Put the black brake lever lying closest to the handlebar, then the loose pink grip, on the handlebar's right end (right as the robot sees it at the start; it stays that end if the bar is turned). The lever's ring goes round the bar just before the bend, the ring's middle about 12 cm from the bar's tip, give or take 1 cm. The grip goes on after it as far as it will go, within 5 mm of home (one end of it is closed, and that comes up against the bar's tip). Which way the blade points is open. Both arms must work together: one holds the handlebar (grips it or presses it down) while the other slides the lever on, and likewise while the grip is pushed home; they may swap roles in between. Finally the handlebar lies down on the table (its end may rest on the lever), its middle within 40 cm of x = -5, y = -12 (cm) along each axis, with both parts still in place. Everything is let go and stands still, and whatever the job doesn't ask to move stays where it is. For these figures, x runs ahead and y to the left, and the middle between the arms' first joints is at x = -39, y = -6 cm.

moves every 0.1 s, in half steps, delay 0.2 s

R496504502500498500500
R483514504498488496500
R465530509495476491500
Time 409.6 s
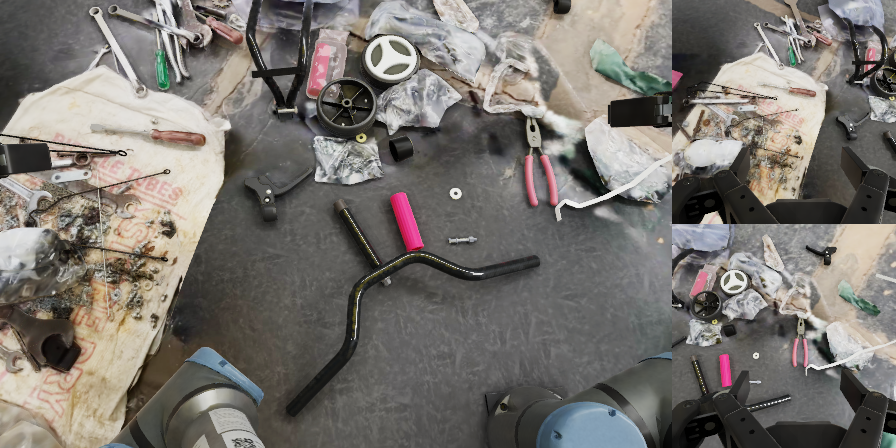C573 R589626320497589545600500508088 L410627307499589545600497507088

R445548510491462487500
R429564511489452485500
R413576507488442483500
R401586502488434481500
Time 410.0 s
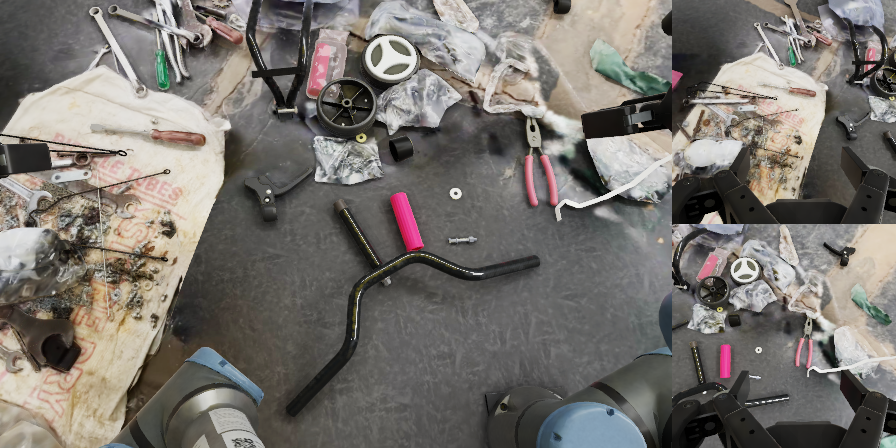C573 R581634322494591540596494529088 L410627307499589545600497507088

R394596495488426479500
R391602485488420477500
R388608475486416477500
R389608463486414478500
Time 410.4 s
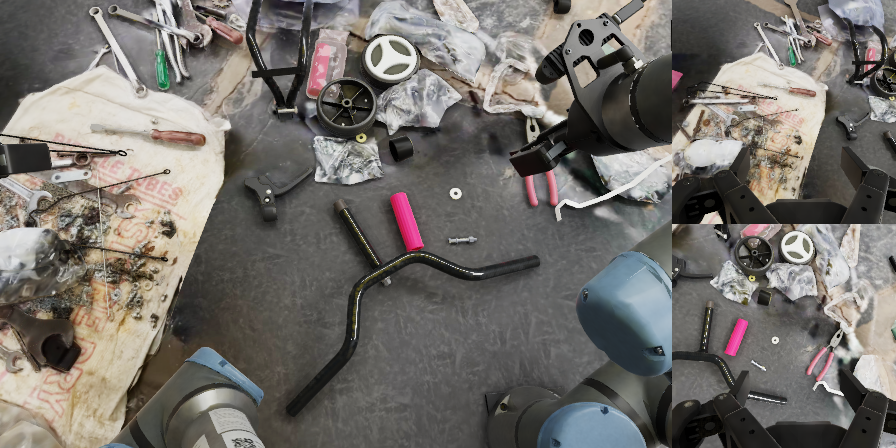C573 R562651321491595529572486568088 L410628307499589545600497507088

R394610453486412478500
R405606444486412480500
R414602439488416481500
R424596436487420485500
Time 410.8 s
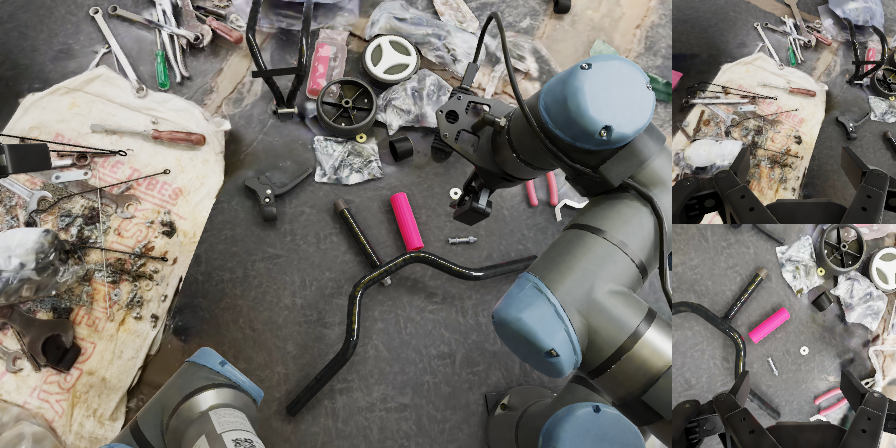C573 R543670313492598515523487596088 L410628307499589545600497507088

R436588435489426485500
R448580438489432487500
R459566444491442489500
R469554453491452493500
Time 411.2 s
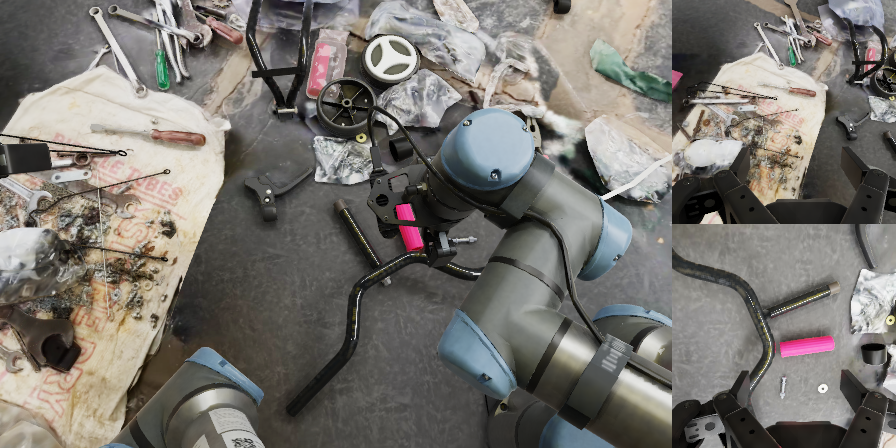C573 R530687301497600505474494596088 L410628307499589545600497507088

R480540464492464495500
R488526479496478496500
R495510491498492498500
hold
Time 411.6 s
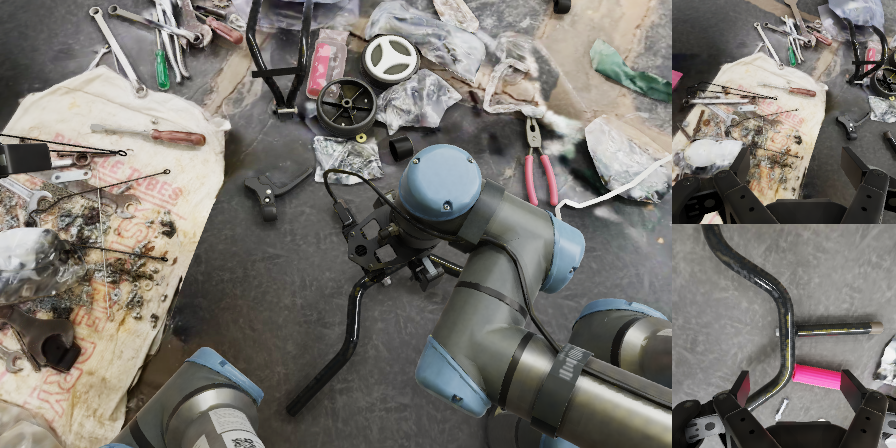C573 R526695294500600500451500587088 L410628307499589545600497507088

hold
hold
hold
L502502500
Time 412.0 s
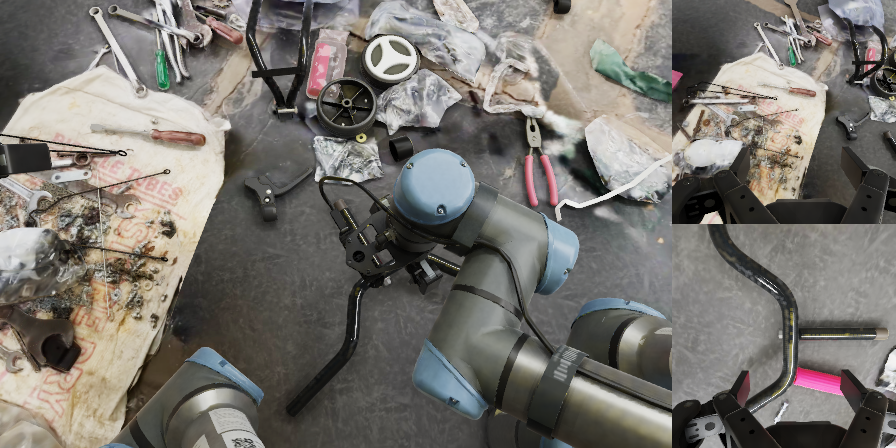C573 R526695294500600500450500587088 L410628307499589545600497507088

L506510503496494498500
L512520505494488497500
L515530508490482495500
L521538510488478497500
L525542513488472497500
L531546515488470499500
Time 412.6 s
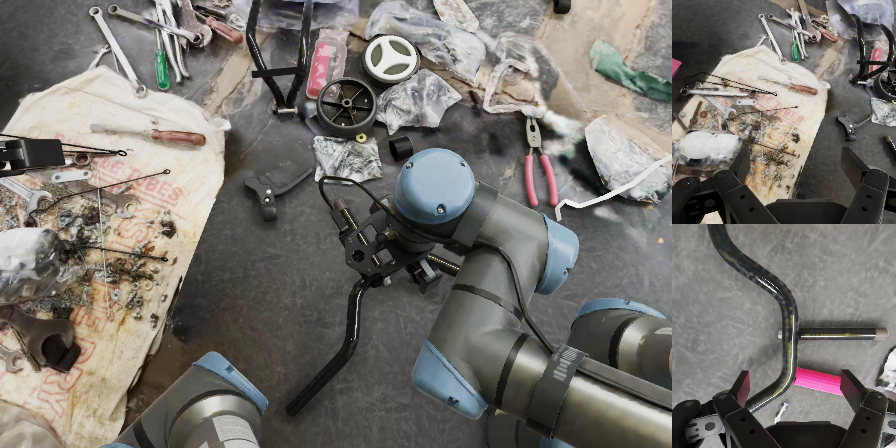C573 R526695294500600500451500587088 L412632308497591541598496517088

L533546515490468499500
L535544516492468501500
L535540516496466504500
L535536514498468504500
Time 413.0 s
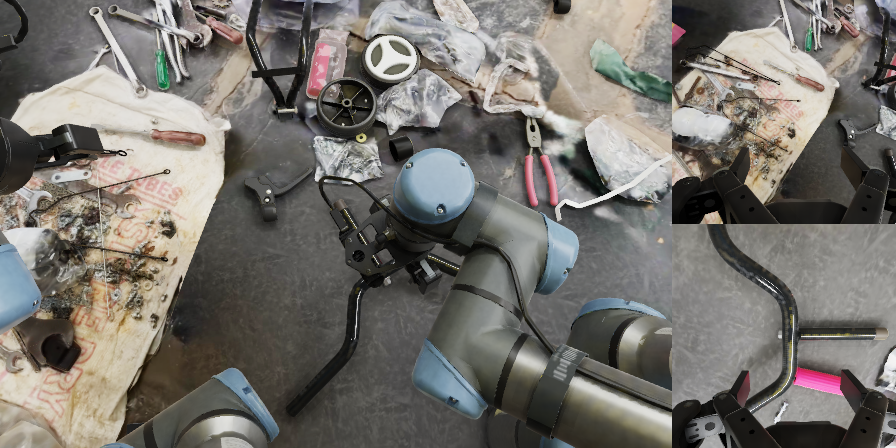C573 R526695294500600500451500587088 L418640311490594533593497536088

L533532513500472504500
L529526511502478504500
L523520508502482504500
L516512506502488502500
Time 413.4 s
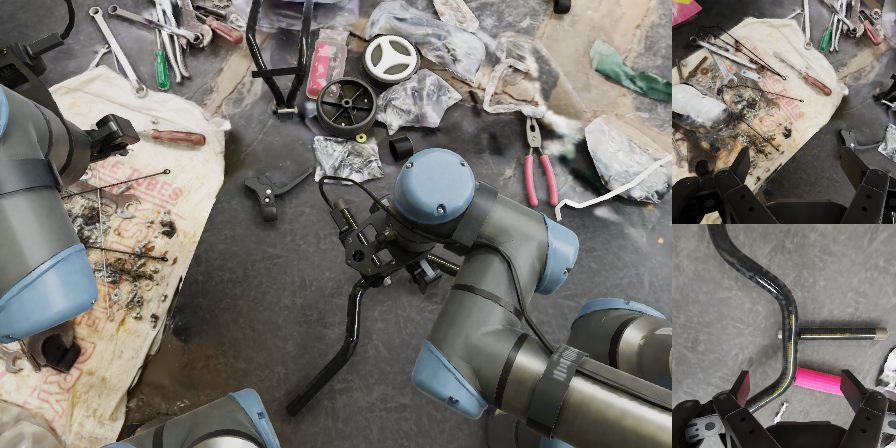C573 R526695294500600500451500587088 L424646314482594530585500553088

L506506503
hold
hold
hold
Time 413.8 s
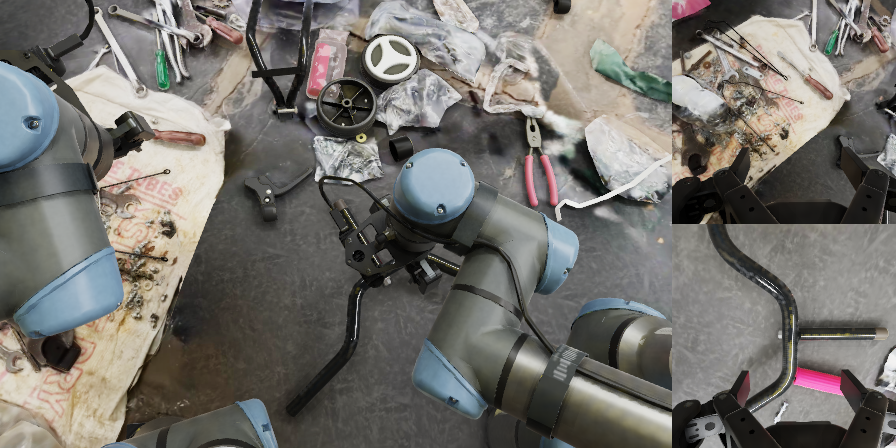C573 R526695294500600500451500587088 L426648314479593530582500557088

hold
L500500500
L504504504500496498500
L507508509499492494500
L513514515499486492500
L518518520499484490500
L524524524501478488500
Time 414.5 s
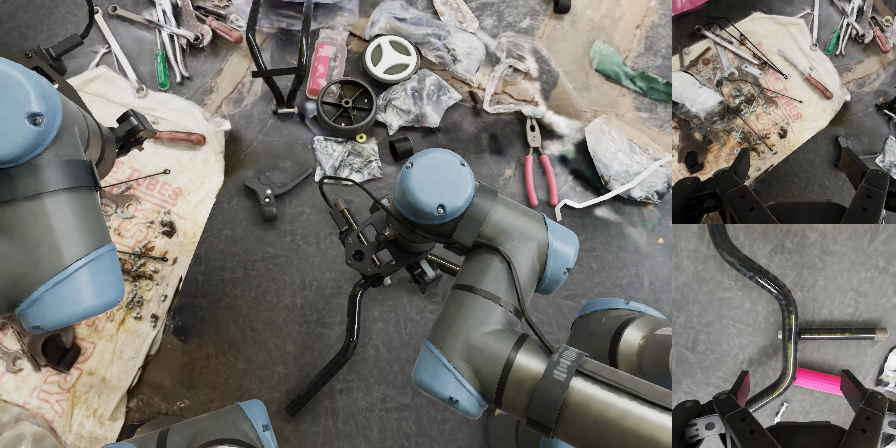C573 R526695294500600500451500587088 L427649316480594528579498561088

L525526527499474486500
L529530529499470486500
L535536532498468484500
L539542534498464484500
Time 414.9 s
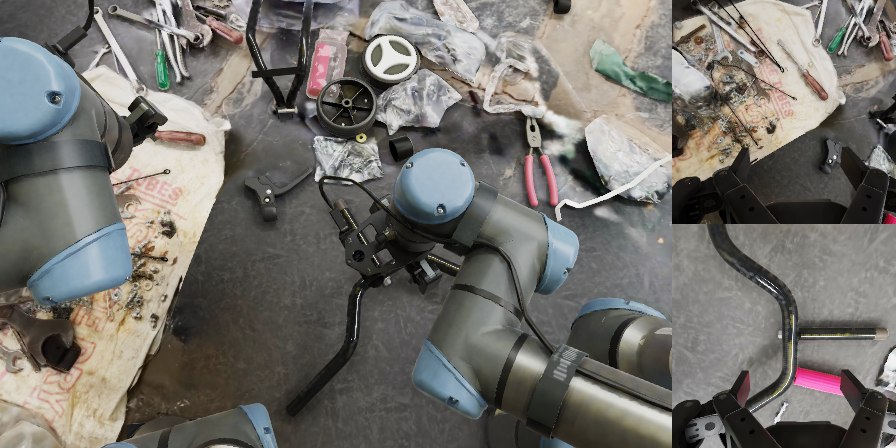C573 R526695294500600500451500587088 L431654320484596525568493573088

L543544534496462483500
L545548535496458483500
L549552533494456483500
L551554531493454485500
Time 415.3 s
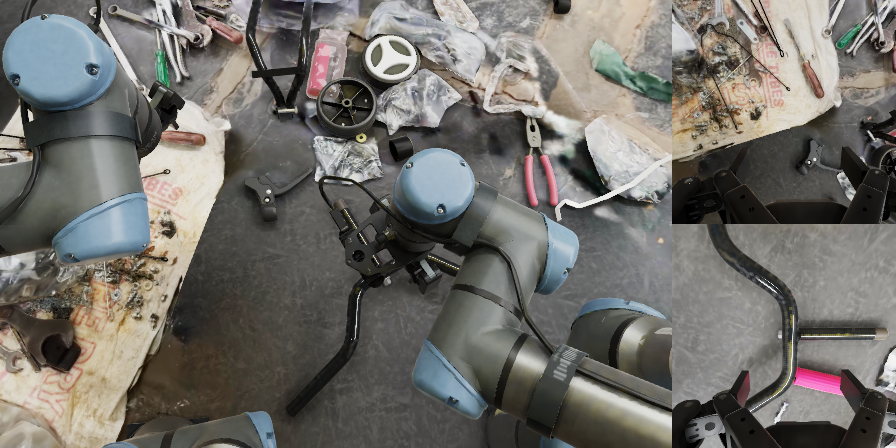C573 R526695294500600500451500587088 L438663326489597519548489587088

L553556529491454487500
L555560528491454487500
L556562526491454487500
L558564522491454489500
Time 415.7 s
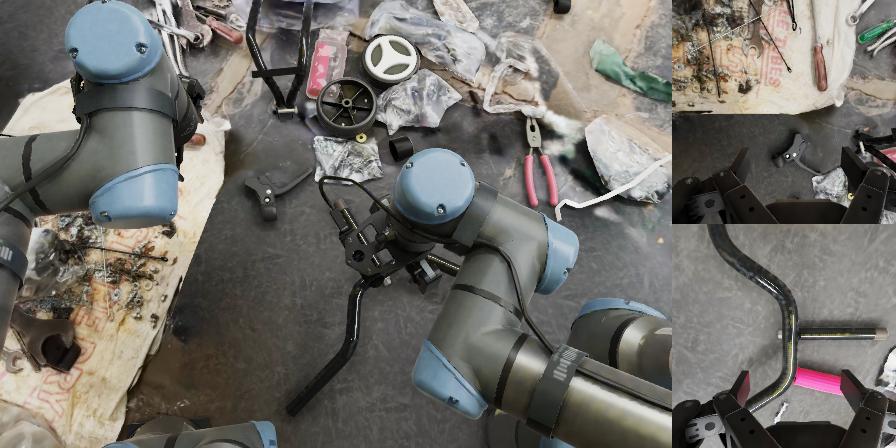C573 R526695294500600500451500587088 L448674331493599511519490598088

L556564520491452491500
L557564518489454493500
L555562514488454495500
L555562510488458497500
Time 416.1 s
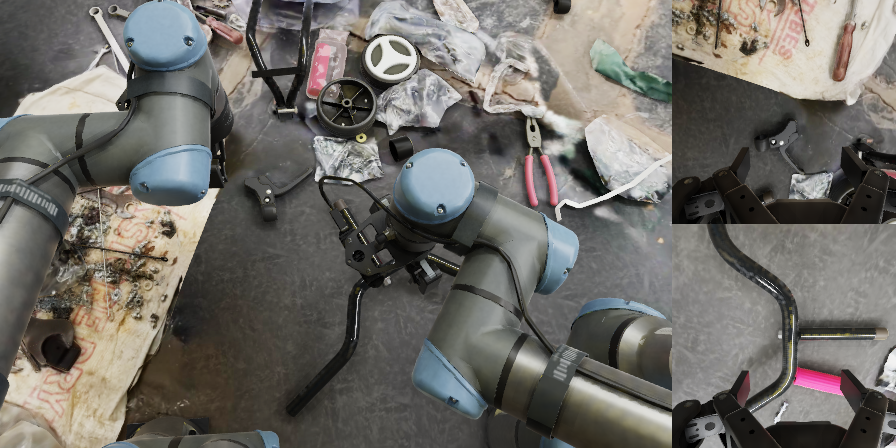C573 R526695294500600500451500587088 L458686334497600504489496599088

L554560505490460499500
L550556505490462499500
L546552503492464499500
L540548502492468501500
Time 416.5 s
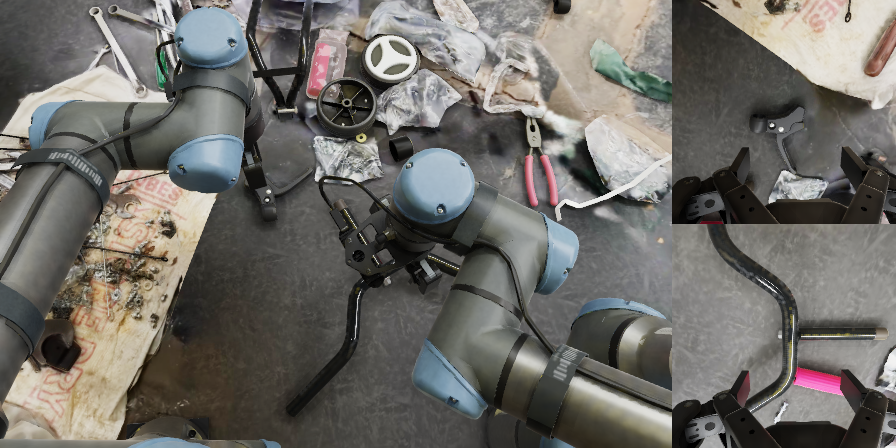C573 R526695294500600500451500587088 L467697336498600496464503593088

L536542500492472501500
L530536499492476501500
L524530498494482501500
L520522498498488502500
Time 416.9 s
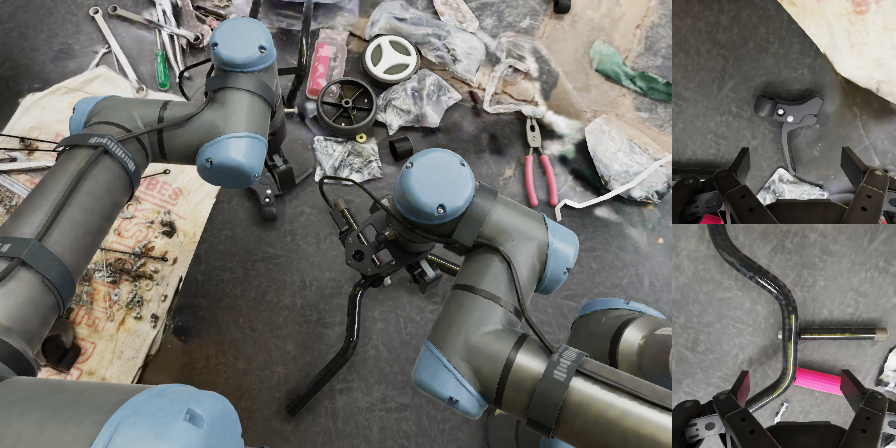C573 R526695294500600500451500587088 L474705335499600490447508584088

L512512501500492502500
L506504501
hold
hold
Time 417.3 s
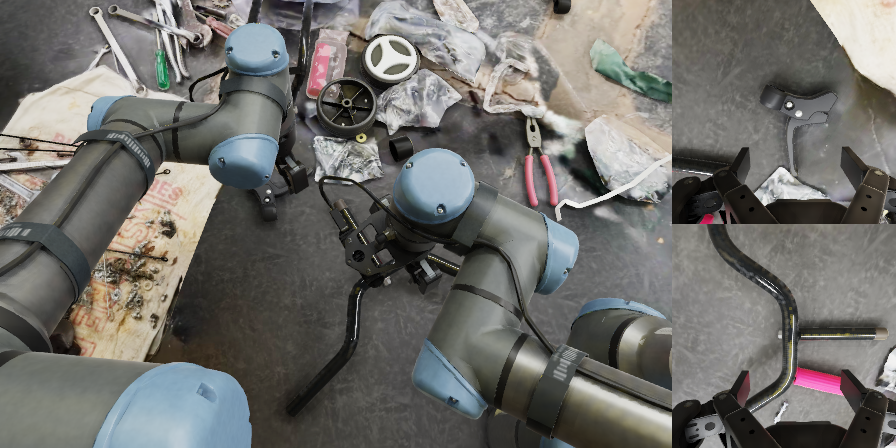C573 R526695294500600500451500587088 L476708335499599489441508581088

hold
hold
R502512498500500500467 L504510500500500500460
R504524498500500500467 L504518498500498500460
R506534499500500500468 L506526499500496500460
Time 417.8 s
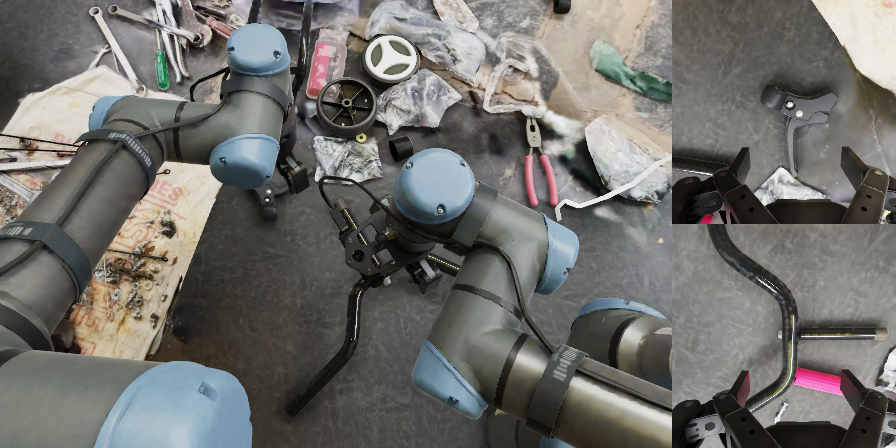C573 R526695294500600500451500587087 L476708335499599489441508581086

R504534498500500500485 L506526497498496500471
R504534498 L508528497498496498486
R504534498 L506528497
R504530498 L506526497500496500500
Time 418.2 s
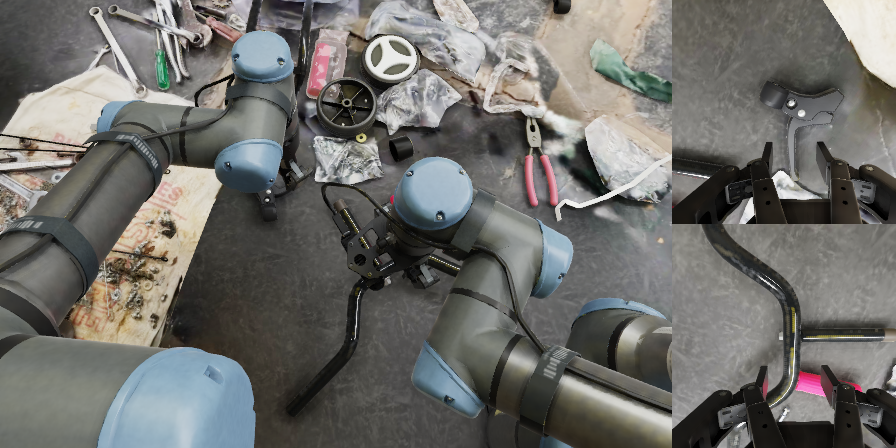C573 R527701294500600500451500587055 L477713335499599488440509579041

R504520498 L502516498
R502512500 L502506498
R502518500 L498514496
R502528500 L498526496
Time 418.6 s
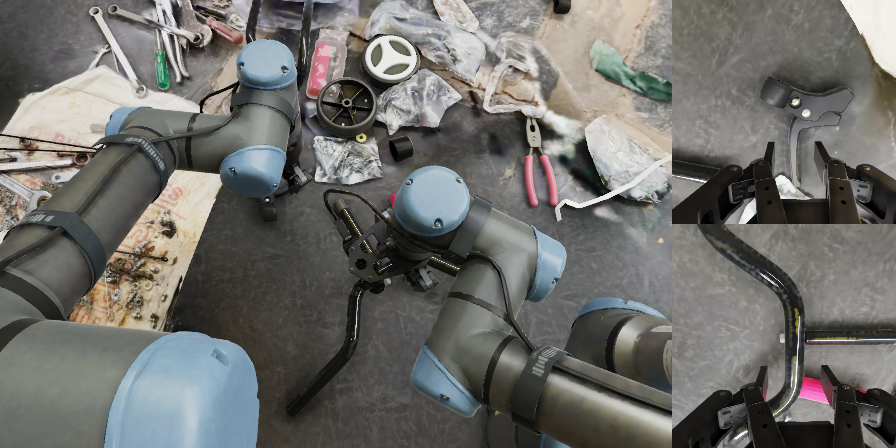C573 R527705294500600500451500587055 L478716335499599489438509578041

R502534498 L499534494
R500522500 L500522496
R500518500 L500518496
R500518500 L500518496
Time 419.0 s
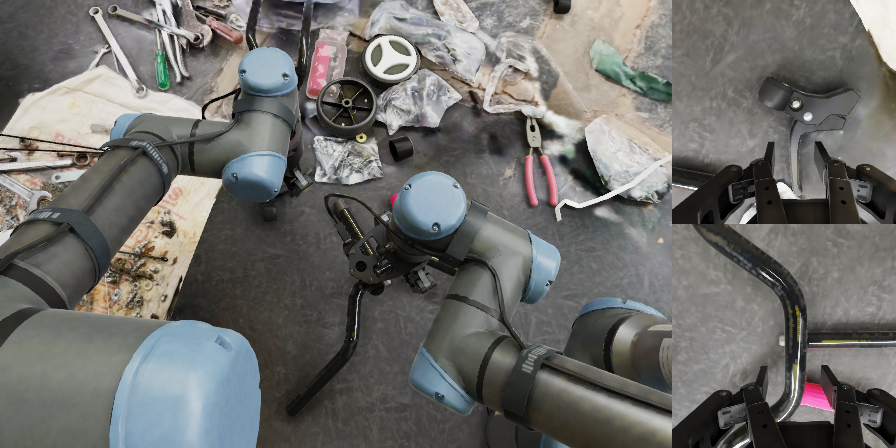C573 R527710294500600500451500587055 L478720334499599489438509578041

R502518498 L500520496
R502514498 L500516496
R500506500 L500508498
R500506500 L500506498
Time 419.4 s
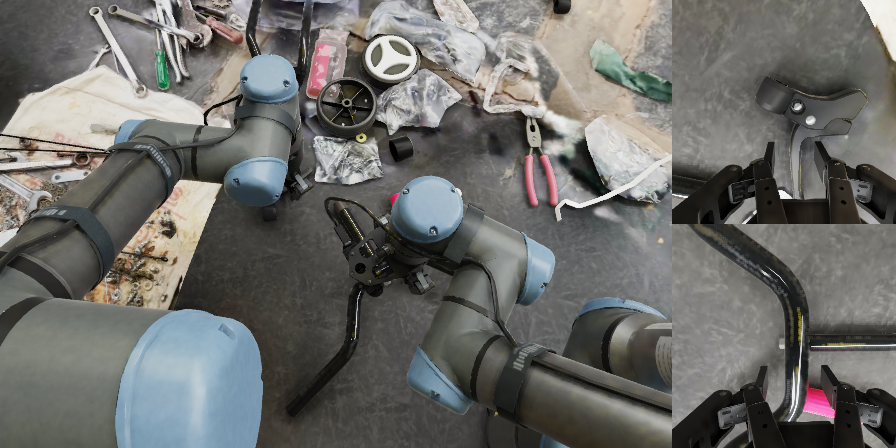C573 R527713294500600500451500587055 L478723334499599489438509578041

R500500500500500500495 L500502498
R500498500500500500495 L500500498
R500498500500500500460 L500498498500500500460
R500498500500500500460 L500500498500500500460
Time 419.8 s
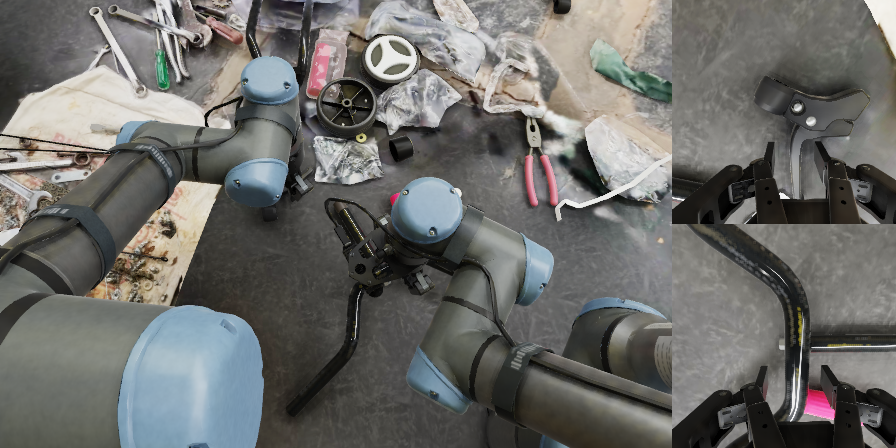C573 R527713294500600500451500587050 L478723334499599488438509578041

R500500500500500500460 L500500500500500500461
R500500500500500500468 L500500500500500500477
R500500500500500500477 L500500500500500500489
R500500500500500500477 L500500500500500500489
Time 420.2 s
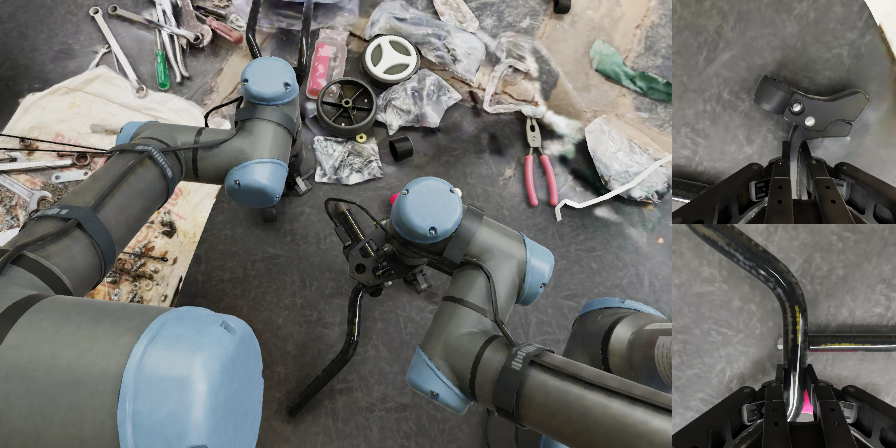C573 R527713294500600500451500587024 L478723334499599488438509578012

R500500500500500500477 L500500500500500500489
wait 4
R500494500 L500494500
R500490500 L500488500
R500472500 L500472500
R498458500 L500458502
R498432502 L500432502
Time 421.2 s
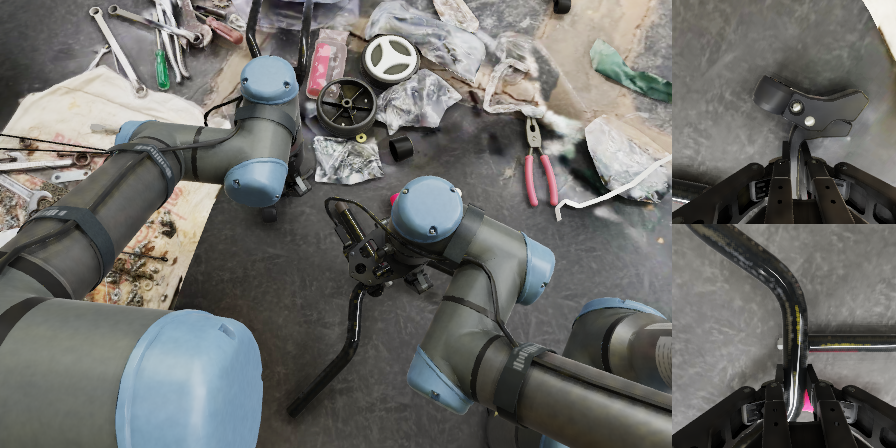C573 R528712294501600499451501587024 L478722334499599488438509578012

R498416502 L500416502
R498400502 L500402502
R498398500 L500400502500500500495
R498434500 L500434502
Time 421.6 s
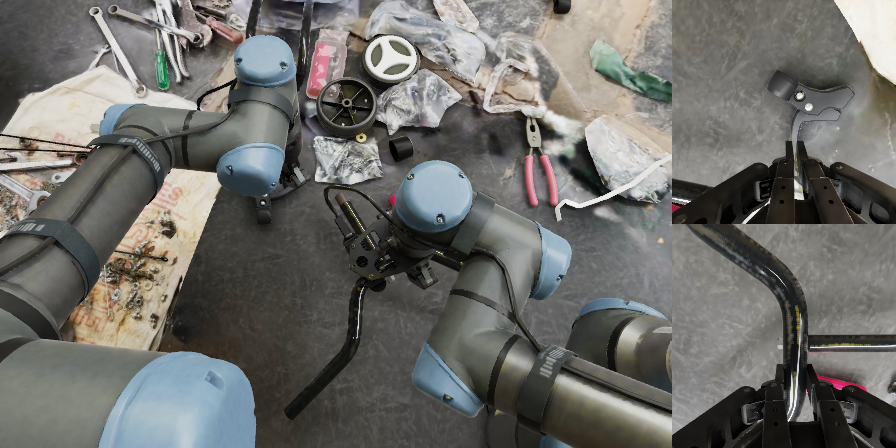C573 R528698294501600499451501587024 L478708334499599488438509578000

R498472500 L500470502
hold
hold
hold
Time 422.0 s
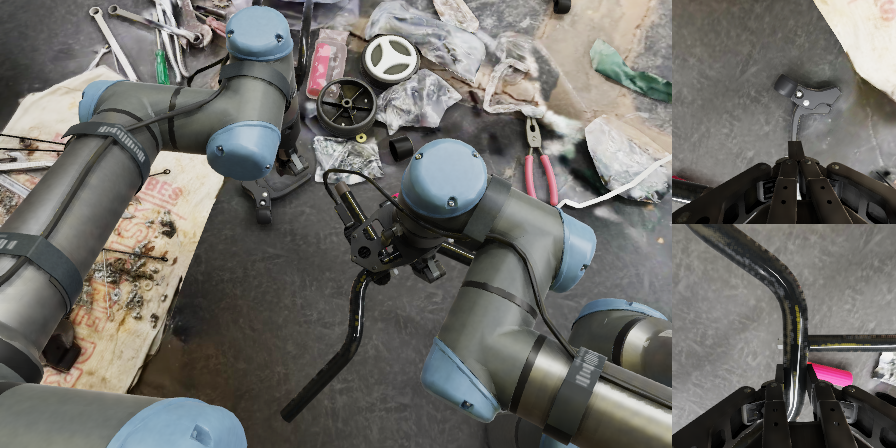C573 R527690294500600500451501587024 L478700334499599488438509578001

hold
L498512500500502500540
L498524498500504500540
L496536496500504500539
L496536496500504500527
L496536496500504500515
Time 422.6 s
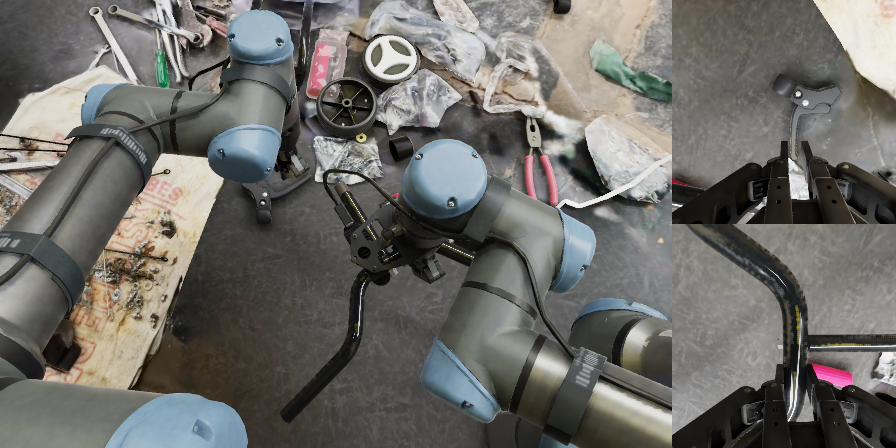C573 R527690294500600500451501587024 L478703334499599489440509579027

L496536496
L496536496498504500500
L494536495498504500500
L496526498
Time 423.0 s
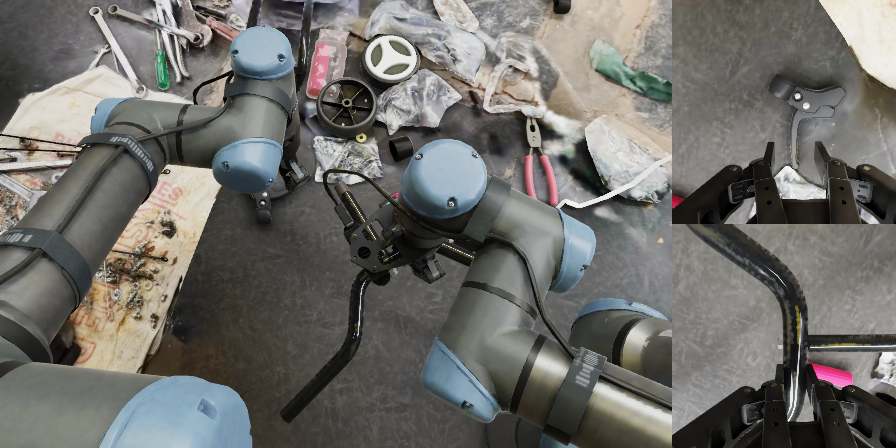C573 R527690294500600500451501587024 L478709333499599489442508581042

L496526498500504500500
L496528498
L496536496500506500500
L496530496
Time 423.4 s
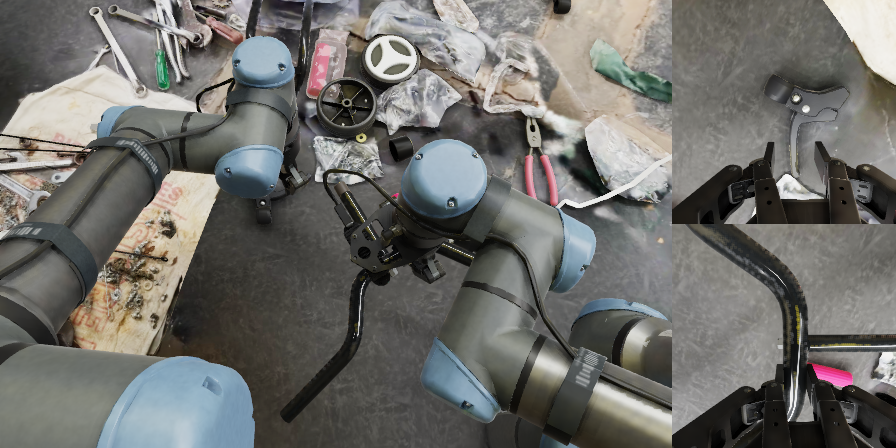C573 R527690294500600500451500587024 L477713333499599489444508582042

L496530496
L499532494
L499536494
L498524496
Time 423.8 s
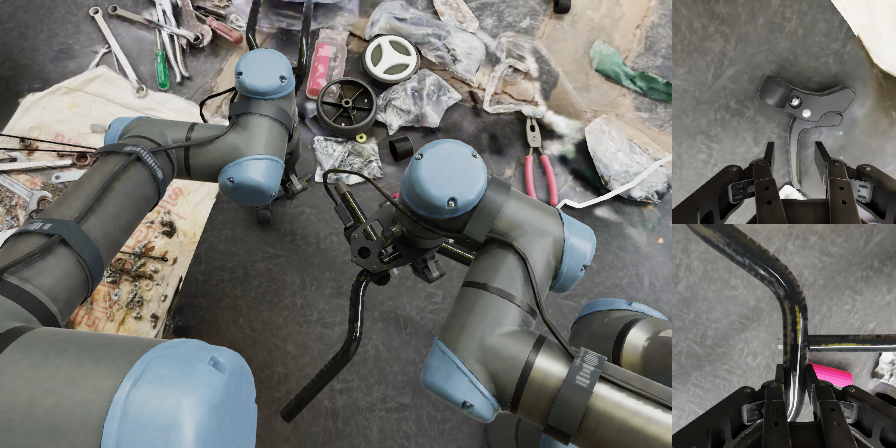C573 R527690294500600500451500587024 L477719333498599489445508583042

L498520496
L498520496
L499522494
L498516496
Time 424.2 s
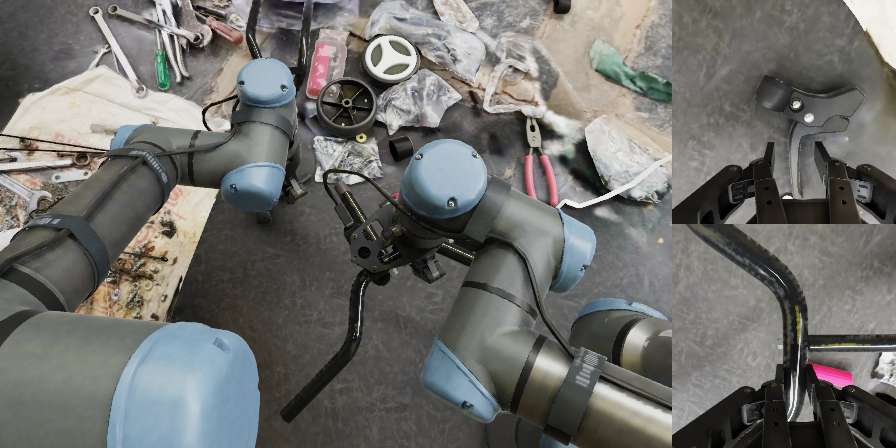C573 R527690294500600500451500587024 L477722332498599489445508583042

L498510496
L498506498
L498502498498500500495
L498500498498500500495
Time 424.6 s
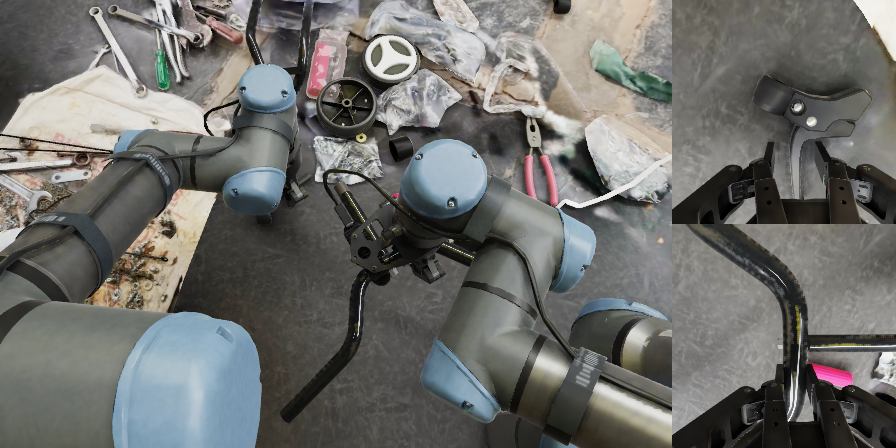C573 R527690294500600500451500587024 L477724332498599489445508583042

L500500500500500500460
L500500500500500500464
L500500500500500500466
L500502498500500500481
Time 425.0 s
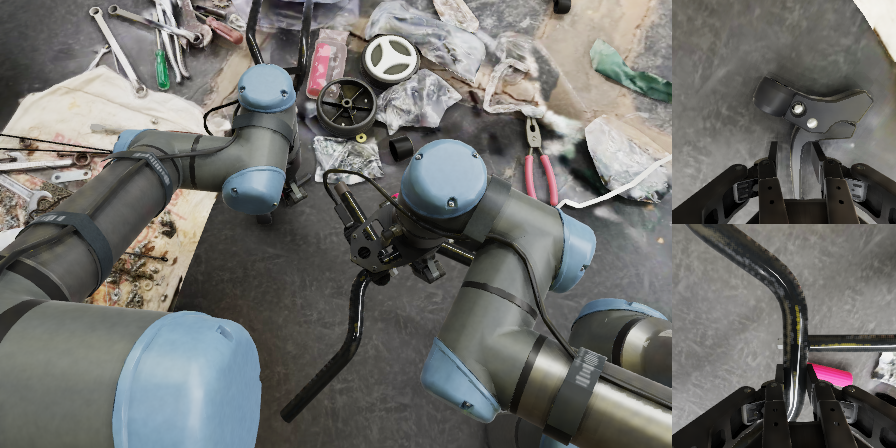C573 R527690294500600500451500587024 L476724332498599489445508583019

L500500500500500500488
L500500500500500500488
L500500498500500500488
hold
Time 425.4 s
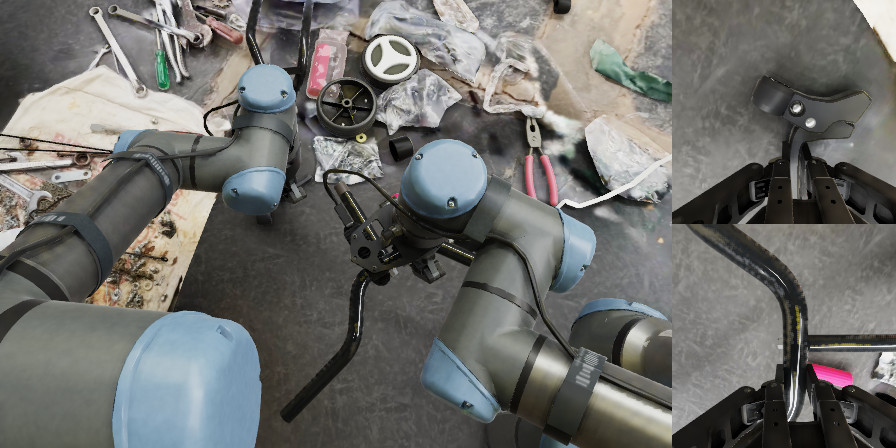C573 R527690294500600500451500587024 L476724332498599488445509583012

hold
hold
hold
L500486500
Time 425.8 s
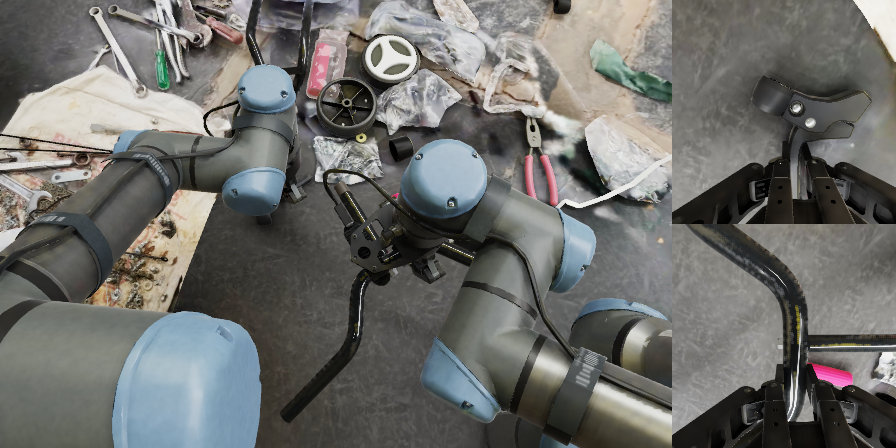C573 R527690294500600500451500587024 L476724332498599489445509583012

L500474500
L500436500
L500408502
L500384502
L500386502
L500426502
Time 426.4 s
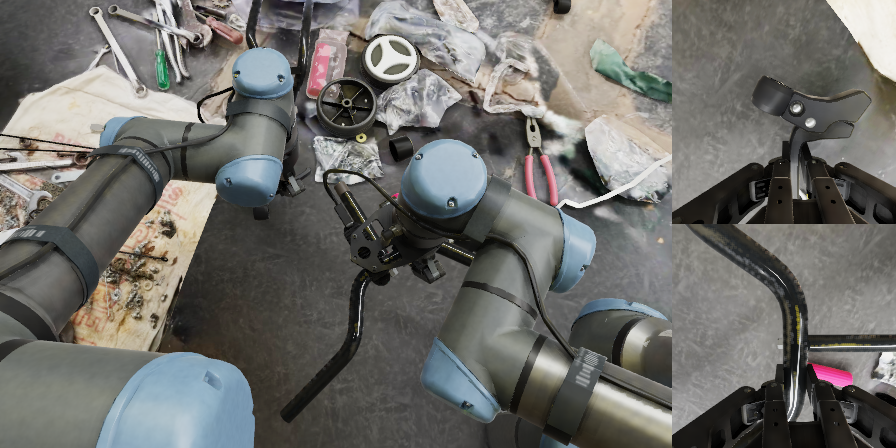C573 R527690294500600500451500587024 L476710331498599488445509583012

L500468502
hold
hold
R501498494500498498490
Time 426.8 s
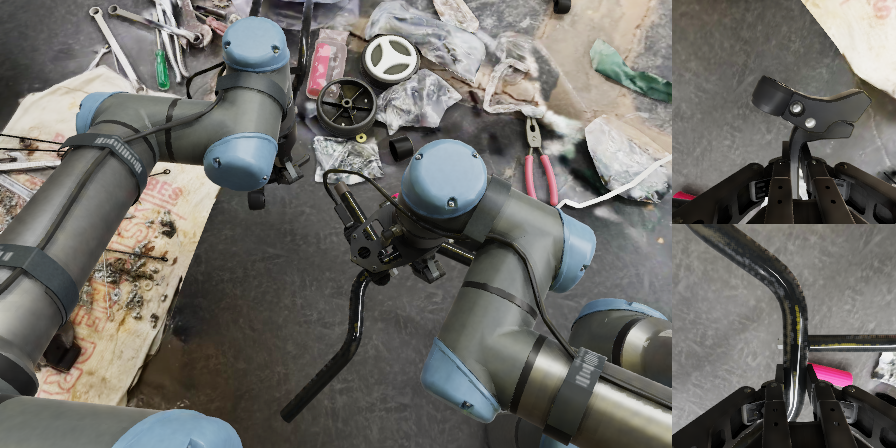C573 R527690293500600500450501587024 L476701332498599489445509583012

R496492476500488496490
R493486451503476492490
R491478429505464488490
R497476413508454485490
R503472406510446483490
R512472405512440483490
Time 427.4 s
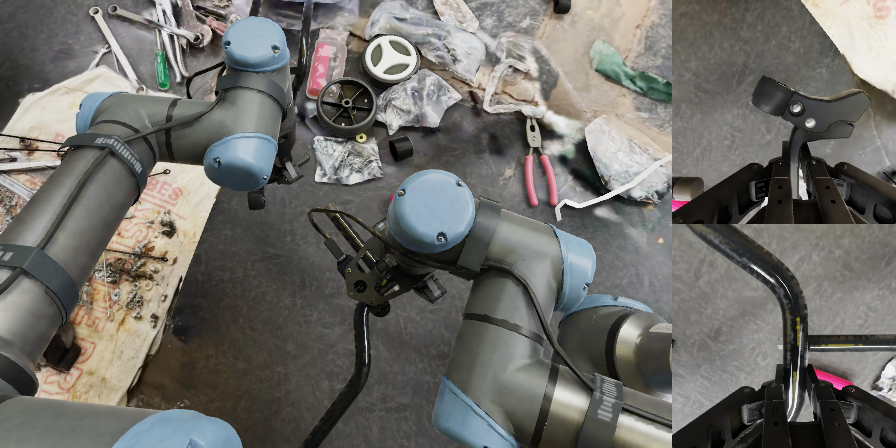C573 R526686282507600503434502575024 L476701332498599489445509583012

R521472412516436483490
R526474424518436486490
R528476441517436488490
R527480456517440490490
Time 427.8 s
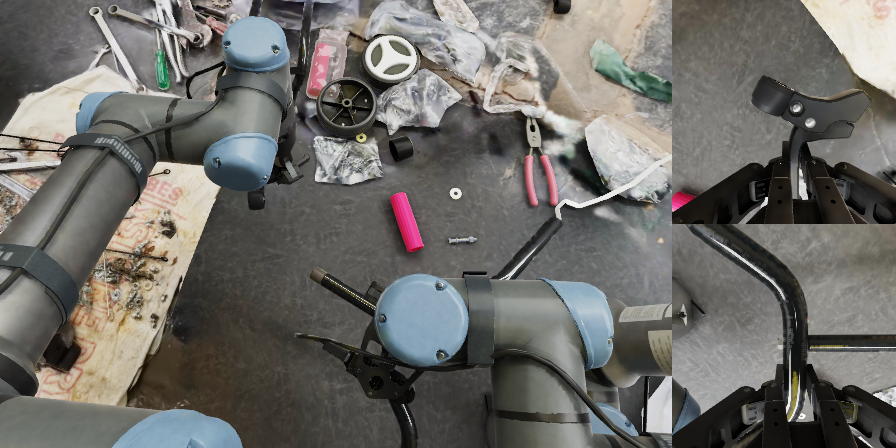C573 R529681266514598516411505545024 L476701332498599489445509583012

R523484468515446491490
R518488480515454493490
R511490487511466495490
R507494495508478497490
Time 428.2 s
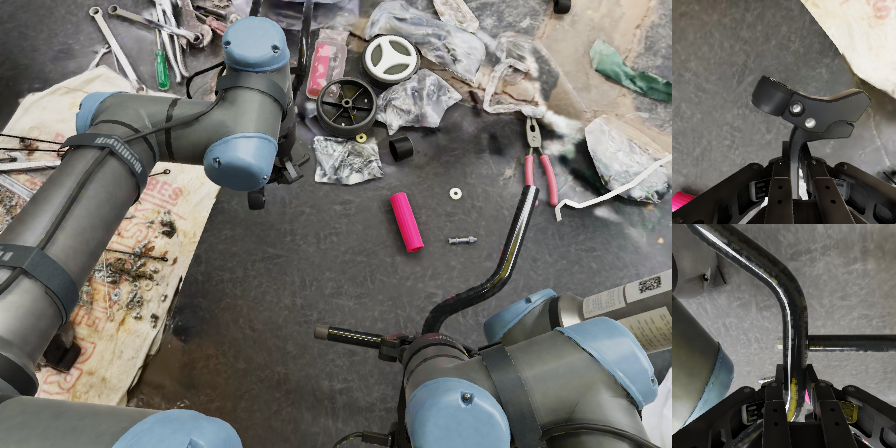C573 R534678259511595530401508512024 L476701332498599489445509583012

R502498498502490498490
hold
hold
hold
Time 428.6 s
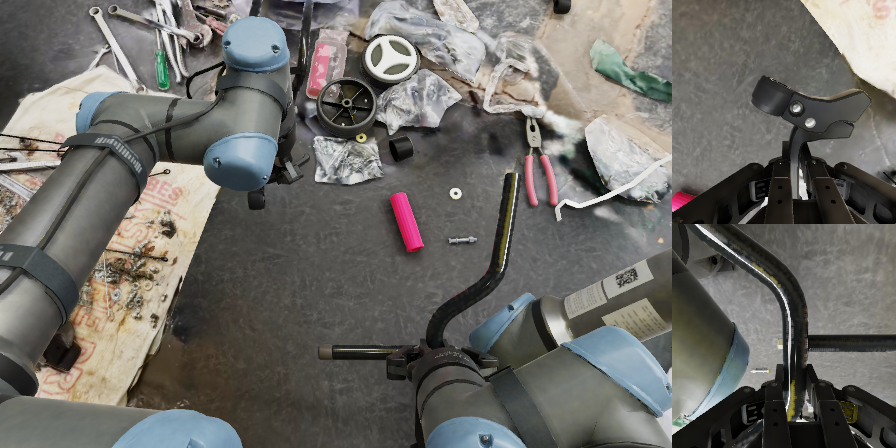C573 R534677258509594534400509502024 L476701332498599489445509583012

hold
L504498502500498500490
L515494508498494498490
L533488515496486498490
L550484523494480497490
L565480529494474497490
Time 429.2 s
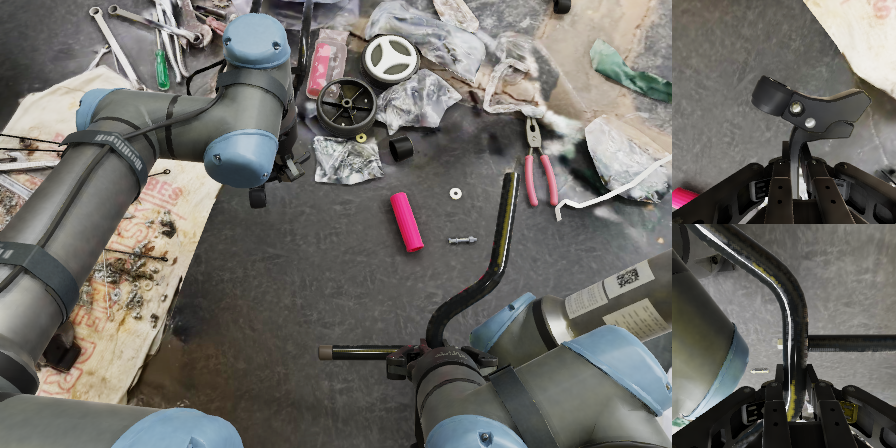C573 R534677258509594534400509502024 L479700333500599488442510581012

L581476530492470497490
L595470530490464497490
L606466529488460497490
L614464526486456499490
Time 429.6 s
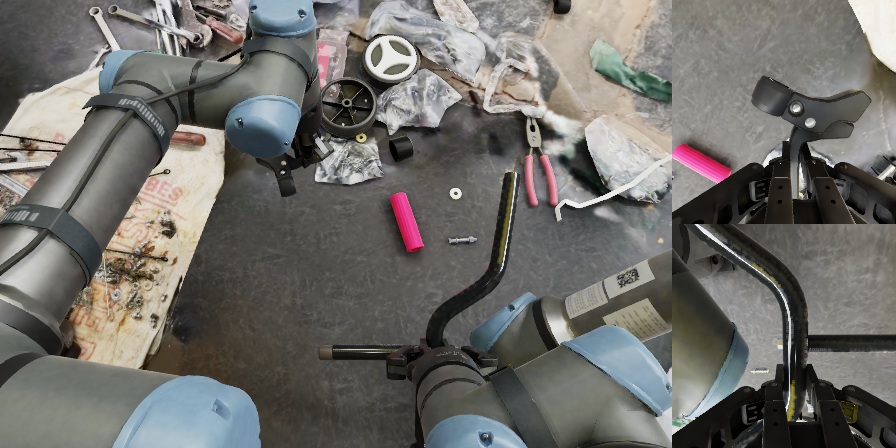C573 R534677258509594534400509502024 L492695339504599484428514568012

L623464520484454500490
L629464515484454502490
L632464507482454502490
L631464499479454504490
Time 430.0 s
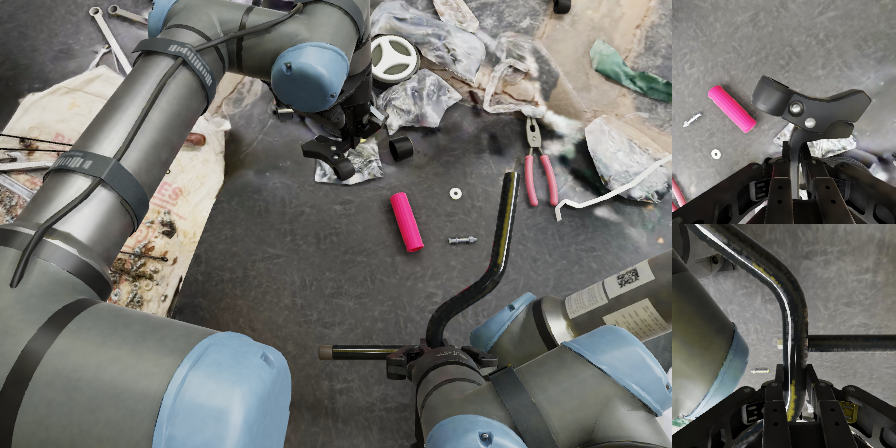C573 R534677258509594534400509502024 L513688343510597477412519544012

L628464491479454506490
L622466484479456508490
L617470480481458508490
L607472477481462510490
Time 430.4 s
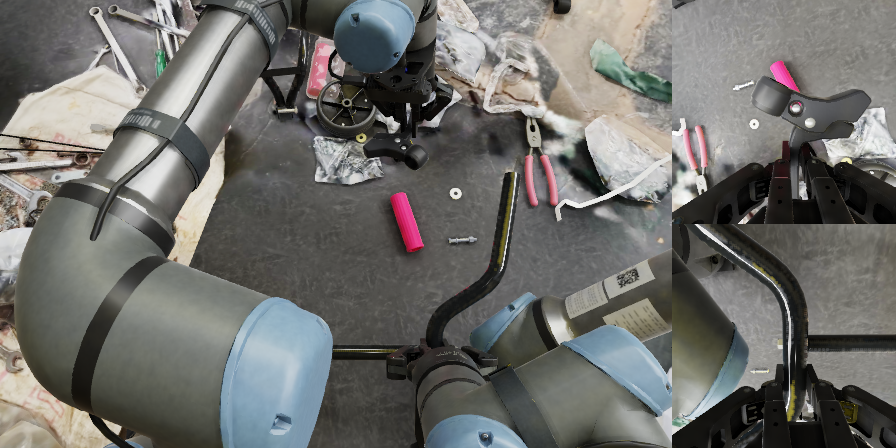C573 R534677258509594534400509502024 L536681342514594469403519514012

L595476473483466510490
L581480472483472508490
L567486475485476507490
L550490481489482505490
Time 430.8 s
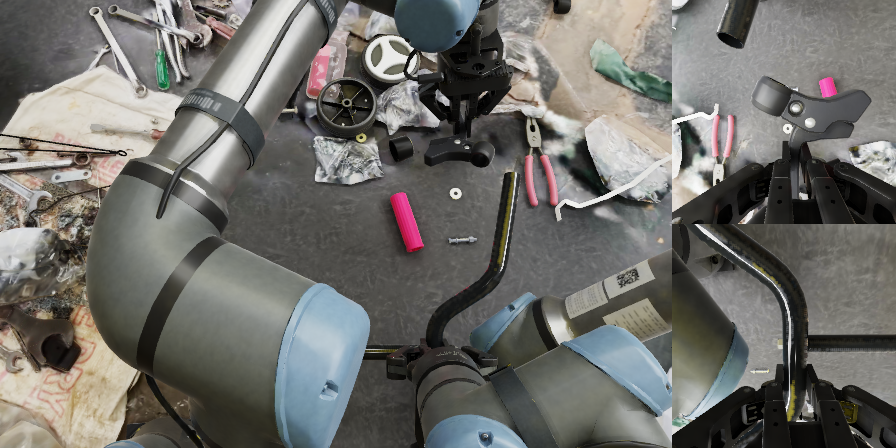C573 R534677258509594534400509502024 L554675338517591462401514490012

L531496487494490503490
L515500493
L506502497
hold
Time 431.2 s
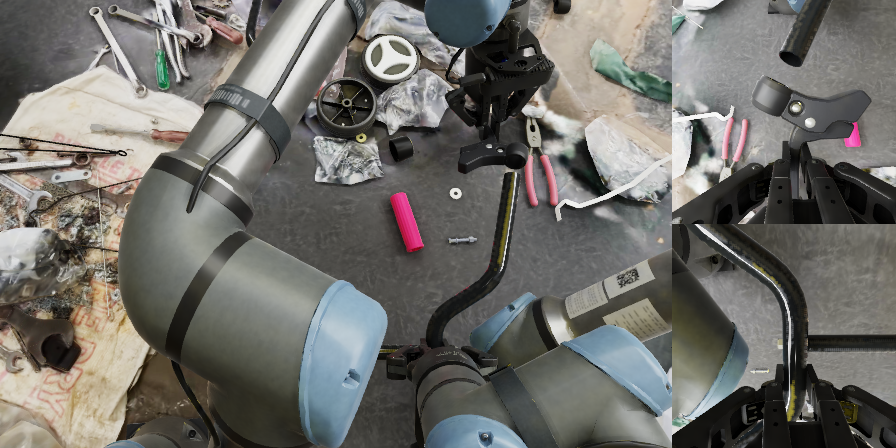C573 R534677258509594534400509502024 L561674336518589459402511482012

L502504498
L502504498
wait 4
L493500491
L486500482500498500490
L487498485
L491494489
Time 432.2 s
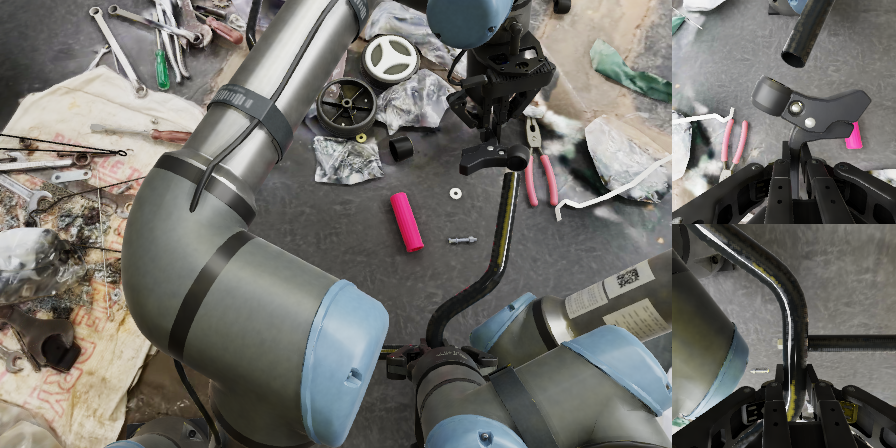C573 R534677258509594534400509502024 L560675334517589458402510482012

L495496489
L493494485
L493492487
L495486491
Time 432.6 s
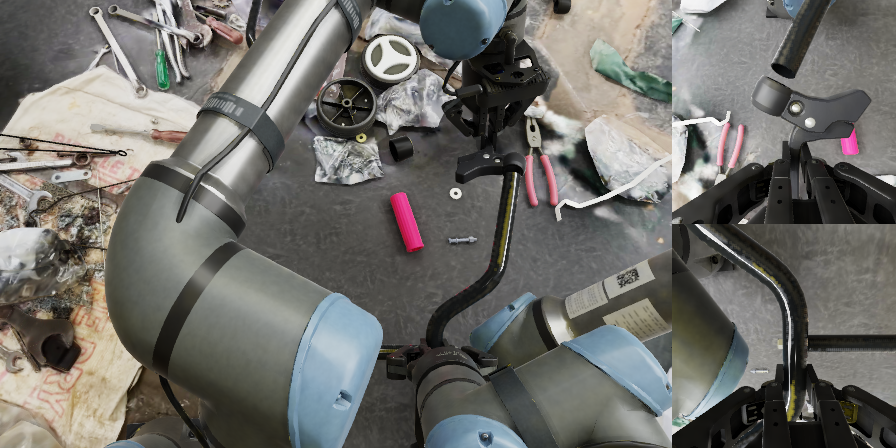C573 R534677258509594534400509502024 L559675331518589458402510481012

L495484493
L494480497512496497490
L494478501525492494490
L492478501535488491490
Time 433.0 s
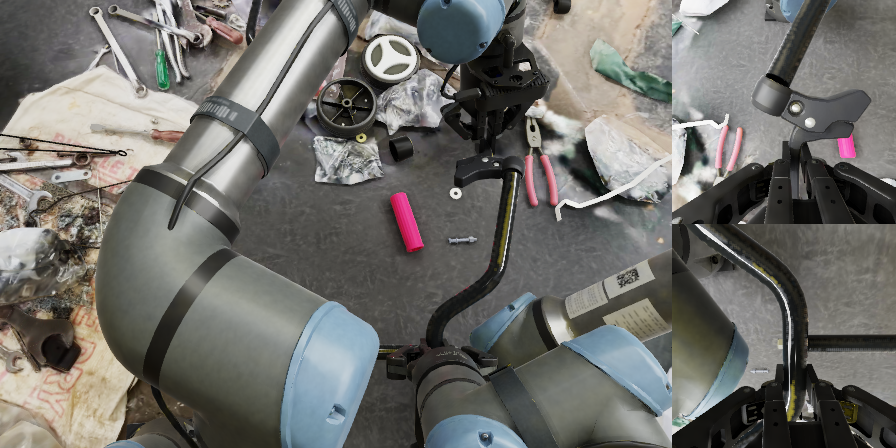C573 R534677258509594534400509502024 L558673330518590460403511480012

L494478499537488490490
L492478495537488490490
L493480493537488490490
L493486491525492494490
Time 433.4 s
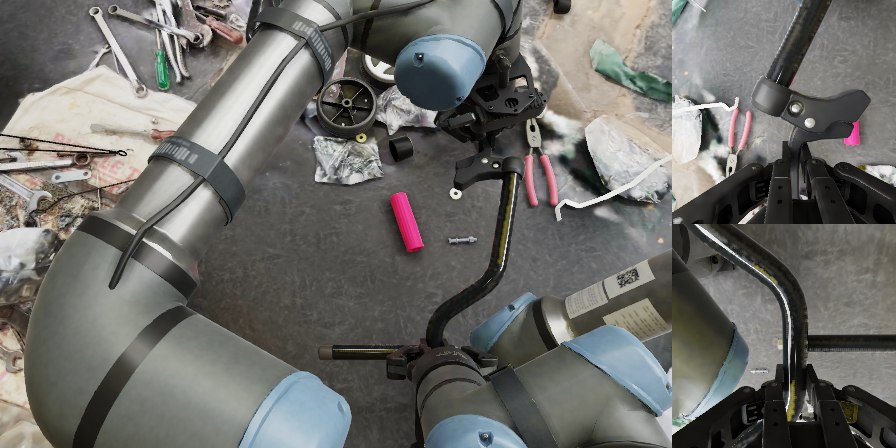C573 R534677258509594534400509502024 L557670330526595482405522477012

L497492492512496497490
L498496496
L498498496
L498496496
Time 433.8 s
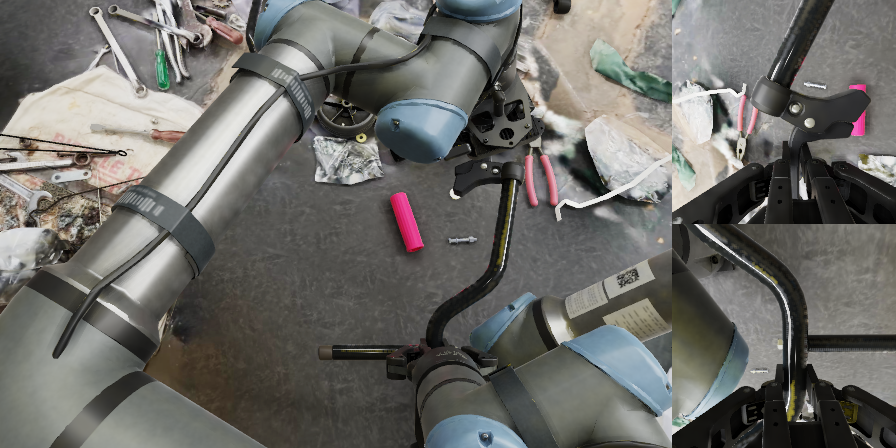C573 R534677258509594534400509502024 L556669329529595494407527476012

L499496494
L499496494
L498498496
L498496498
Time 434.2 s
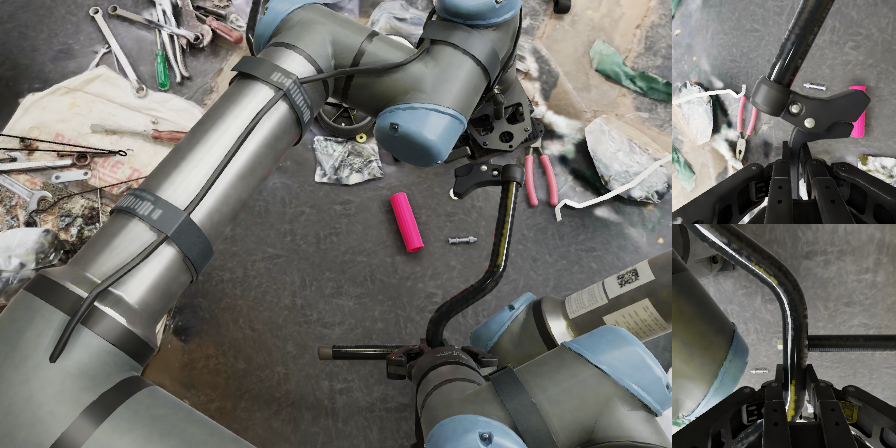C573 R534677258509594534400509502024 L556669328529595494407527476012

hold
L498496500
hold
hold
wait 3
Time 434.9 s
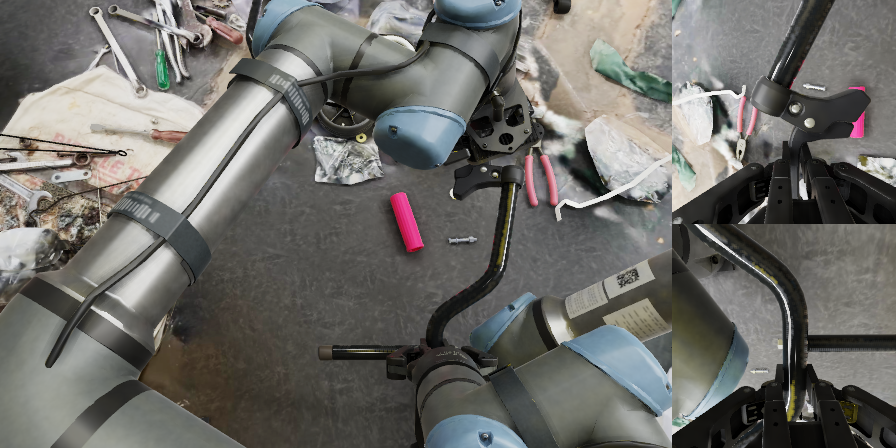C573 R534677258509594534400509502024 L556668327529595494407527476012

L499500492
L496500483
L494500479
L496500479
L496500479
L496500478
L496500478
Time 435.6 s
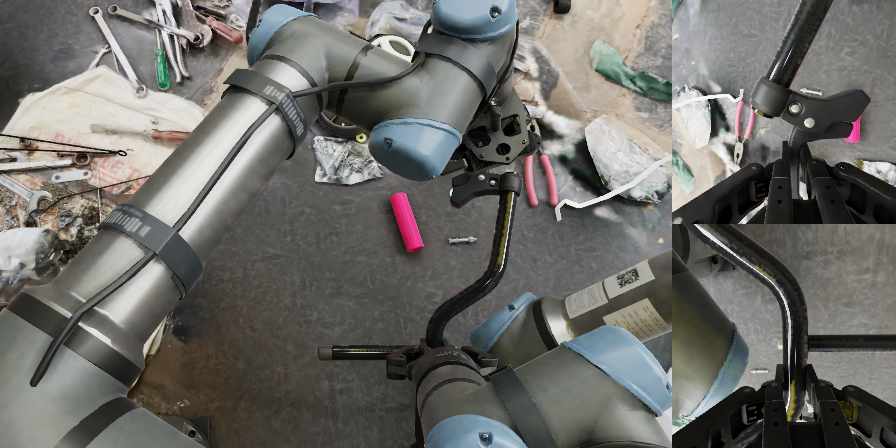C573 R534677258509594534400509502024 L555668324529595494407527476012

L496500478
L496500479
L496500479
L496500479
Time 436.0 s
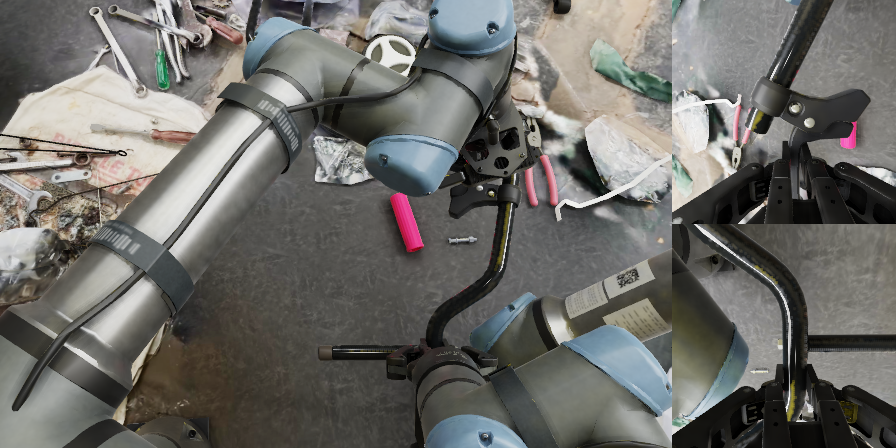C573 R534677258509594534400509502024 L554669320529595494407527476012

L496500478
L498500484
L498500484
L498500484
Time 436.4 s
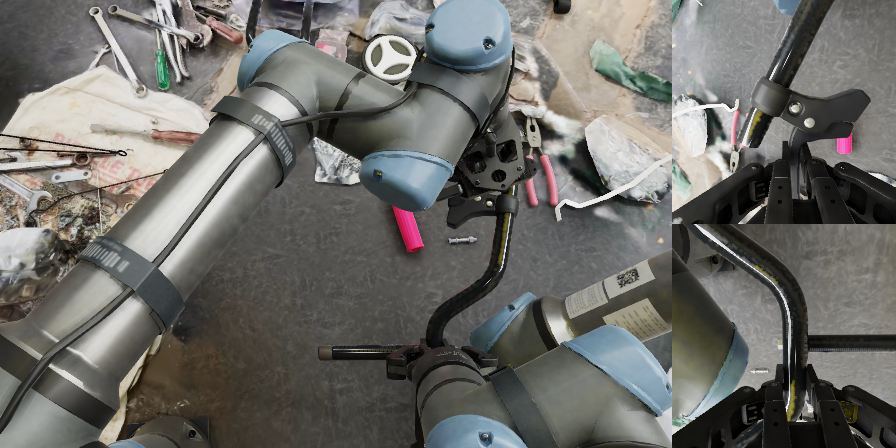C573 R534677258509594534400509502024 L553669316529595494407527476012

L496500479
L496500479
L496500478
L496500478
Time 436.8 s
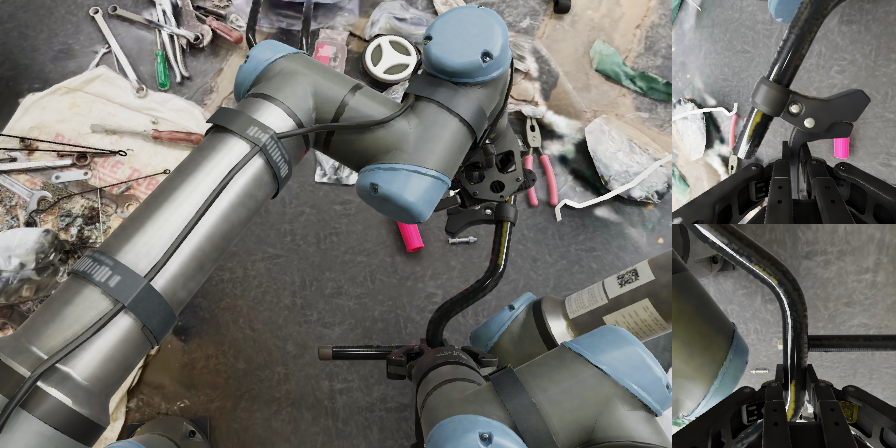C573 R534677258509594534400509502024 L552669313529595494407527476012

L496500478
L496500479
L496500481
L498500484
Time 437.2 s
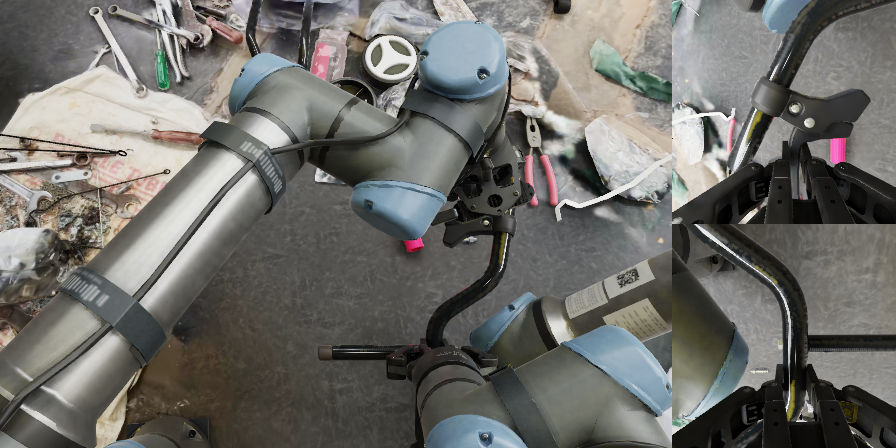C573 R534677258509594534400509502024 L551669309529595494407527476012

L498500484
L498500484
L497500486
L499500488
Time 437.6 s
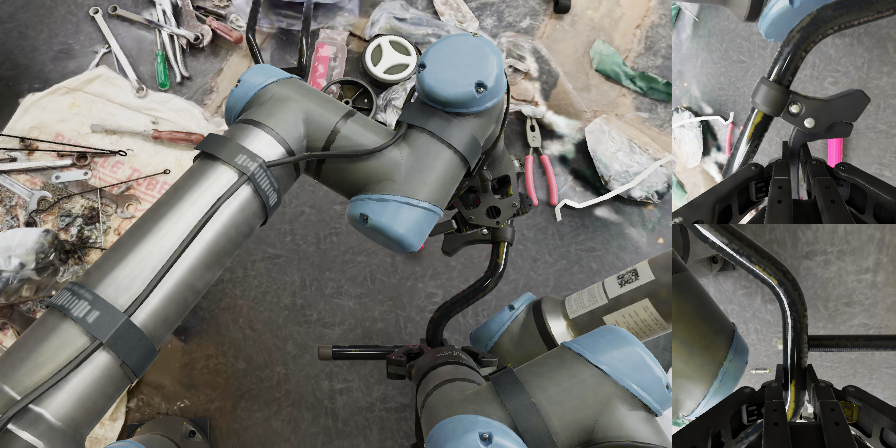C573 R534677258509594534400509502024 L550669306529595494407527476012

L499500492
L499500492
L499500492
L499500492
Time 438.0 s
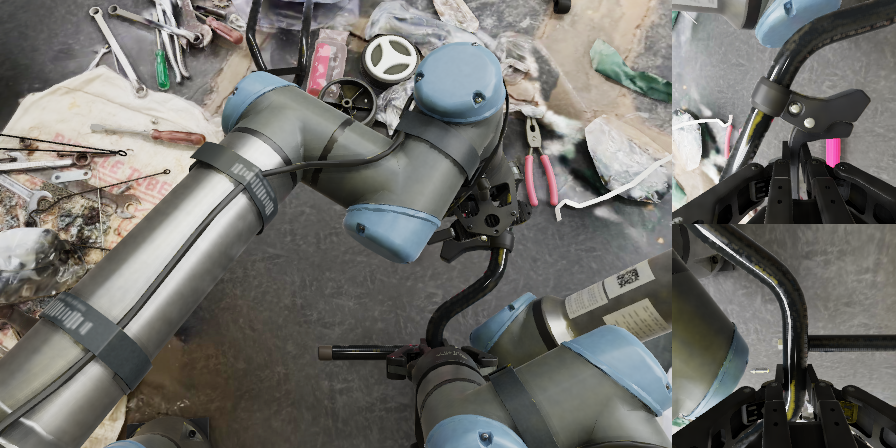C573 R534677258509594534400509502024 L550669304529595494407527476012

L499500492
L501500494
L501500494
L501500494
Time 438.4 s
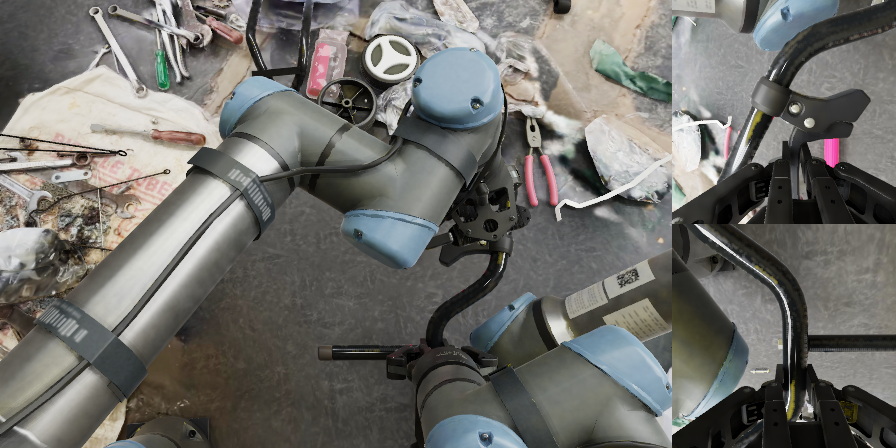C573 R534677258509594534400509502024 L549669303529595494407527476012

L499500494
L501500494
L500500496
L501500494
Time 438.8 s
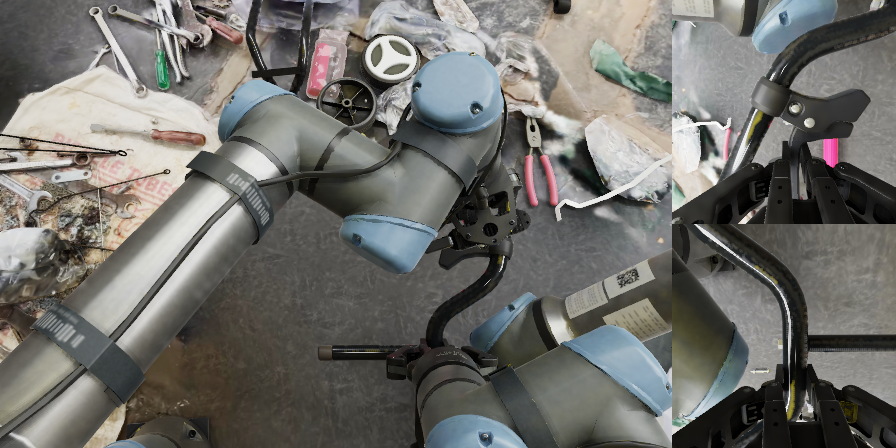C573 R534677258509594534400509502024 L549669302529595494407527476012

L499500494
L499500494
L501500494
L500500496
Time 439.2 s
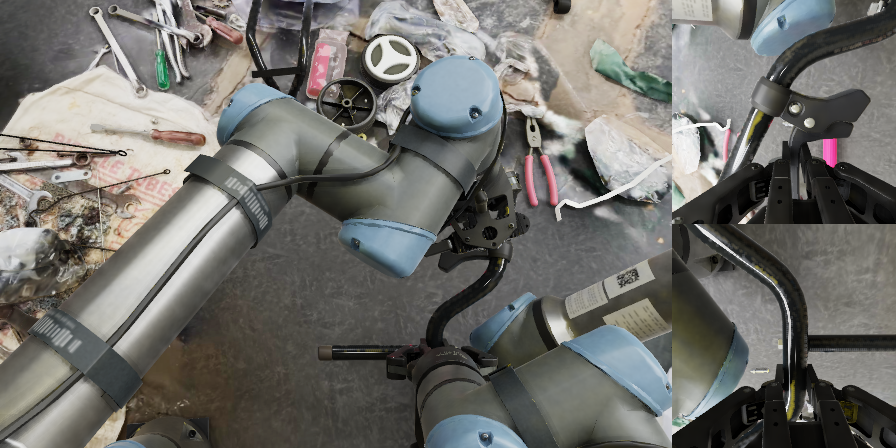C573 R534677258509594534400509502024 L549669301529595494407527476012

hold
hold
hold
hold
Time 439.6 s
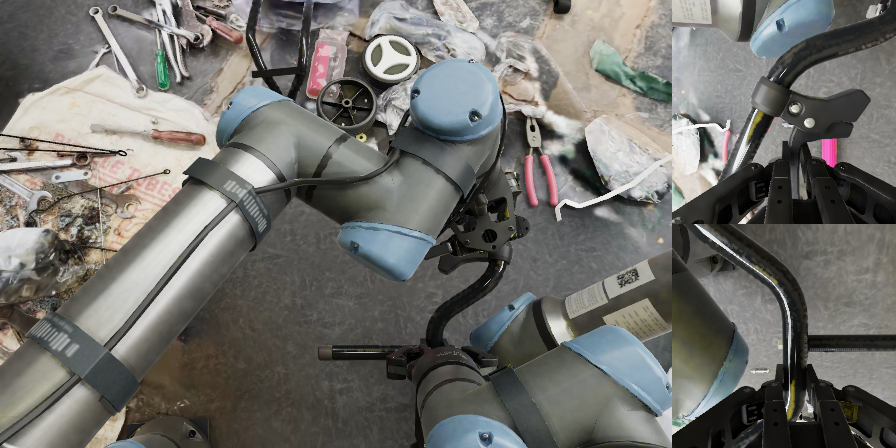C573 R534677258509594534400509502024 L549669300529595494407527476012

L500500500500500500515
L500500500500500500515
L500498500500500500515
L500498500500500500505
hold
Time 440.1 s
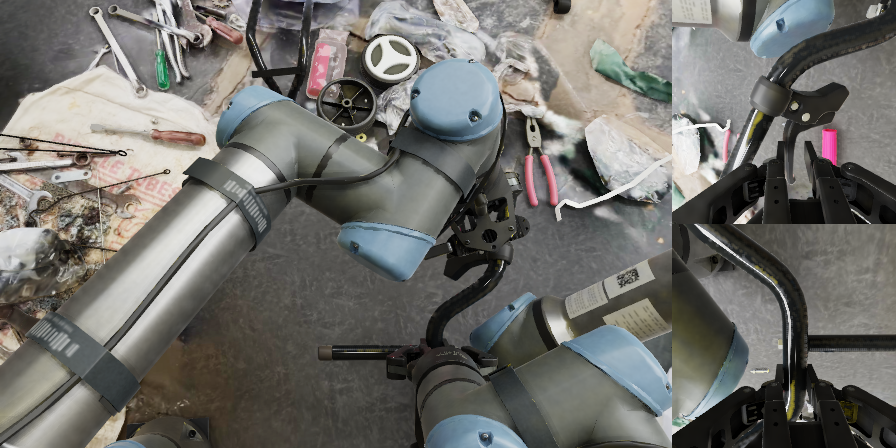C573 R534677258509594534400509502024 L549669300529595494407527476027

hold
L496482502
L490466501
L487444513
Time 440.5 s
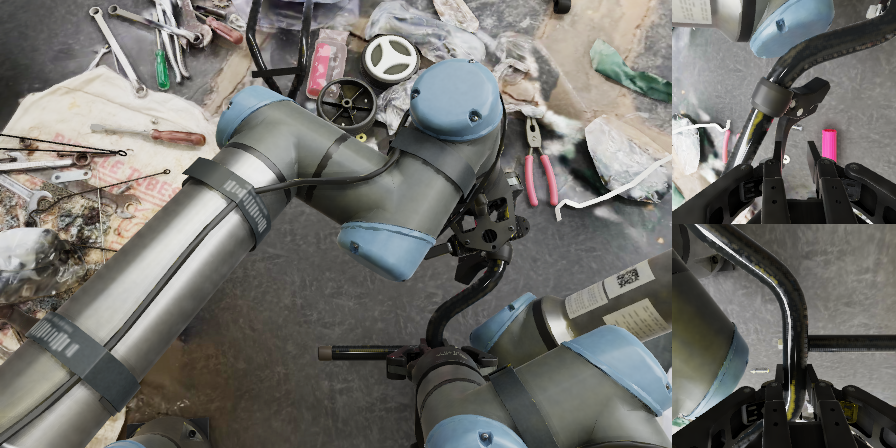C573 R534677258509594534400509502024 L549668300529596494407527476027

L486436523
L487440527500500500532
L488450523500500500532
L493474513500500500531
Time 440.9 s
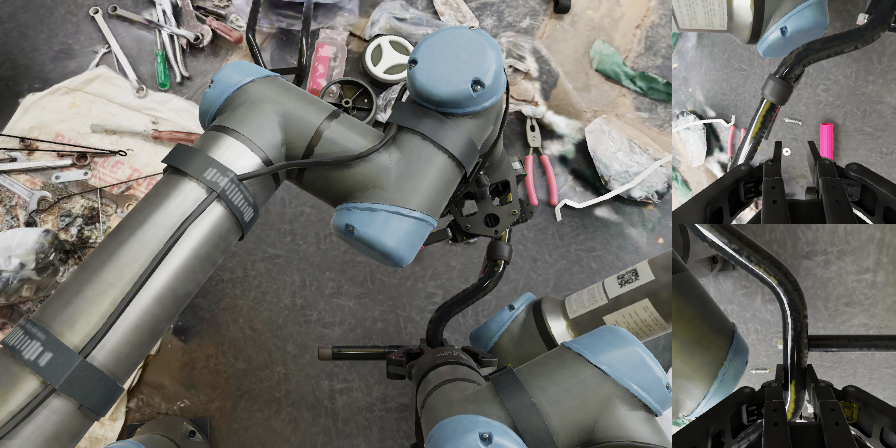C573 R534677258509594534400509502024 L546658303529596494407527476028

L497488506500500500518
L500500500500500500506
hold
hold
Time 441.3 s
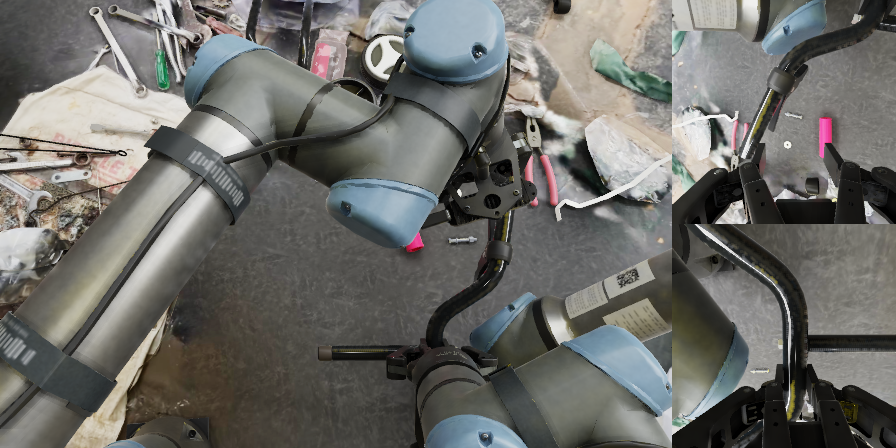C573 R534677258509594534400509502024 L545654305529596494407527476059

R494498503500514500490
R477496512500542500490
R459498524500566500490
R459502528500560500490
R478504518500532500490
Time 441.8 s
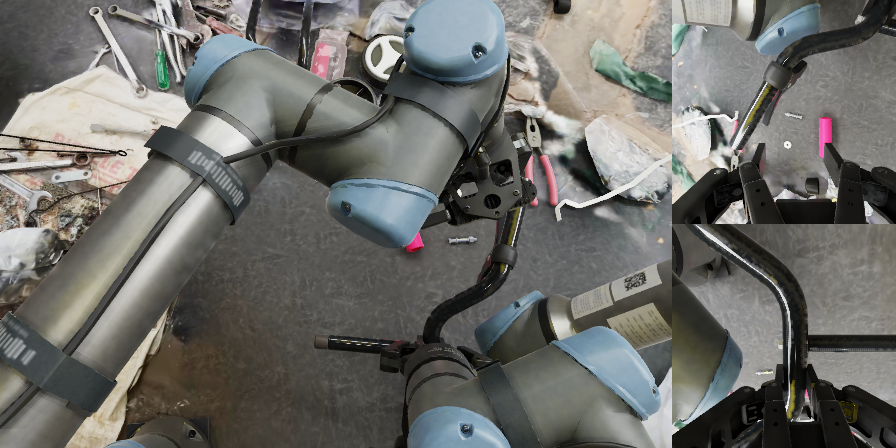C573 R531677260516594531403509523024 L545654305529596494407527476059

R493500505500508500490
hold
hold
hold
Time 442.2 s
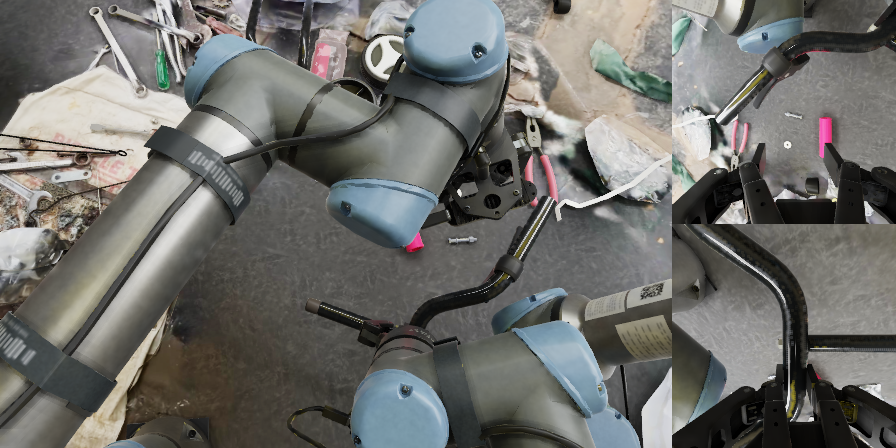C573 R528677262520594529407509537024 L545654305529596494407527476059

hold
L497532514502500504500
L483610549504498517500
L462706581505498533500
L441762589506498543500
L431750569506498543500
L444678541505498531500
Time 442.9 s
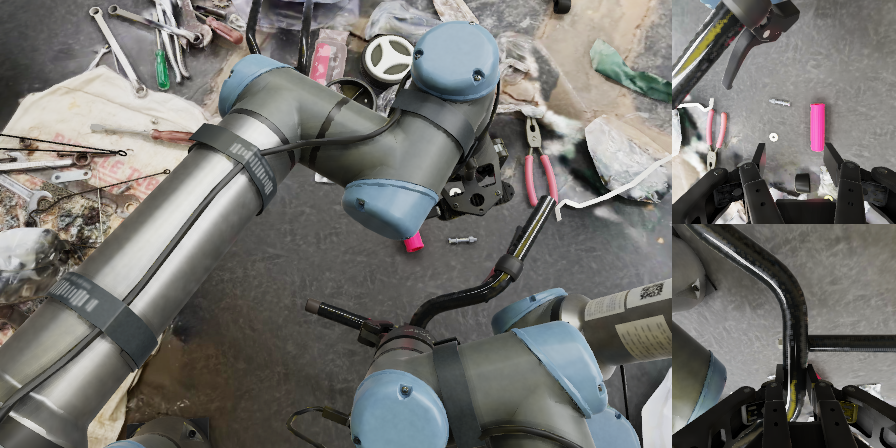C573 R528677262520594529407509536024 L540683316513599497404512476059

L470584515503500514500
L492524501
L500504498
hold
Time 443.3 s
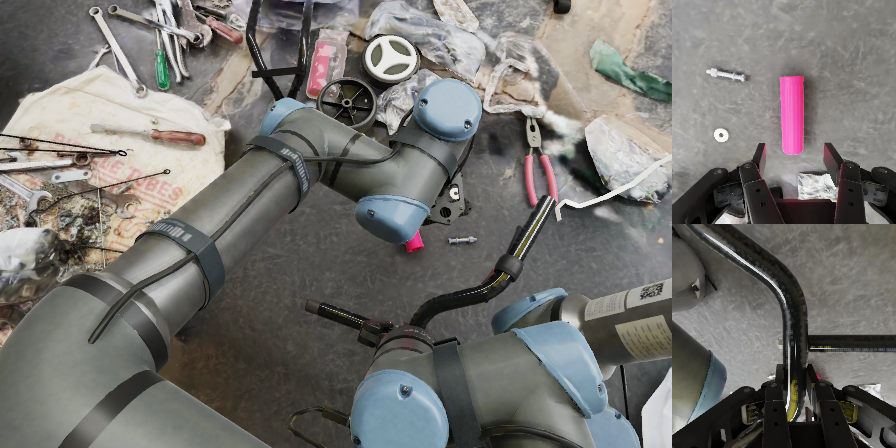C573 R528677262520594529407509536024 L533705322500600500403500476059

hold
L500514498
L500524498500498500500
L500534496
L500536496
L500536496
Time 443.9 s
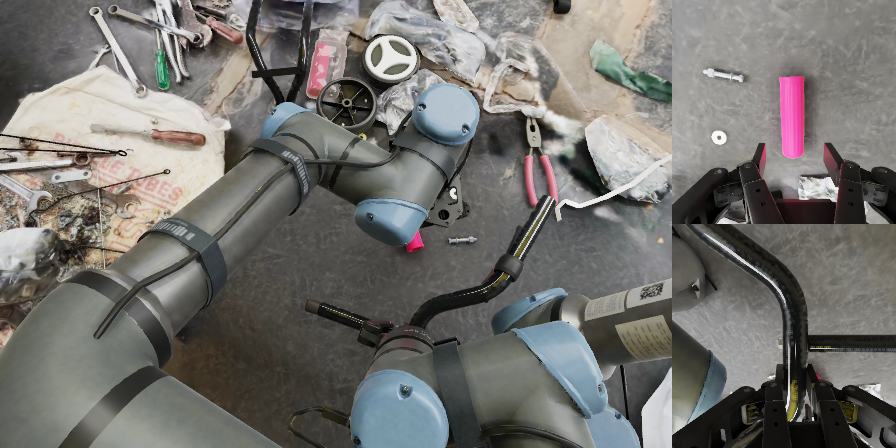C573 R528677262520594529407509536024 L533708322500600500403500475059

L500536496498498500500
L502532496
L502532496
L500534498
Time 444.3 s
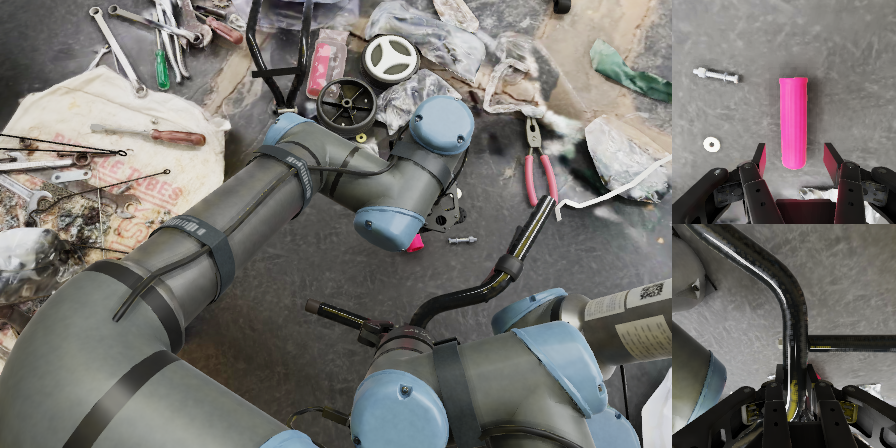C573 R528677262520594529407509536024 L533714321500600500403500474059

L498536498
L500524498
L500520498
L500520498
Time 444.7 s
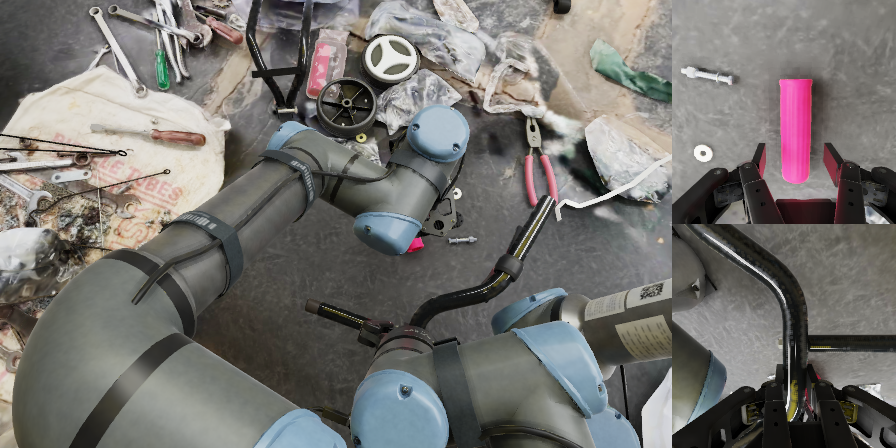C573 R528677262520594529407509536024 L533720321500600500403500474059

L500520498
L500516498
L500510498
L500508498
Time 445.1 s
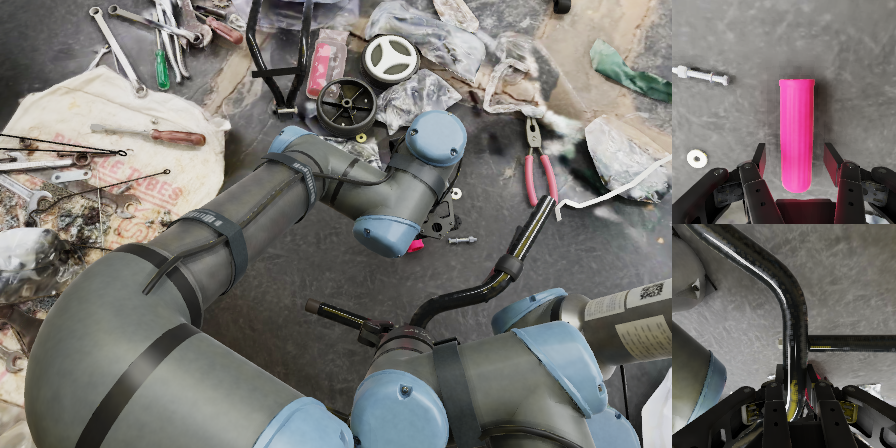C573 R528677262520594529407509536024 L533722321500600500403500474059

L498502498500500502495
L498500498500500502495
L498500498500500502460
L502500500500500500460
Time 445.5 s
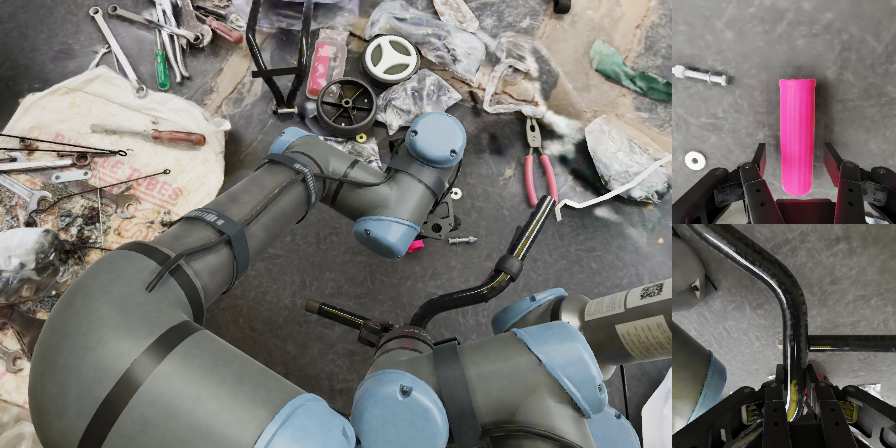C573 R528677262520594529407509536024 L533723321500600500403500474054

L502498500500500500460
L502498500500500500464
L500500500500500500471
L500500502500500500471
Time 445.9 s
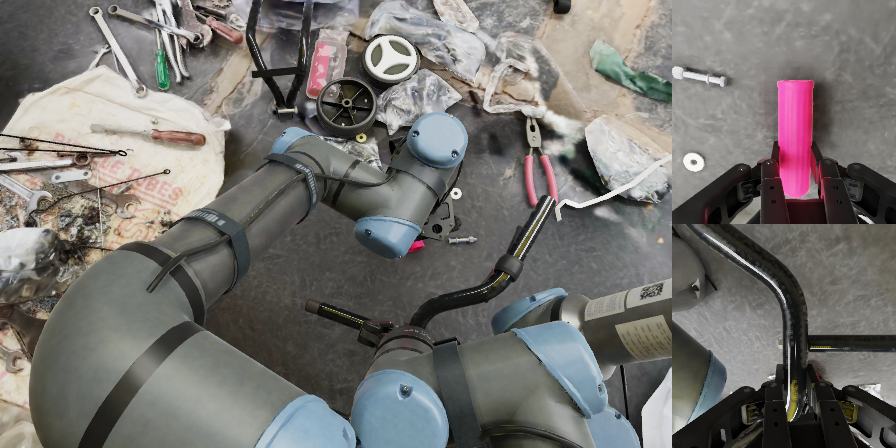C573 R528677262520594529407509536024 L533723321500600499403499474030

L500500502500500500471
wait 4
L500488500
L500474500
L500434500
L500406502
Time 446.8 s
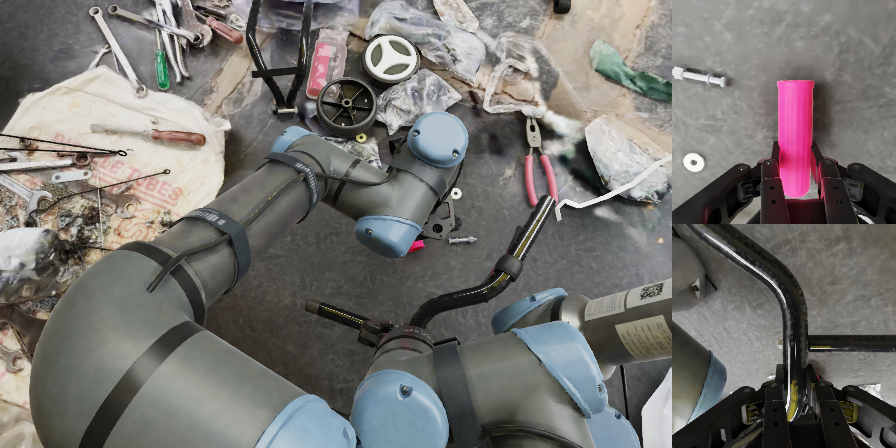C573 R528677262520594529407509536024 L533722321499600499403499474030

L502384502
L500386502
L500424500
L500466500
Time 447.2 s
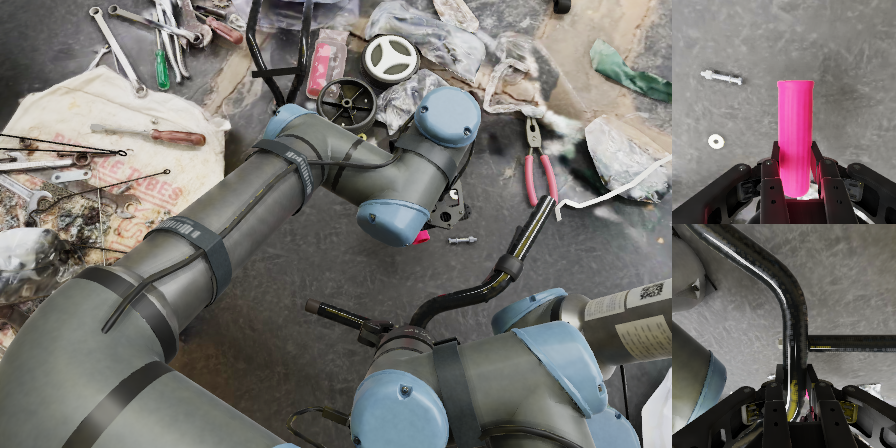C573 R528677262520594529407509536024 L533704321499600499403499474030

hold
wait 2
R509498493500488500490
R528496479500460500490
R543498472500436500490
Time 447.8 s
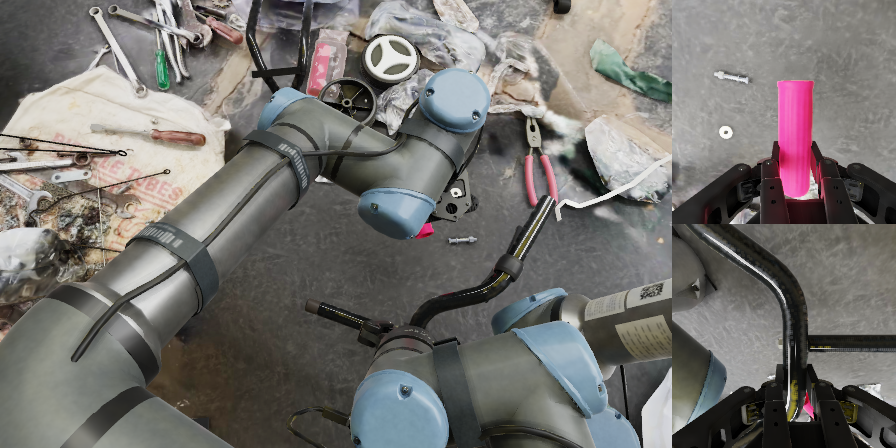C573 R528677262520594529407509535024 L533700321499600499403499474030

R538502478500440500490
R519504492500468500490
R504502498500490500490
hold
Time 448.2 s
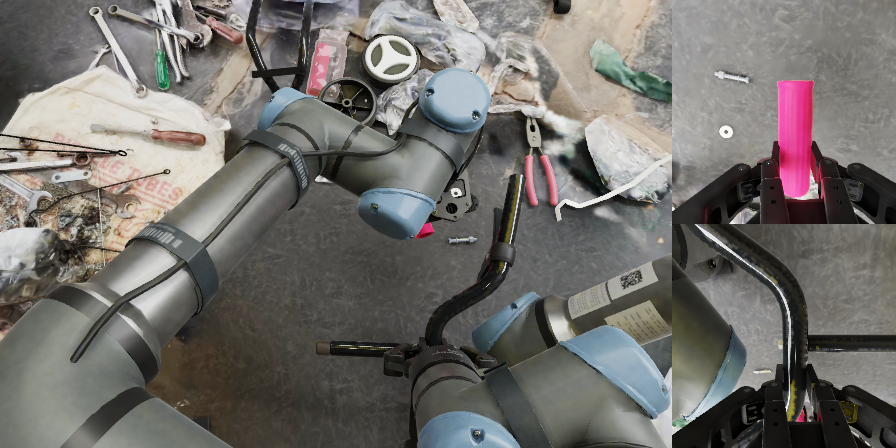C573 R534677258509594534400509503024 L533699321499600499403499474030

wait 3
L504498502
L517492512496506498490
L536482522492512495490
L553474531485520492490
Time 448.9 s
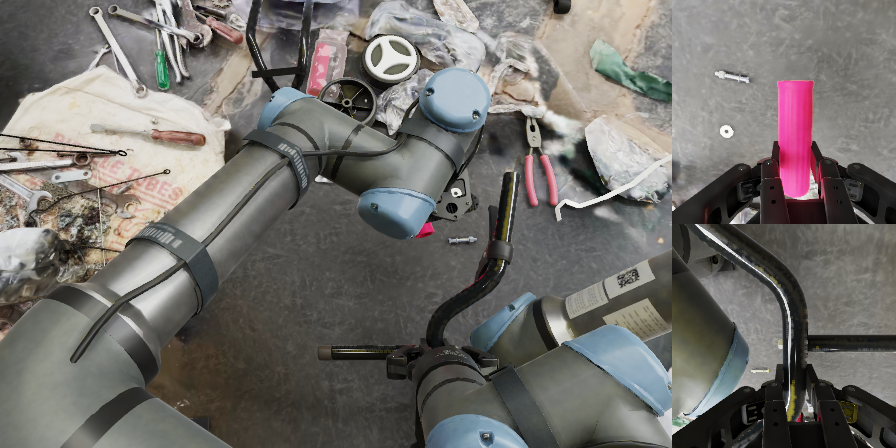C573 R534677258509594534400509502024 L534699322500600499403500475030

L564466539483524492490
L574458544479528490490
L578454542479530488490
L581450538478532484490
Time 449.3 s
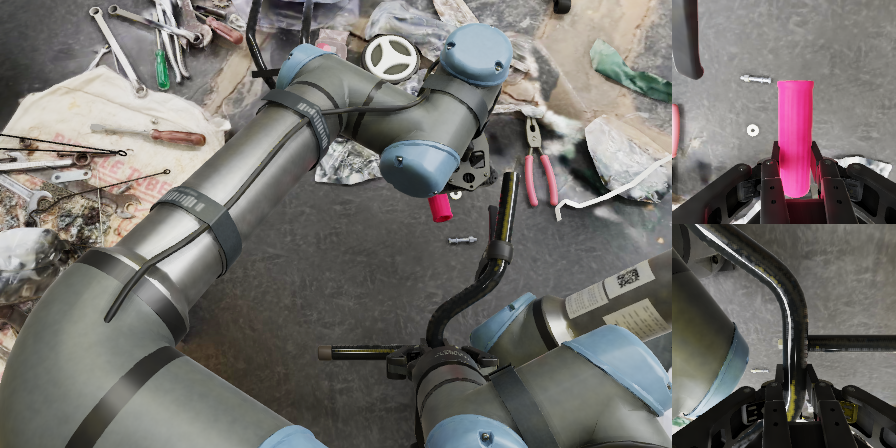C573 R534677258509594534400509502024 L545692328504599489401503489030

L579448534478532484490
L575448530478530482490
L568450523478528482490
L561454516480526482490
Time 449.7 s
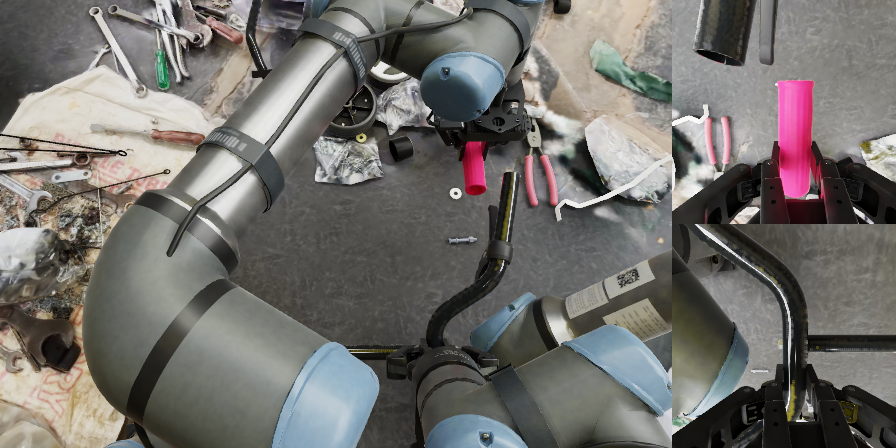C573 R534677258509594534400509502024 L560682335511596474401513508030

L551458513484524482490
L541466508487518485490
L530476503489514489490
L516488502493508493490
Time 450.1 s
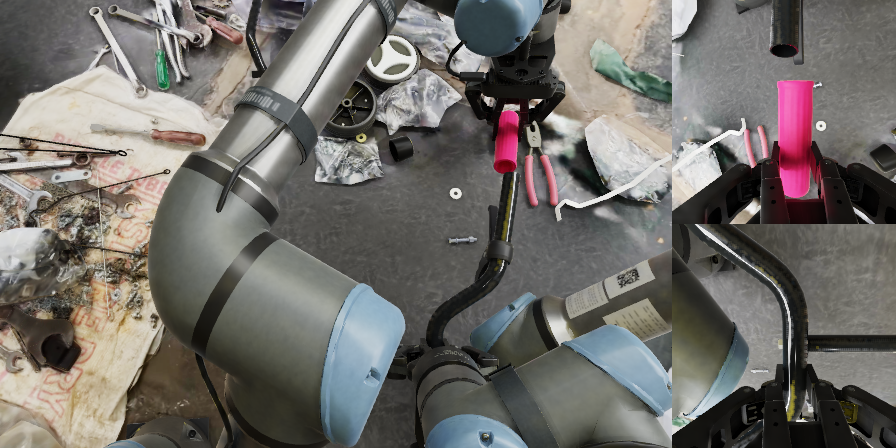C573 R534677258509594534400509502024 L570673337516591462406526520030

L506498501
hold
hold
hold
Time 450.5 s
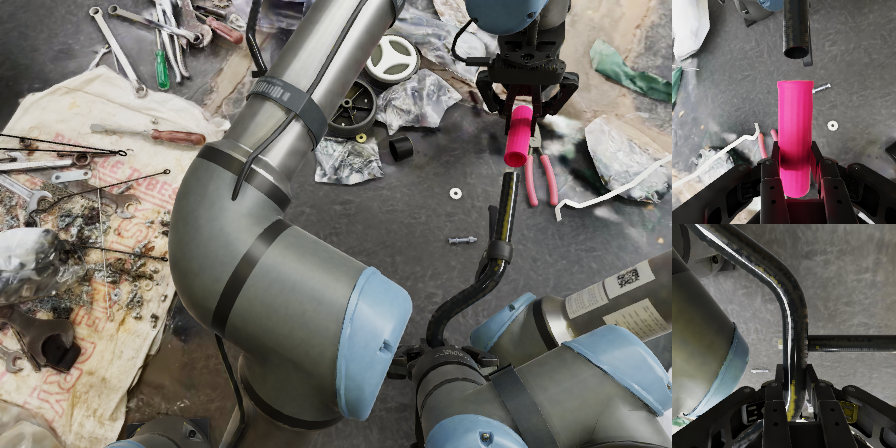C573 R534677258509594534400509502024 L572671337518589459407529523030

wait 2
L497506490
L494508477
L494506477
L498496480
L498496484
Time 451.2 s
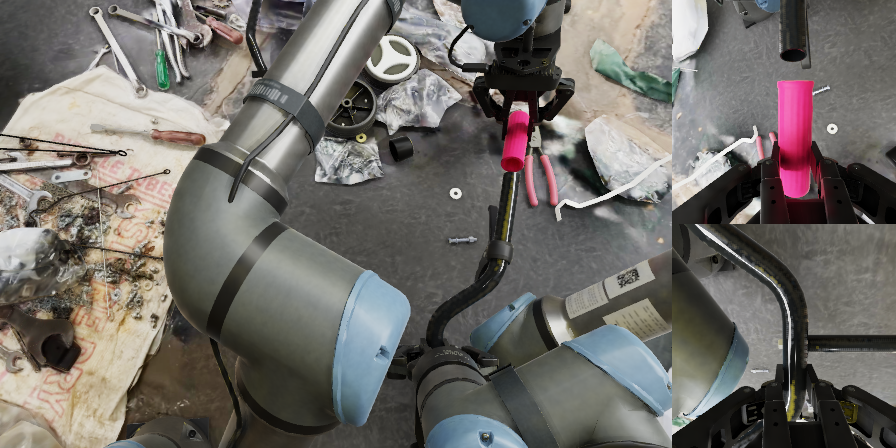C573 R534677258509594534400509502024 L571673335518589458407529523030

L498494482
L498492484
L497488488
L497484492
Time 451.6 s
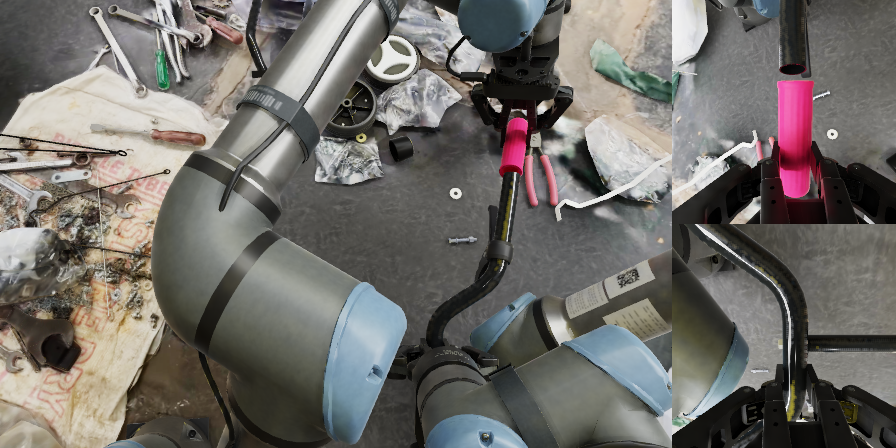C573 R534677258509594534400509502024 L570673332518589458407529523030

L496480498512496497490
L496476500523492494490
L494472499535490491490
L494472499537490490490
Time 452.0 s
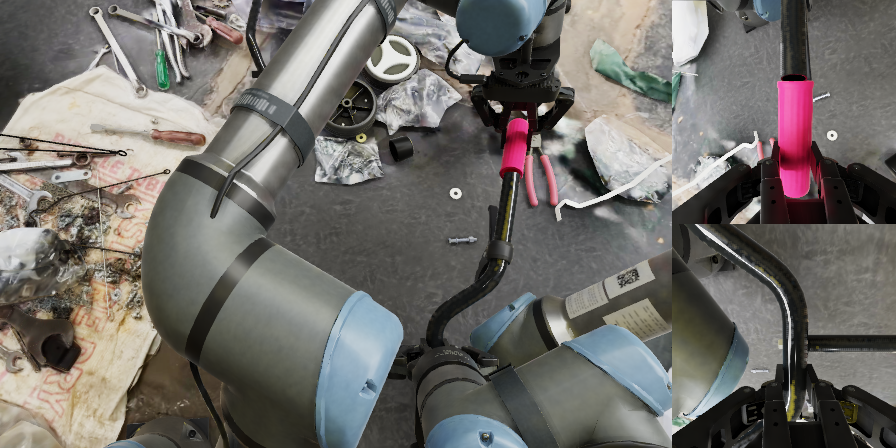C573 R534677258509594534400509502024 L569670332520591465407529522030

L492474495539488490490
L491476491537488490490
L495484489523492494490
L497492492510498497490
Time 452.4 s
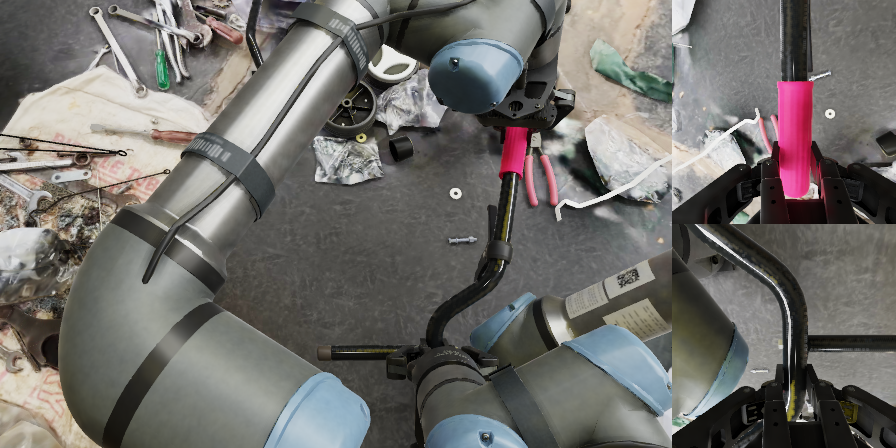C573 R534677258509594534400509502024 L568666332528595489407530522030

L501498494
L501500492
L501496492
L501496492
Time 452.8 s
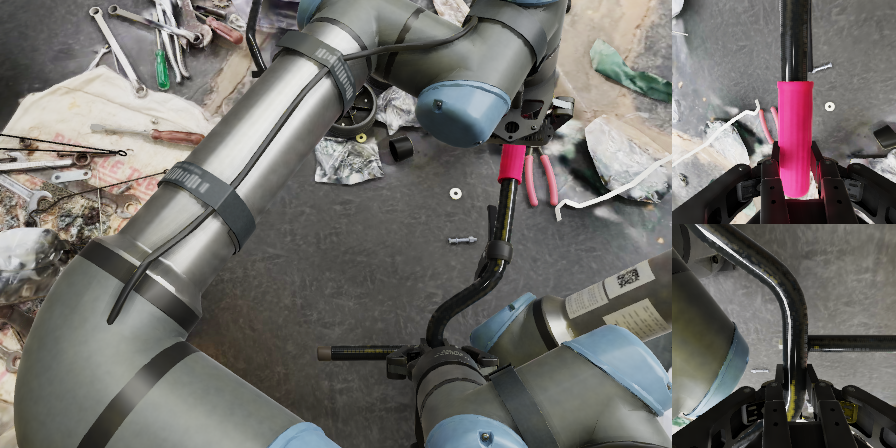C573 R534677258509594534400509502024 L567666331529595493407530523030

L501496492
L501498494
L500498496
hold
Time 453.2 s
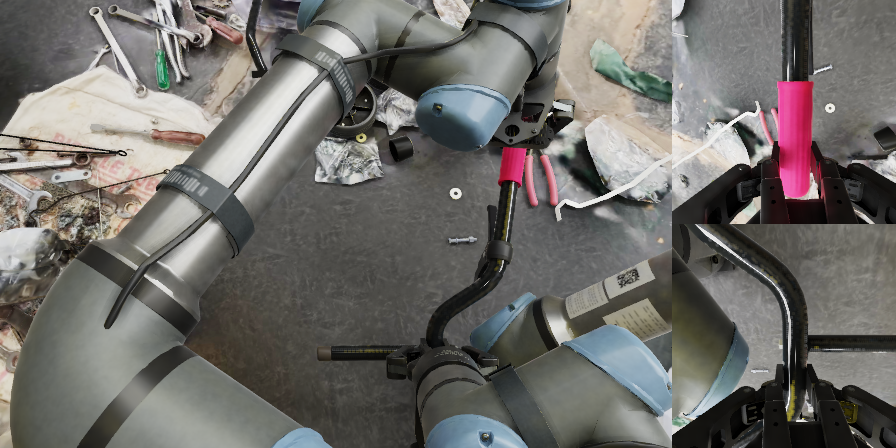C573 R534677258509594534400509502024 L567666330529595493407530523030

L500496498
L500496498
hold
hold
hold
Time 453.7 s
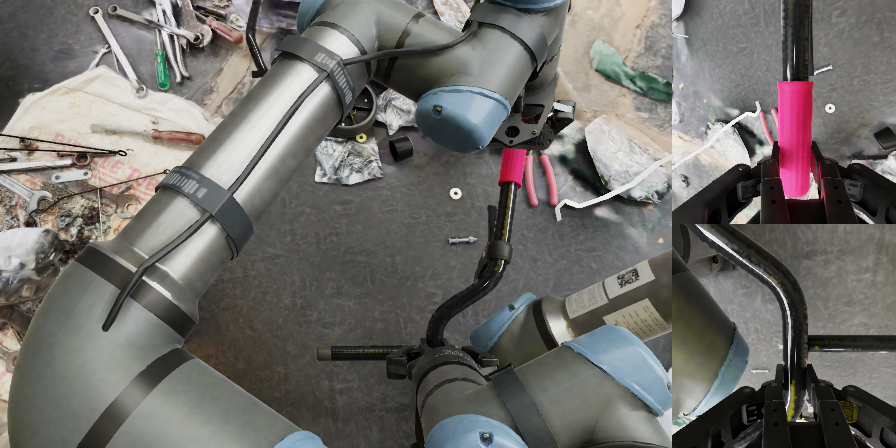C573 R534677258509594534400509502024 L567665329529595493407530523030

hold
L497500488
L494500475
L493500467
L493500469
L491500469
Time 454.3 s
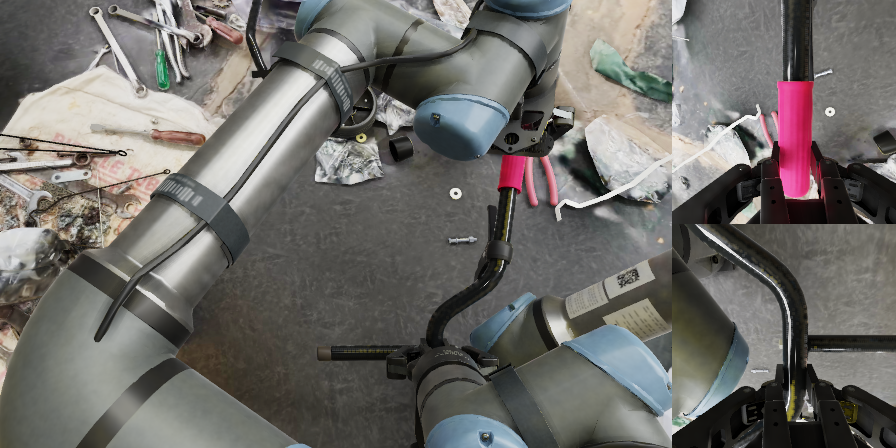C573 R534677258509594534400509502024 L566665326529595493407530523030

L491500469
L493500469
L495500473
L494500479
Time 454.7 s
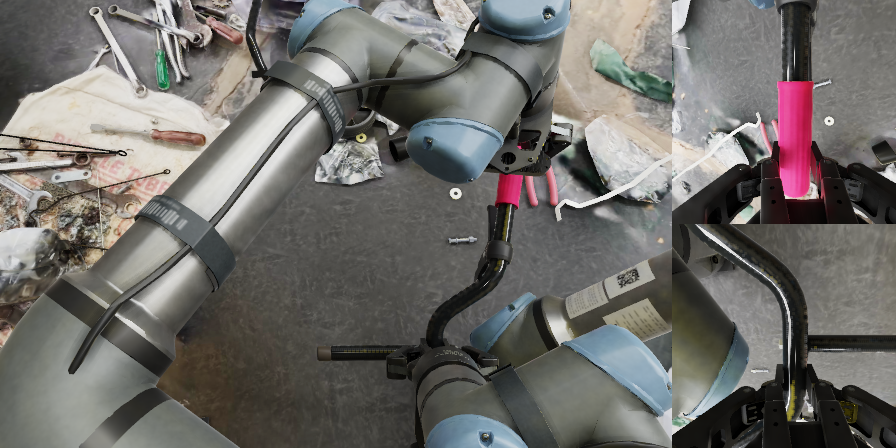C573 R534677258509594534400509502024 L565666320529595493407530523030

L494500481
L496500481
L496500481
L496500483
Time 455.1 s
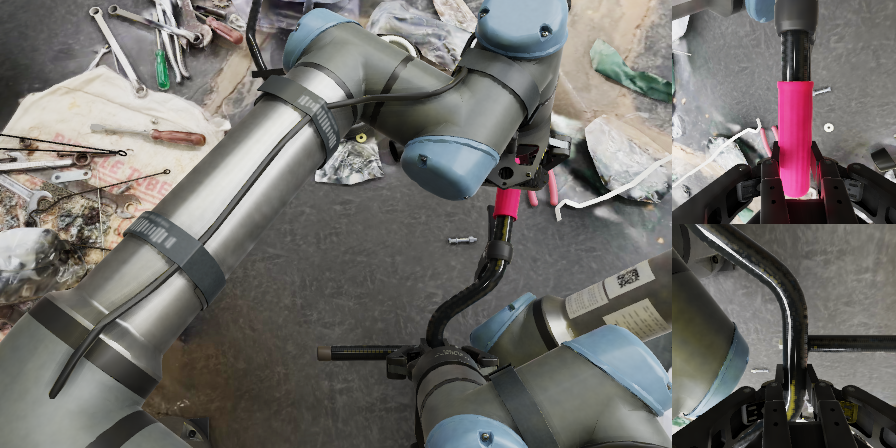C573 R534677258509594534400509502024 L564666316529595493407530523030

L495500485
L497500486
L497500488
L497500488
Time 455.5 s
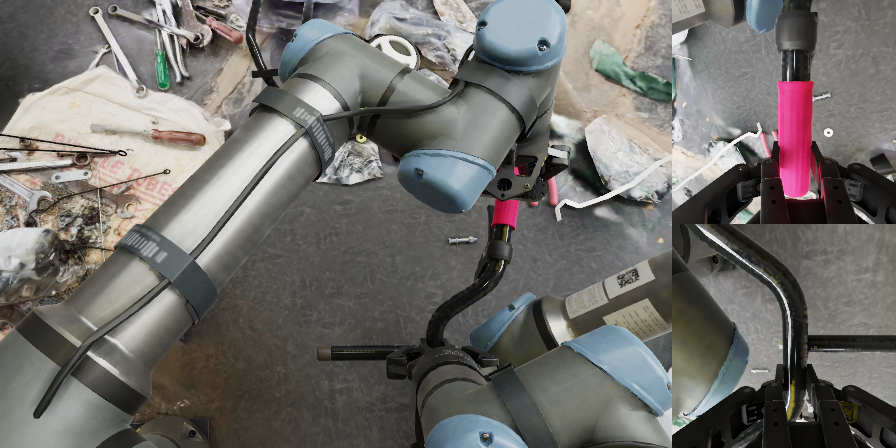C573 R534677258509594534400509502024 L563665313529595493407530523030

L497500490
L499500492
L499500494
L499500494
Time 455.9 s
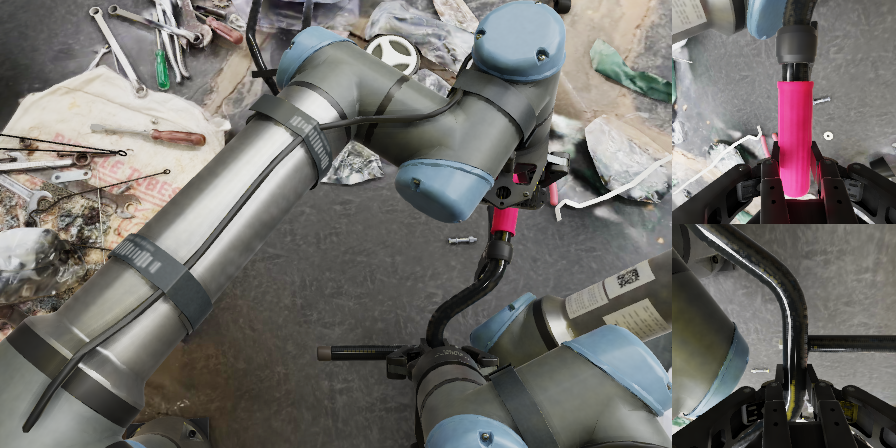C573 R534677258509594534400509502024 L563665311529595493407530523030

L499500494
L499500494
L499500494
L499502494
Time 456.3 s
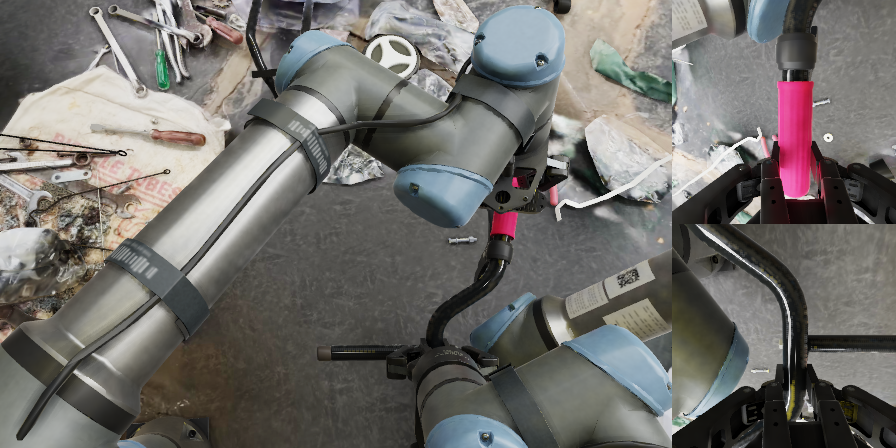C573 R534677258509594534400509502024 L562665310529595493407530523030

L498502496
L498500496
L498500496
L499500494
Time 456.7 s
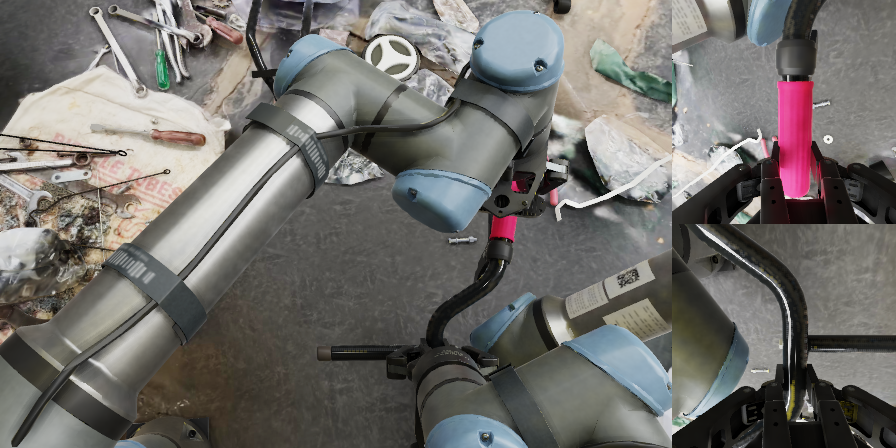C573 R534677258509594534400509502024 L562666309529595493407530523030

L499500494
L499500494
L498500496
hold
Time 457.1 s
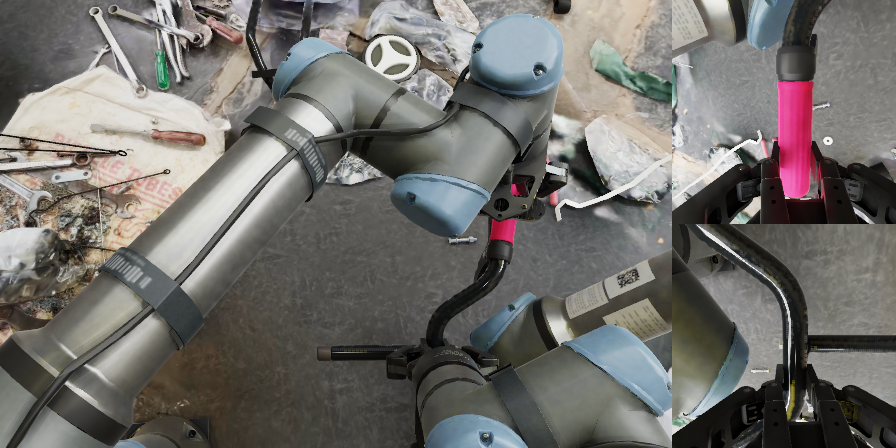C573 R534677258509594534400509502024 L562665308529595493407530523030

hold
hold
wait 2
L500500498500500500521
L500500498500500500521
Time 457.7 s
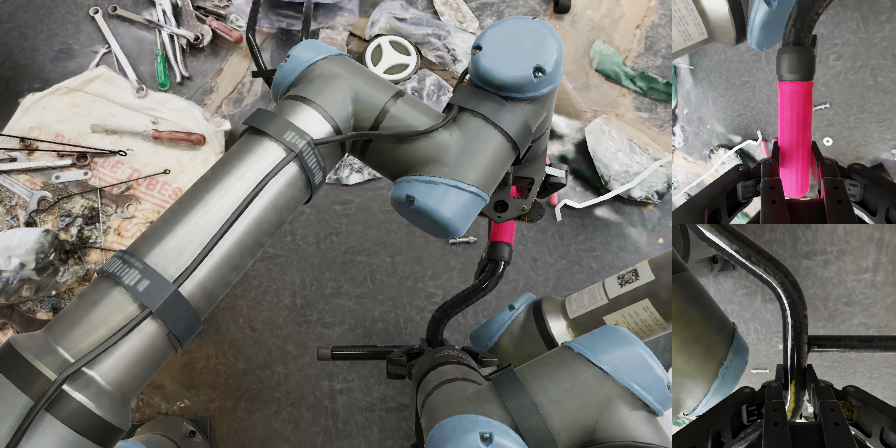C573 R534677258509594534400509502024 L562665308529595493407530523030

L500500498500500500521
L500498500500500500513
hold
hold
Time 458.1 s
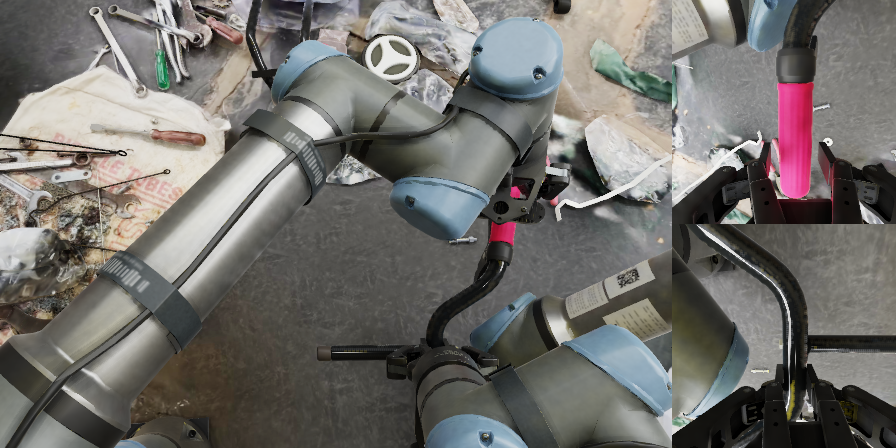C573 R534677258509594534400509502024 L562666308529595493407530523051

L496482504
L490466503
L484444515
L486436523
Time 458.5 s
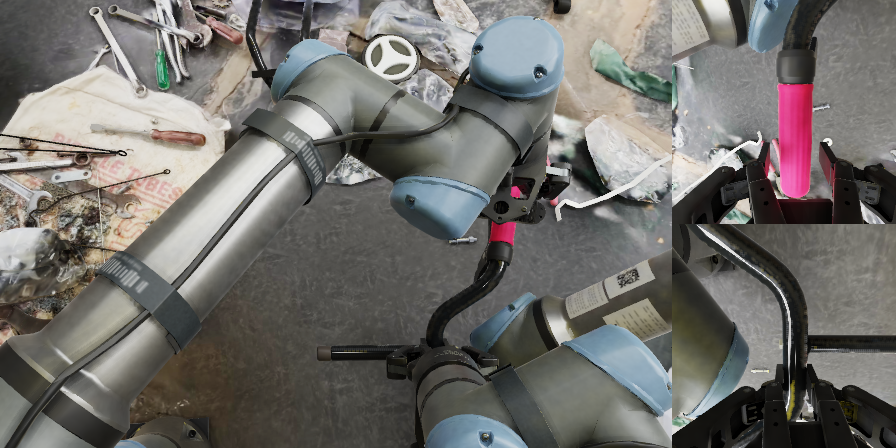C573 R534677258509594534400509502024 L561663308529596493407530523051

L489440527502498500508
L490450523500498500508
L493474513500500500507
L495488508
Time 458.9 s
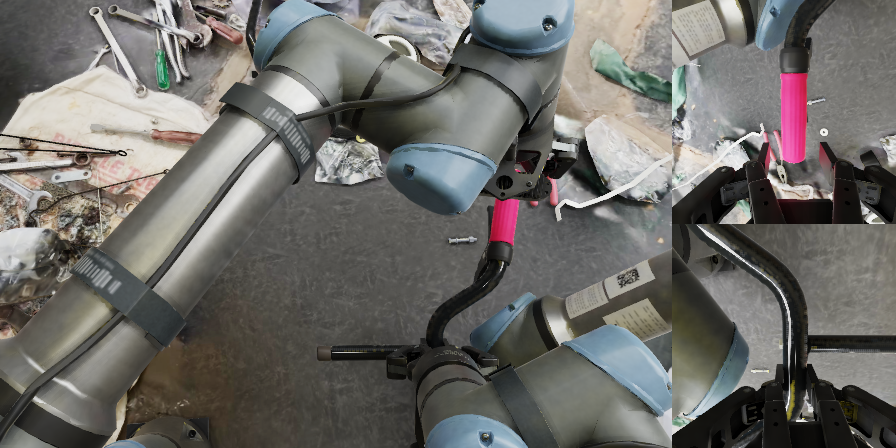C573 R534677258509594534400509502024 L559653311529596494407529523059

L500504502
hold
hold
L502486504
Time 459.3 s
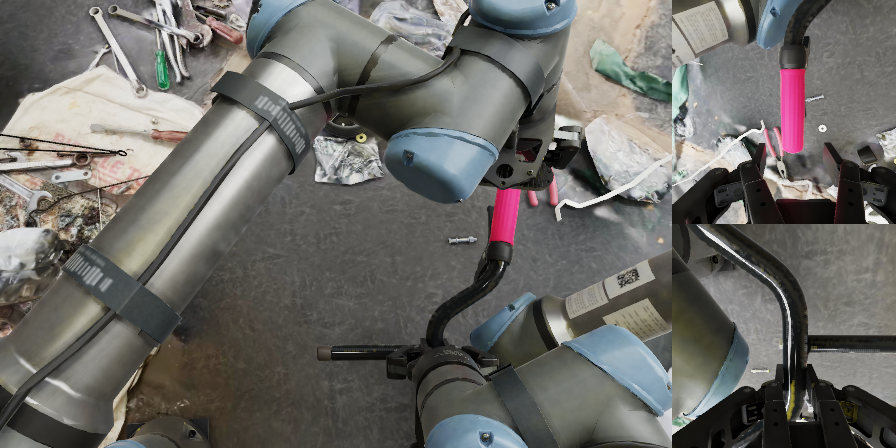C573 R534677258509594534400509502024 L558651312529596494407530523059

L505446509
L507392511
L505354509
L500346500
L495364493
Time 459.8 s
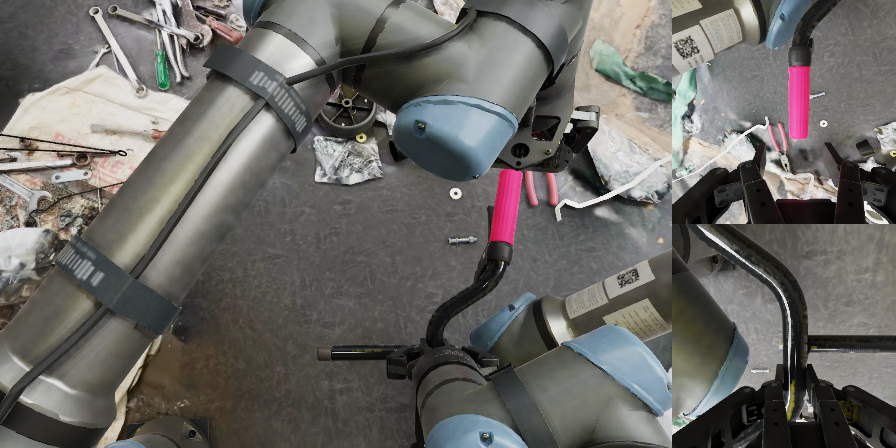C573 R534677258509594534400509502024 L559635313529596493407530523059

L493408491
L496458496
L498490500
hold
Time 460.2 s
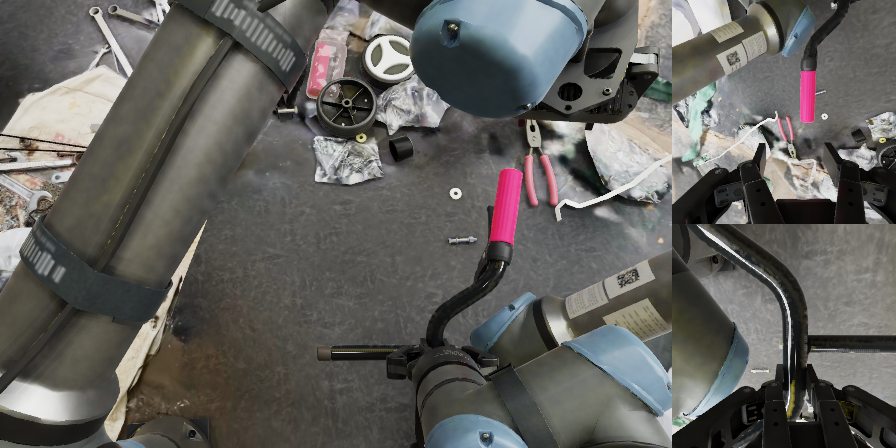C573 R534677258509594534400509502024 L558616312529595493407530523059

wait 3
R500500502498504500490
R496502504496512500490
R489506507494526501490
R483508512492538501490
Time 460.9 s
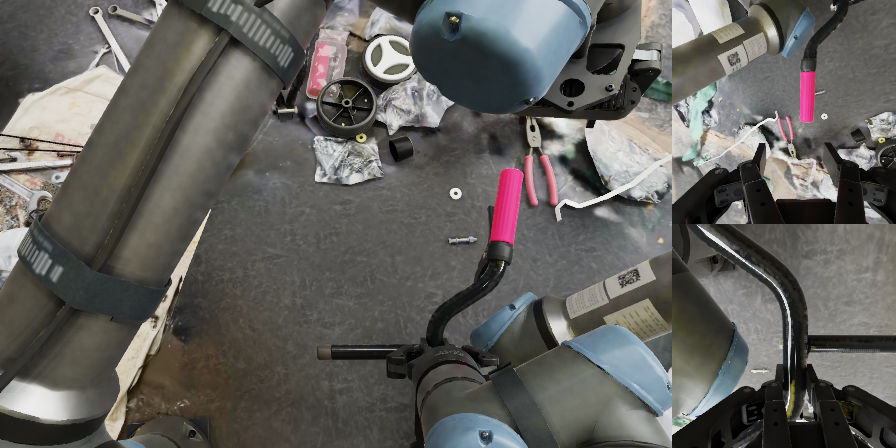C573 R534677259510594532401509505024 L558616312529596493407530523059

R477514524490548503490
R470520535488556503490
R467528551487562505490
R467534565485564505490
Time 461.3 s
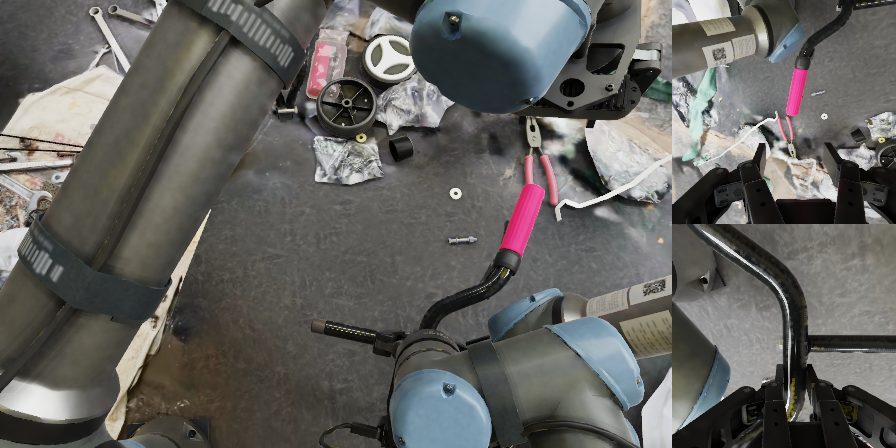C573 R531679262517596523405509532024 L558616312529596493407530523059

R472540582487564507490
R477544590487564507490
R486548597489560509490
R495548594489554509490
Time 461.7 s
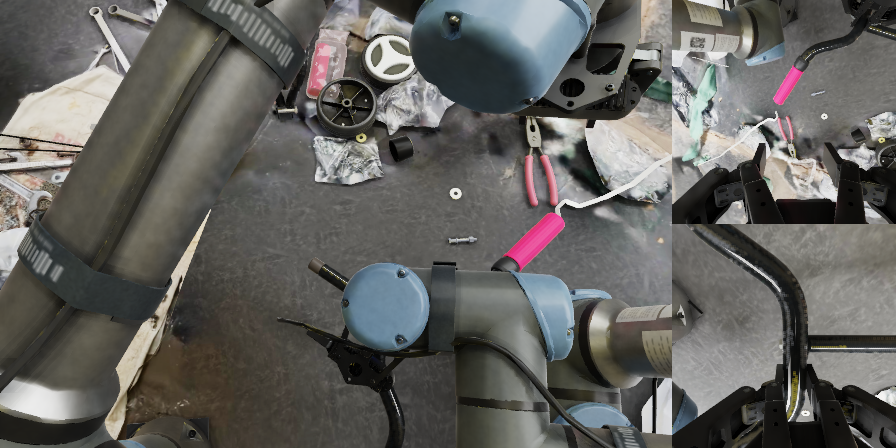C573 R525686276519598507425510566024 L558616312529596493407530523059

R504542585493546507490
R505532567495536506490
R506520543498522504490
R502510518498508502490
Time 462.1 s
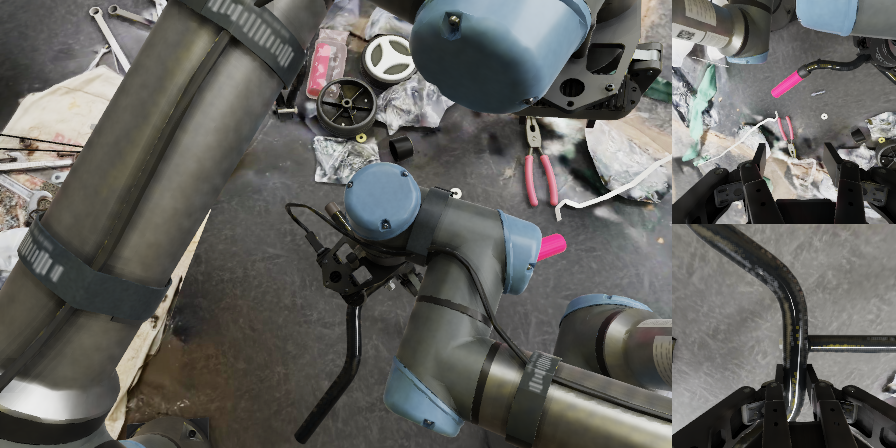C573 R525694292515599497449511585024 L558616312529596493407530523059

R500502504
hold
hold
hold
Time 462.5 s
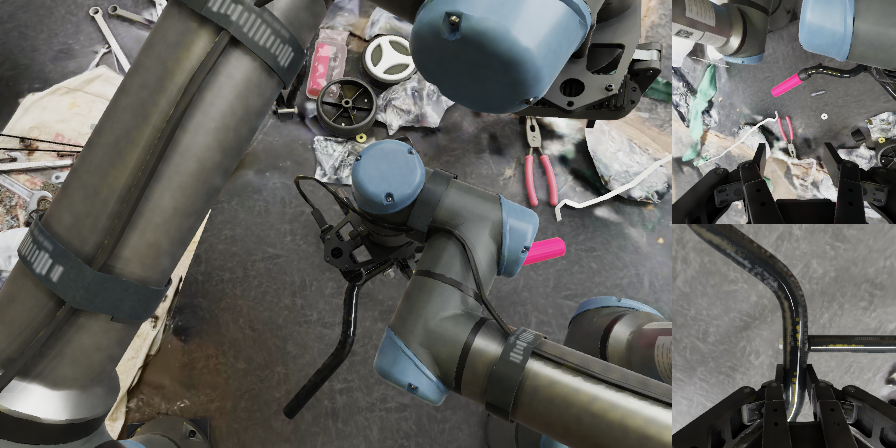C573 R526696294515599496451511587024 L558616312529596493407530523059

R498510500
R500520500
R500528500
R502524500
R500522500
R500520498
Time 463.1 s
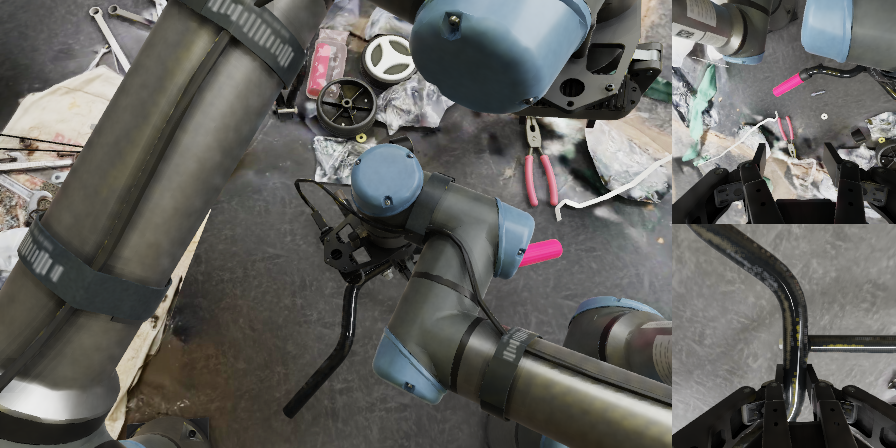C573 R525699294515599496451511587024 L558616312529596493407530523059

R500520498
R500518498
R500516500
R502514500
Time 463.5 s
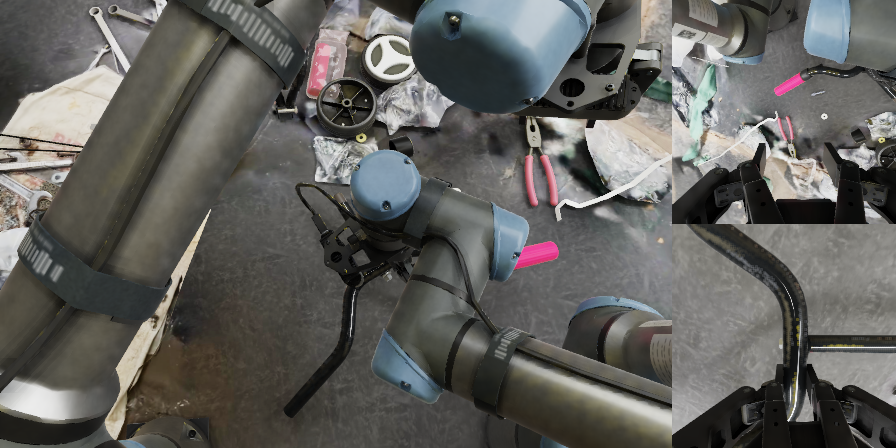C573 R525703294514599496452511587024 L558616312529596493407530523059

R502512500
R502512500
R500510500
R500510498
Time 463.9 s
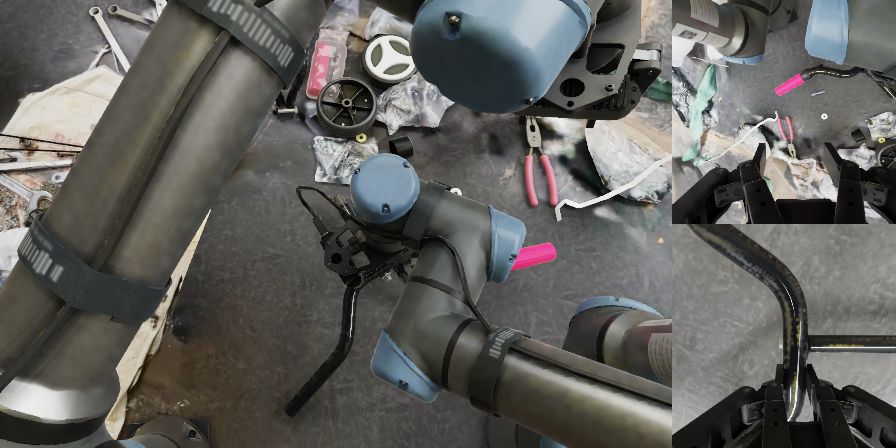C573 R525705294514599496451511587024 L558616312529596493407530523059

R502508498
R502508498
R500508500
R500508500
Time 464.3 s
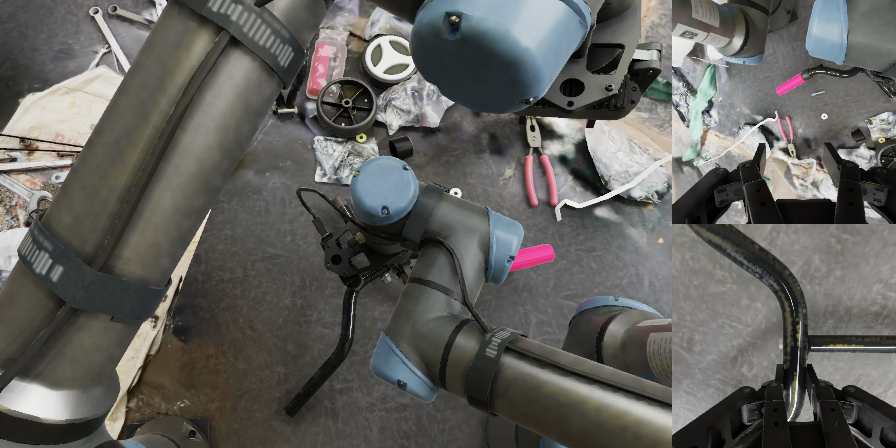C573 R525706294514599496452511587024 L558616312529596493407530523059

R500508500
R502506500
R502506500
R502506500
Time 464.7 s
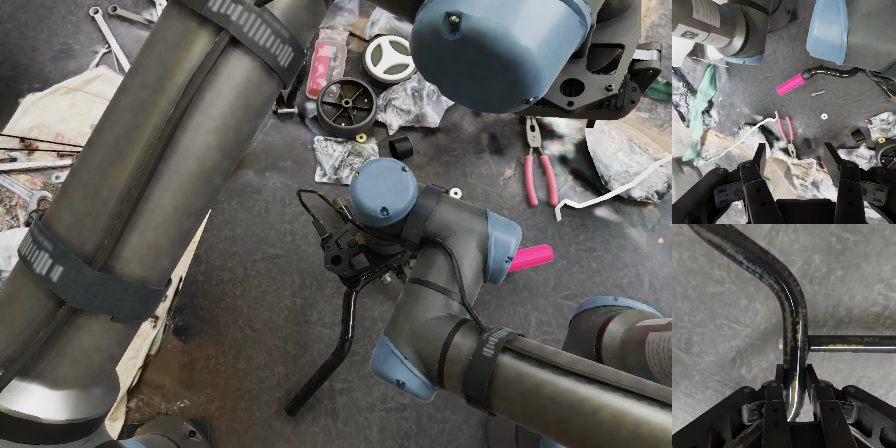C573 R525707294514599496451511587024 L558616312529596493407530523059

R500506498
R500506498
R500506498
R502508500
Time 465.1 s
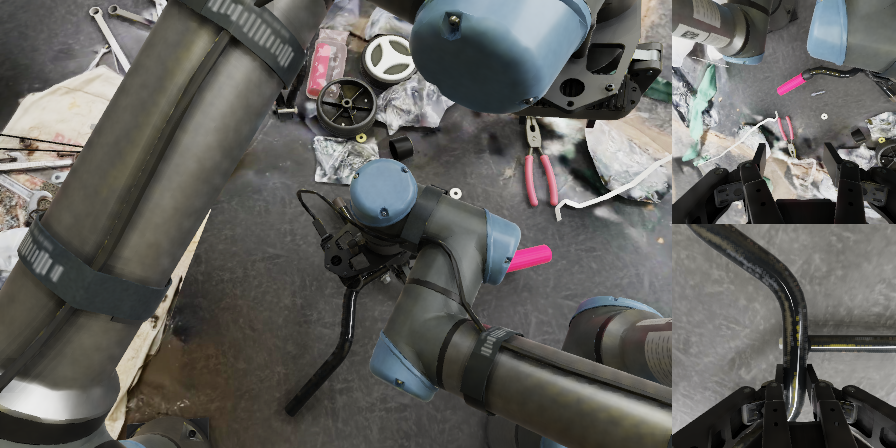C573 R525708294514599496451511587024 L558616312529596493407530523059

R502508498
R502506498
R502504498
hold
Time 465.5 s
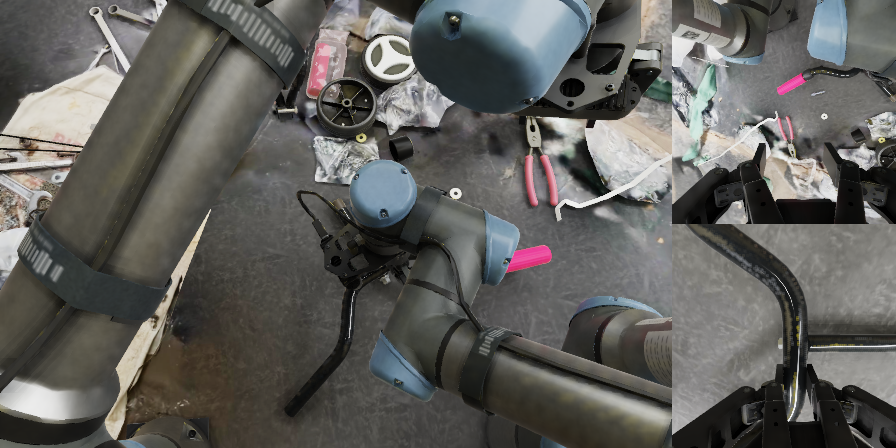C573 R525709294514599496451511587024 L558616312529596493407530523059

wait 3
R500500500500500500530
R500500500500500500530
R500498500500500500530
R500498500500500500521
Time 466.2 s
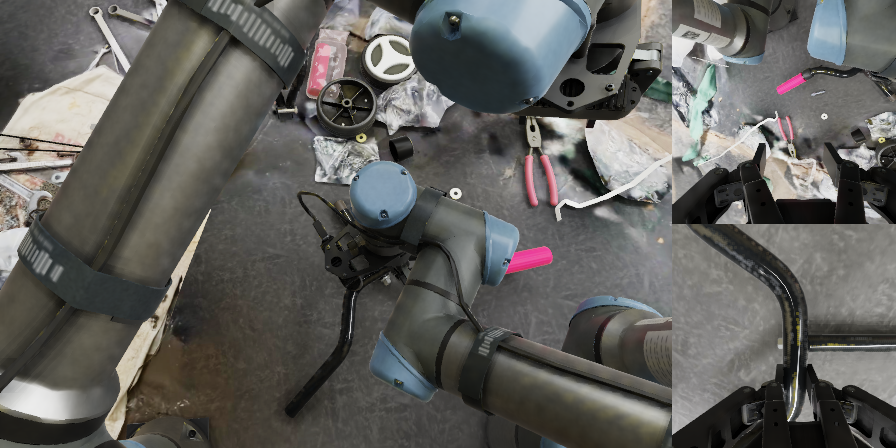C573 R525709294515599495451511587032 L558616312529596493407530523059

R500498500500500500508
hold
R496478502
R494460501
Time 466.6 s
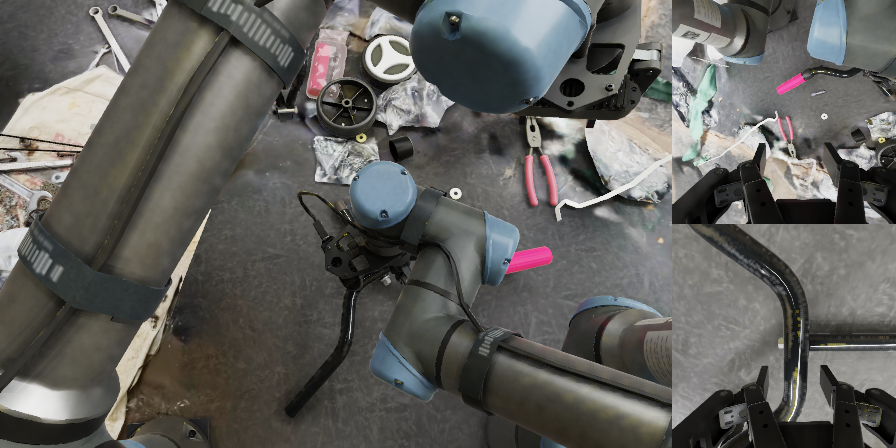C573 R526709294515599495452511587053 L558616312529596493407530523059

R487422505
R485398505
R481378506
R483378504
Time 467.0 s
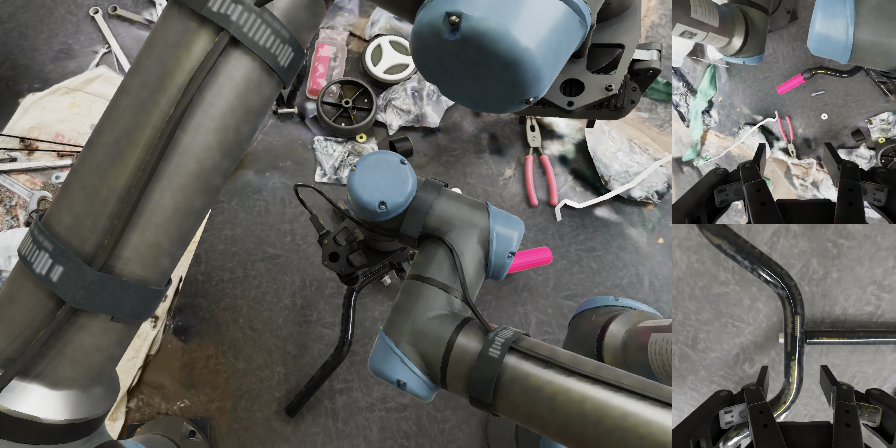C573 R524697295515599495451511587053 L558616312529596493407530523059

R488422503
R496466502
hold
hold
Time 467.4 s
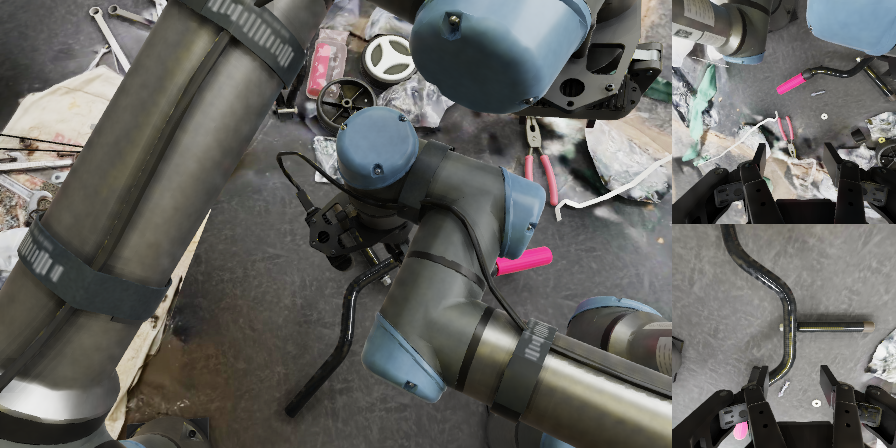C573 R521682295515599496451511587053 L558616312529596493407530523059

hold
hold
hold
hold
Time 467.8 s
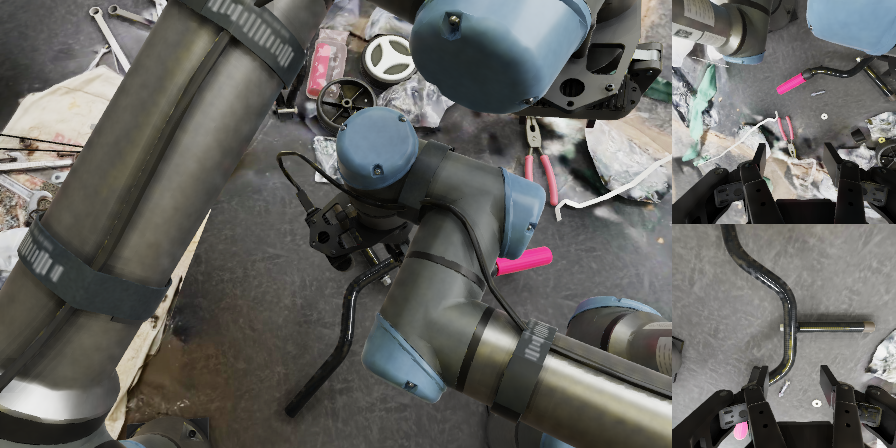C573 R522682295515599496451511587053 L558616312529596493407530523059

hold
hold
hold
hold
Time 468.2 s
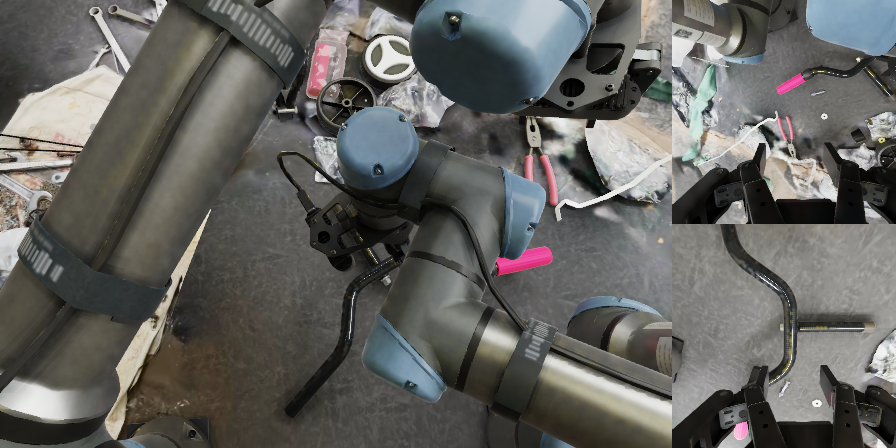C573 R522682295515599495451511587053 L558616312529596493407530523059

hold
hold
hold
hold
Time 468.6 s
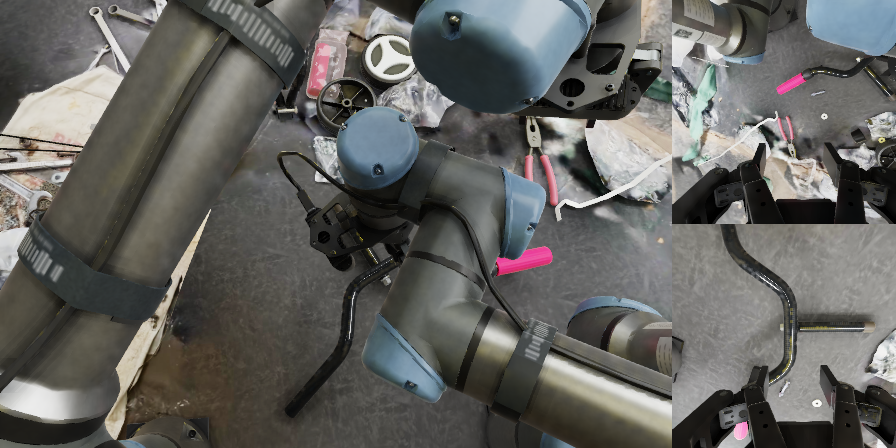C573 R522682295515599495451511587053 L558616312529596493407530523059

done
